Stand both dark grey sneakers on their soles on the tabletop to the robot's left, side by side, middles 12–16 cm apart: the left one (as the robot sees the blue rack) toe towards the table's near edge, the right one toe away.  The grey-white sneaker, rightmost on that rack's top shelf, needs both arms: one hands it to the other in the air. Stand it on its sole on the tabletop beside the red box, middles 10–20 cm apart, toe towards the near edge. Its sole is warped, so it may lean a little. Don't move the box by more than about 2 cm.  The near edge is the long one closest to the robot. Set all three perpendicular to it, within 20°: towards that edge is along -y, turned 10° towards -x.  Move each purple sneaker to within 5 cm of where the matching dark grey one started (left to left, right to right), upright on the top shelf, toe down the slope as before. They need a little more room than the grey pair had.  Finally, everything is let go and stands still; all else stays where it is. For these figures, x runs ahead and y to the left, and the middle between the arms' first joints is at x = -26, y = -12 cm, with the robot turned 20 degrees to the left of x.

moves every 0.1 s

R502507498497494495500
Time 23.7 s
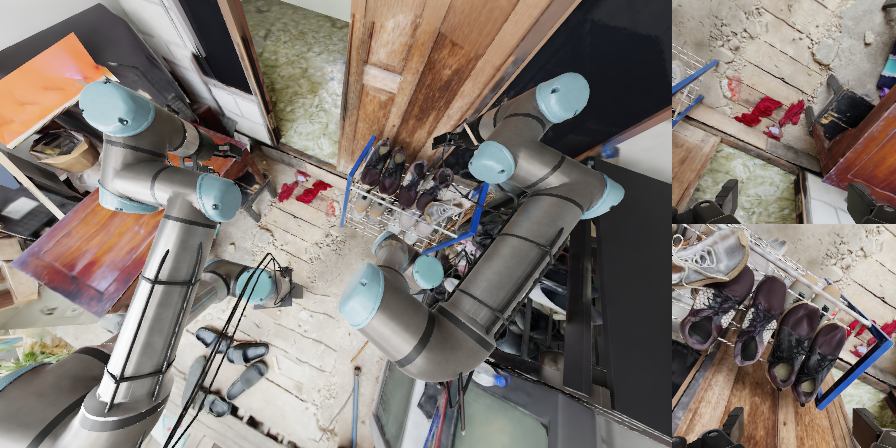C568 R598620372496587549400500491087 L420623356498588548400500495088

R503515496495488491500
R507530493489476481495
R510543490484467474495
R512552488481459467492
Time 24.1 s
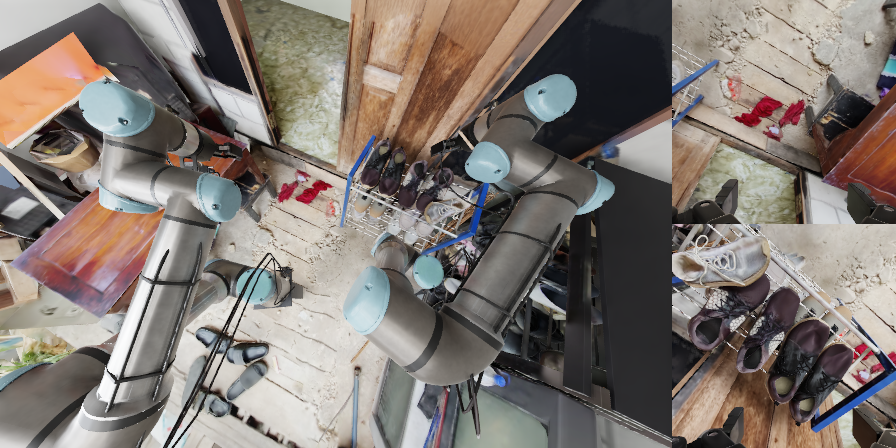C568 R600627370500591542404512475085 L420623356498588548400500495088

R514557487478454464490
R514560486477452462493
R515561486476450462493
R514561486474450464492
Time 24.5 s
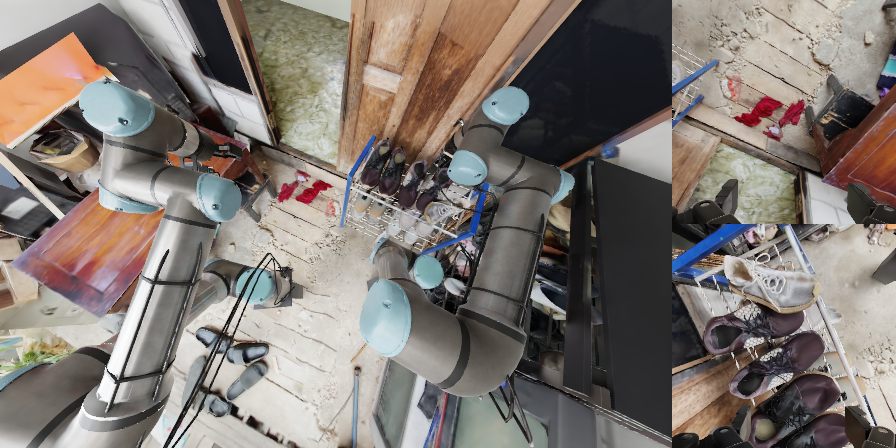C568 R603641367515595527428530437077 L420623356498588548400500495088

R514560487473450465495
R513559487471450468493
R513559487469450470494
R512558487466450472494
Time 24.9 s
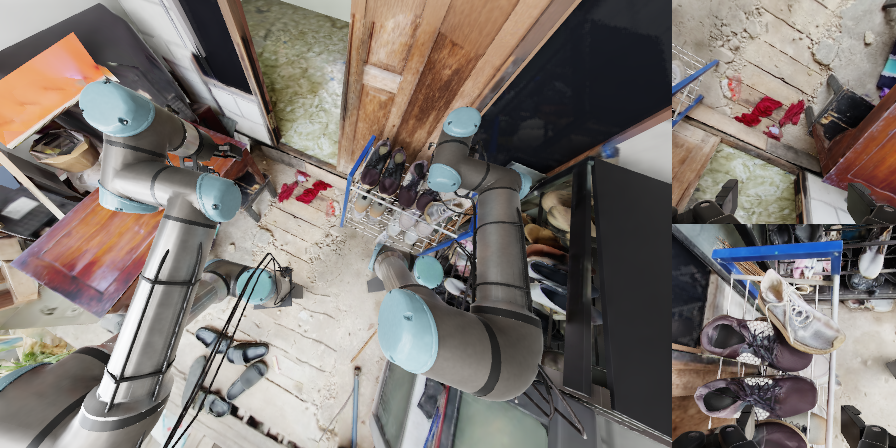C568 R607656364533593515470525408071 L420623356498588548400500495088

R512558487463451474494
R511558488460452476493
R511557488458453478494
R510556488455454480493
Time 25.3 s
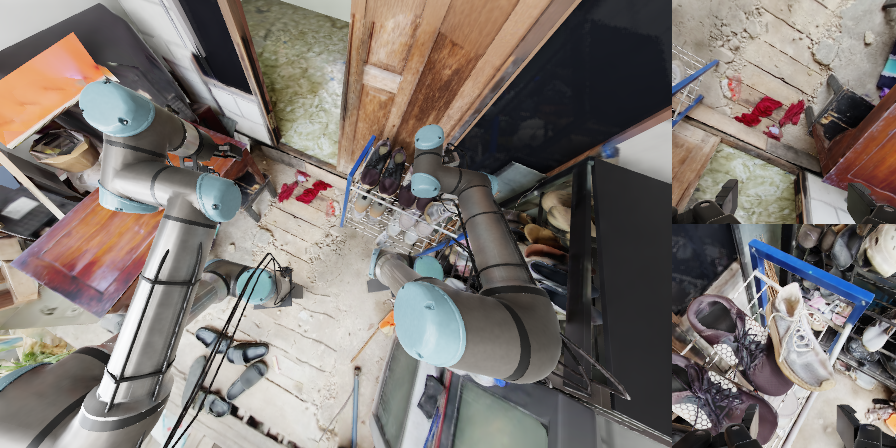C568 R609670361549587502512495401065 L420623356498588548400500495088

R509556488453455481494
R509555489452456481494
R509555489451457481495
R509555489451457481494
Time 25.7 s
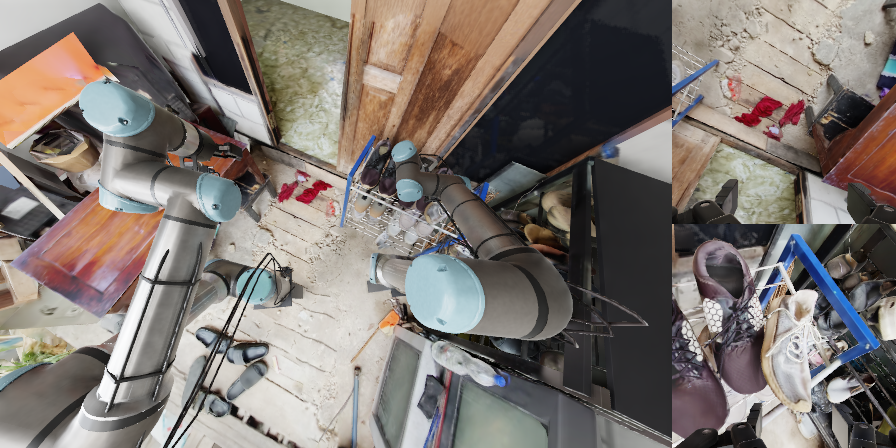C568 R612683358564576490542454422059 L420623356498588548400500495088

R509555490451457481494
R510555490452458482494
R510555490453460482495
R512550491465470487500
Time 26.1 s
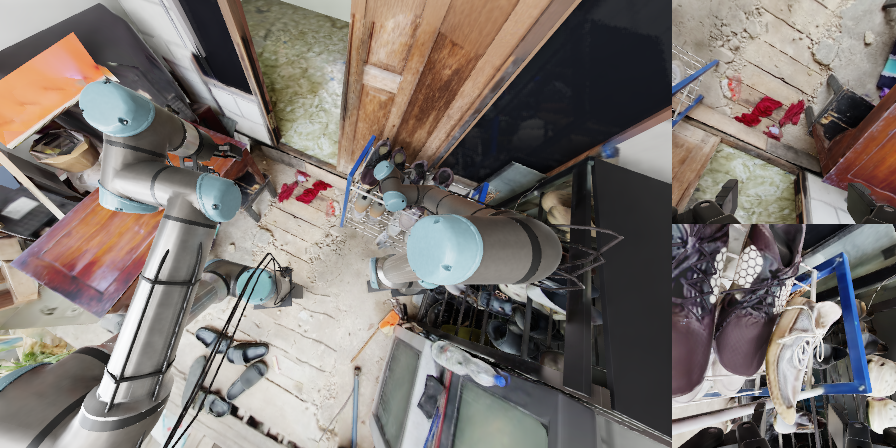C568 R614697356579561487553423464053 L420623356498588548400500495088

R513545492476479491500
R510531494486488495500
R507520496493494497500
R504511498496497498500
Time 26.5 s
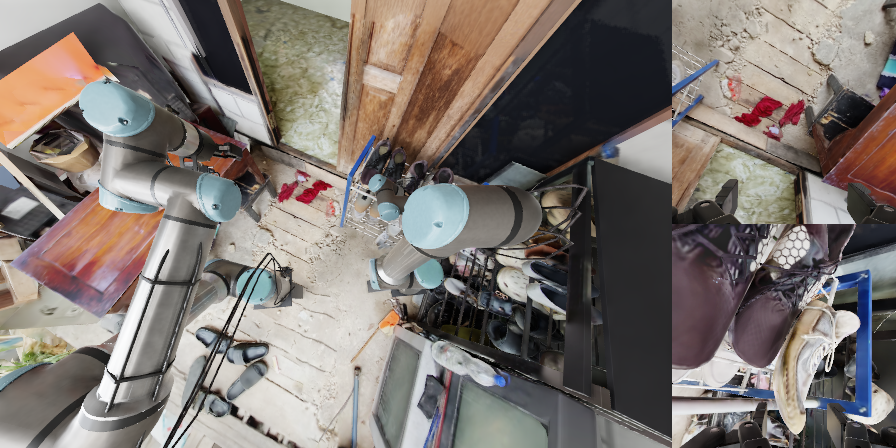C568 R616705354583554489552416484052 L420623356498588548400500495088

R503505499
R502502500
R501501500
hold
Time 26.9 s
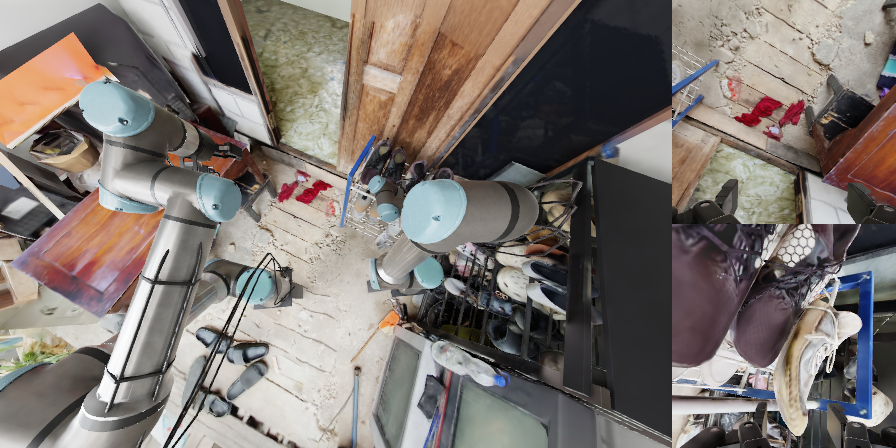C568 R617706354584553489552416485052 L420623356498588548400500495088

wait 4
R505503499
R510507498
R519513497
R526517495500501499500
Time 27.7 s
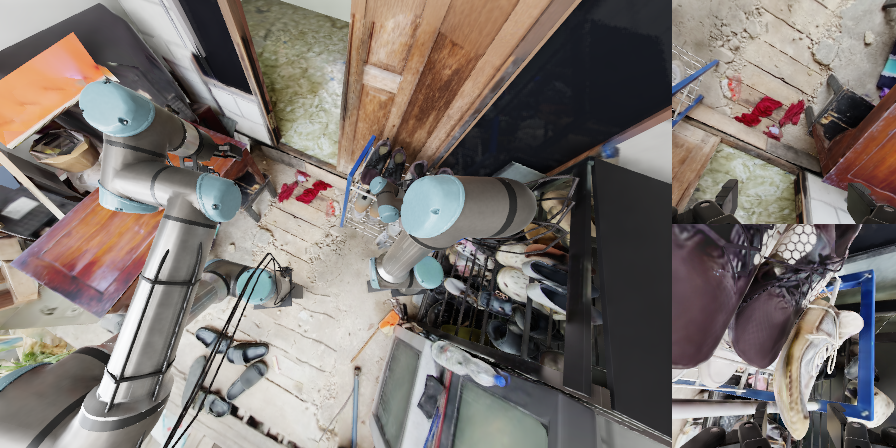C568 R619708354584553489552416485052 L420623356498588548400500495088

R527518495
R526516495
R523514496
R521513497
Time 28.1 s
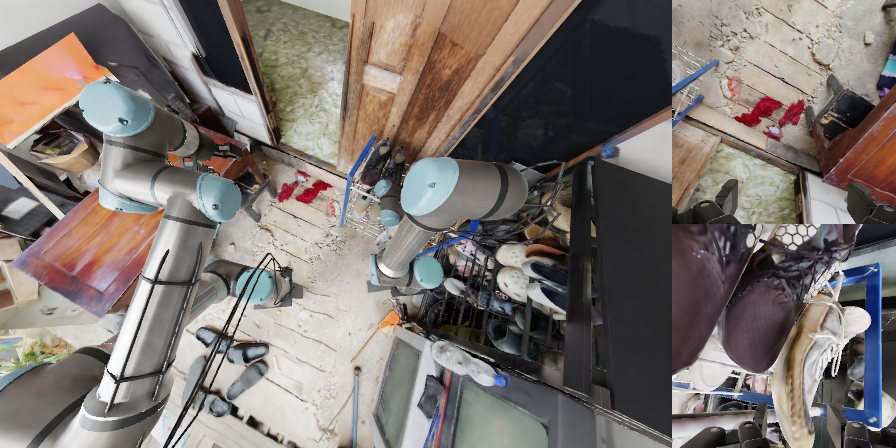C568 R625712353584553489551415485052 L420623356498588548400500495088

R519512497
R519512497
R516510497
R514508498
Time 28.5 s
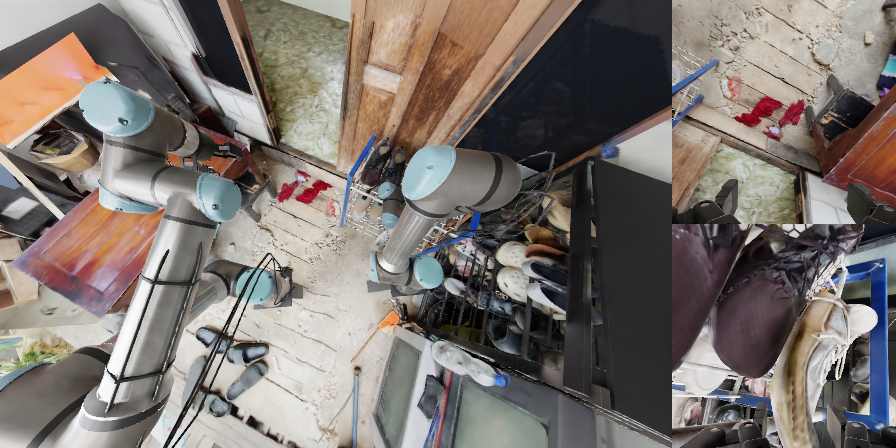C568 R630715352584552489551415485052 L420623356498588548400500495088

R509506498500500500460
R506504499500500500460
R503502499500500500460
hold
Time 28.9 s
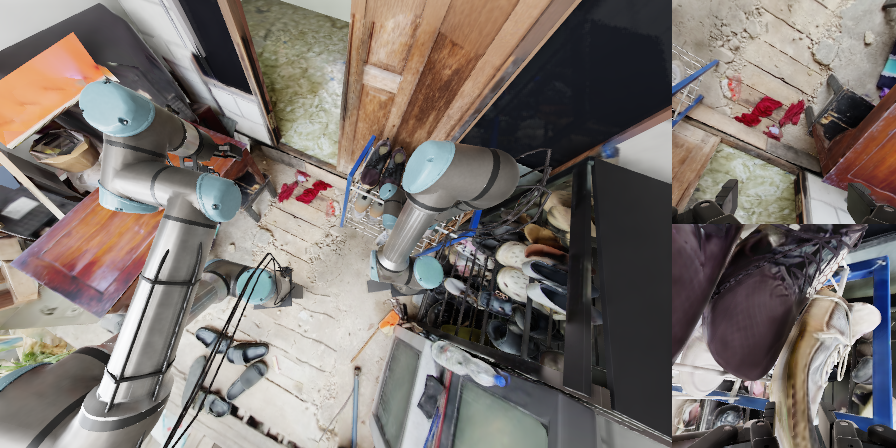C568 R632716352584552488551415485035 L420623356498588548400500495088

R501500500500500500461
R500500500500500500470
R500500500500500500470
R500500500500500500470
R498493502497500500490
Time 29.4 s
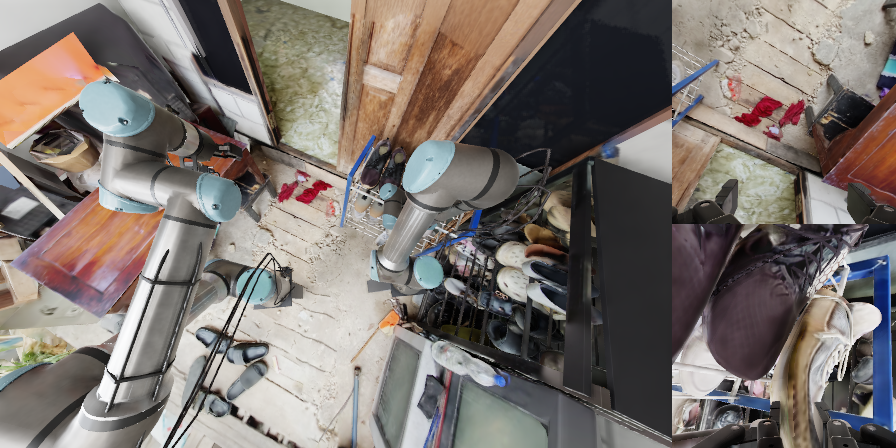C568 R632716352584552488551415485030 L420623356498588548400500495088

R495487503495501499490
R490472505489502499490
R485459508484503498490
R481448509480503498490
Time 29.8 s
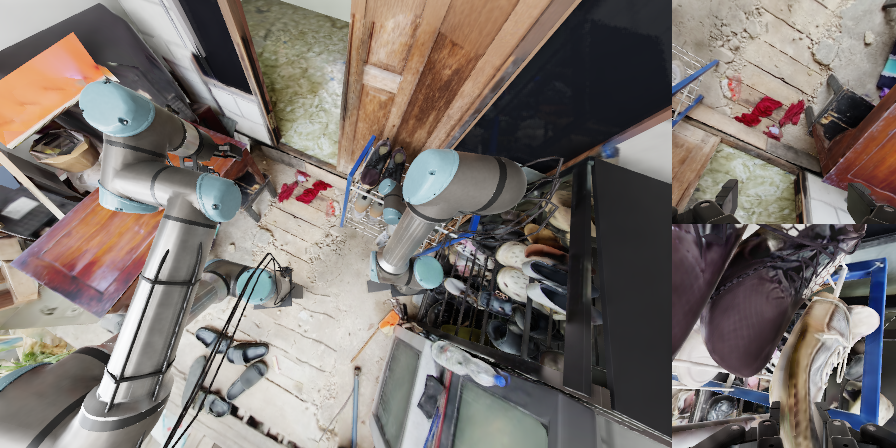C568 R630711352584551483550414491030 L420623356498588548400500495088

R479441510478503498490
R481445509480503498490
R483451507483503498490
R488464505488502498490
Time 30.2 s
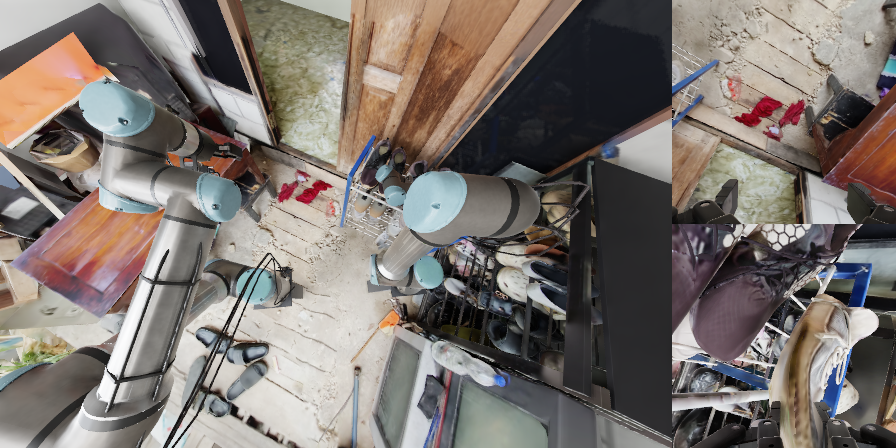C568 R626699355584546472549413505030 L420623356498588548400500495088

R492476503493501499490
R495486502496500499490
R497493501
R498496501
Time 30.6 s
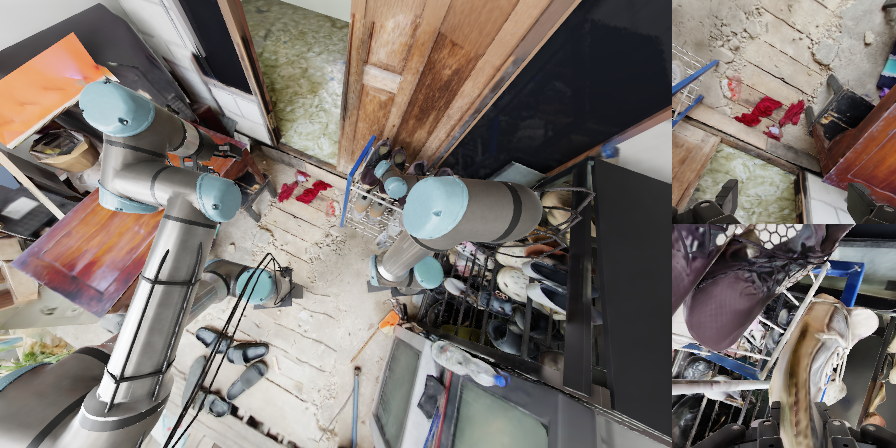C568 R624695355585544469548413509030 L420623356498588548400500495088

R499497501
R500498501
hold
hold
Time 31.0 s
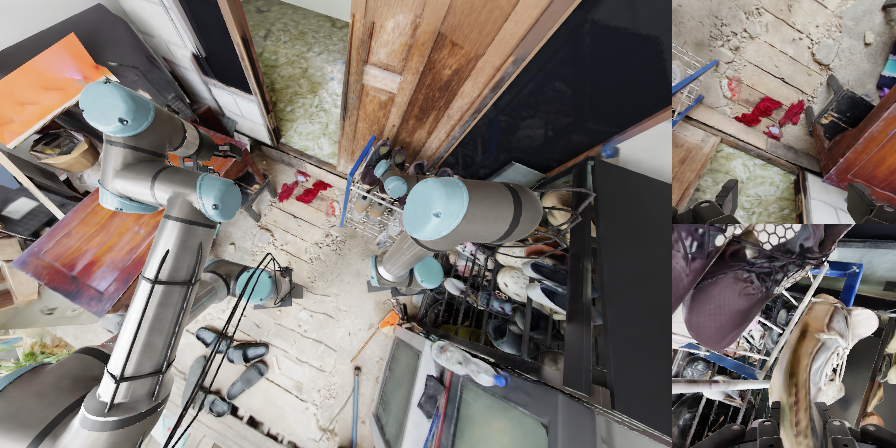C568 R624694355585543469548413509030 L420623356498588548400500495088

hold
hold
hold
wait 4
R488496503500506500490 L508504502498505498500
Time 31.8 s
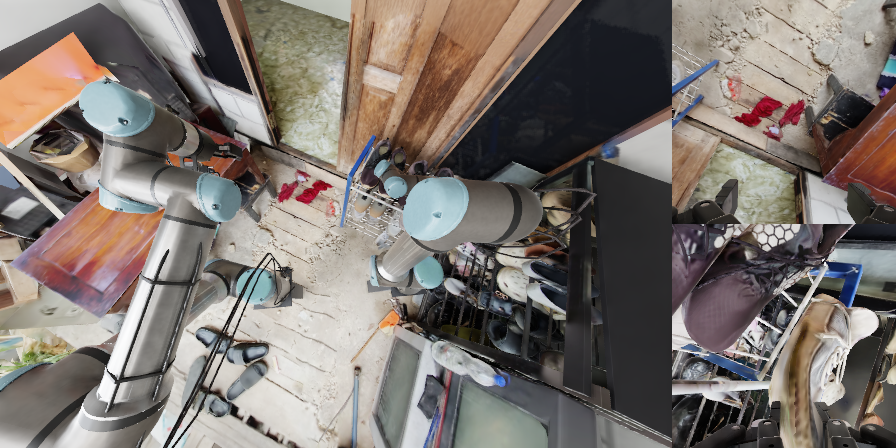C568 R624694355585543470548413509030 L420623356498588547400500495088

R476491507500511500490 L515508505496509496500
R451480515500521500490 L531517510491519492500
R430471521500529500490 L543523514488526489500
R413464525500536499490 L553528517485532486493
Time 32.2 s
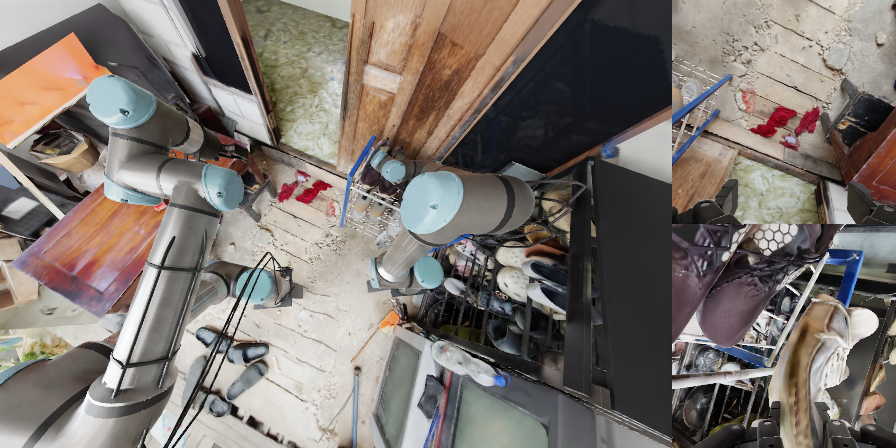C568 R615691359579544458550413502030 L426626357509591541401506508088

R403459527500541499490 L560531519483536484493
R398459525500543499490 L563533519482538483490
R397460523500544499490 L564534520482539483490
R398465519500545499490 L564534520482539483492
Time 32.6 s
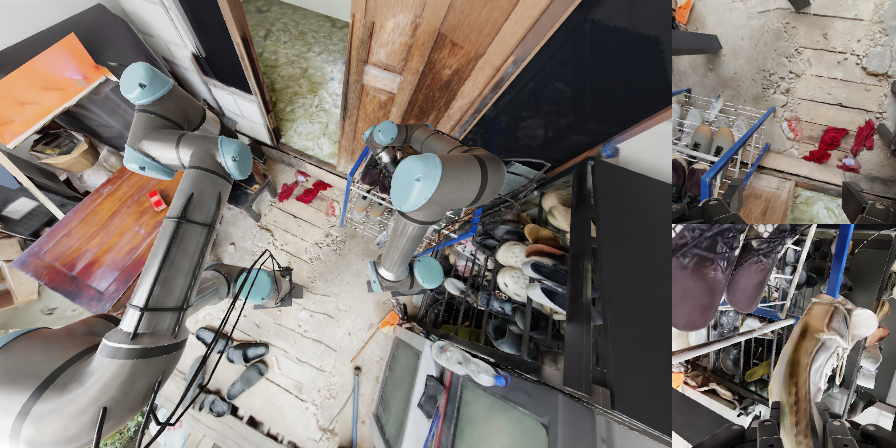C568 R591682365560544433547413484030 L441634362531593521409522537080

R400470515501545500490 L564534520482540482494
R402476510502546500490 L564533520482540482493
R404481507503546501490 L564533520482540482494
R406485503503546501490 L564533519482539482493
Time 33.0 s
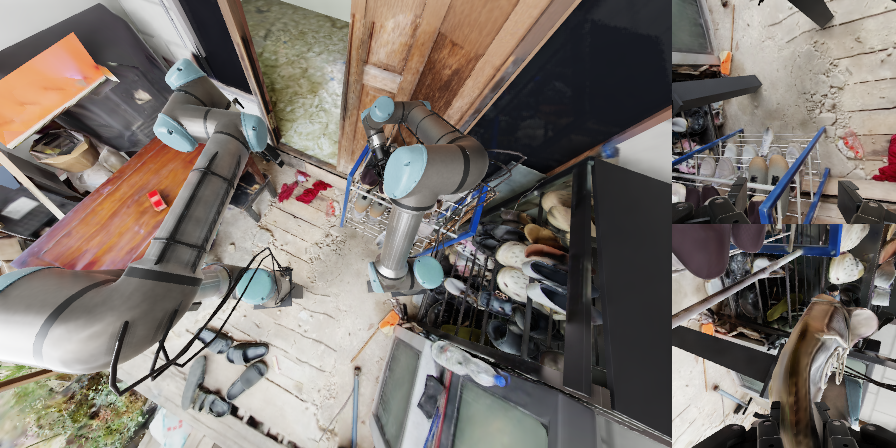C568 R568676367530546417538414466030 L456643367546588493430541559074

R408488501504547502490 L564533519481539482494
R410490500504547502490 L564534519481539483493
R410491500504547502490 L564534520481539483494
R411491500505547502490 L564534520481539483493
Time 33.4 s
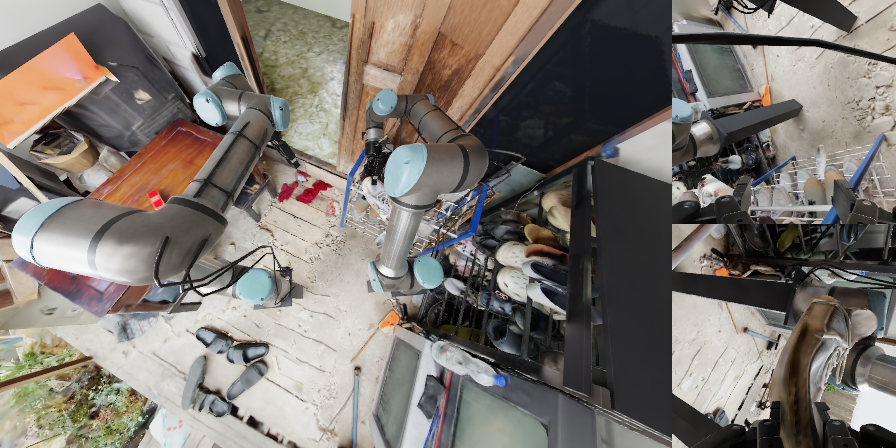C568 R546674367496549413523416451030 L472651371551578464459559570068

R411491500505547502490 L563534520481540482494
R411491500505547502490 L563534520481540482493
R412491500505547502490 L563534520481539482494
R423492500504541502490 L555529517484534485494
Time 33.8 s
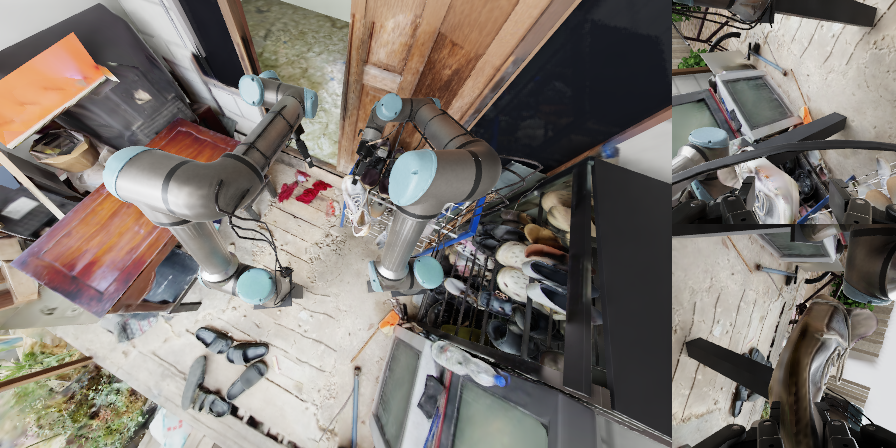C568 R525673367463553424503419442030 L487659376544563436492573567062

R435493500503535502490 L547525514486529487495
R455494500502524502490 L533518509490520491500
R471496500501515501490 L520512506494513494500
R484497500500508501490 L510507503496507497500
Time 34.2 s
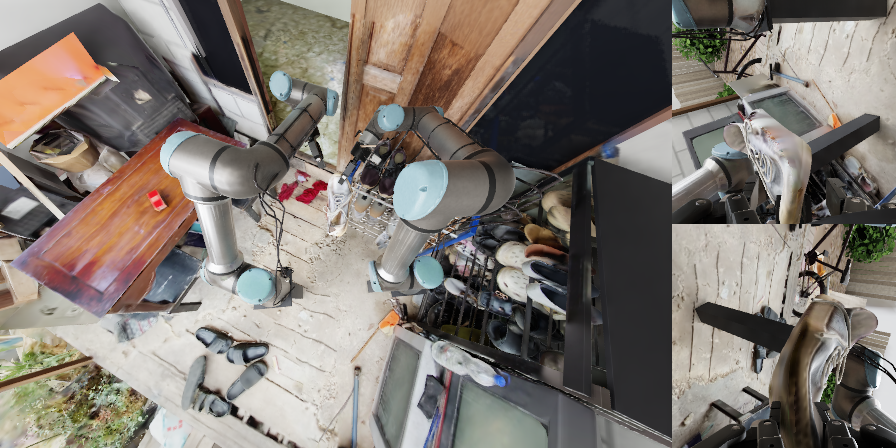C568 R512672367446554436490420441030 L496663379536553423511579560058

R491498499500504501490 L505504502498504499500
R495498499 L502502501
R497498499
R498499499
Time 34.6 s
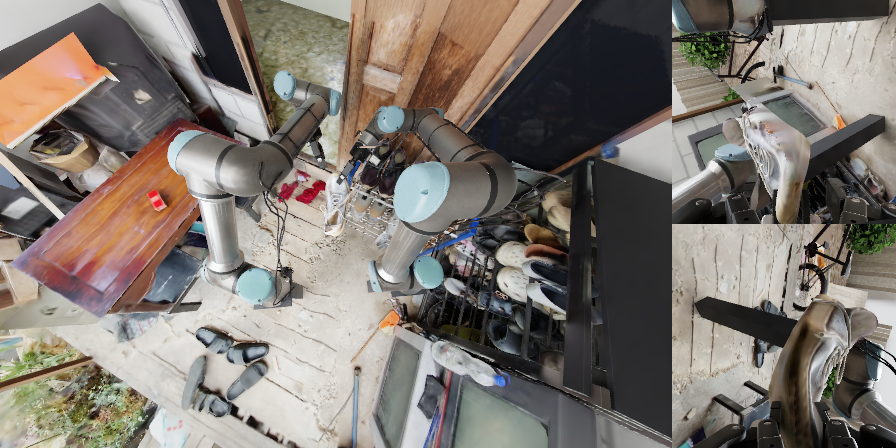C568 R511671367444553437489420441030 L497664379534552422513580559058

hold
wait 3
L502504495
L504507490
L508513481
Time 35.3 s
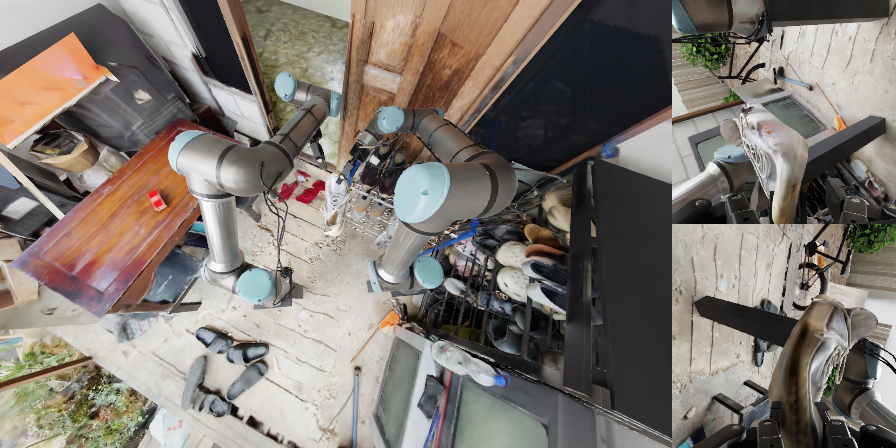C568 R511671367443553437489420441030 L497665378533552421513580558058

L512517474
L513518472
L513518472
L512516473
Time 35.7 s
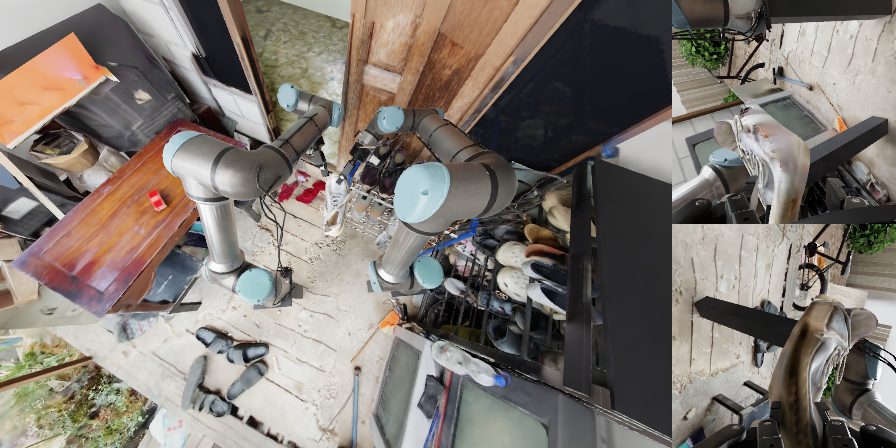C568 R511671367444553437489420441030 L499670372533552421513580558058

L512515474
L510512478
L509510482
L506506488501500500460
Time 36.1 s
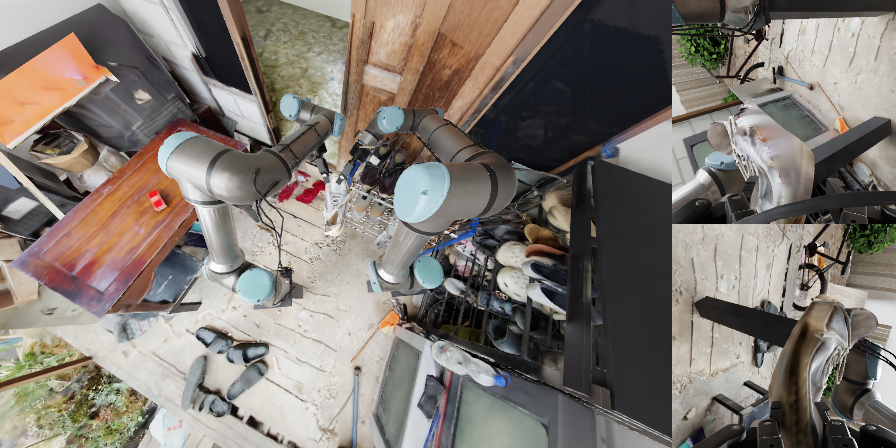C568 R511671367444553437489420441030 L502673367533552421513580559058

L504503492501500500460
L503501496501500500460
L502500498
L501499499500500500460
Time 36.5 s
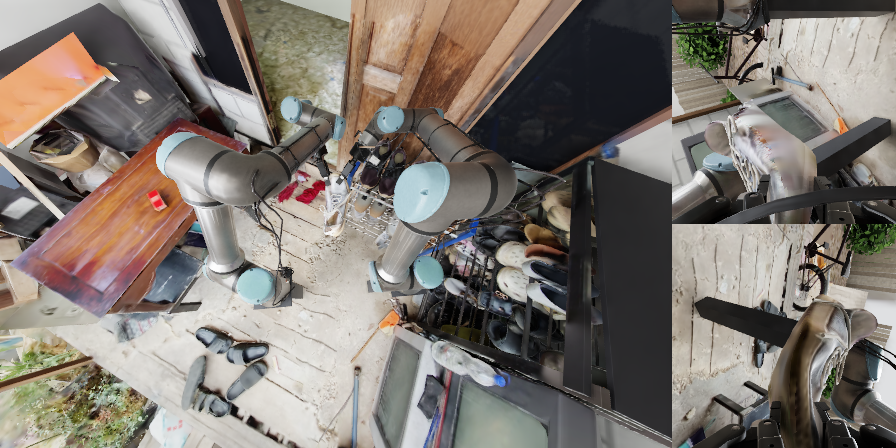C568 R511671367444553437489420441030 L502674366533553422513580559039

L501499499500500499462
L501499499500500499462
L501499499500500499462
hold
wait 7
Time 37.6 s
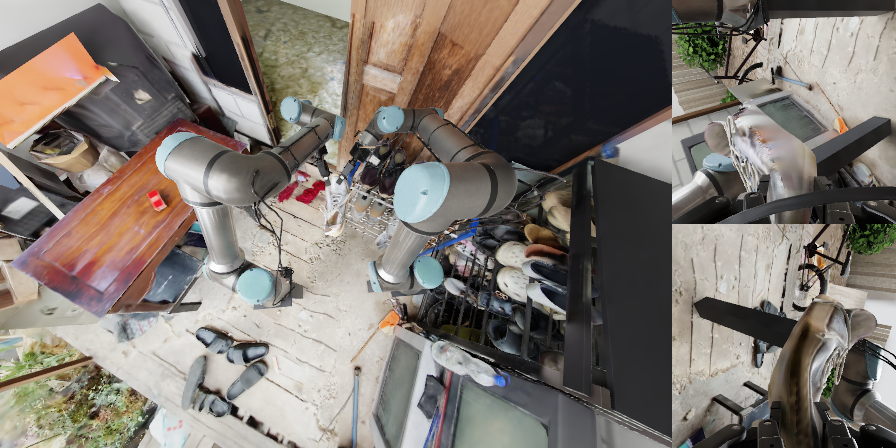C568 R511671367444553437489420441030 L502674365533553422513580559039

R500500501500500500526
R500500501500500500526
R500500501500500500526
R500500501500500500526
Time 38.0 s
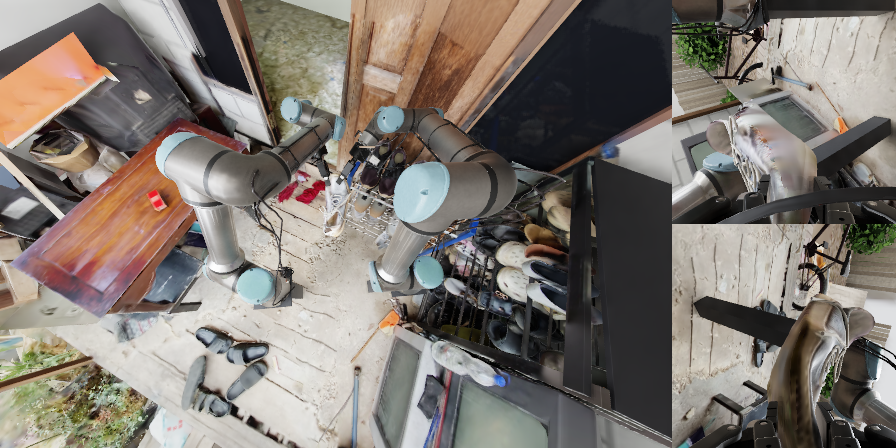C568 R511671367444553437489420442043 L502674365533553422513579559038

R505496505500500500521
R509492509
R519485518500500499500
R527478525501501499500
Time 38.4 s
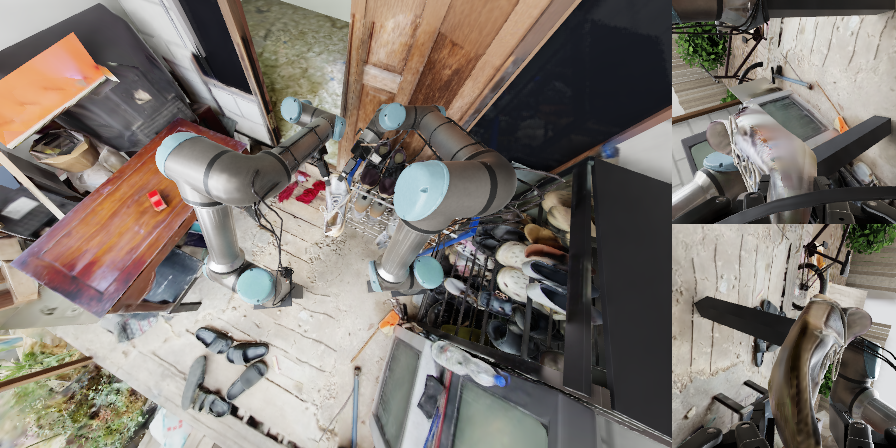C568 R513669369443553437489420442056 L502674365533552422514580559038

R540476525501505497500 L485499504500504501490
R551475523502510495500 L470499508500508501490
R566479514502518491505 L441498516499517502490
R577481506503524488505 L416499522499525502490
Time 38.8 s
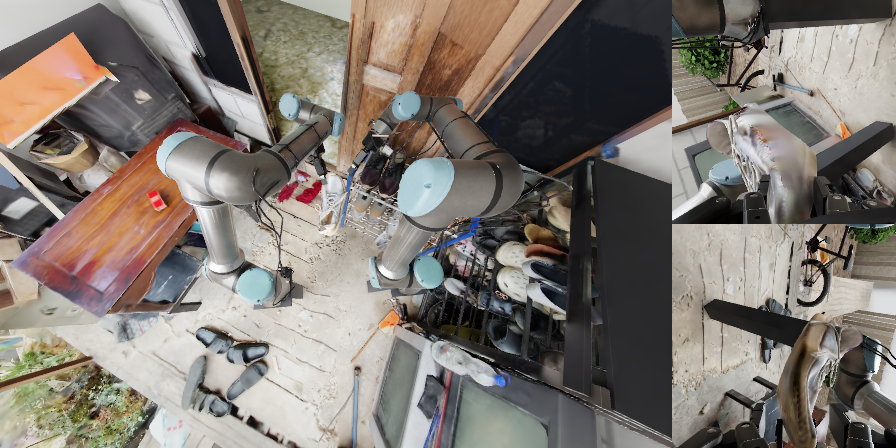C568 R524663375441556442482421442056 L496673367528553420517580558038

R587485499504529486508 L397499527498530502490
R592488494504533484508 L385498530498534502490
R596489492505535483507 L379498532498535502490
R597490490505536483506 L376497532498536502490
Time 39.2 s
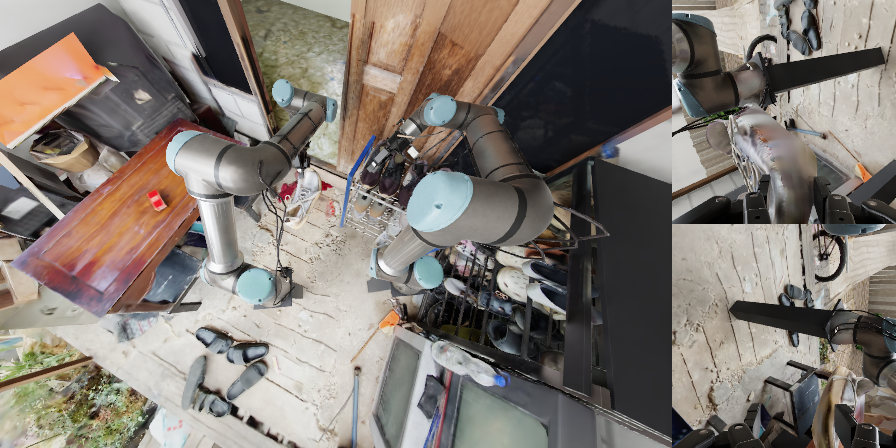C568 R546660374436566461457427447064 L471673374505552415530580551038

R598490489505536483507 L376498532497536503490
R599490489505536483506 L376499531497536503490
R599490489504536483507 L378501530497536503490
R599490489504536482506 L379503529498536503490
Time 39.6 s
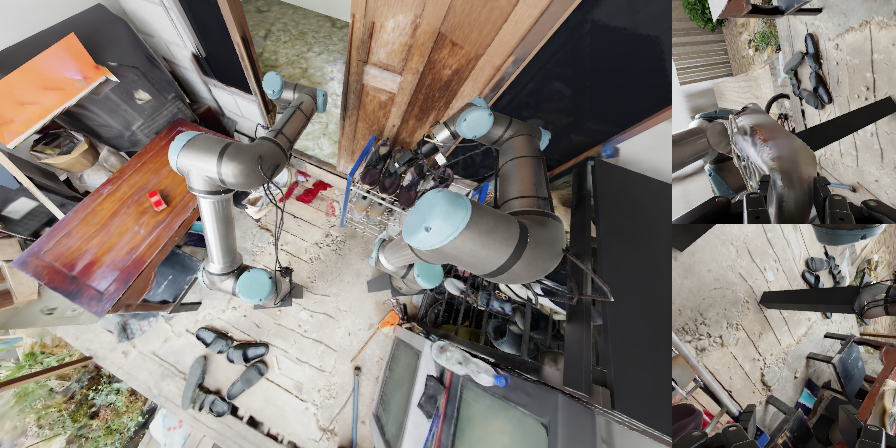C568 R570657372437576483433436461070 L441672381479550416542582539038

R599490489504537482507 L382505528498535502490
R600490489504537482506 L383507526498534502490
R600490488505537482507 L386510524498533502490
R600490488505536483506 L387511522498533502490
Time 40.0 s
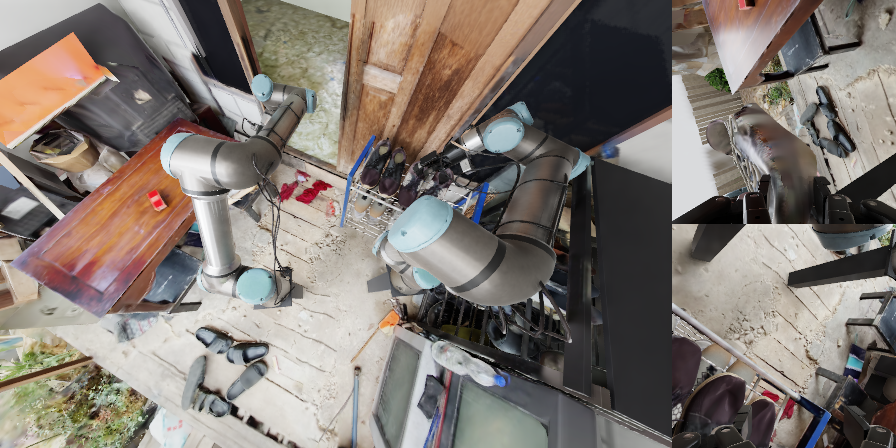C568 R594655370447585504416449482076 L413674387455549425550583524038

R600490488505536483507 L389512520498532503490
R601489488505536483506 L391514519498531503490
R601489488504536483507 L393516517498531503490
R601489488504537483506 L395518515499530502490
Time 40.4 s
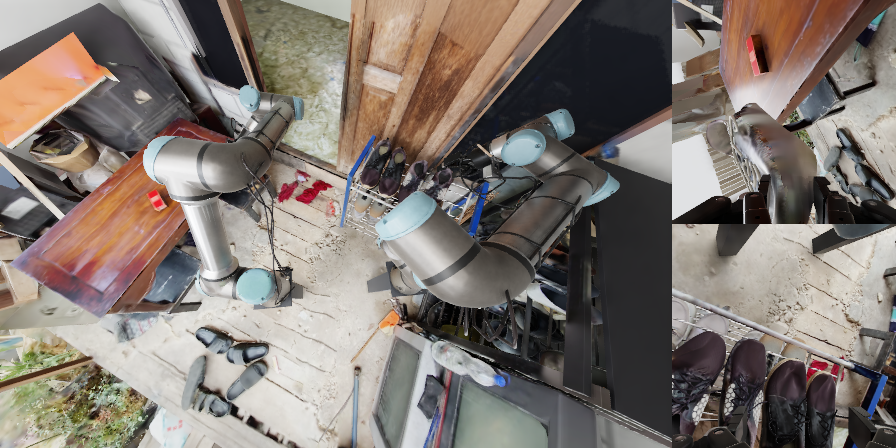C568 R618652368464591521408462507083 L387678391436547439553584509038

R588490489504532485505 L396519514499530502490
R576492490503528487505 L397519513499529502490
R552494493502519491500 L397519512499529503490
R533497495501512494500 L398519512499529503490
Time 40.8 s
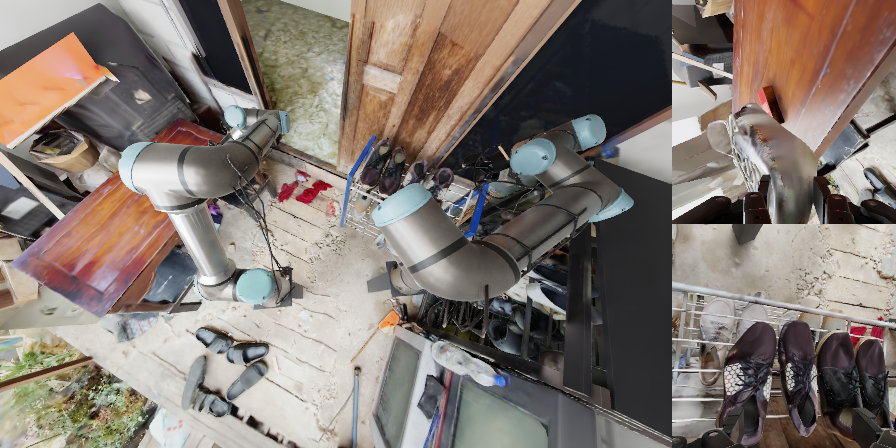C568 R637650366480593531408471528087 L363683395423546456553584495038

R518498497501507496500 L398519511499529503490
R509500498500503498500 L398518511498529503490
R504500498 L404521509498527504490
R502501499 L409523508499526504490
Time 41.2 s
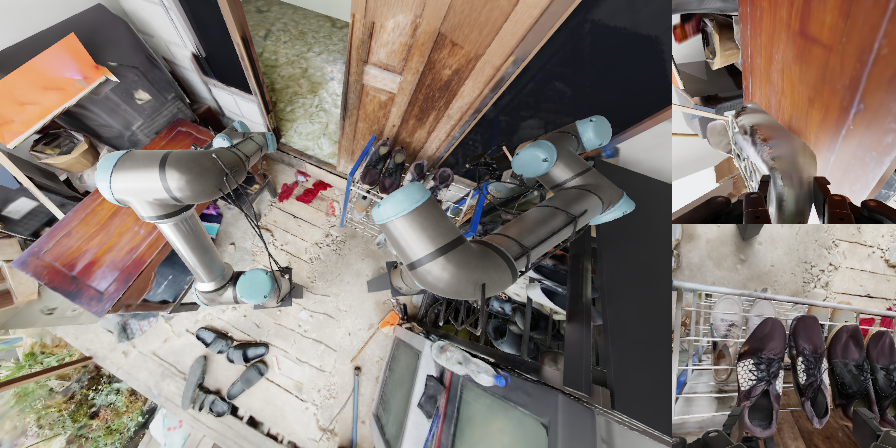C568 R640649366484593532409473532087 L339689398414545475550585482038

L429534504499520504490
L445548502499515503490
L463554500499510503490
L477556498499505502490
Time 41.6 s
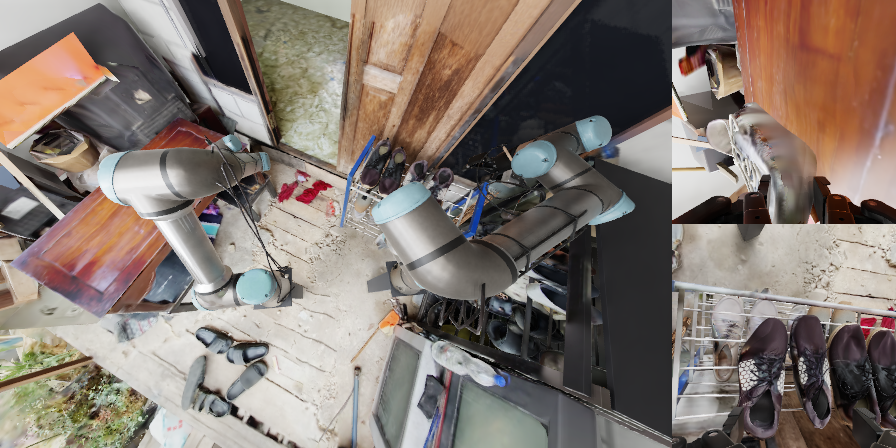C568 R640650365484594532409474532087 L325699400411544487545585475038

L488546498500503502490
L493535498
L496522498500500501523
L497513499500500501523
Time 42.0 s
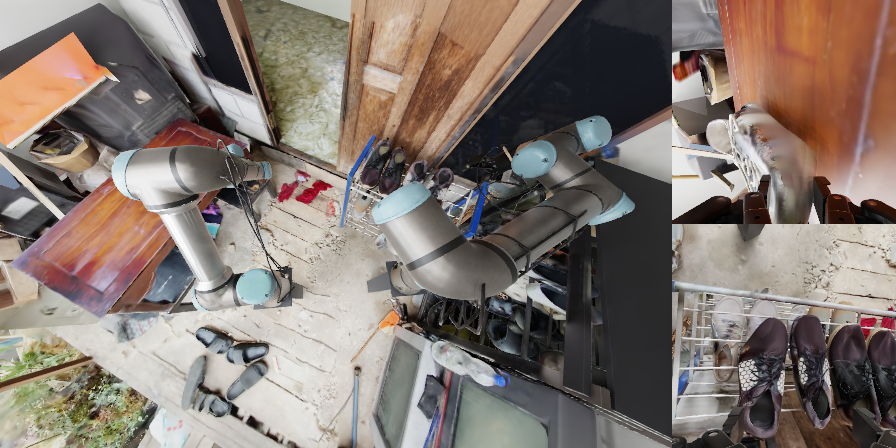C568 R640650365484594531409474532087 L323709399410543489545586474038

L498507499500500501523
L498503499500500501523
L498501499500500501522
L498501499499500501506
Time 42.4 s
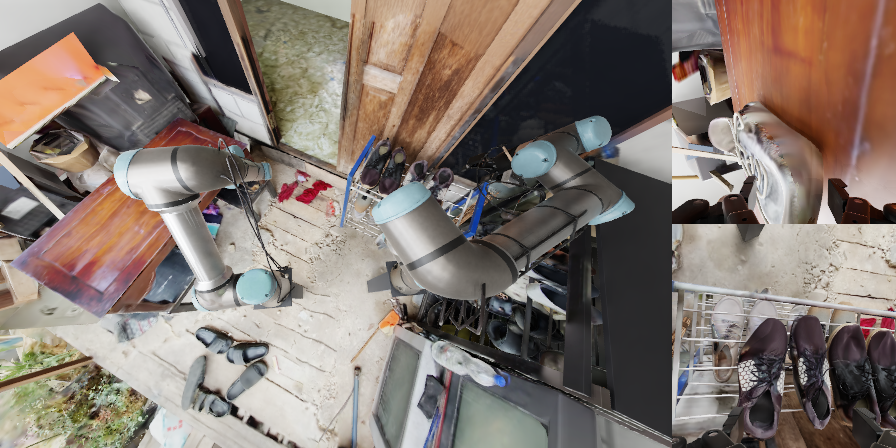C568 R640650365484594531409474532087 L323710399410543489544586474061

L498501499
hold
hold
hold
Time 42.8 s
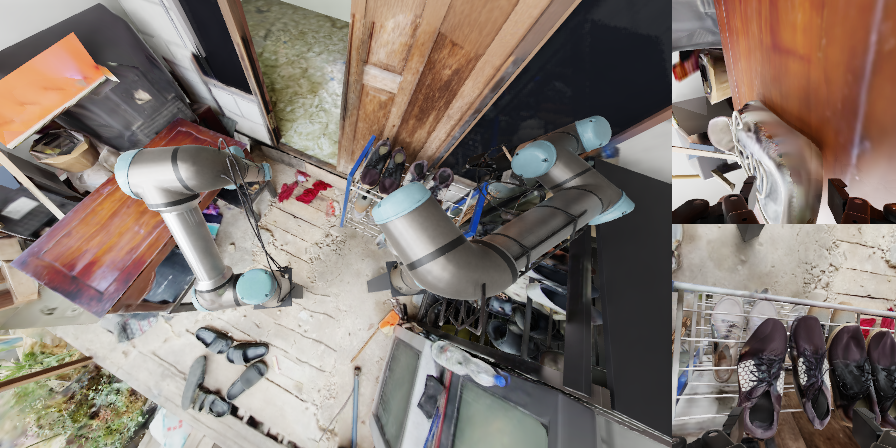C568 R640650365484594531409474532087 L323710399410542489544586473061

hold
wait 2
L508496501
L515493502
L530484503
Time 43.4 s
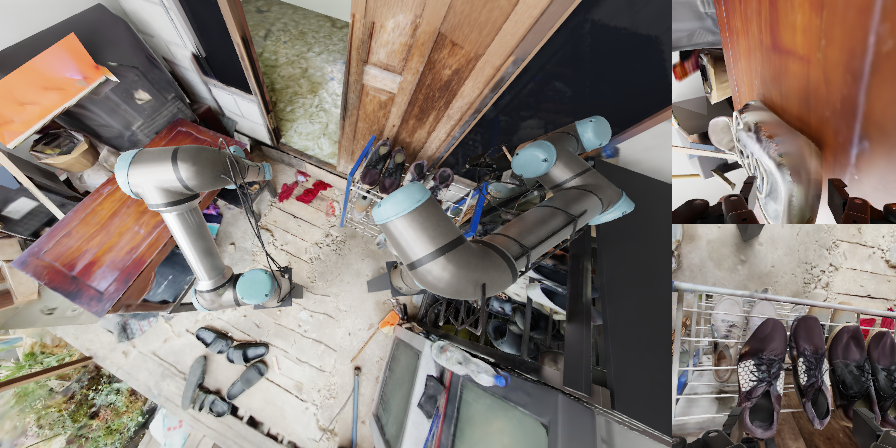C568 R640650365484594531409473532087 L324709399410542489544586473061

L543476504
L555462501
L563450498
L572440496502499498500
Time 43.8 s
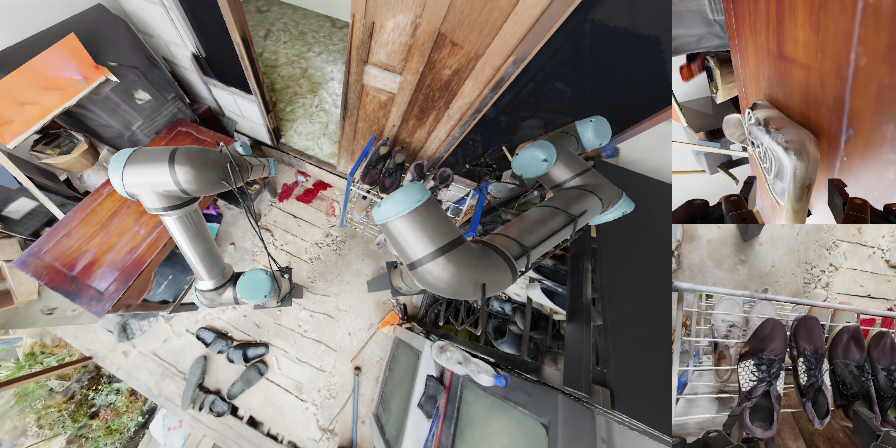C568 R640650365484594531409474532087 L336701400410542489543586473061

L579434495503497497500
L588439500506493493500
L596446506510490489500
L603457514513486485500
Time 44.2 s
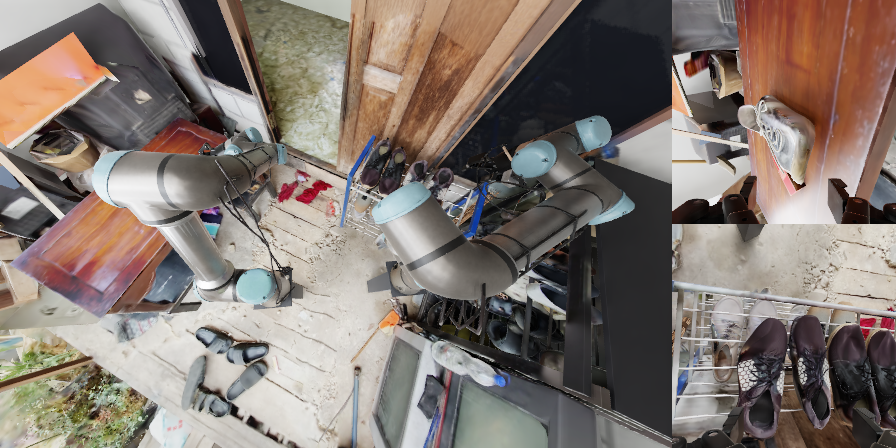C568 R640650365484594531409474532087 L356687401413547487549585479061

L609465519516483482500
L613471523517481480500
L615474526518480479500
L616476527518480478500
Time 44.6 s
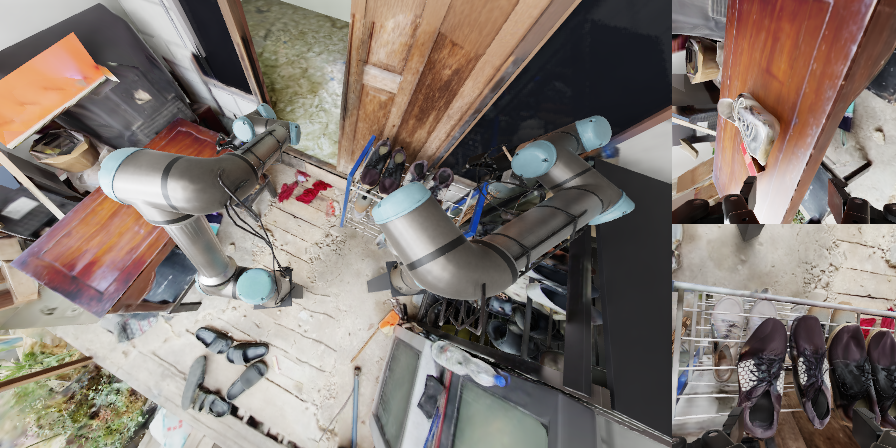C568 R640650365484594531409474532087 L382680406424562482563577499061

L617477528518479477500
L618479529518479477500
L618480529518479477500
L619481529518480478500
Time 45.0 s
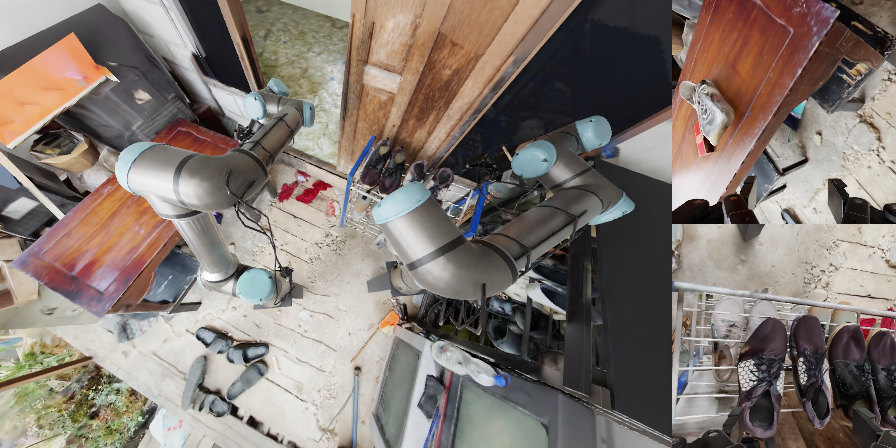C568 R640650365484594531409474532087 L410674414440578482575563522061

L619482529518480478500
L619484529517481479500
L619485528517481479500
L619488527516482479500
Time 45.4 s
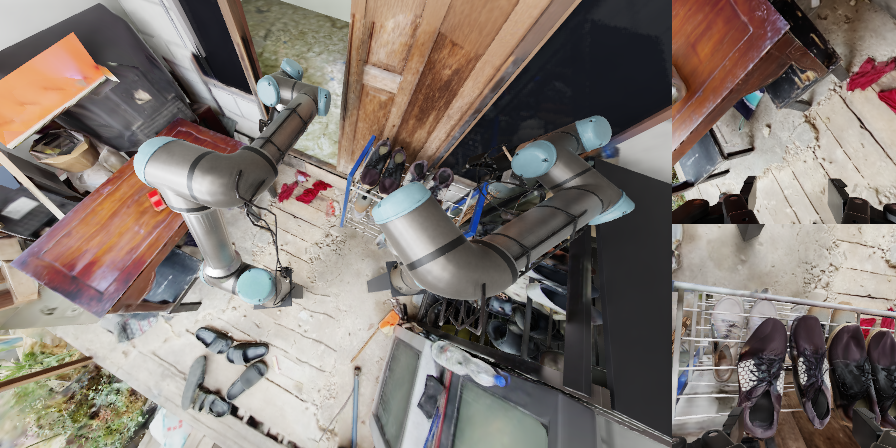C568 R640650365484594531409474532087 L438670421458589486579544543061

L619489527516483480500
L619492526515483481500
L620494525515484481500
L620497524514484482500
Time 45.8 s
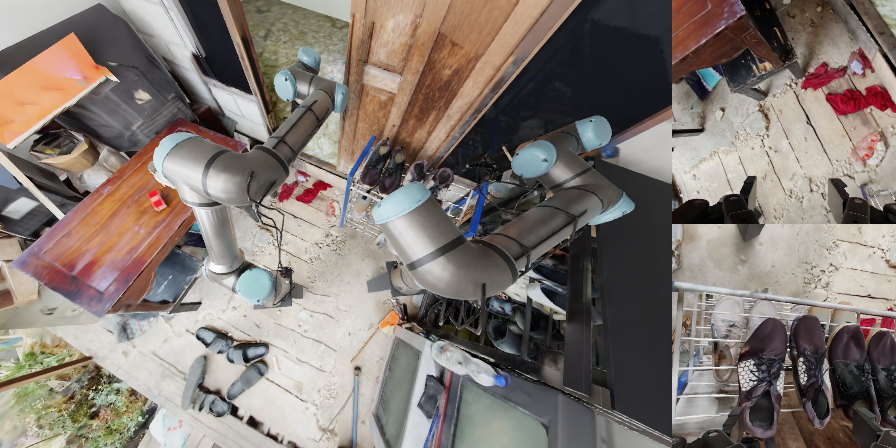C568 R640650365484594531409474532087 L466668427474596494577525558061

L620499523514485482500
L620501522513485483500
L621503522513486484500
L621506521512486484500
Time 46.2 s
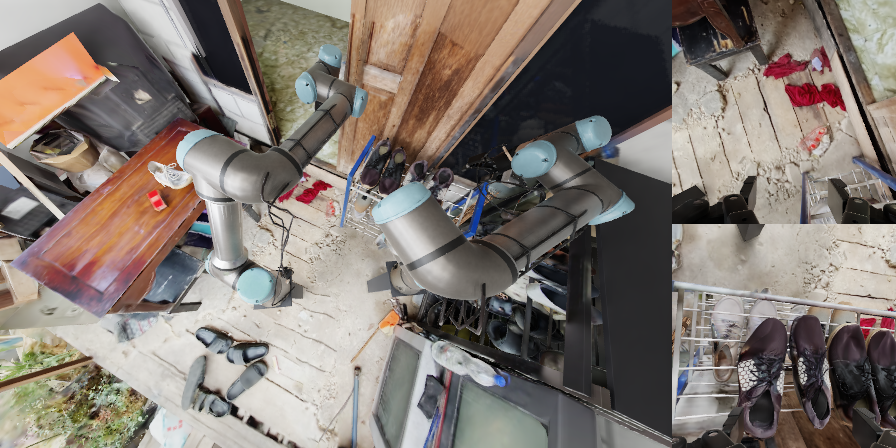C568 R640650365484594531409474532087 L494668433488599503571507570061

L621508520512487485500
L621510518511487485500
L621511518511488486500
L621512517511488486500
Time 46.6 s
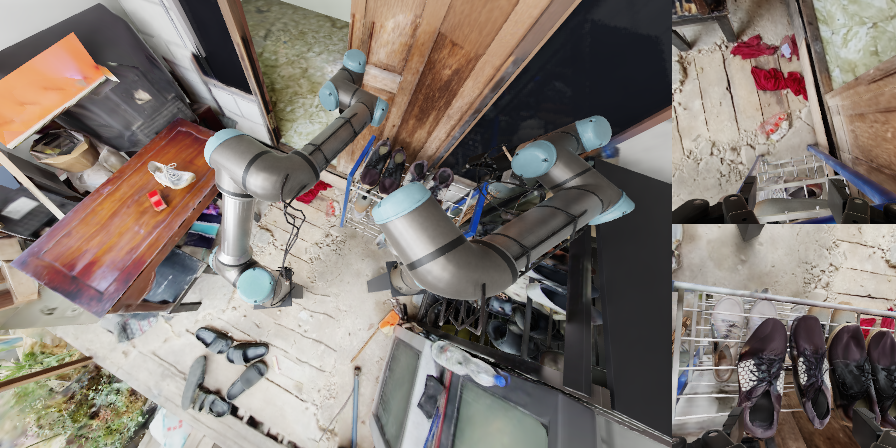C568 R640650365484594531409474532087 L523671438499599512563491577061

L622513517510488486500
L622513517510489486500
L622514517510489486500
L619515516510489487500
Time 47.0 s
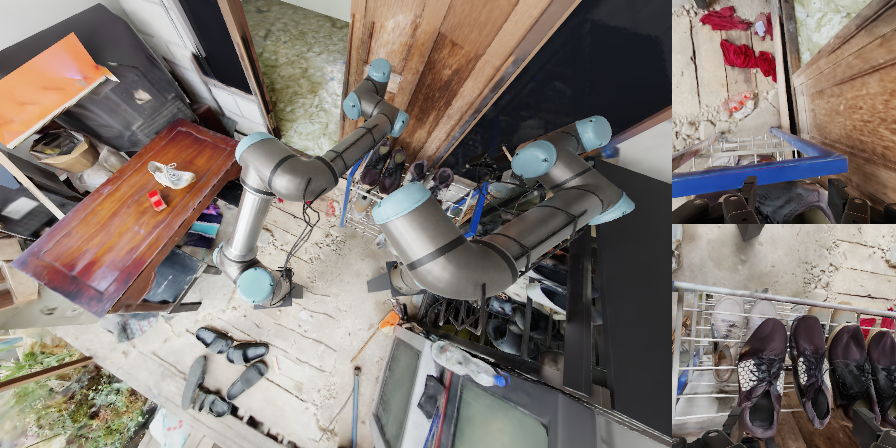C568 R640650365484594531409474532087 L552674443508597521554478581061

L616517516510489487500
L588522512508491490500
L562527508506494493500
L536522504503496496500
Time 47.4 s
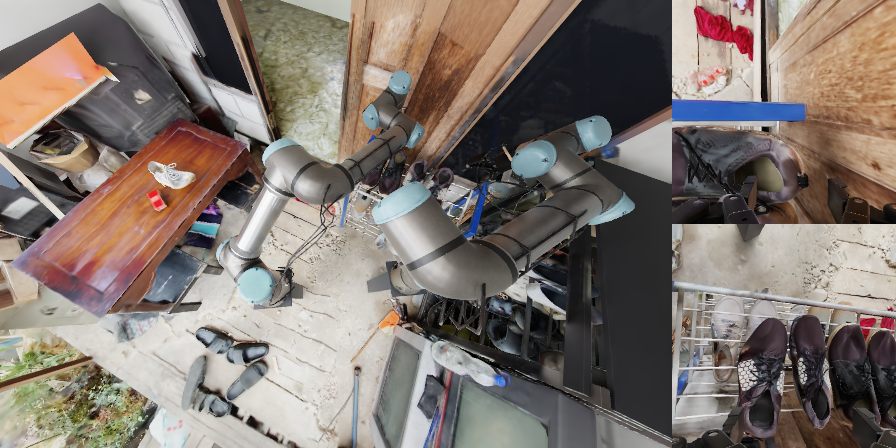C568 R640650365484594531409474532087 L574678446515595529545468583061

L519516501502498498500
L510509500
L505505499
L503503499
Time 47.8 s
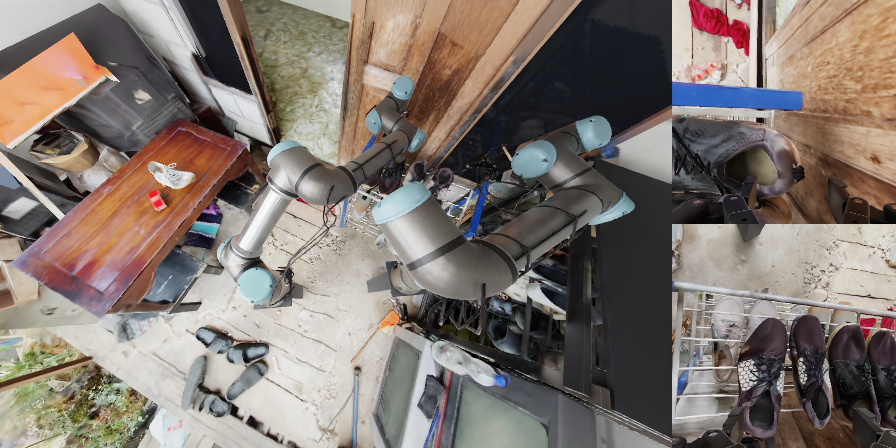C568 R640650365484594531409474532087 L577681447516594530544466583061

L502503499
L501502499
hold
hold
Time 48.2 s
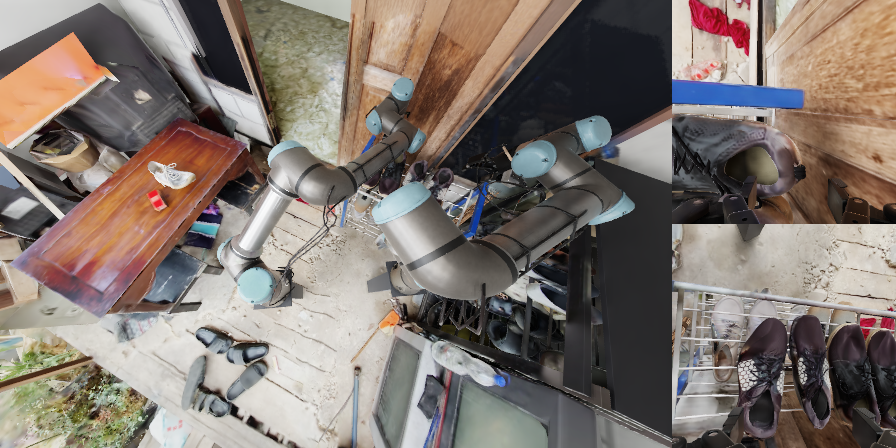C568 R640650365484594531409474532087 L578682446516594530544466583061

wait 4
L501506502
L503513504
L505525507
L508536509
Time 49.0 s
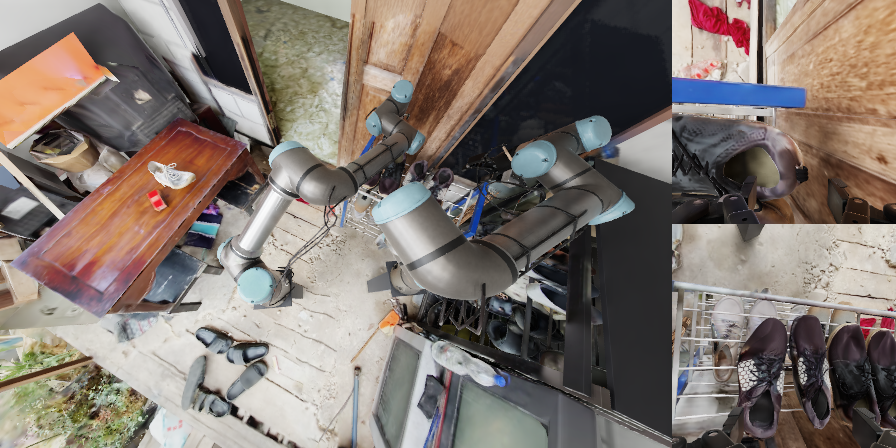C568 R640650365484594531409474532087 L578685447516594530544466583061

L508539511
L508540512
L507538512
L506536512
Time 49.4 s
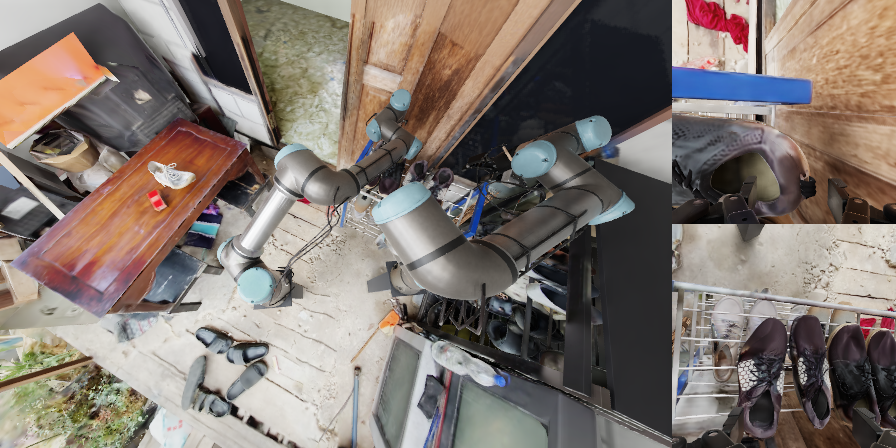C568 R640650365484594531409474532087 L580694449516594530544466583061

L505530510
L504525509
L502517506500500499460
L501511504500500499460
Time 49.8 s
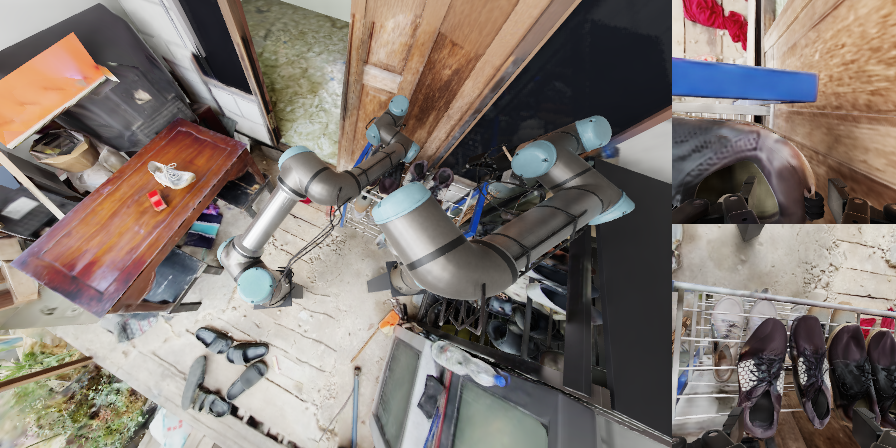C568 R640650365484594531409474532087 L581700452516594531544466583061

L501506503500500499460
L500504502
L500503501499500500460
L500502500499500500463
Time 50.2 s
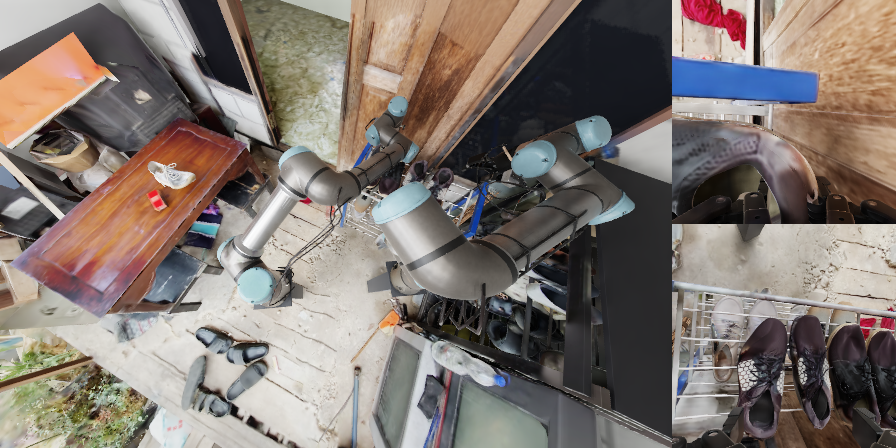C568 R640650365484594531409474532087 L582701452516594531543465583038

L500502500499500500463
L500502500500500500463
L499494499
L499486498
L497468495
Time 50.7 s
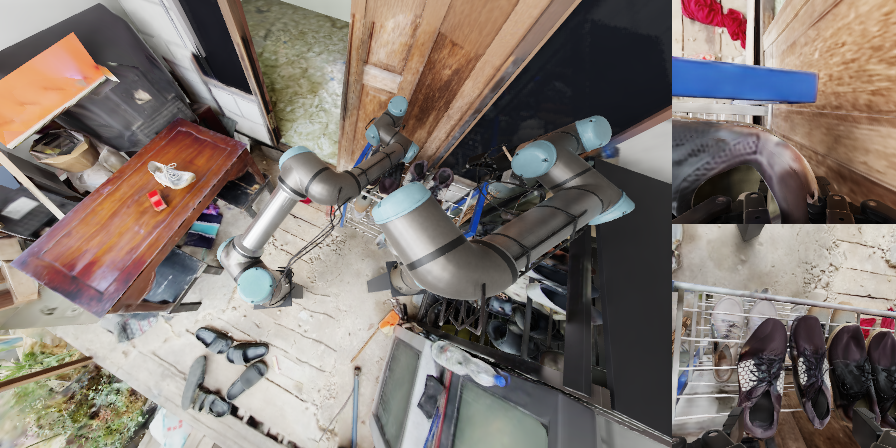C568 R640650365484594531409474532087 L582701452516594530543466583038

L496452493
L494435487
L492426483
L488422475
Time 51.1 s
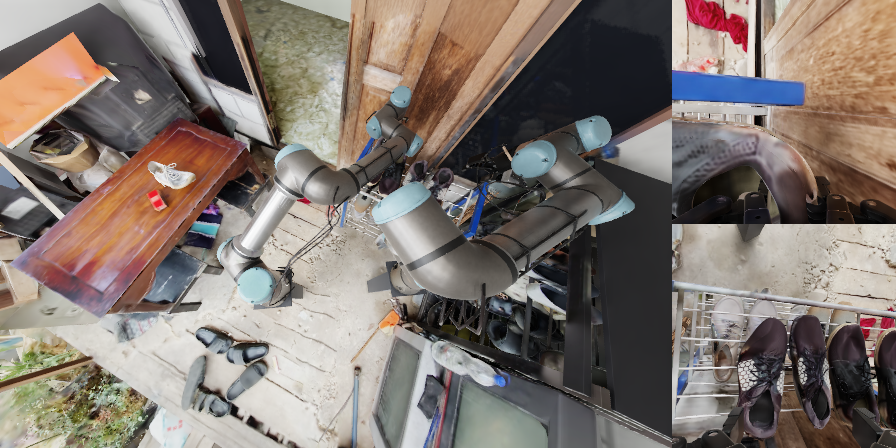C568 R640650365484594531409474532087 L580689450516594530543466583038

L484420468
L484430469
L485439471
L489457479
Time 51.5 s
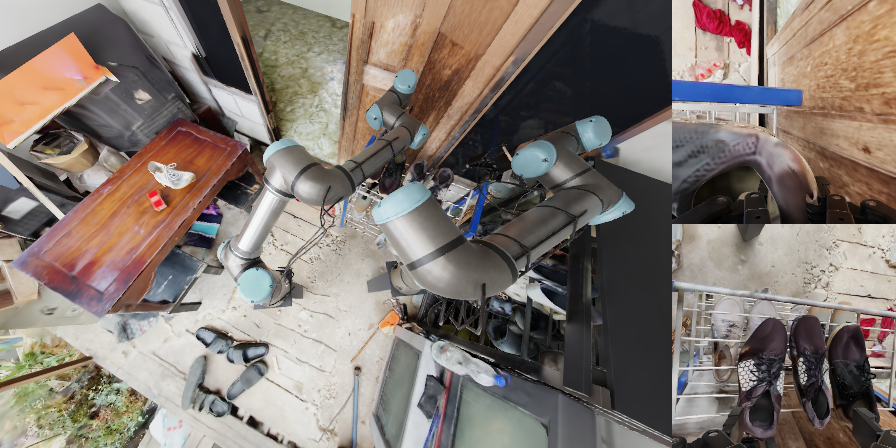C568 R640650365484594531409474532087 L577672443516594530543466583038

L493472486
L496483492
L498489496
L499492498
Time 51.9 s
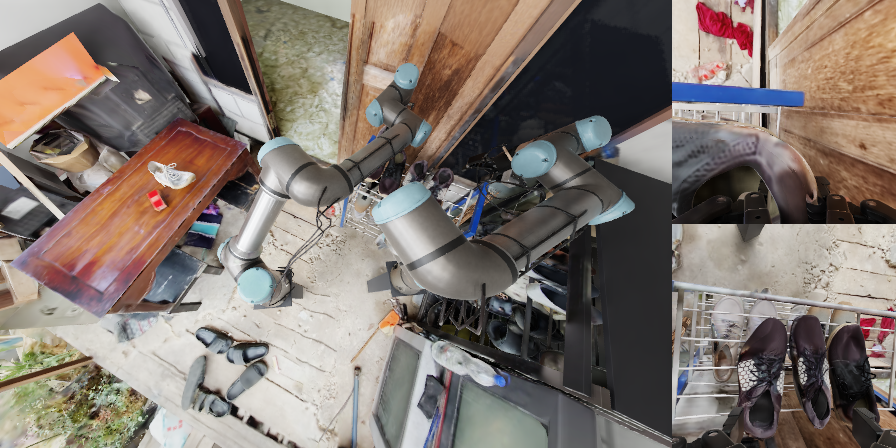C568 R640650365484594531409474532087 L575668440516594530543466583038

L499494499
L500497500
L500499500
hold
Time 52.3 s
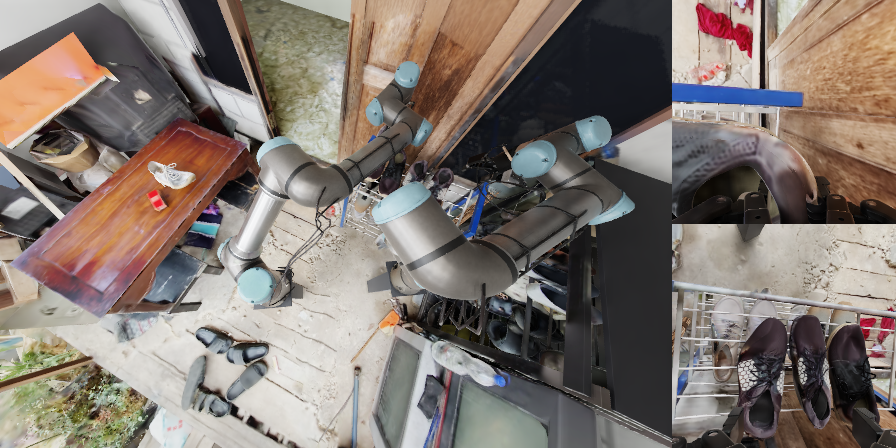C568 R640650365484594531409474532087 L575666440516594531543465583038

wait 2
L487497501499498500490
L474492501499496500490
L444486497498492500490
L418481493497488499490
L392483480497485499490
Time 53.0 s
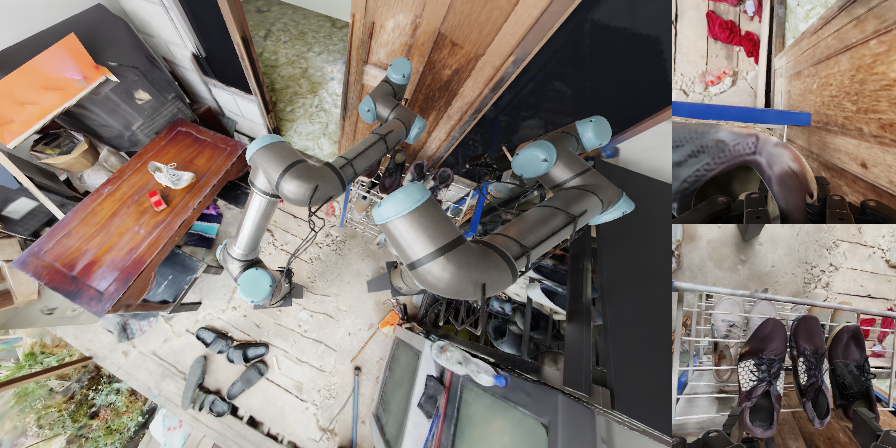C568 R640650365484594531409474532087 L564664439514594530538467586038

L373487468497482498490
L360492457496481498490
L352496449496480498490
L348499444496480498490
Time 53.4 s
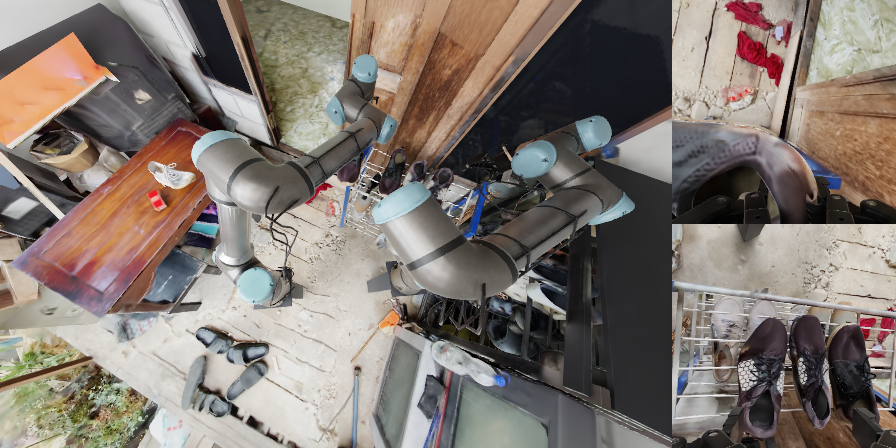C568 R640650365484594531409474532087 L532661431511595530524469592038

L346501442496480498490
L346501441496480498490
L345502440496480498490
L346502440496480498490
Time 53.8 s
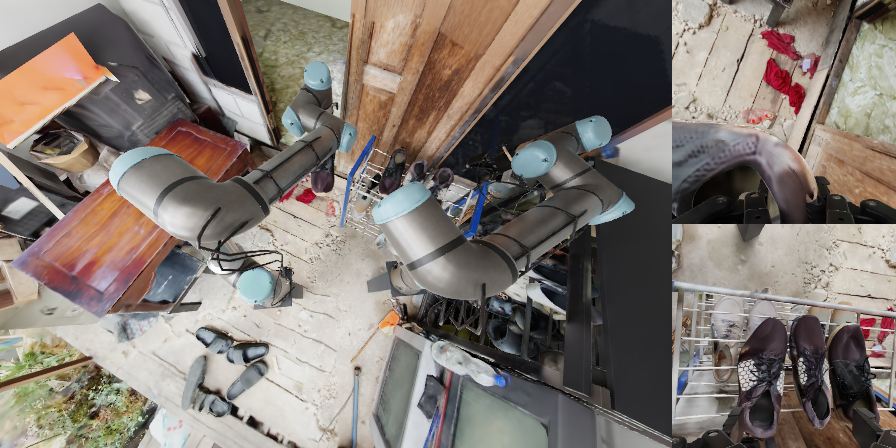C568 R640650365484594531409474532087 L494660417507596528508471595038

L346502440497480498490
L347503440497480498490
L347504440497480498490
L347506439496480498490
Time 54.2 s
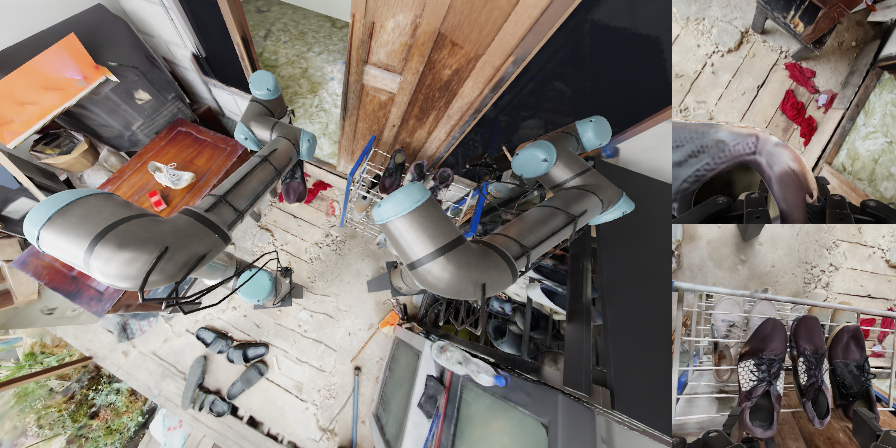C568 R640650365484594531409474532087 L456661403504596527491474596038

L348507439496481499490
L348509438496481499490
L348510438496481498490
L348511437496480498490
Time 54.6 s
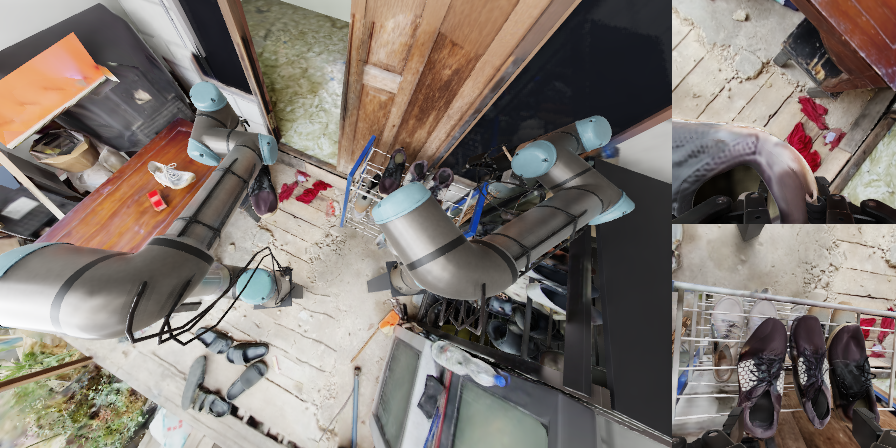C568 R640650365484594531409474532087 L419662389500597524476477594038

L349512437496480498490
L349514437496480498490
L349515437496480498490
L349517436496480498490
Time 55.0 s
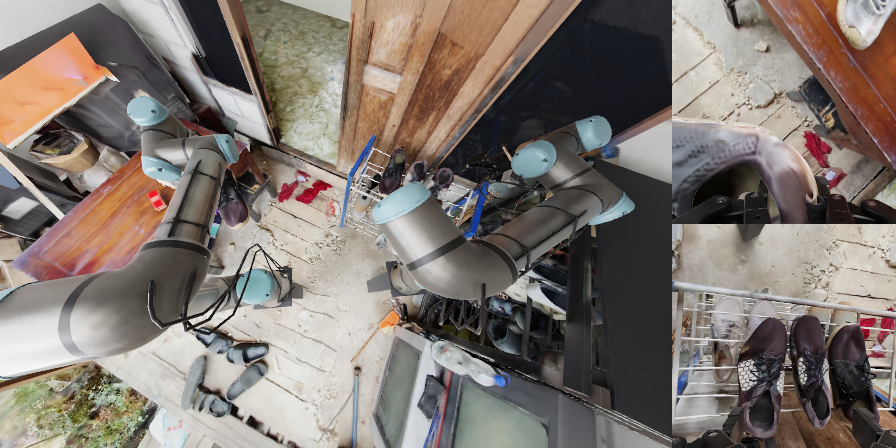C568 R640650365484594531409474532087 L382665375497598521460480589038

L349518437497480498490
L349519436497481498490
L349521436497481498490
L349522436497481498490
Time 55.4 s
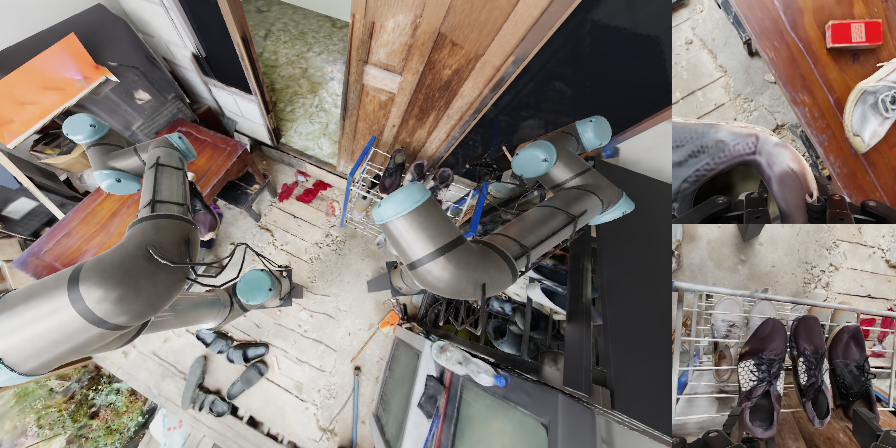C568 R640650365484594531409474532087 L345670360495598517445483582038

L349524436497481498490
L349525435497480498490
L349526435497480498490
L349526435497480498490
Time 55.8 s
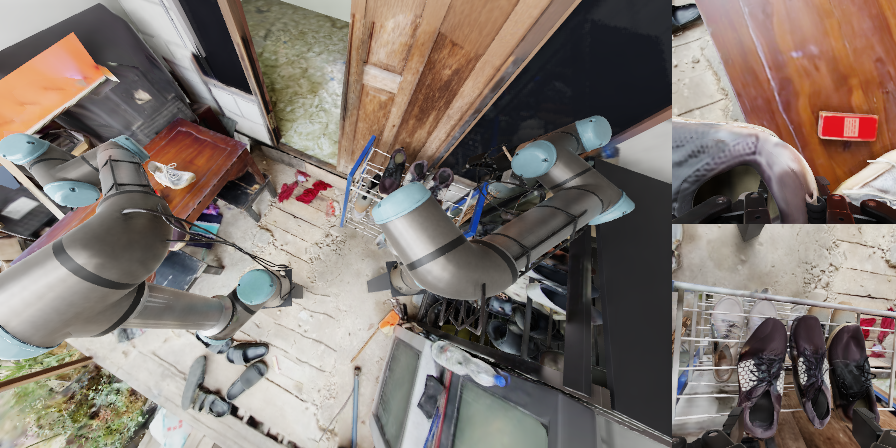C568 R640650365484594531409474532087 L309675345494599514432486572038

L349526435497480498490
L349527435496481498490
L349527435496481498490
L349528434496481498490
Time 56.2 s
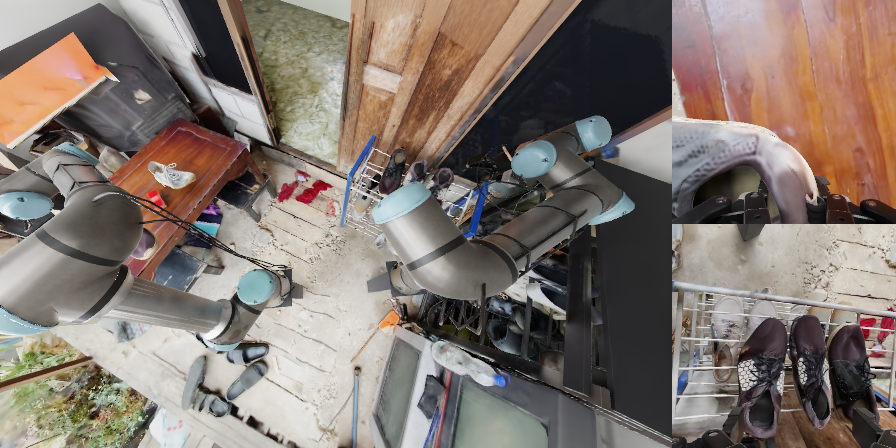C568 R640650365484594531409474532087 L272680331493599510421489561038

L350528434496481498490
L365534440497482498490
L381540446497484499490
L413553459498488499490
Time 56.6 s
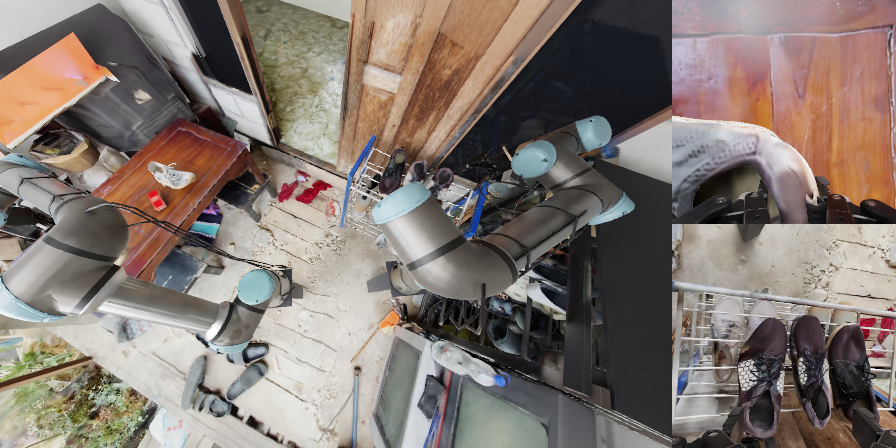C568 R640650365484594531409474532087 L238687317493600506413491548038

L441563471499492499490
L465566481499495499490
L481565489
L490552494
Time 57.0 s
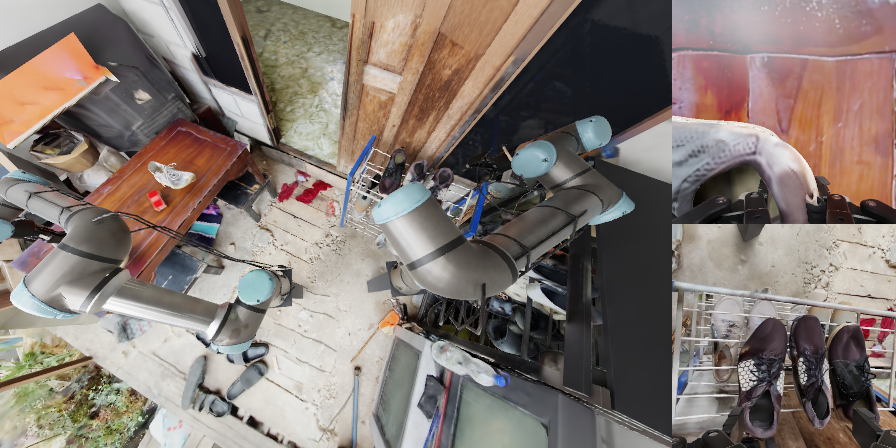C568 R640650365484594531409474532087 L227702312493600505411492544038

L496539496
L499527497500499500525
L500517498500500500525
L500510498500500500525
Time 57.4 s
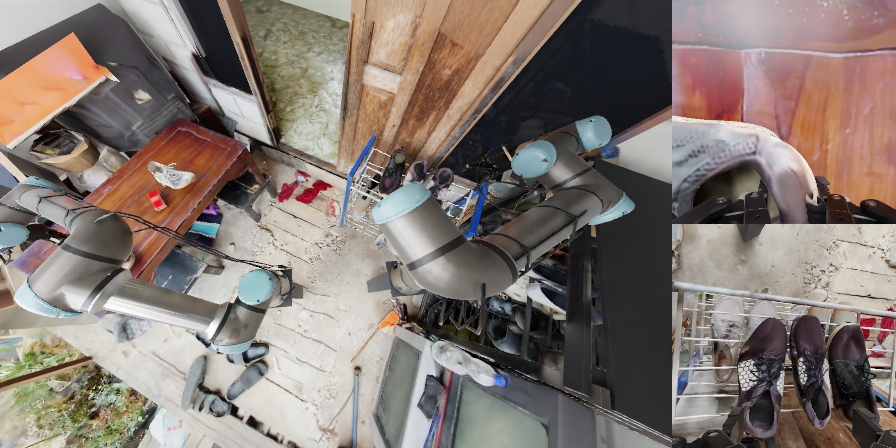C568 R640650365484594531409474532087 L227709312493600505410492544038

L500507498500500500525
L500505498500500500525
L500504498500500499509
L500503499
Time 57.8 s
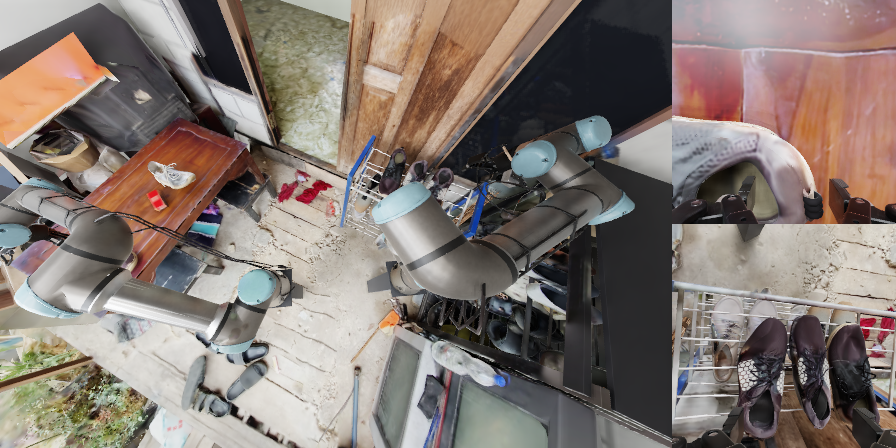C568 R640650365484594531409474532087 L227710311493600505410492544063

L500502499
hold
hold
hold
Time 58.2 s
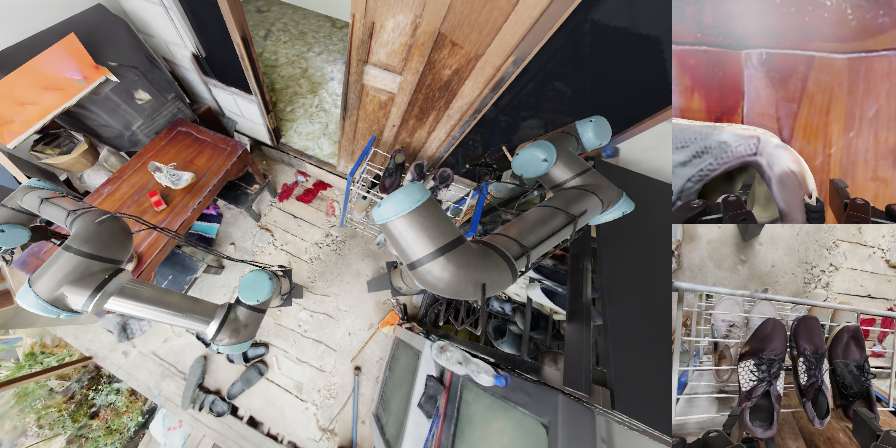C568 R640650365484594531409474532087 L226710311494600505410492544063

hold
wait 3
L501489500
L501478499
L505457499
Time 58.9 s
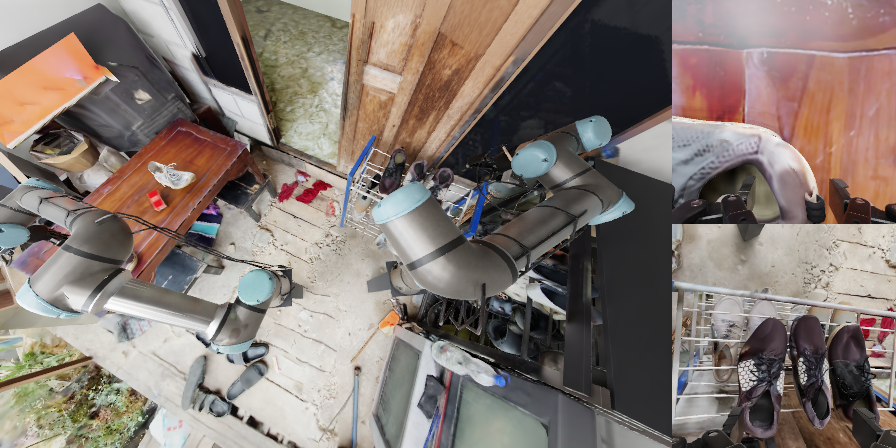C568 R640650365484594531409474532087 L227709311494600505410493544063

L507437499
L525431505500503501500
L541431511501505501500
L572442524502510502500
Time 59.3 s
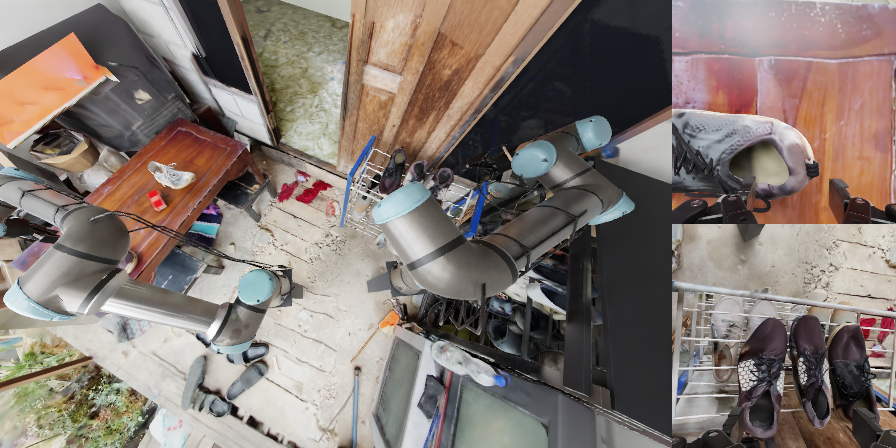C568 R640650365484594531409474532087 L232694312494600505411492545063

L597454534503514502500
L618465542503517502500
L633472547504520502500
L641477550504521502500
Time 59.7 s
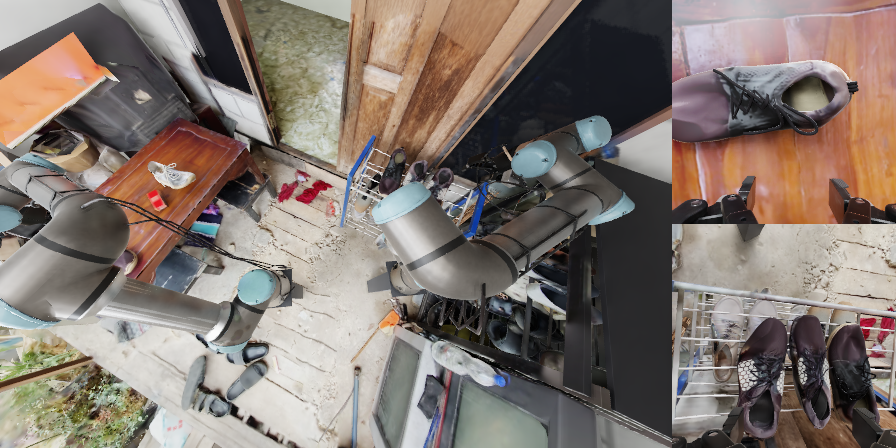C568 R640650365484594531409474532087 L257684322494599509418490556063

L646479551504521502500
L648481552504522502500
L648481552504522502500
L648482552504522502500
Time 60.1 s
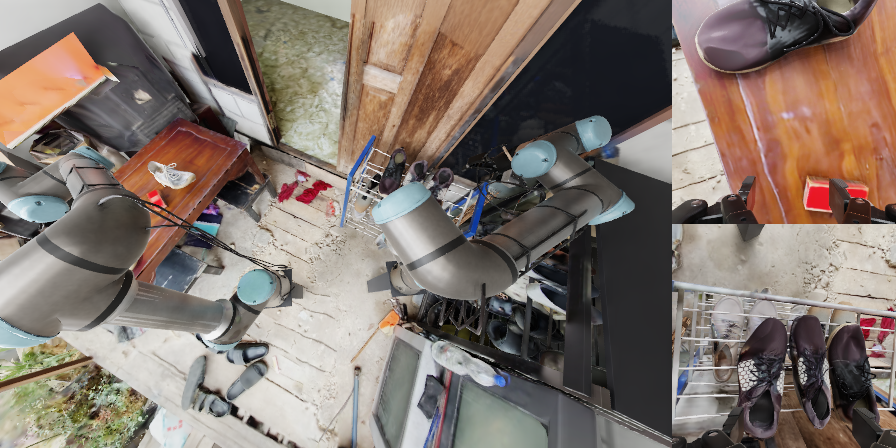C568 R640650365484594531409474532087 L293679335494599513429487570063

L648482552504522502500
L648482552504521502500
L648483552504521502500
L649483551504521502500
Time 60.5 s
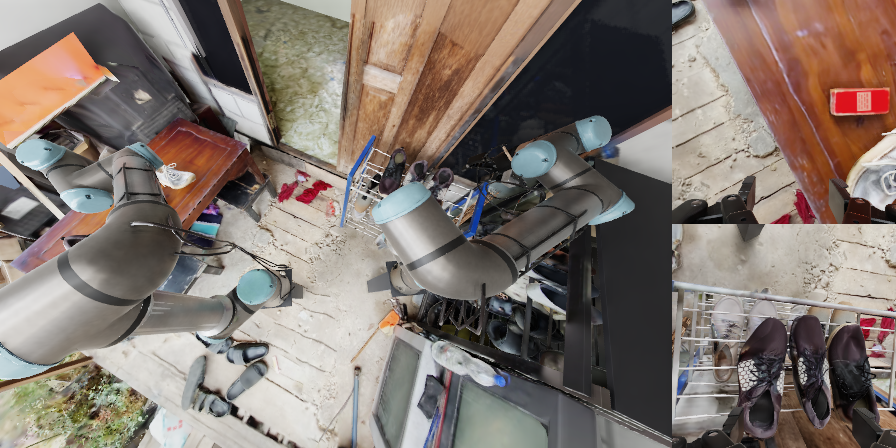C568 R640650365484594531409474532087 L328675348496598517443483581063

L649484551504521502500
L649486550504520502500
L648487549504520502500
L647489548504519502500
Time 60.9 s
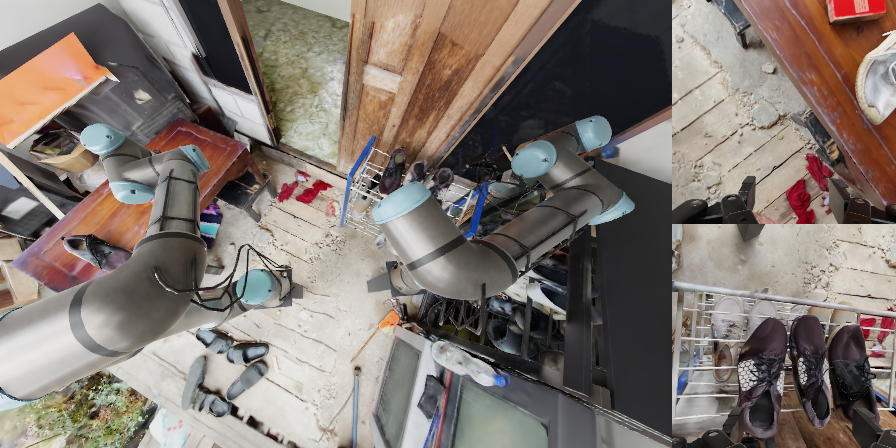C568 R640650365484594531409474532087 L364671361498598521458480589063

L647490548504519502500
L647492547504518502500
L648493547504518502500
L648494546503517502500
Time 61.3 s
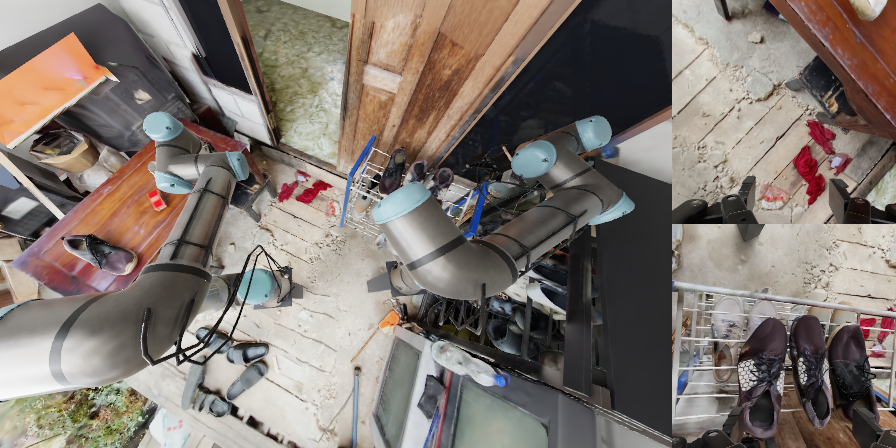C568 R640650365484594531409474532087 L400669373500597525473476593063

L649495546503517502500
L649497546503517502500
L649498546503516502500
L650499547504516502500
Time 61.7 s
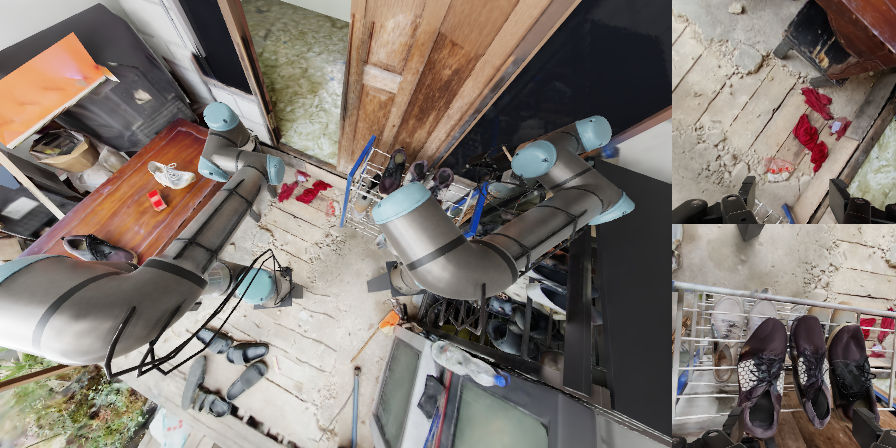C568 R640650365484594531409474532087 L436668385502596526487474596063

L651501546504515501500
L651502546503514501500
L652504545503514501500
L652506545503513501500
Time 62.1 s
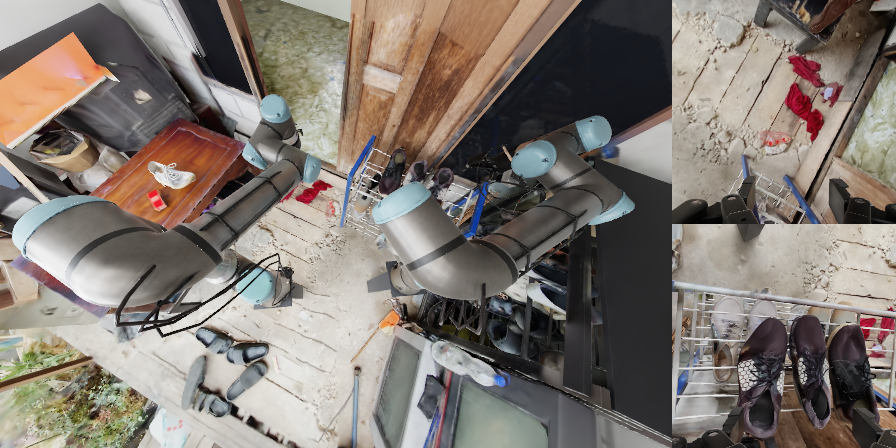C568 R640650365484594531409474532087 L472669397505596528499472596063

L652507544503513501500
L652509544503513501500
L652510544503513502500
L652510544503512502500
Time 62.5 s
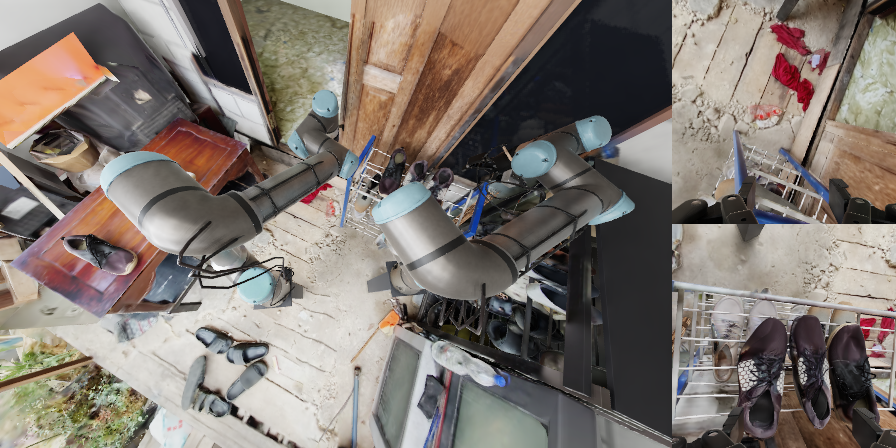C568 R640650365484594531409474532087 L509670408508595530510470595063

L652511544503512502500
L652512543503512501500
L651512543503512501500
L651512543503512501500
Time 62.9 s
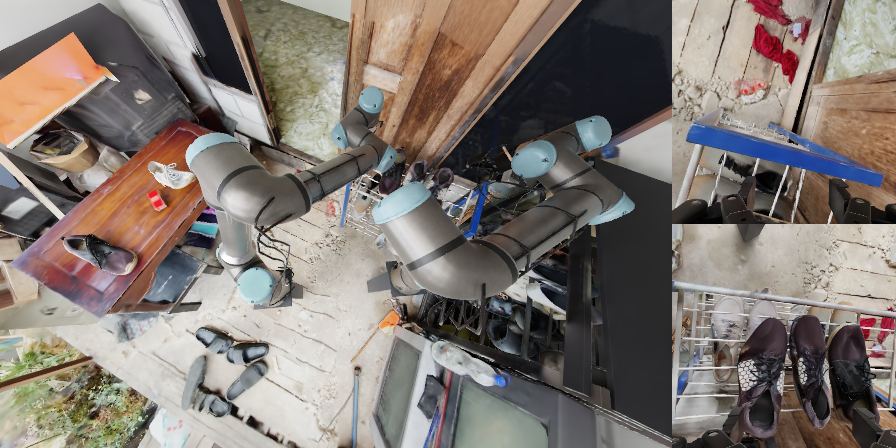C568 R640650365484594531409474532087 L545673418510595531519468593063

L651512543503512501500
L649513542503512501500
L646515542502512502500
L612521531502509501500
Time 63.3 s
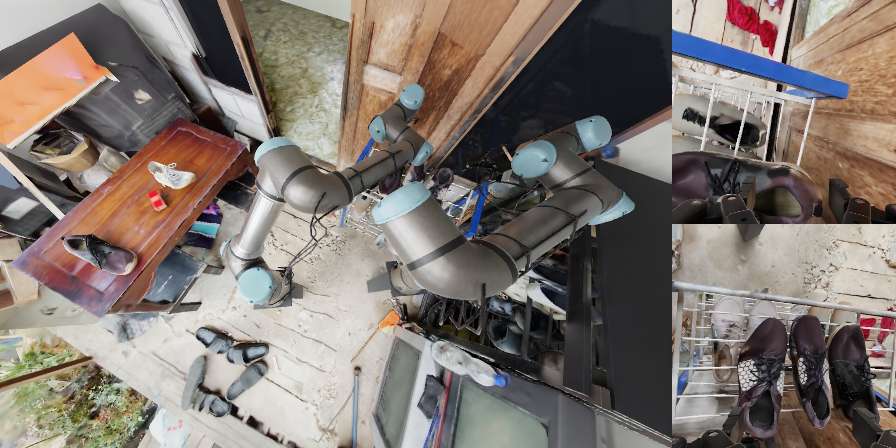C568 R640650365484594531409474532087 L582676429512594532529466590063

L578527521501507501500
L544524511501504501500
L522518506
L511510503
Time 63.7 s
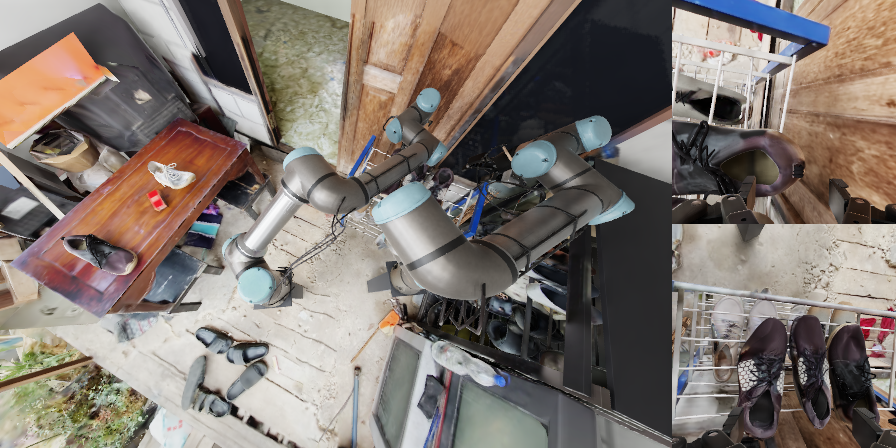C568 R640650365484594531409474532087 L596681433513594531533466588063

L505505502
L502502501
hold
hold
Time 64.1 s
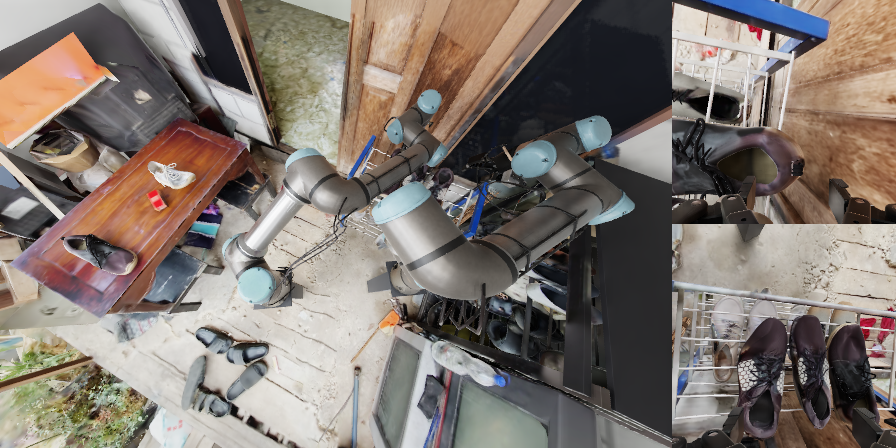C568 R640650365484594531409474532087 L597682433513594532533466588063

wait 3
L501507501
L502514502
L505526505
L507538508
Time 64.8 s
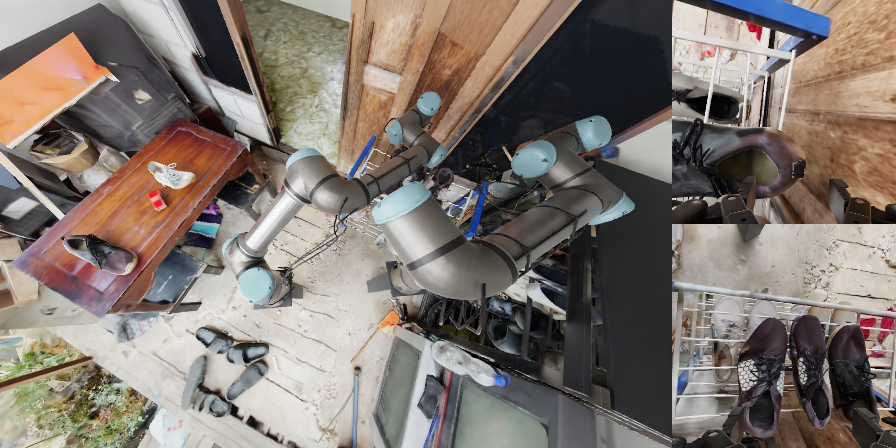C568 R640650365484594531409474532087 L598685434513594532533465588063

L507541510
L507542511
L505539512
L505536512
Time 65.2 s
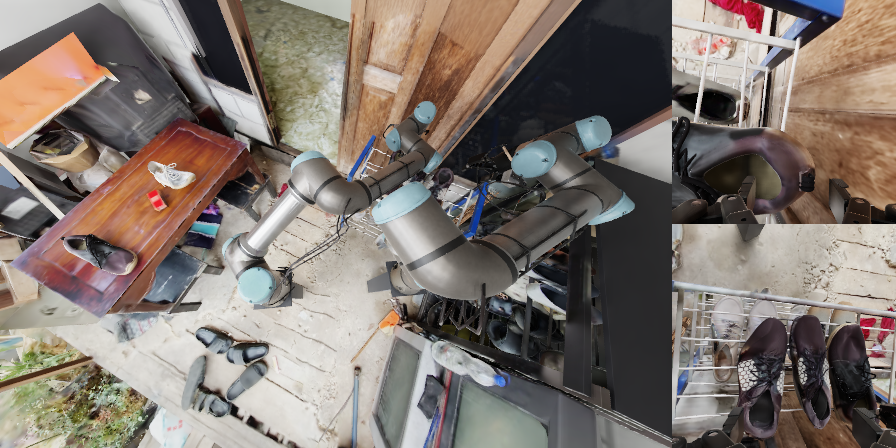C568 R640650365484594531409474532087 L599695436513594532533466588063

L504531511
L504526509
L503518507500500500460
L502511504500500500460
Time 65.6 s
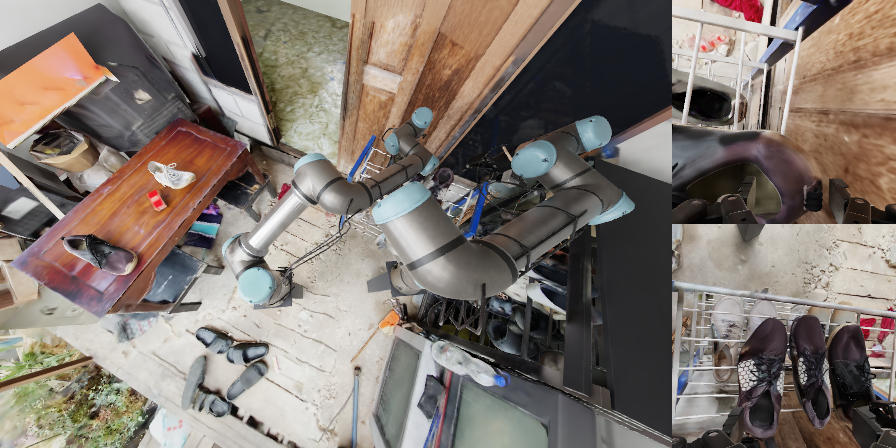C568 R640650365484594531409474532087 L600701438513594532533466588063

L501506503500500500460
L500503502
L500502502500500499460
L499502501499500500460
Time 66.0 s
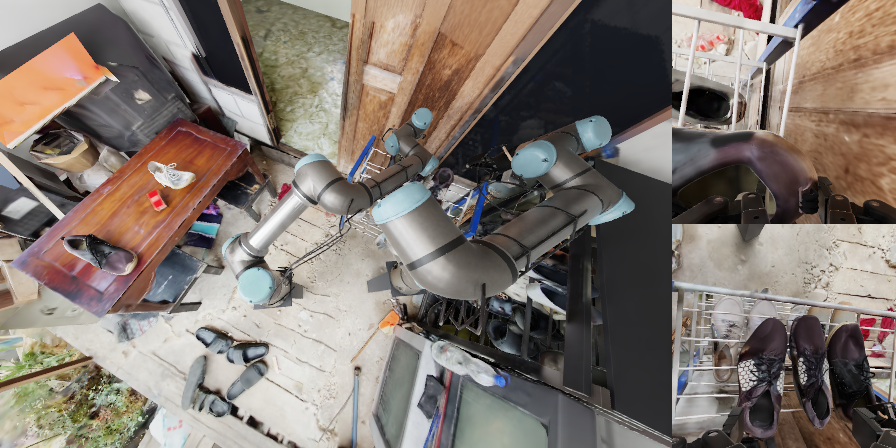C568 R640650365484594531409474532087 L601702439513594532534465588041

L499502501499500500460
L499502501499500500460
L498494499
L498486498
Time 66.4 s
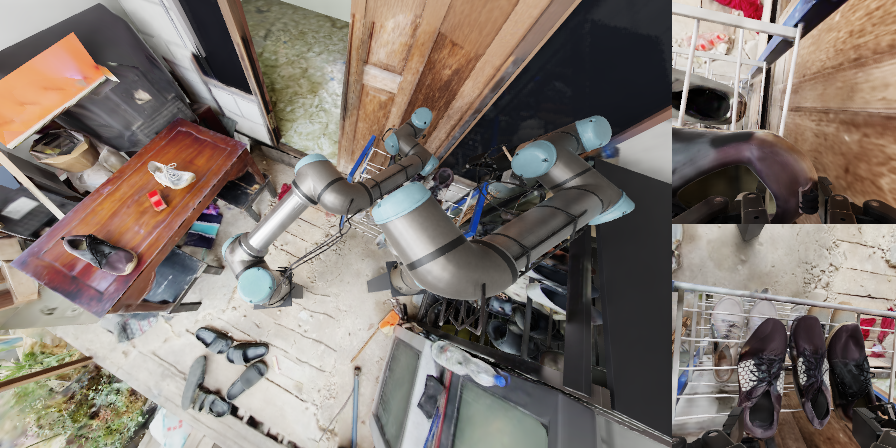C568 R640650365484594531409474532087 L601702439513594532534466588041

L497469496
L496452493
L495434488
L493425483
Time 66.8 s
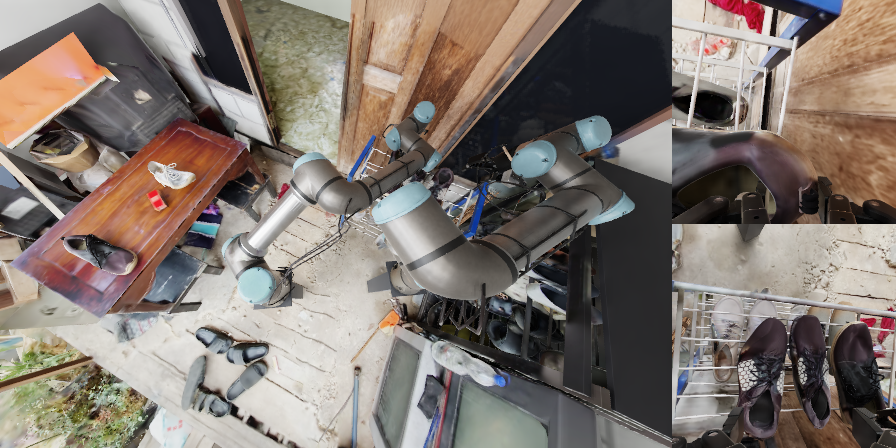C568 R640650365484594531409474532087 L599694437512594531534467588041

L489422474
L486419467
L485429468
L486439470
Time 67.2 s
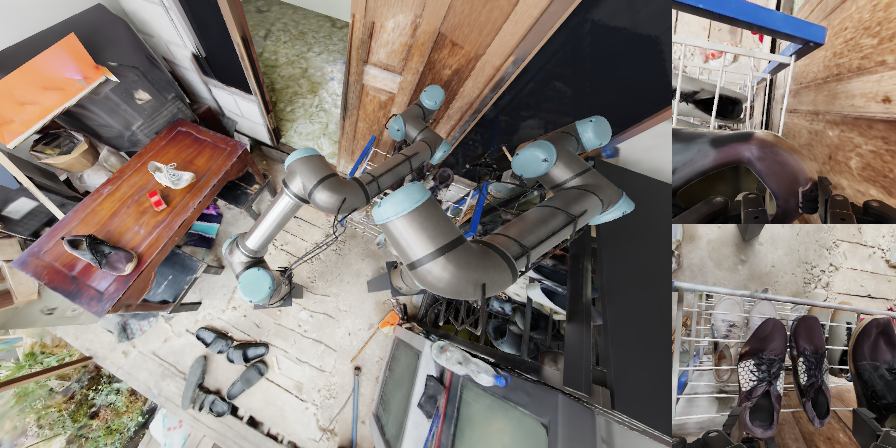C568 R640650365484594531409474532087 L596676431512594531534467588040

L489457479
L493471486
L496482492
L498489495
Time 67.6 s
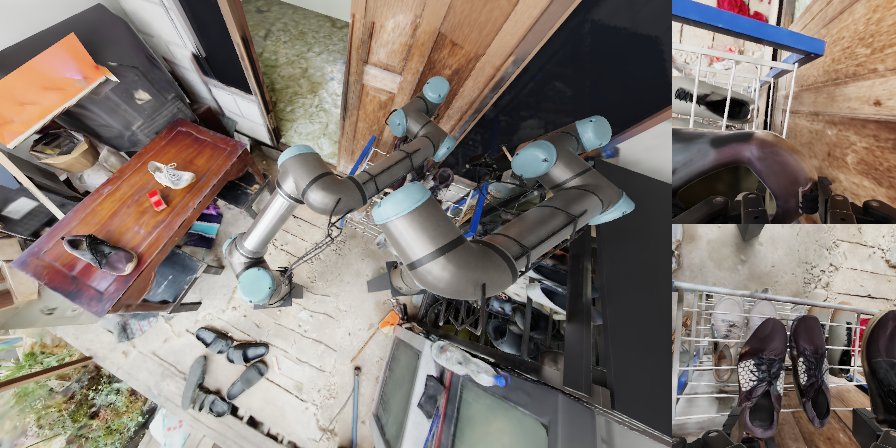C568 R640650365484594531409474532087 L594669427512594531534467588040

L500492497
L500494498
L501495498
L500496499
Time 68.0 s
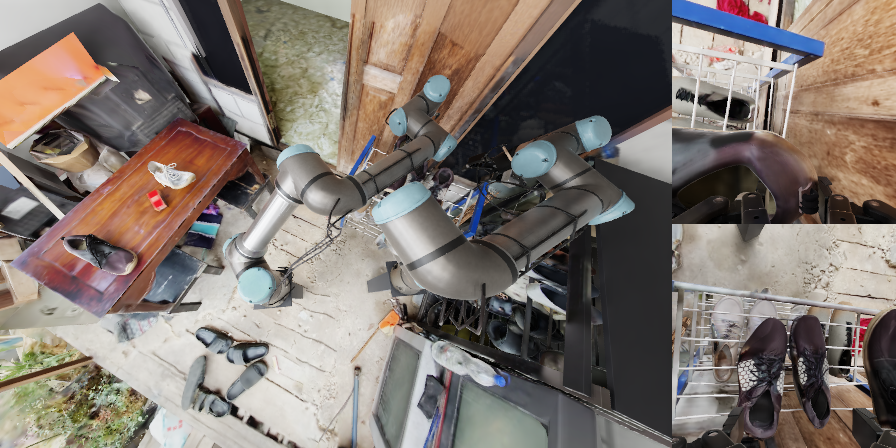C568 R640650365484594531409474532087 L594667427513594531534466588040

hold
hold
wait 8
L488497500500502500490
L475493501500505501490
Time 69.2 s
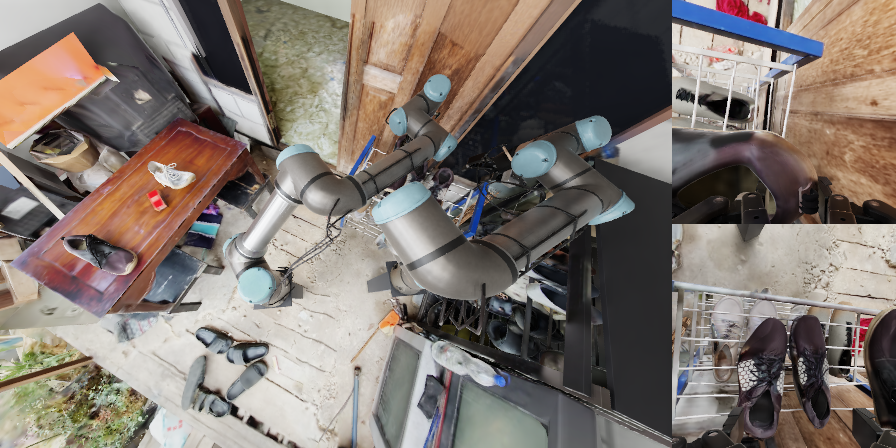C568 R640650365484594531409474532087 L593667427513594531534466588040

L447486497500509501490
L424479494500513502490
L401481483499517502490
L386485473499519503490
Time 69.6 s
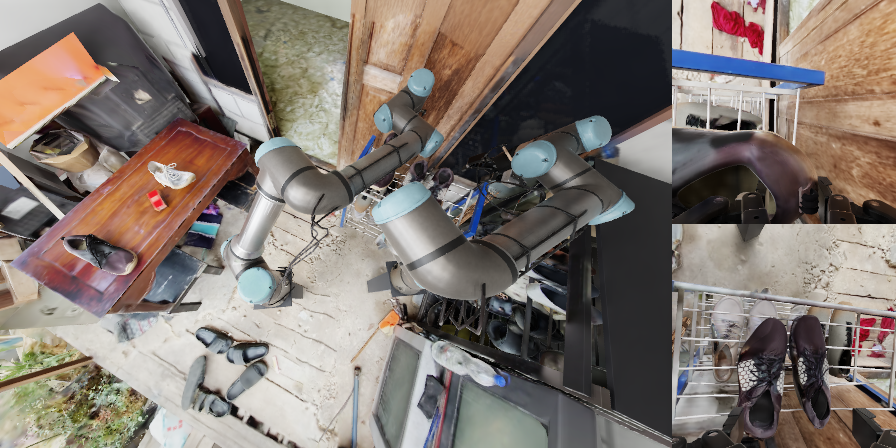C568 R640650365484594531409474532087 L577663425514594530543467584040

L376490463499520503490
L370494457499521503490
L367496453499521503490
L366498451499522503490
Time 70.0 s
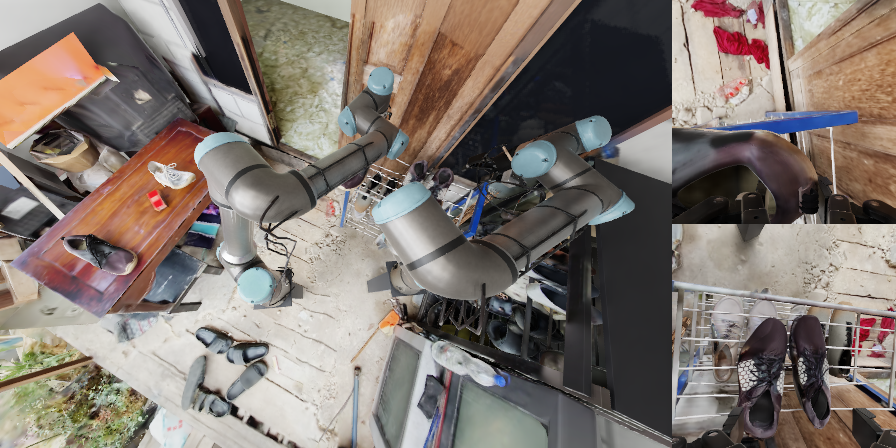C568 R640650365484594531409474532087 L546661417516595526558469576040

L366498450499522503490
L366499449499522504490
L366500449499522504490
L366500449499522504490
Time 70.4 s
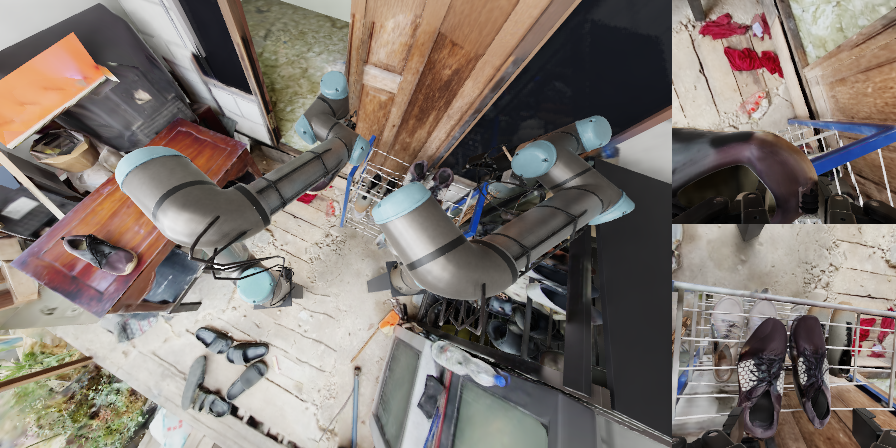C568 R640650365484594531409474532087 L513661405517596522572472564040

L366501449499521503490
L367502449499521503490
L367504449499521503490
L367505449499521503490
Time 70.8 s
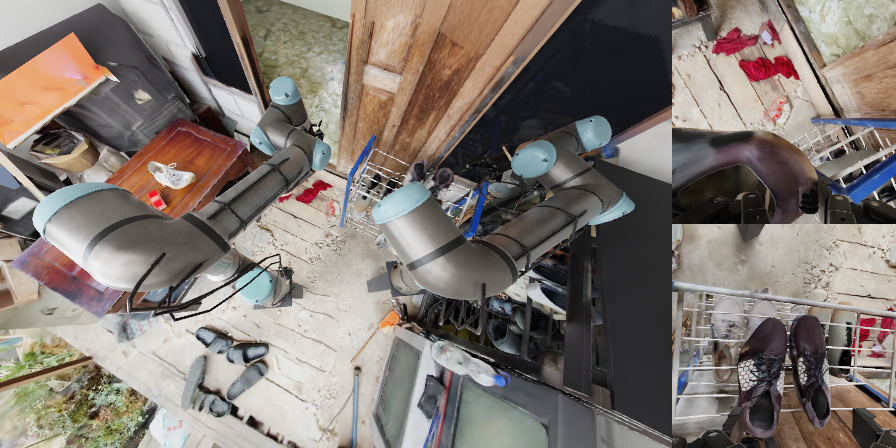C568 R640650365484594531409474532087 L481661393518597519583475550040

L368507448499522503490
L368508448499522504490
L369510447499521504490
L369511447499521504490
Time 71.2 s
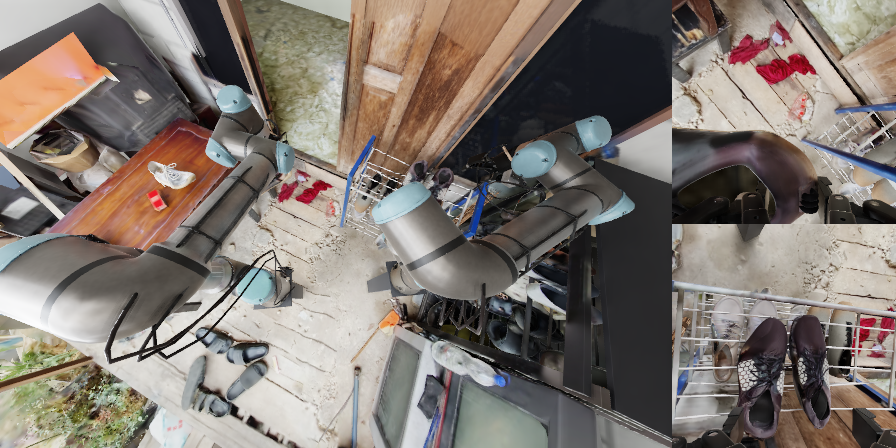C568 R640650365484594531409474532087 L448663382517597515591479535040

L369513447499521503490
L370514446499521503490
L370515446499521503490
L370516446499521503490
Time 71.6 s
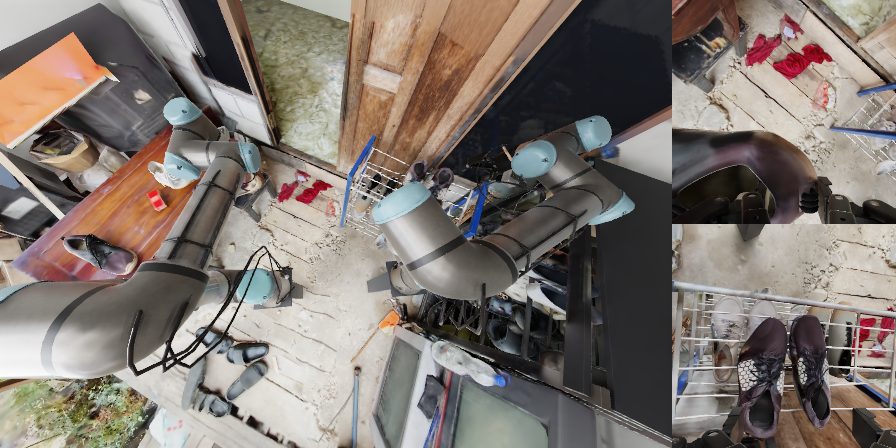C568 R640650365484594531409474532087 L416667370516598511597482518040

L370518445499521503490
L370520445499521503490
R498505503 L370520446499521503490
R496510507 L370521446499521503490
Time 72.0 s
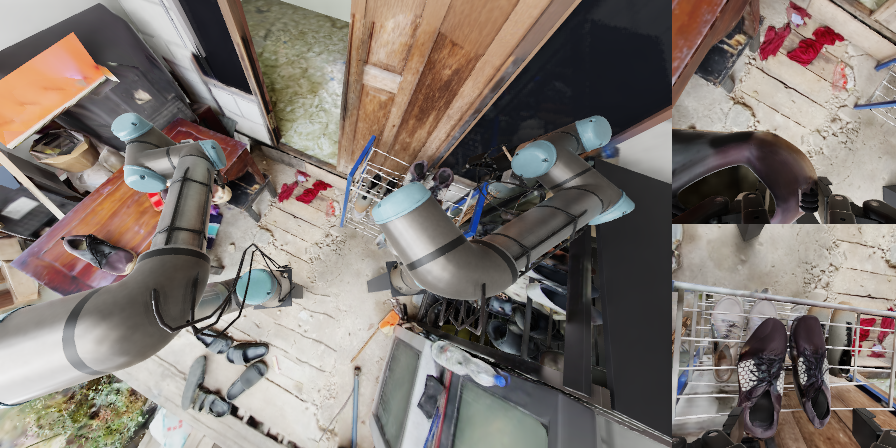C568 R640650366484594531409474532087 L385671357515599507599485501040

R492521515 L369522445499521504490
R488530522 L369523445499521504490
R485537527 L369523445499520504490
R483542530 L369524445499520504490
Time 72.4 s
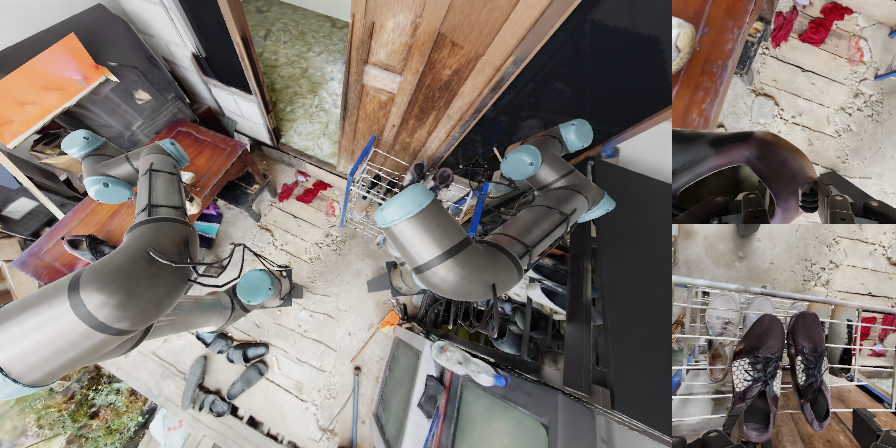C568 R638656370484593532409474532087 L353677345513599504598488484040

R482544531 L368524445499520504490
R482545532 L368524445499521504490
R482546532 L368524445499521504490
R482546532 L369524445499521504490
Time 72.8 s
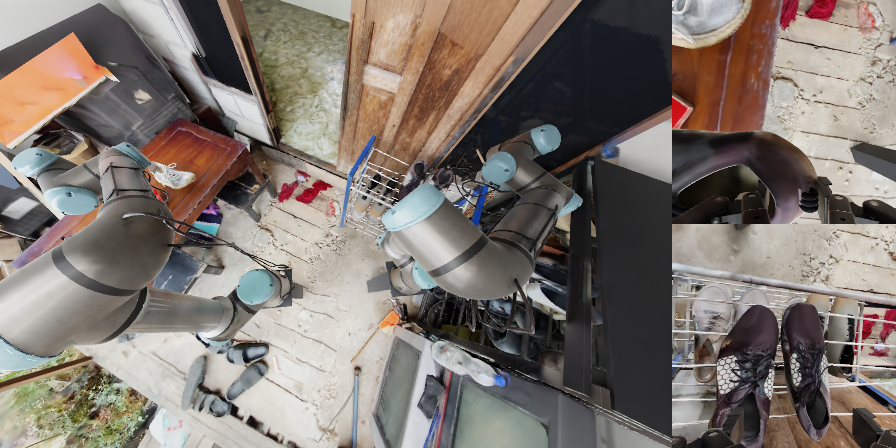C568 R634666378484593532409474532087 L321682332510599501594491467040

R482546532 L383531451499518503490
R482546532 L396537456499516503490
R482546532 L424549467499512502490
R482546533 L447559477500508502490
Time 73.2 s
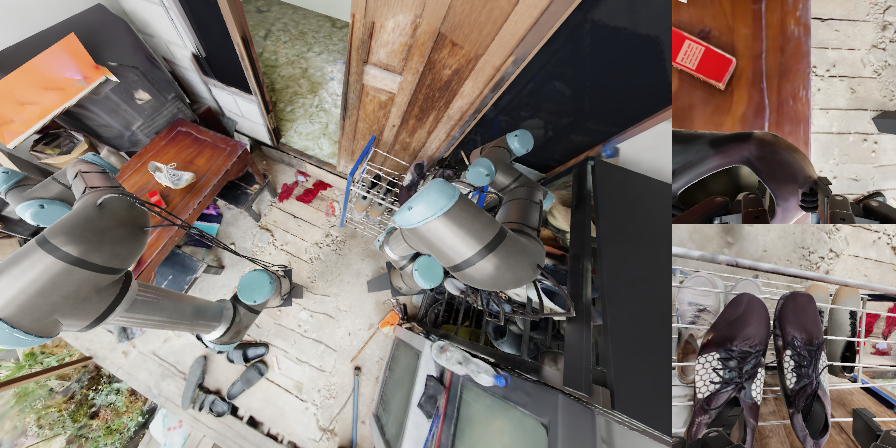C568 R630677386484593532409474532087 L296691322508600499589493455040

R481546533 L469561486500505501490
R481546533 L483560492
R483541528 L492548496
R486535524 L497537498
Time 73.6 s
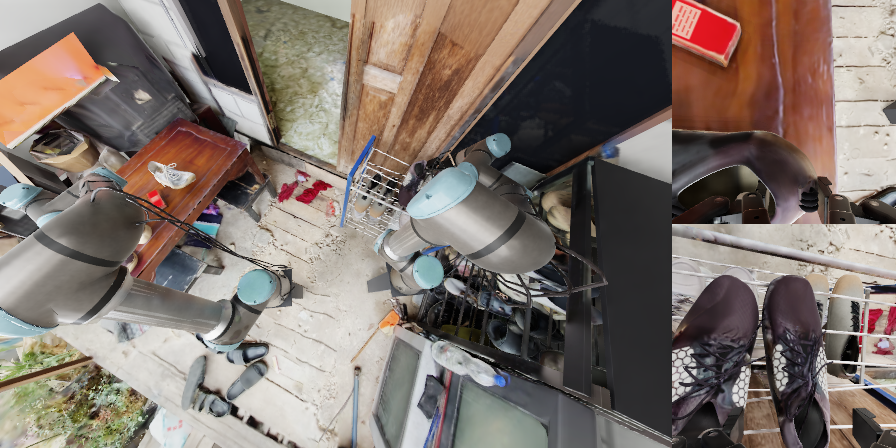C568 R625688394484593532409474532087 L290705319507600499587493452040

R490525516 L499523499500500500523
R494516510 L500514499500500500523
R496509505 L500508499500500500523
R498505502 L500504499500500500523
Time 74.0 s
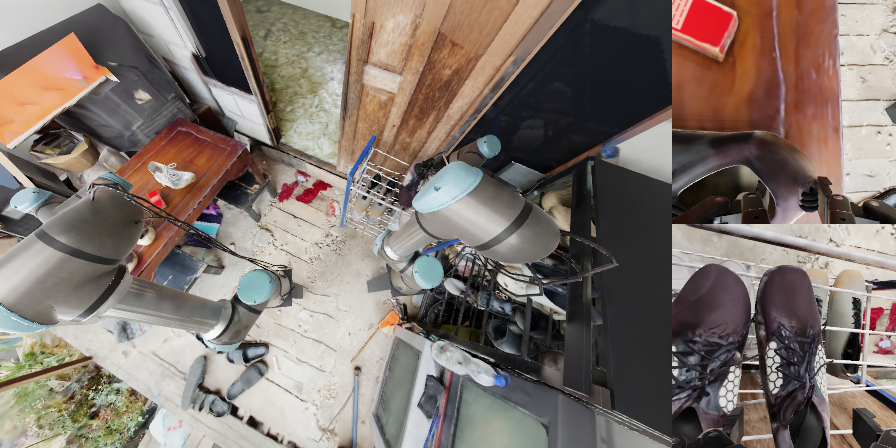C568 R624692397484593532409474532087 L290709319507600499587493452049

R499502501 L500502499500500500522
L500502499500500500506
hold
hold
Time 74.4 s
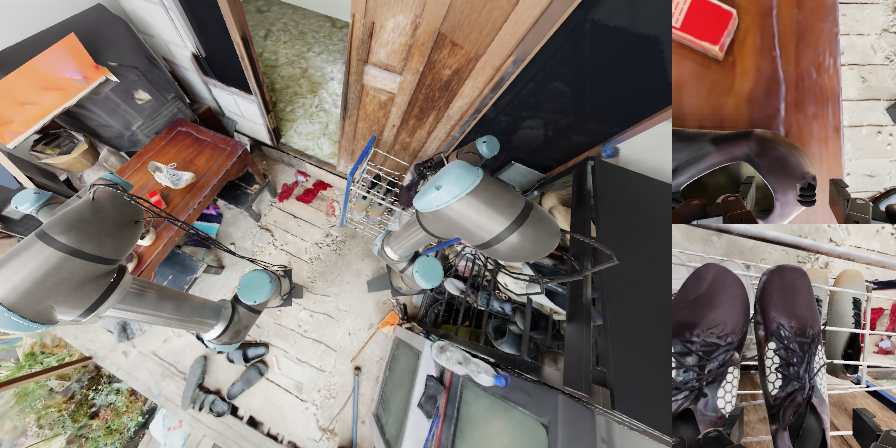C568 R623693397484594531409474532087 L290709319507600499587493452063

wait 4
R499507502 L499489500
R498514504 L499478501
R496528507 L497457501
R493540510 L496437502
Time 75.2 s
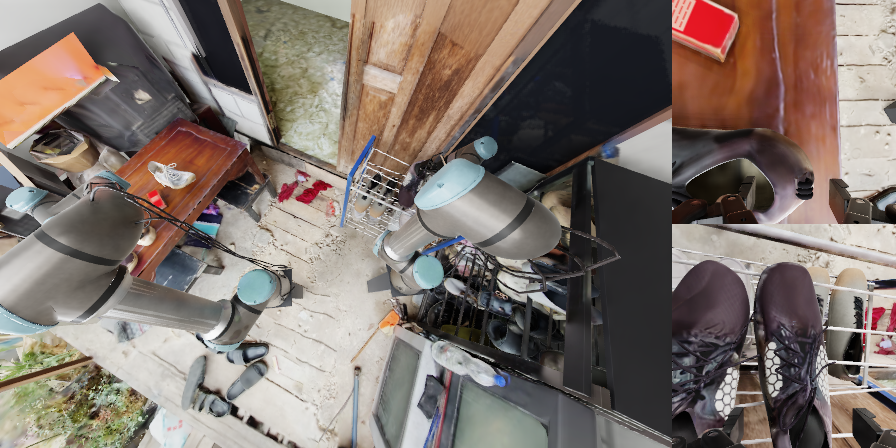C568 R623696398484594532409474532087 L290705319507600499587493452063

R493544511 L497420503
R492544512 L498408505
R492542512 L501398507500500500510
R493539512 L505391509500500500509
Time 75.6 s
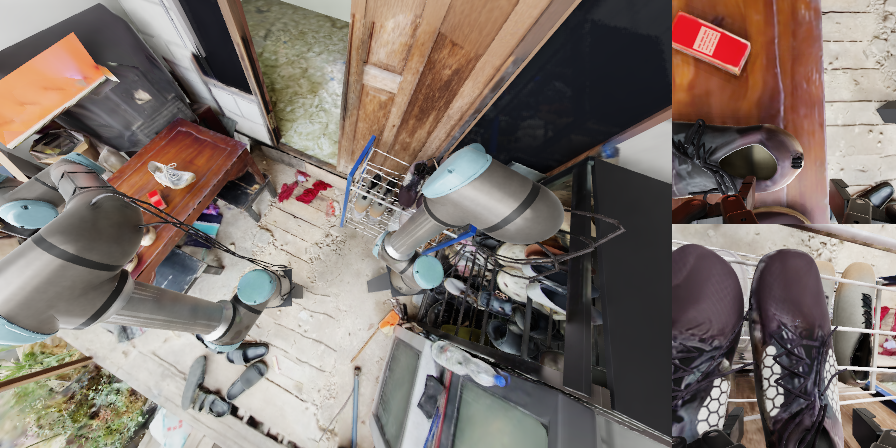C568 R621706401484594532409474532087 L289685320507600499587493452063

R492533513 L508386512500500500516
R491527514 L510383513500500500516
R489519515500498499500 L511382514500500500516
R488512517 L511381514500500500512
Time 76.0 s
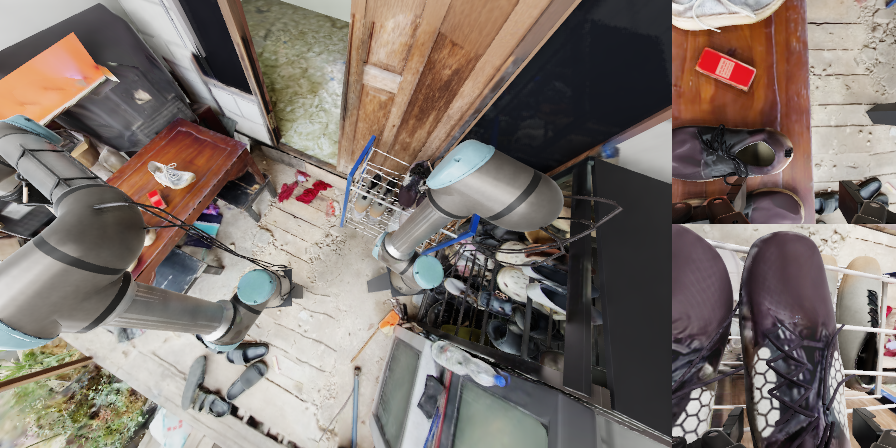C568 R619713404484594531409474532087 L291658323508600499587493452078

R489506517500497499500 L510395512500500501512
R490502515 L510410510500500501509
R492501511 L507438507500500500505
R495500507 L505462504
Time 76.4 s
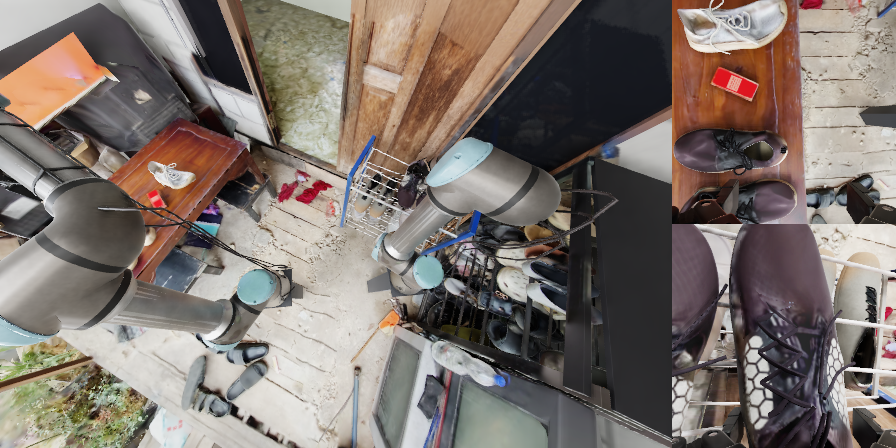C568 R617714407484594531408474530087 L293636325507600499587493452087

R497500504 L503479502
R498501502 L502489502
R499501501 L501495502
L501497502
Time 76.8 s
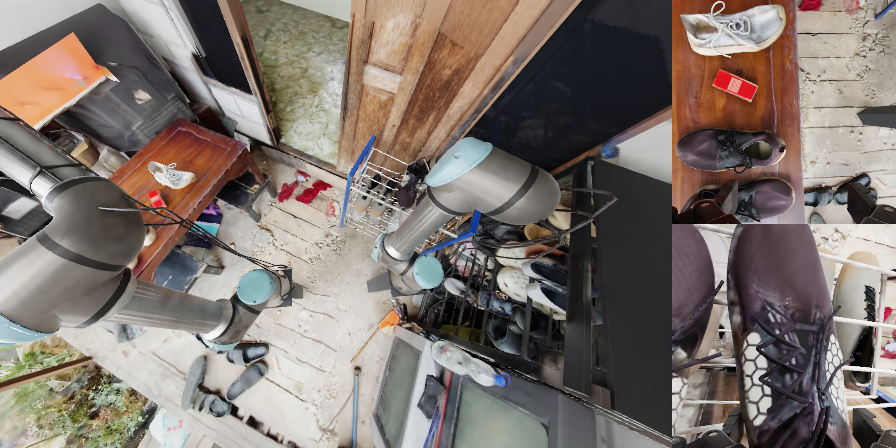C568 R617714408484594531408474529087 L293632325508600498587493452088

L501499501
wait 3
R499501499500498503500
R498502498501496505500
R497504496502493510500
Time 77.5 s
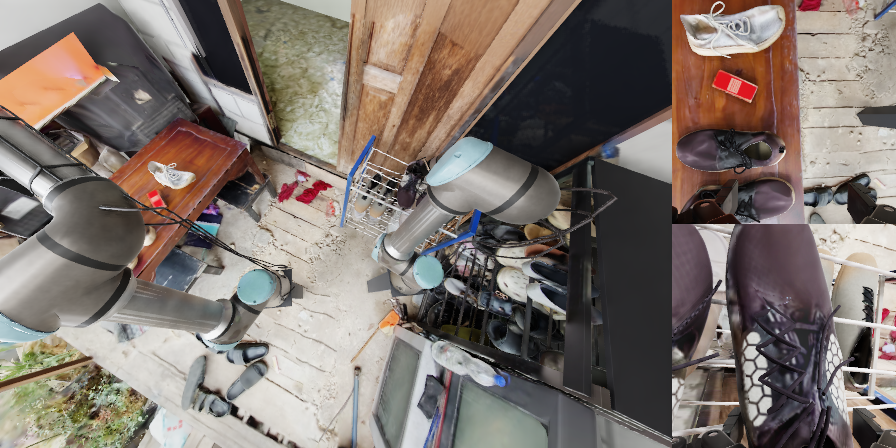C568 R616714408482593531408473528087 L293632326508600498587492452088

R496506494503490514500
R496506493504490515500
R496506493504490514500
R498504495503493511460
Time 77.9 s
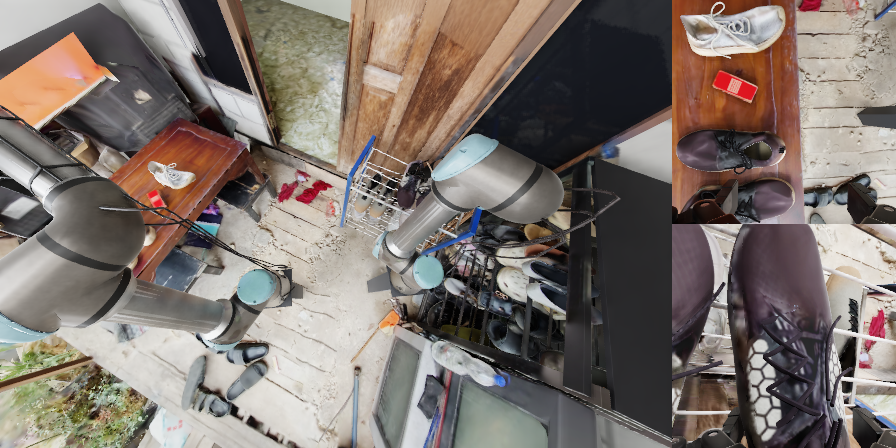C568 R615716406469590531410462520087 L293632326508600499587493452088

R499502497502495507460
R500501498501498504460
hold
R501500499500500501460
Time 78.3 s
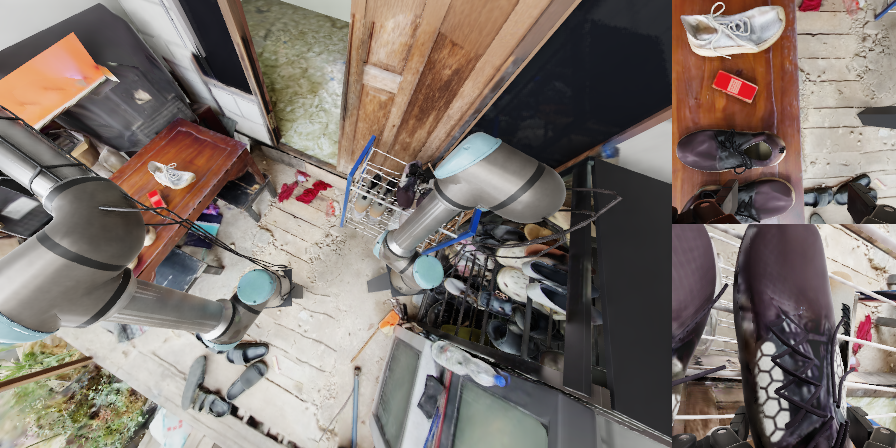C568 R615716406464588531411457517080 L293632326508600499587493452088

R501500499500500500460
R501500499500500500460
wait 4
R498493499
R498487497
R496473494
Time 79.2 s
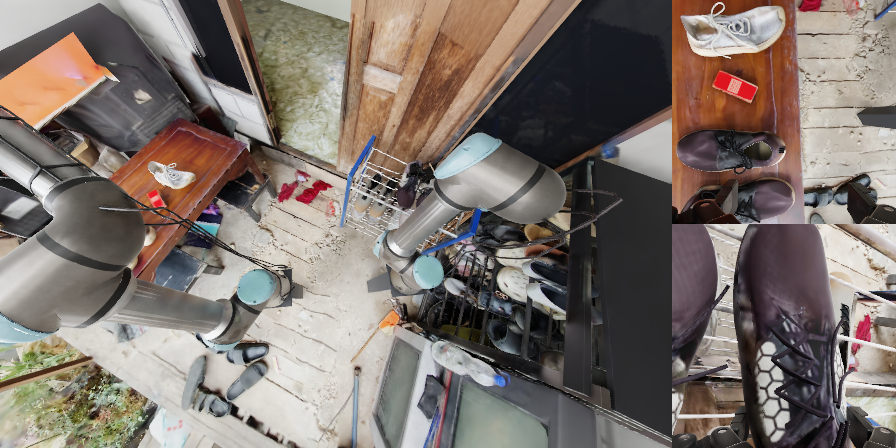C568 R615715405464588532411457517080 L293632326508600499587493452088

R495461491
R494450489
R494444488
R494449489
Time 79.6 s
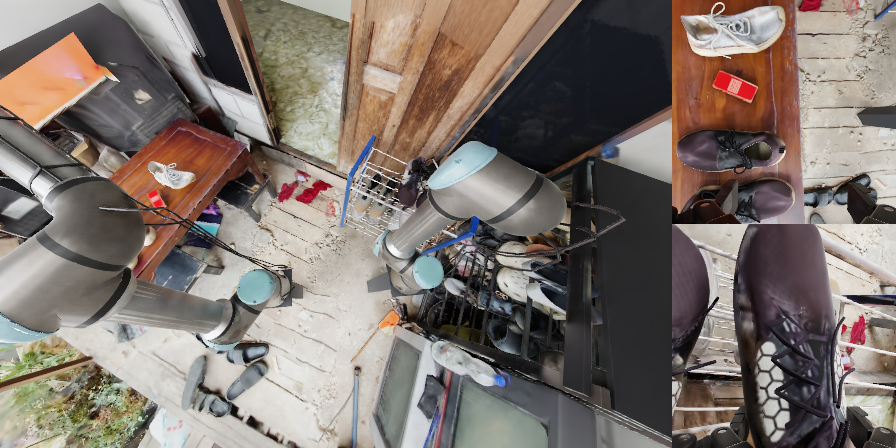C568 R613704403464588531411457517080 L293632326508600499587493452088

R495456491
R497469494
R498481496
R499489498
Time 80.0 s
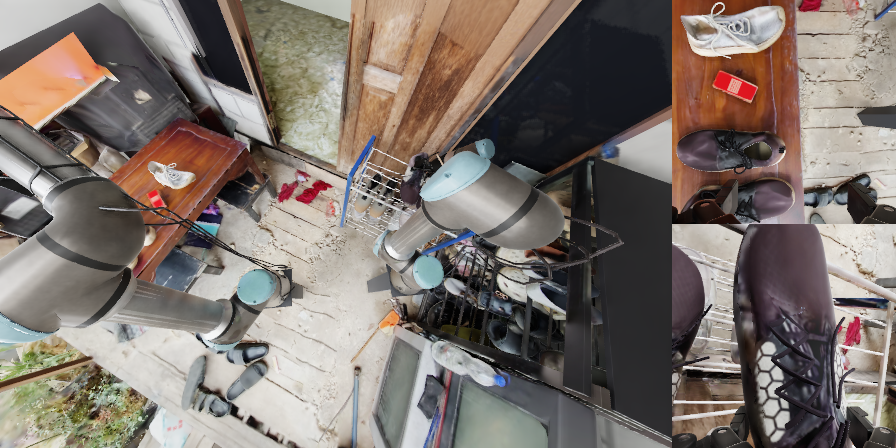C568 R612696401464588531411457517080 L293632326508600499587493452088

R500494499
R500497500
hold
hold
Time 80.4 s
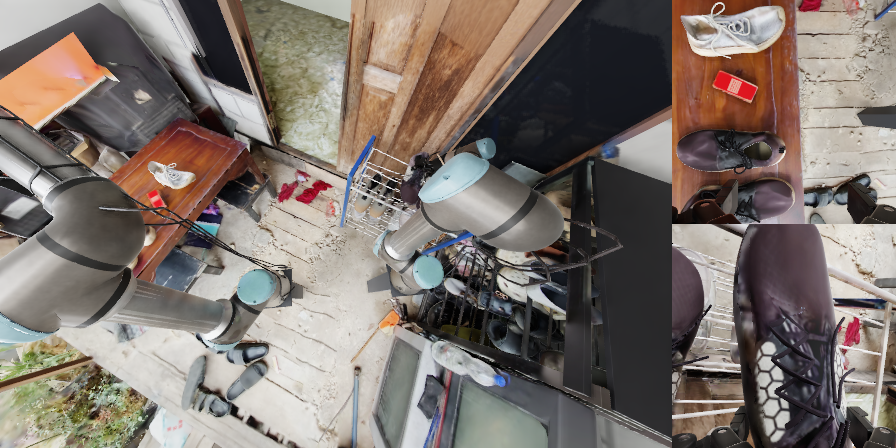C568 R612695401464588532411457517080 L293632326508600499587493452088

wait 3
R488500508501502500490
R476499516501503500490
R454498532503507500490
R434499544503509501490
R419498553504512501490
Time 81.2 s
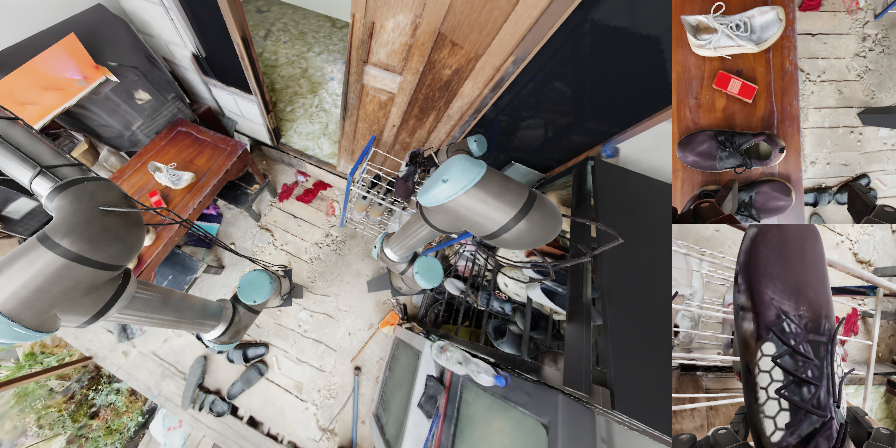C568 R603694408466587535412457520080 L293632326508600499587493452088

R410498558505513501490
R411501559505513500490
R413503559505513500490
R432520551504510500490
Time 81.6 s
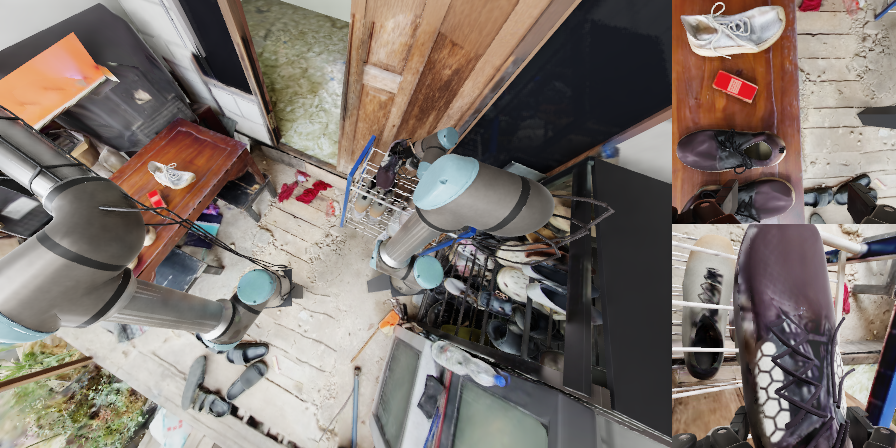C568 R583694422470586542414457528080 L293632326508600499587493452088

R450535543503508500490
R470547532502505501490
R486554524501503501490
R494546516
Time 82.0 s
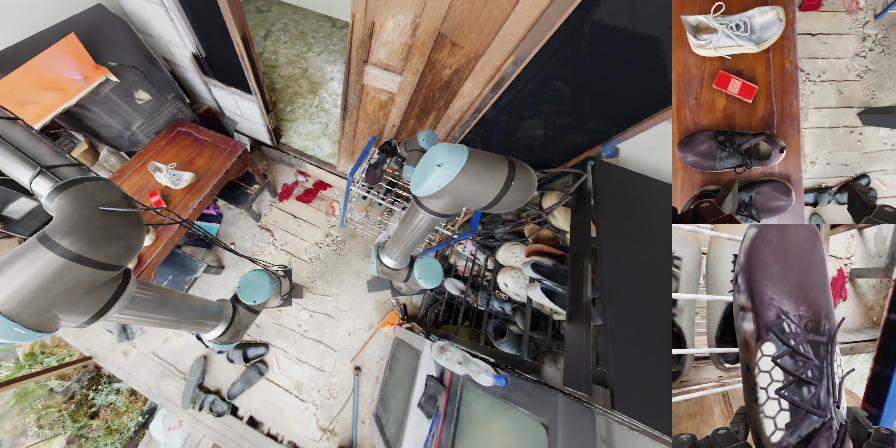C568 R574704431472585545416456531080 L293632326508600499587493452088

R498536510
R499524506500500500514
R500514503500500500508
R500508501500500500508
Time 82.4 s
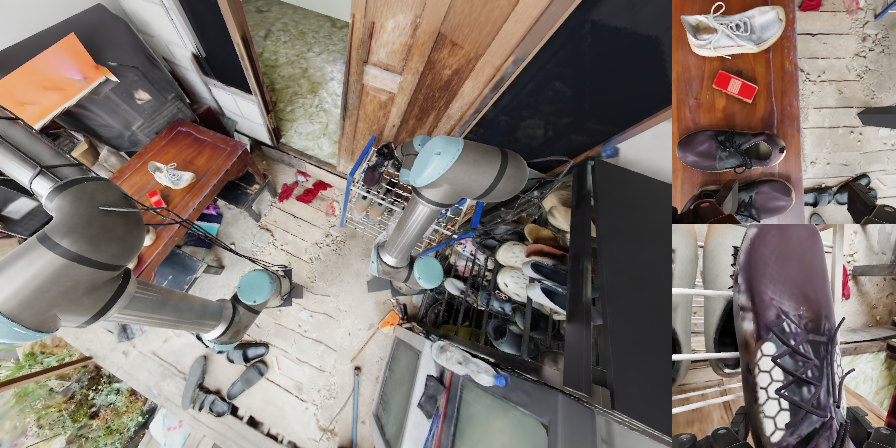C568 R574710433472585545416455532080 L293632326508600499587493452088

R500504501500500500508
R499503500500500500508
R499502500
hold
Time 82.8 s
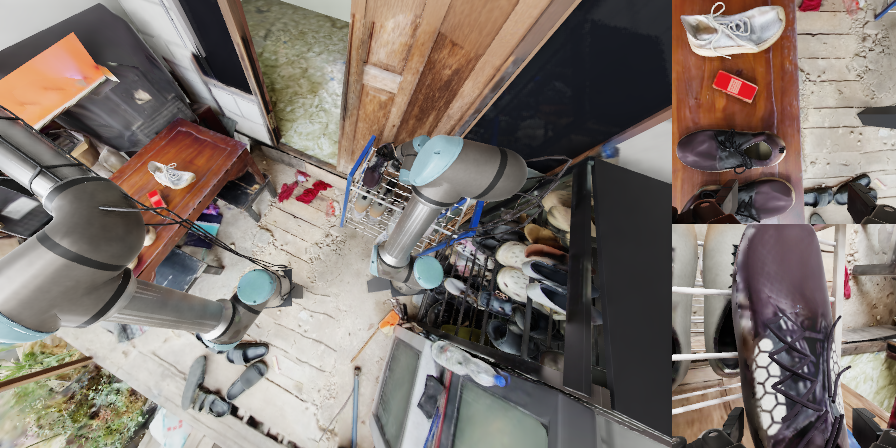C568 R574711433472585545416455532087 L293632326508600499587493452088

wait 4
R503492496
R505485492
R511470484
R517459477500499499500
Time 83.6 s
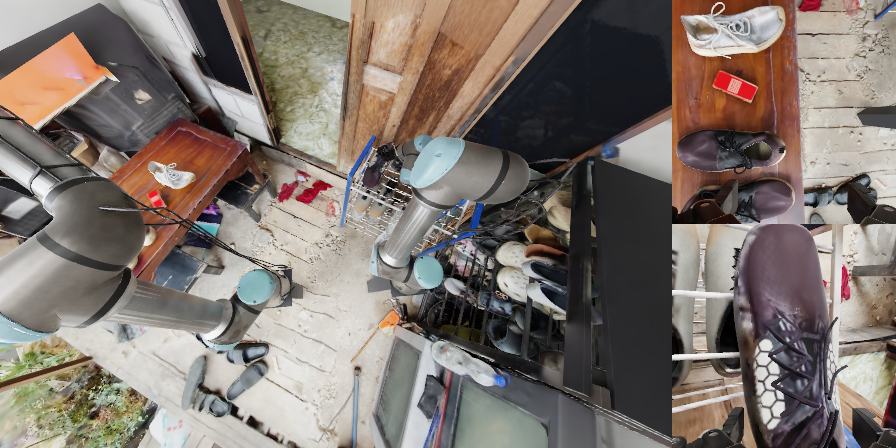C568 R575708431472585545416456532087 L293632326508600499587493452088

R529451472500493496500
R539448470499488492500
R558449469498478486492
R573452469498469480492
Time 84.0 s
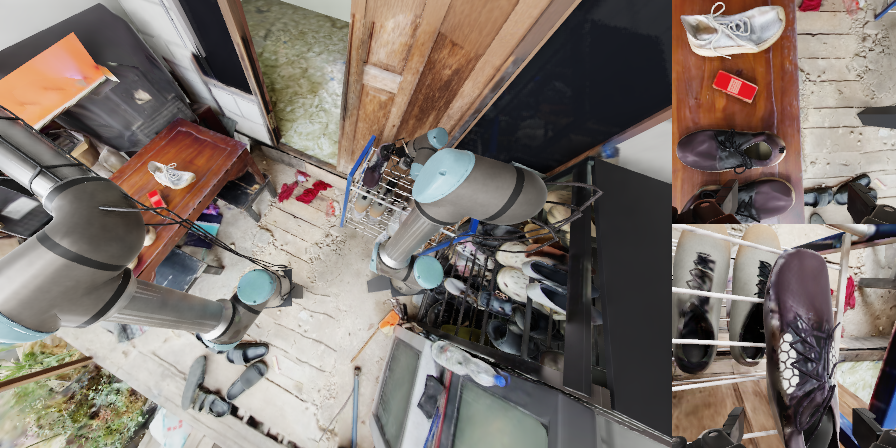C568 R584696425473587542411461524087 L293632326508600499587493452088

R588455470497461475486
R597459470497455472486
R603465470497452470488
R606471470496450469490
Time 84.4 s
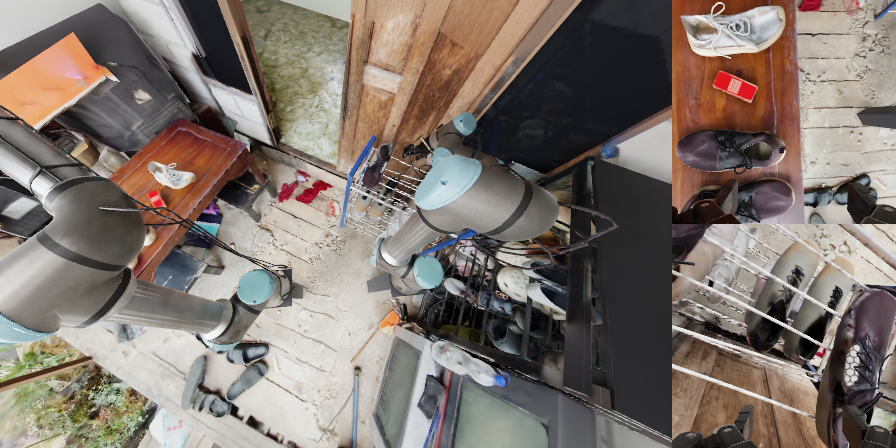C568 R606687418481593532402483491074 L293632326508600499587493452088

R607479470496449468491
R608486470496448468492
R609494470496448467492
R609499470496448467493
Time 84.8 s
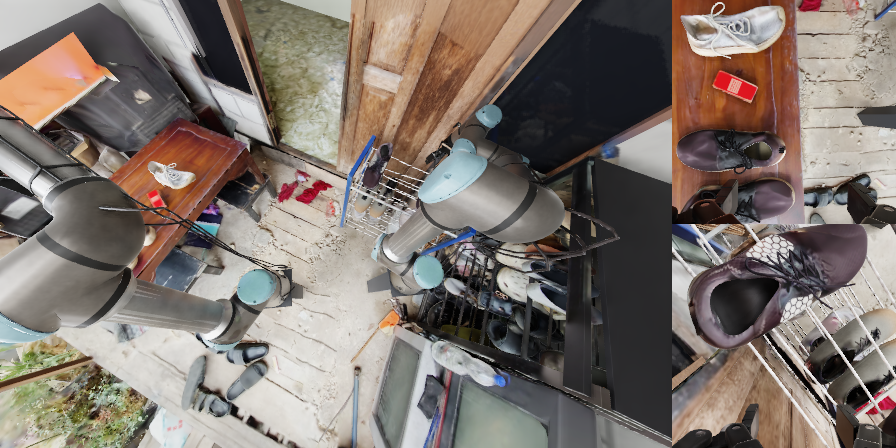C568 R632683411495597524414508450066 L293632326508600499587493452088

R596502474496455471494
R583504478496461475495
R557503484497474483500
R536503489498483490500
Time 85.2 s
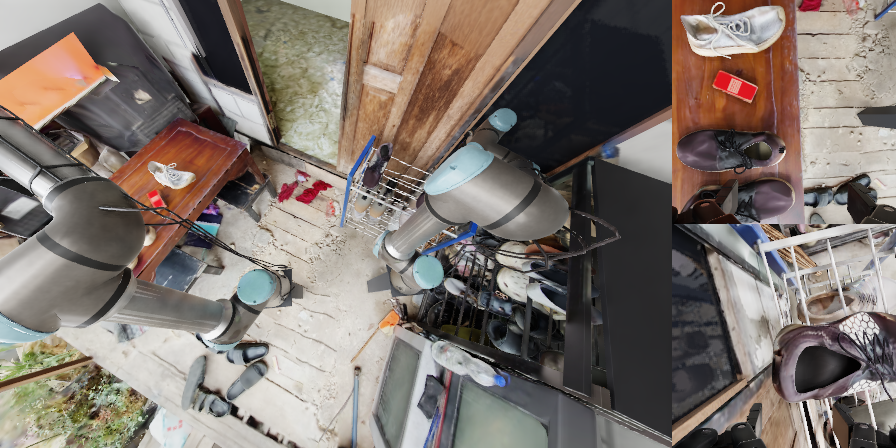C568 R652684406509597522438523425060 L293632326508600499587493452088

R520502494499491495500
R510501496499496497500
R505501498
R503501498
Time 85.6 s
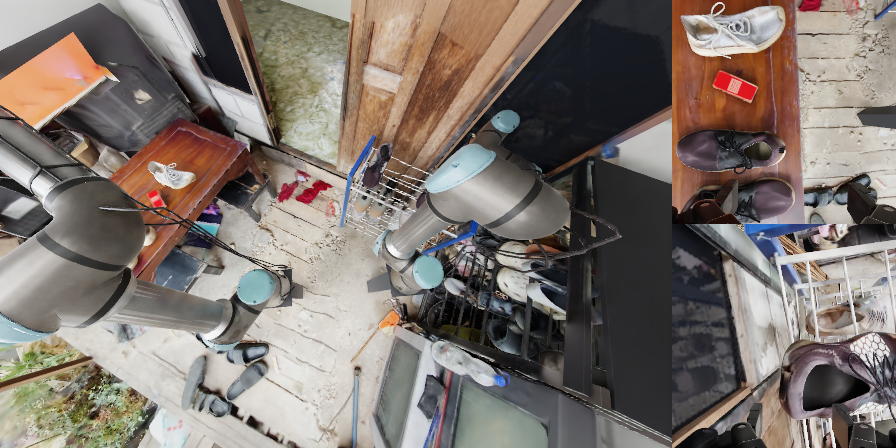C568 R656684405511597522443524421060 L293632326508600499587493452088

hold
hold
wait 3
R499507502
R500514504
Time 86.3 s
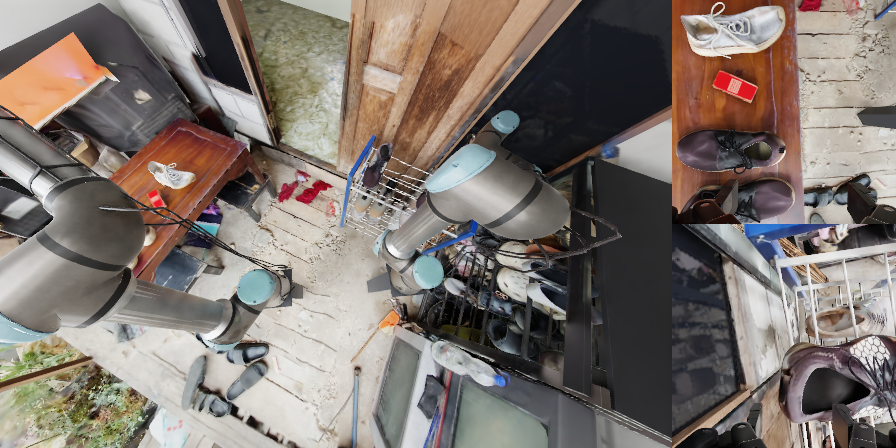C568 R656685404512597521443524421060 L293632326508600499587493452088

R501526507
R502536510
R502540510
R502541510
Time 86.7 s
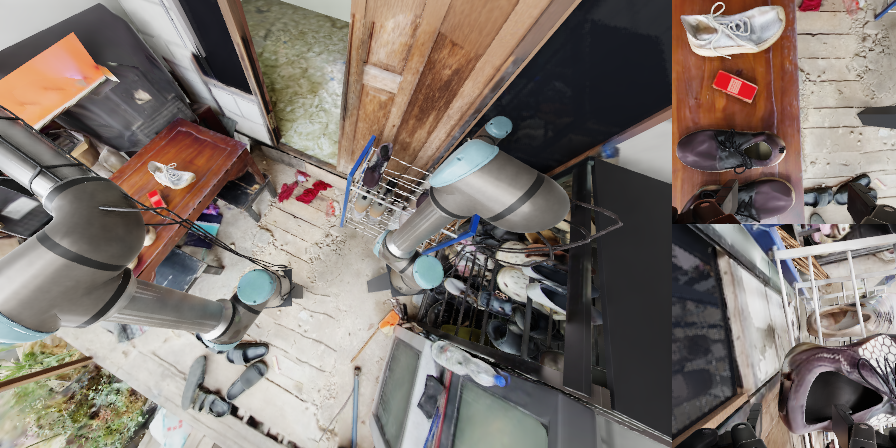C568 R657692406511597521443524421060 L293632326508600499587493452088

R502539509
R502537509
R502531507
R502526506
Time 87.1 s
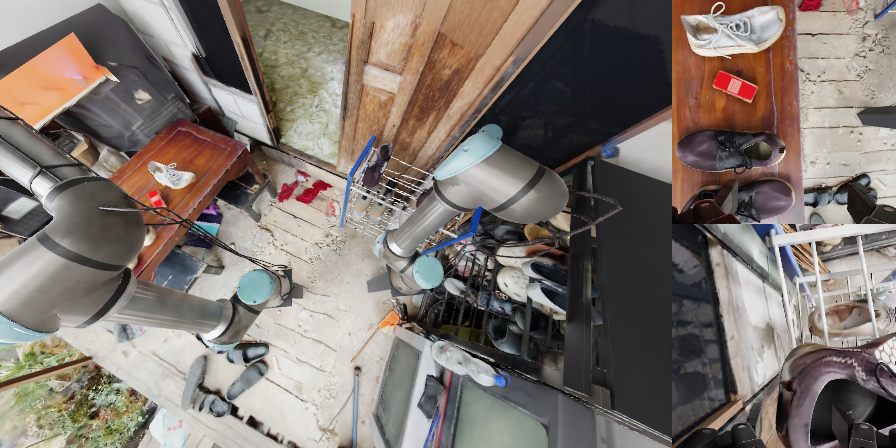C568 R657701408511597521443524421060 L293632326508600499587493452088

R501518505500499501460
R500511503500499501460
R500506502500499501460
R499503502
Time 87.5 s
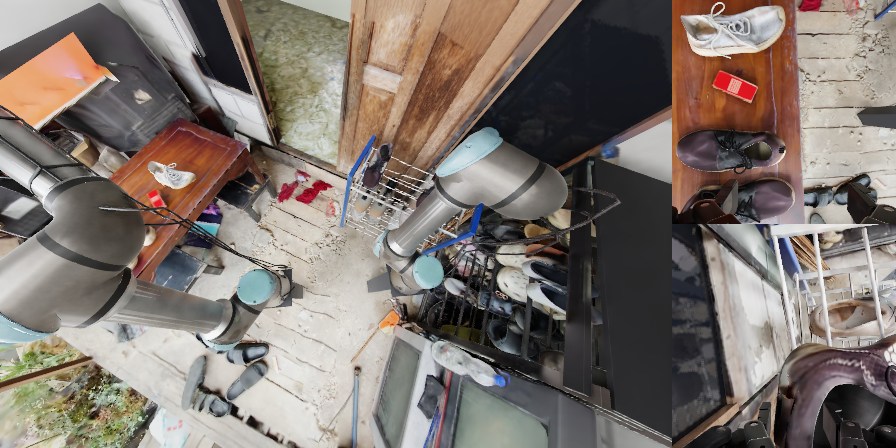C568 R658704409511597521443523421040 L293632326508600499587493452088

R500501501500500500460
R500500501500500500466
R500500501500500500466
R500500501500500500466
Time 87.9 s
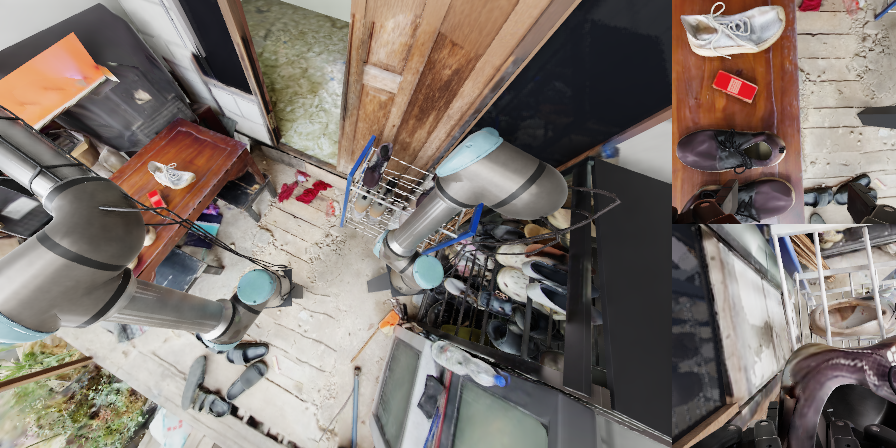C568 R658705409511597521443523421034 L293632326508600499587493452088

R499494499
R499488498
R497475495
R496462493
R496459493
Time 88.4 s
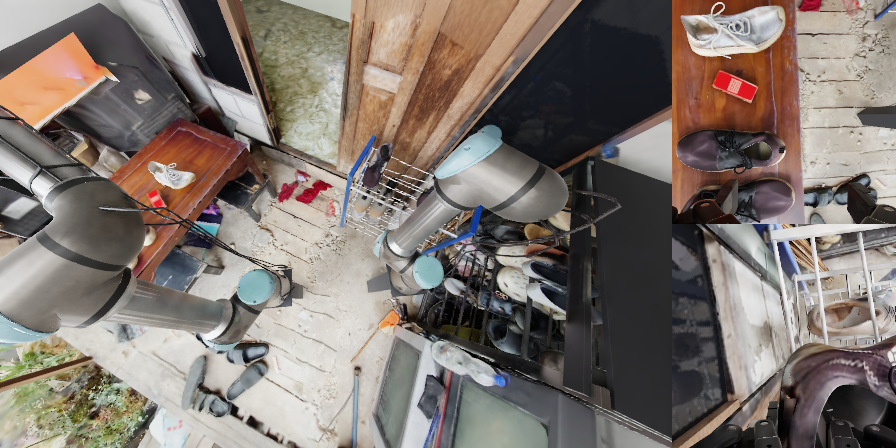C568 R657700408510597521443523421034 L293632326508600499587493452088

R496461493
R497471495
R499481497
R500488498
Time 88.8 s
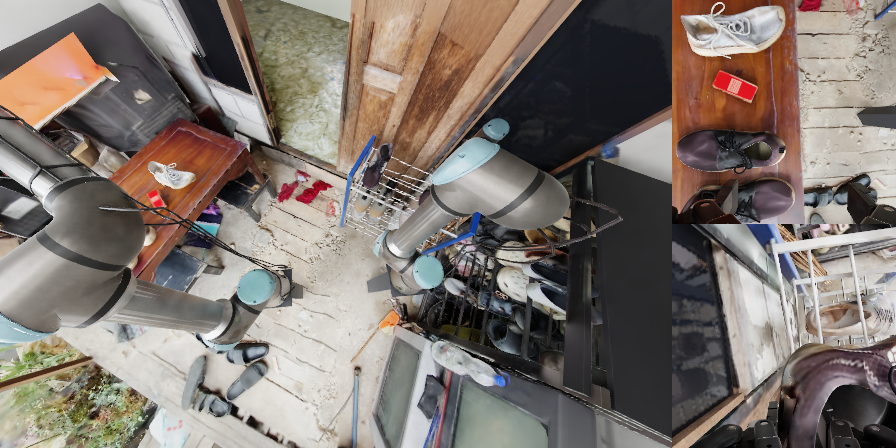C568 R656693407510597521443523421034 L293632326508600499587493452088

R500493499
R500495500
R500496500
R500497500
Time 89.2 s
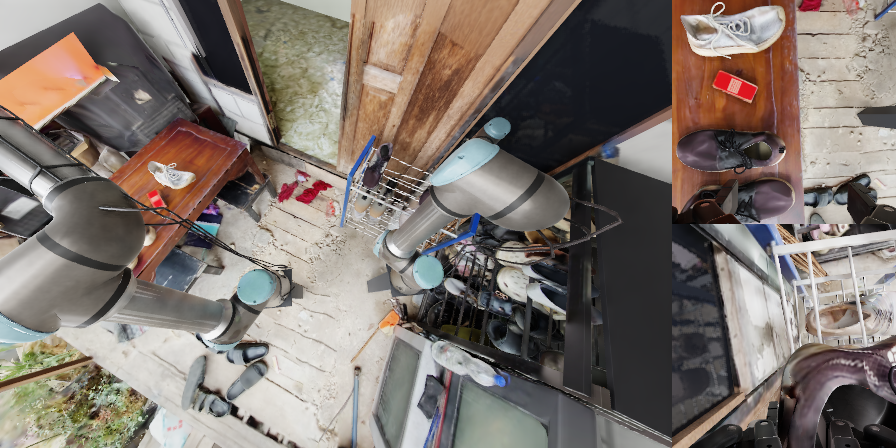C568 R656692406510597521443523421034 L293632326508600499587493452088

R500498500
hold
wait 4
R490501506
R481500512500499500490
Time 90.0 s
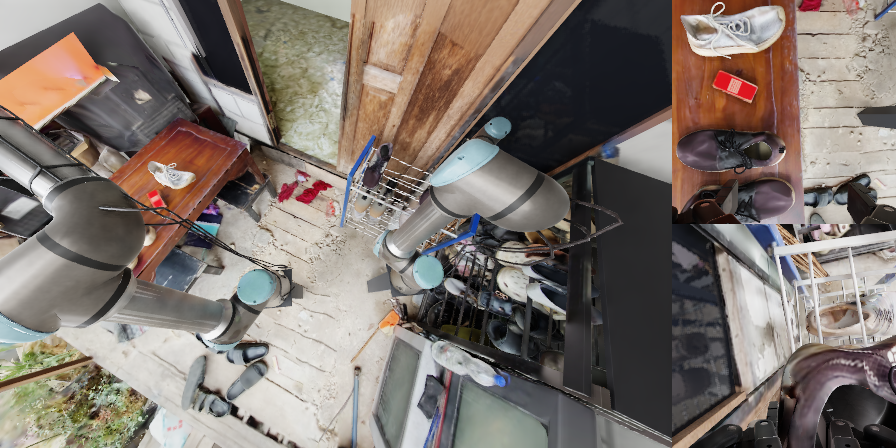C568 R656692407511597521444523421034 L293632326508600499587493452088

R460500524499497500490
R443499535499496499490
R428499542499495499490
R419499547499494499490
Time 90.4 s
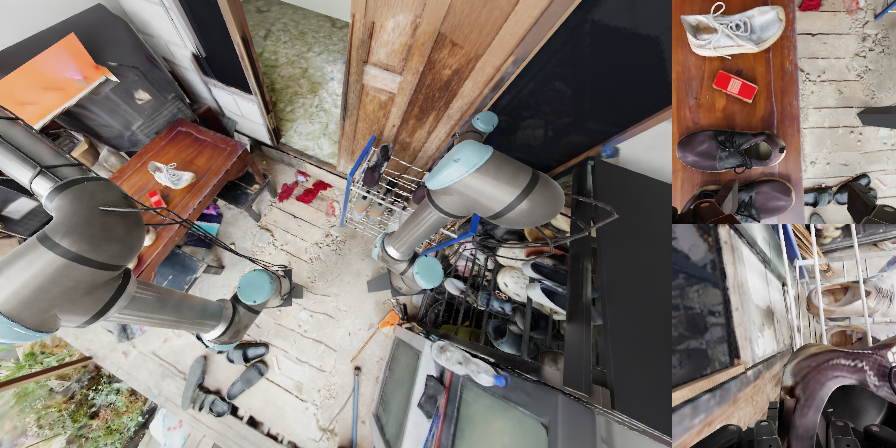C568 R644691414510597521446523419034 L293632326508600499587493452088

R414499549499494499490
R412499550499494499490
R412499551499494499490
R411499551500494499490
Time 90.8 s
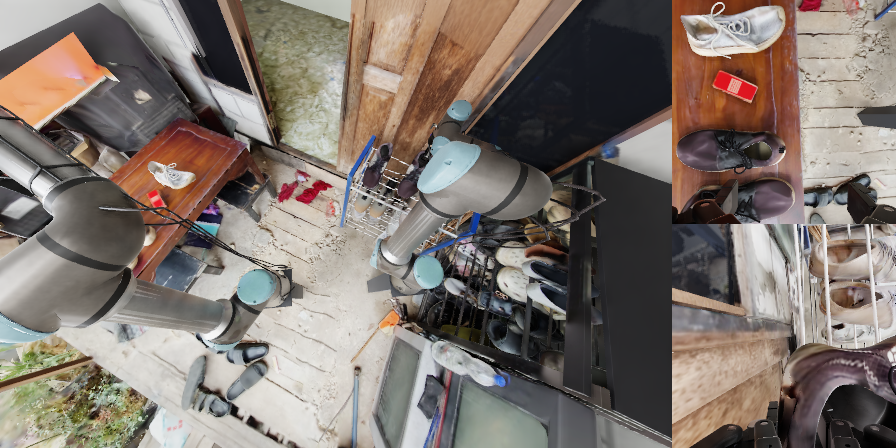C568 R623691426510597521450523416034 L293632326508600499587493452088

R425510546500495499490
R438521541500495499490
R460531531500497500490
R477537523
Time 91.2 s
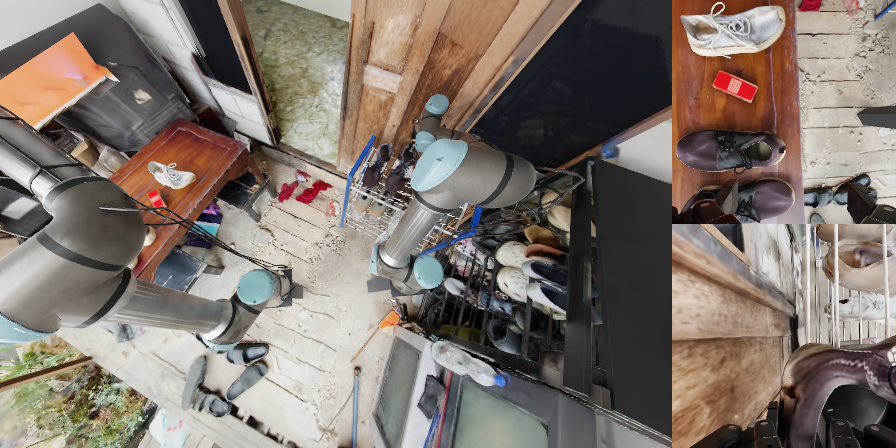C568 R608695436510597522454524414034 L293632326508600499587493452088

R489532515
R495526509
R498517505499500500528
R499511503499500500528
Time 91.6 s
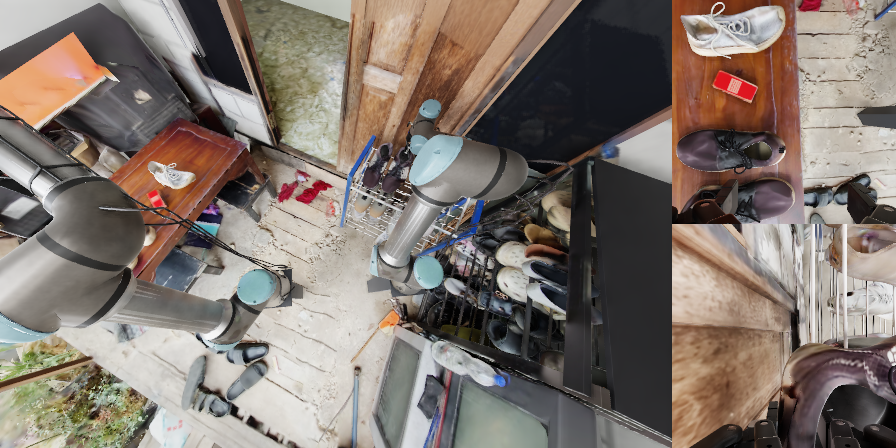C568 R606701439509597522454524414034 L293632326508600499587493452088

R499507501499500500528
R499504501500500499528
R499502500500500499523
R499502500500500500506
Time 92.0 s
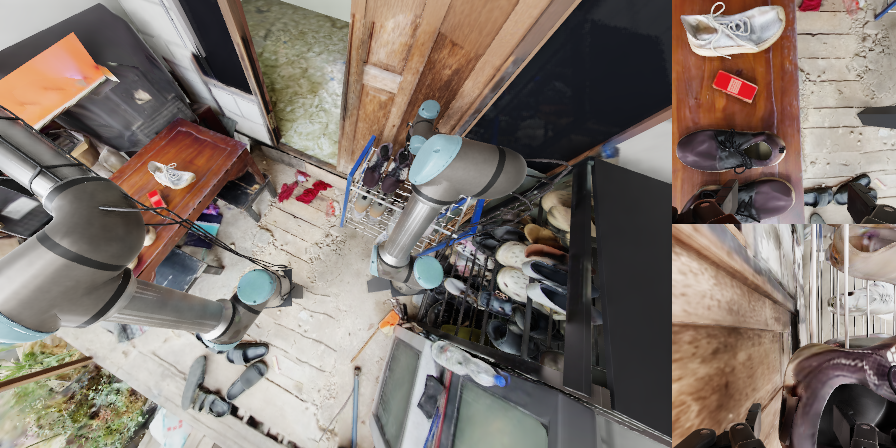C568 R606702440510597522454524414062 L293632326508600499587493452088

R499502500
R499502499
hold
hold
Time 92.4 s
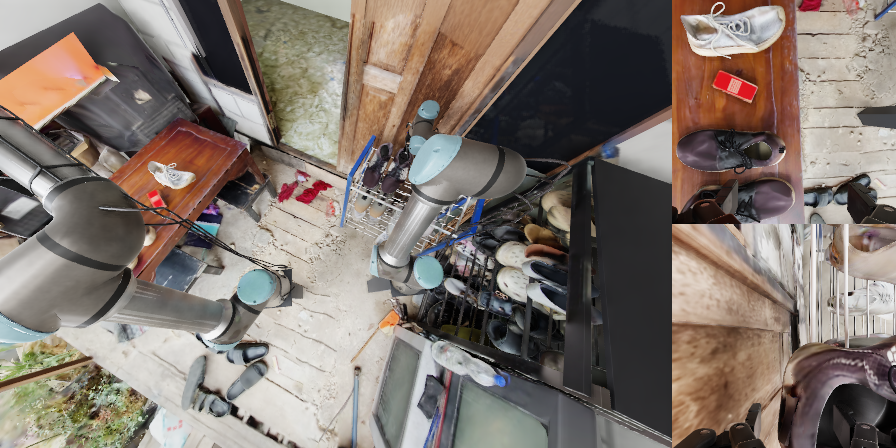C568 R606702439510597521454523414062 L293632326508600499587493452088

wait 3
R500490498
R499480496
R497461492
R495444489
R492431482501500499505
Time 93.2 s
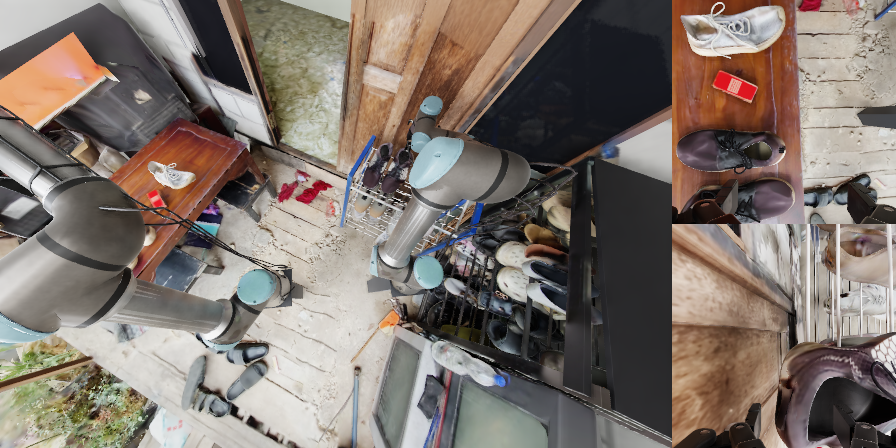C568 R605695437509597521454523414062 L293632326508600499587493452088

R488424476501500499505
R484420467501500499512
R480418460500500499512
R477417454500500500517
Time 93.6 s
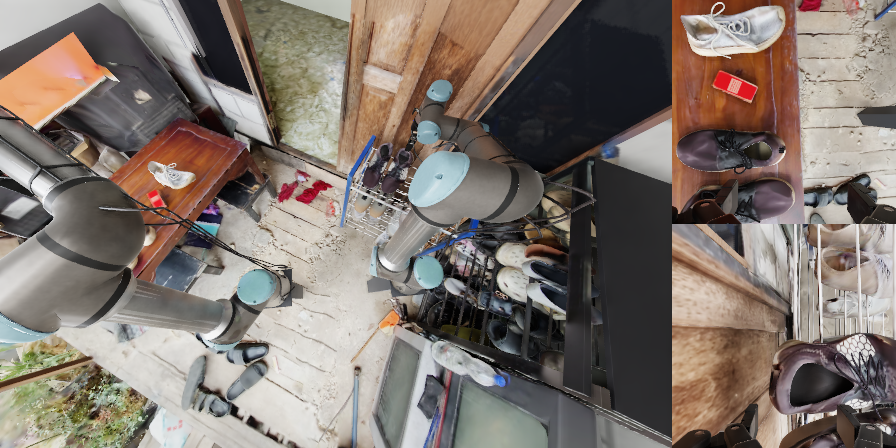C568 R601677430510597521454523414070 L293632326508600499587493452088

R475416450500500500516
R477426454501500500515
R480436459501500500514
R486455471501500499506
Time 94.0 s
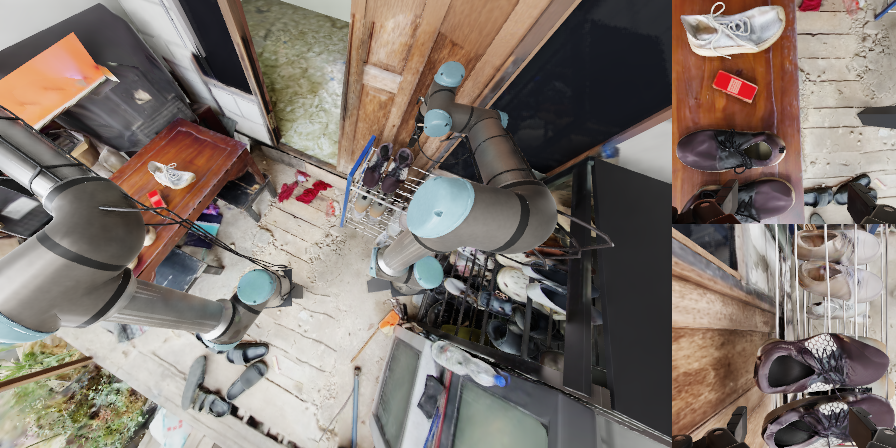C568 R596659419509597521454523414085 L293632326508600499587493452088

R491471482501500499505
R495483490
R498491495
R499494498
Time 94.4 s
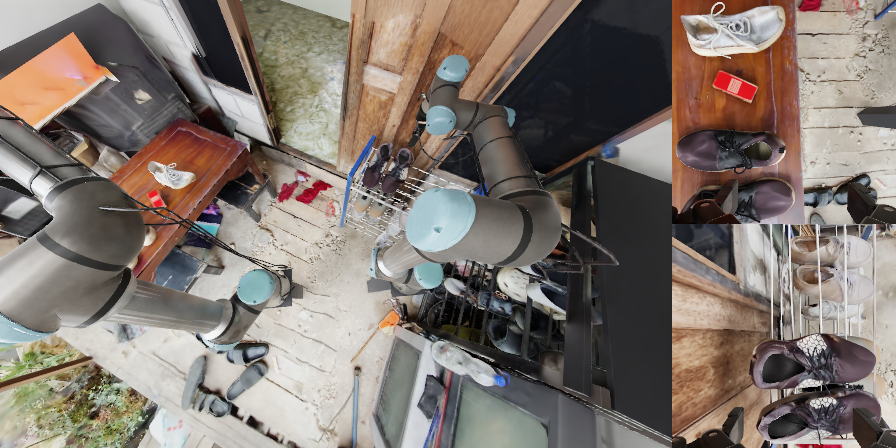C568 R594654416510597521454523414088 L293632326508600499587493452088

R500496499
R500497500
hold
hold
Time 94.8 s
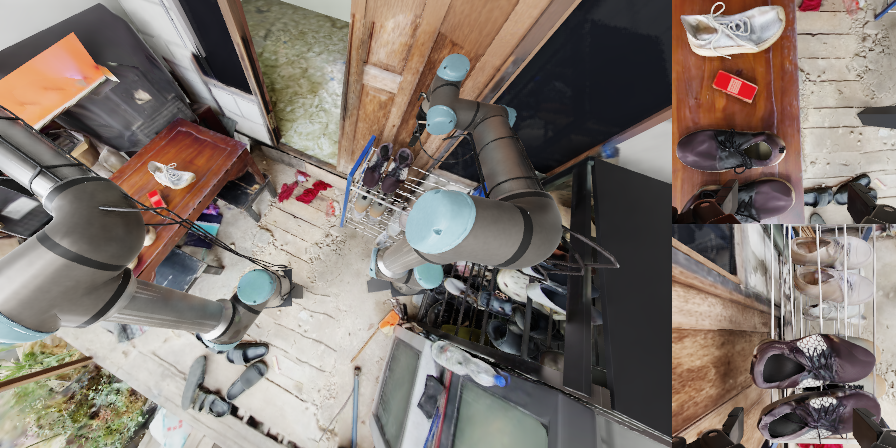C568 R594653415510597522454524414088 L293632326508600499587493452088

hold
hold
hold
hold
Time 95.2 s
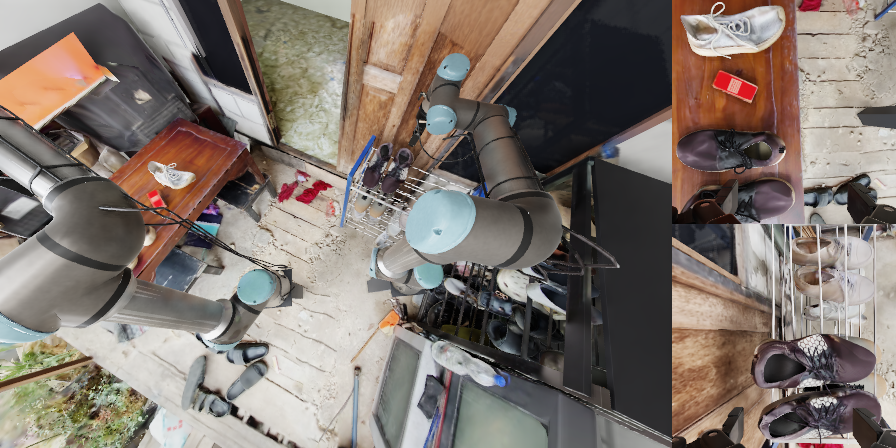C568 R594653415510597522454524414088 L293632326508600499587493452088

hold
hold
hold
hold
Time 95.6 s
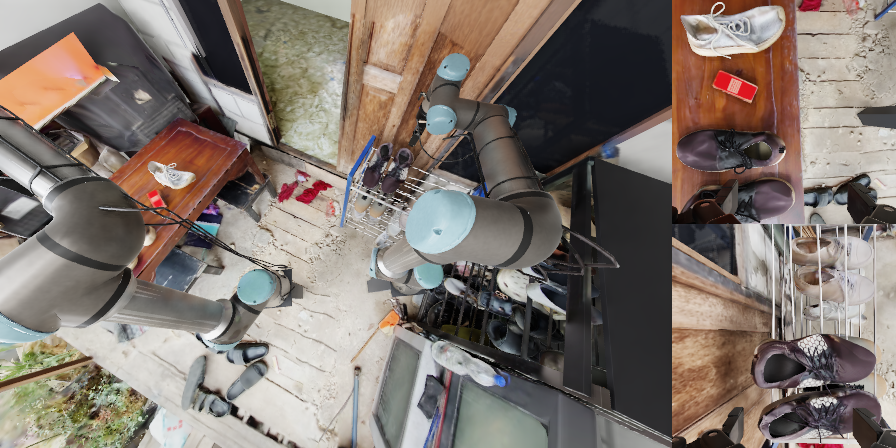C568 R594653415510597522454524414088 L293632326508600499587493452088

hold
hold
hold
hold
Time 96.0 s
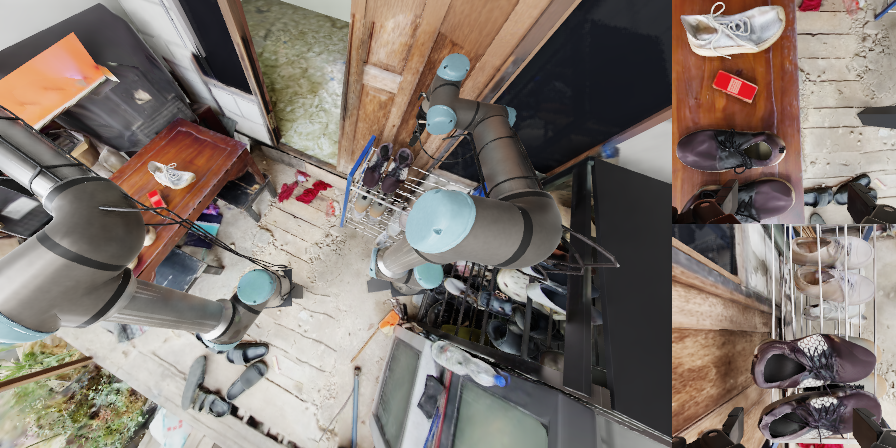C568 R594653415510597522454524414088 L293632326508600499587493452088

done
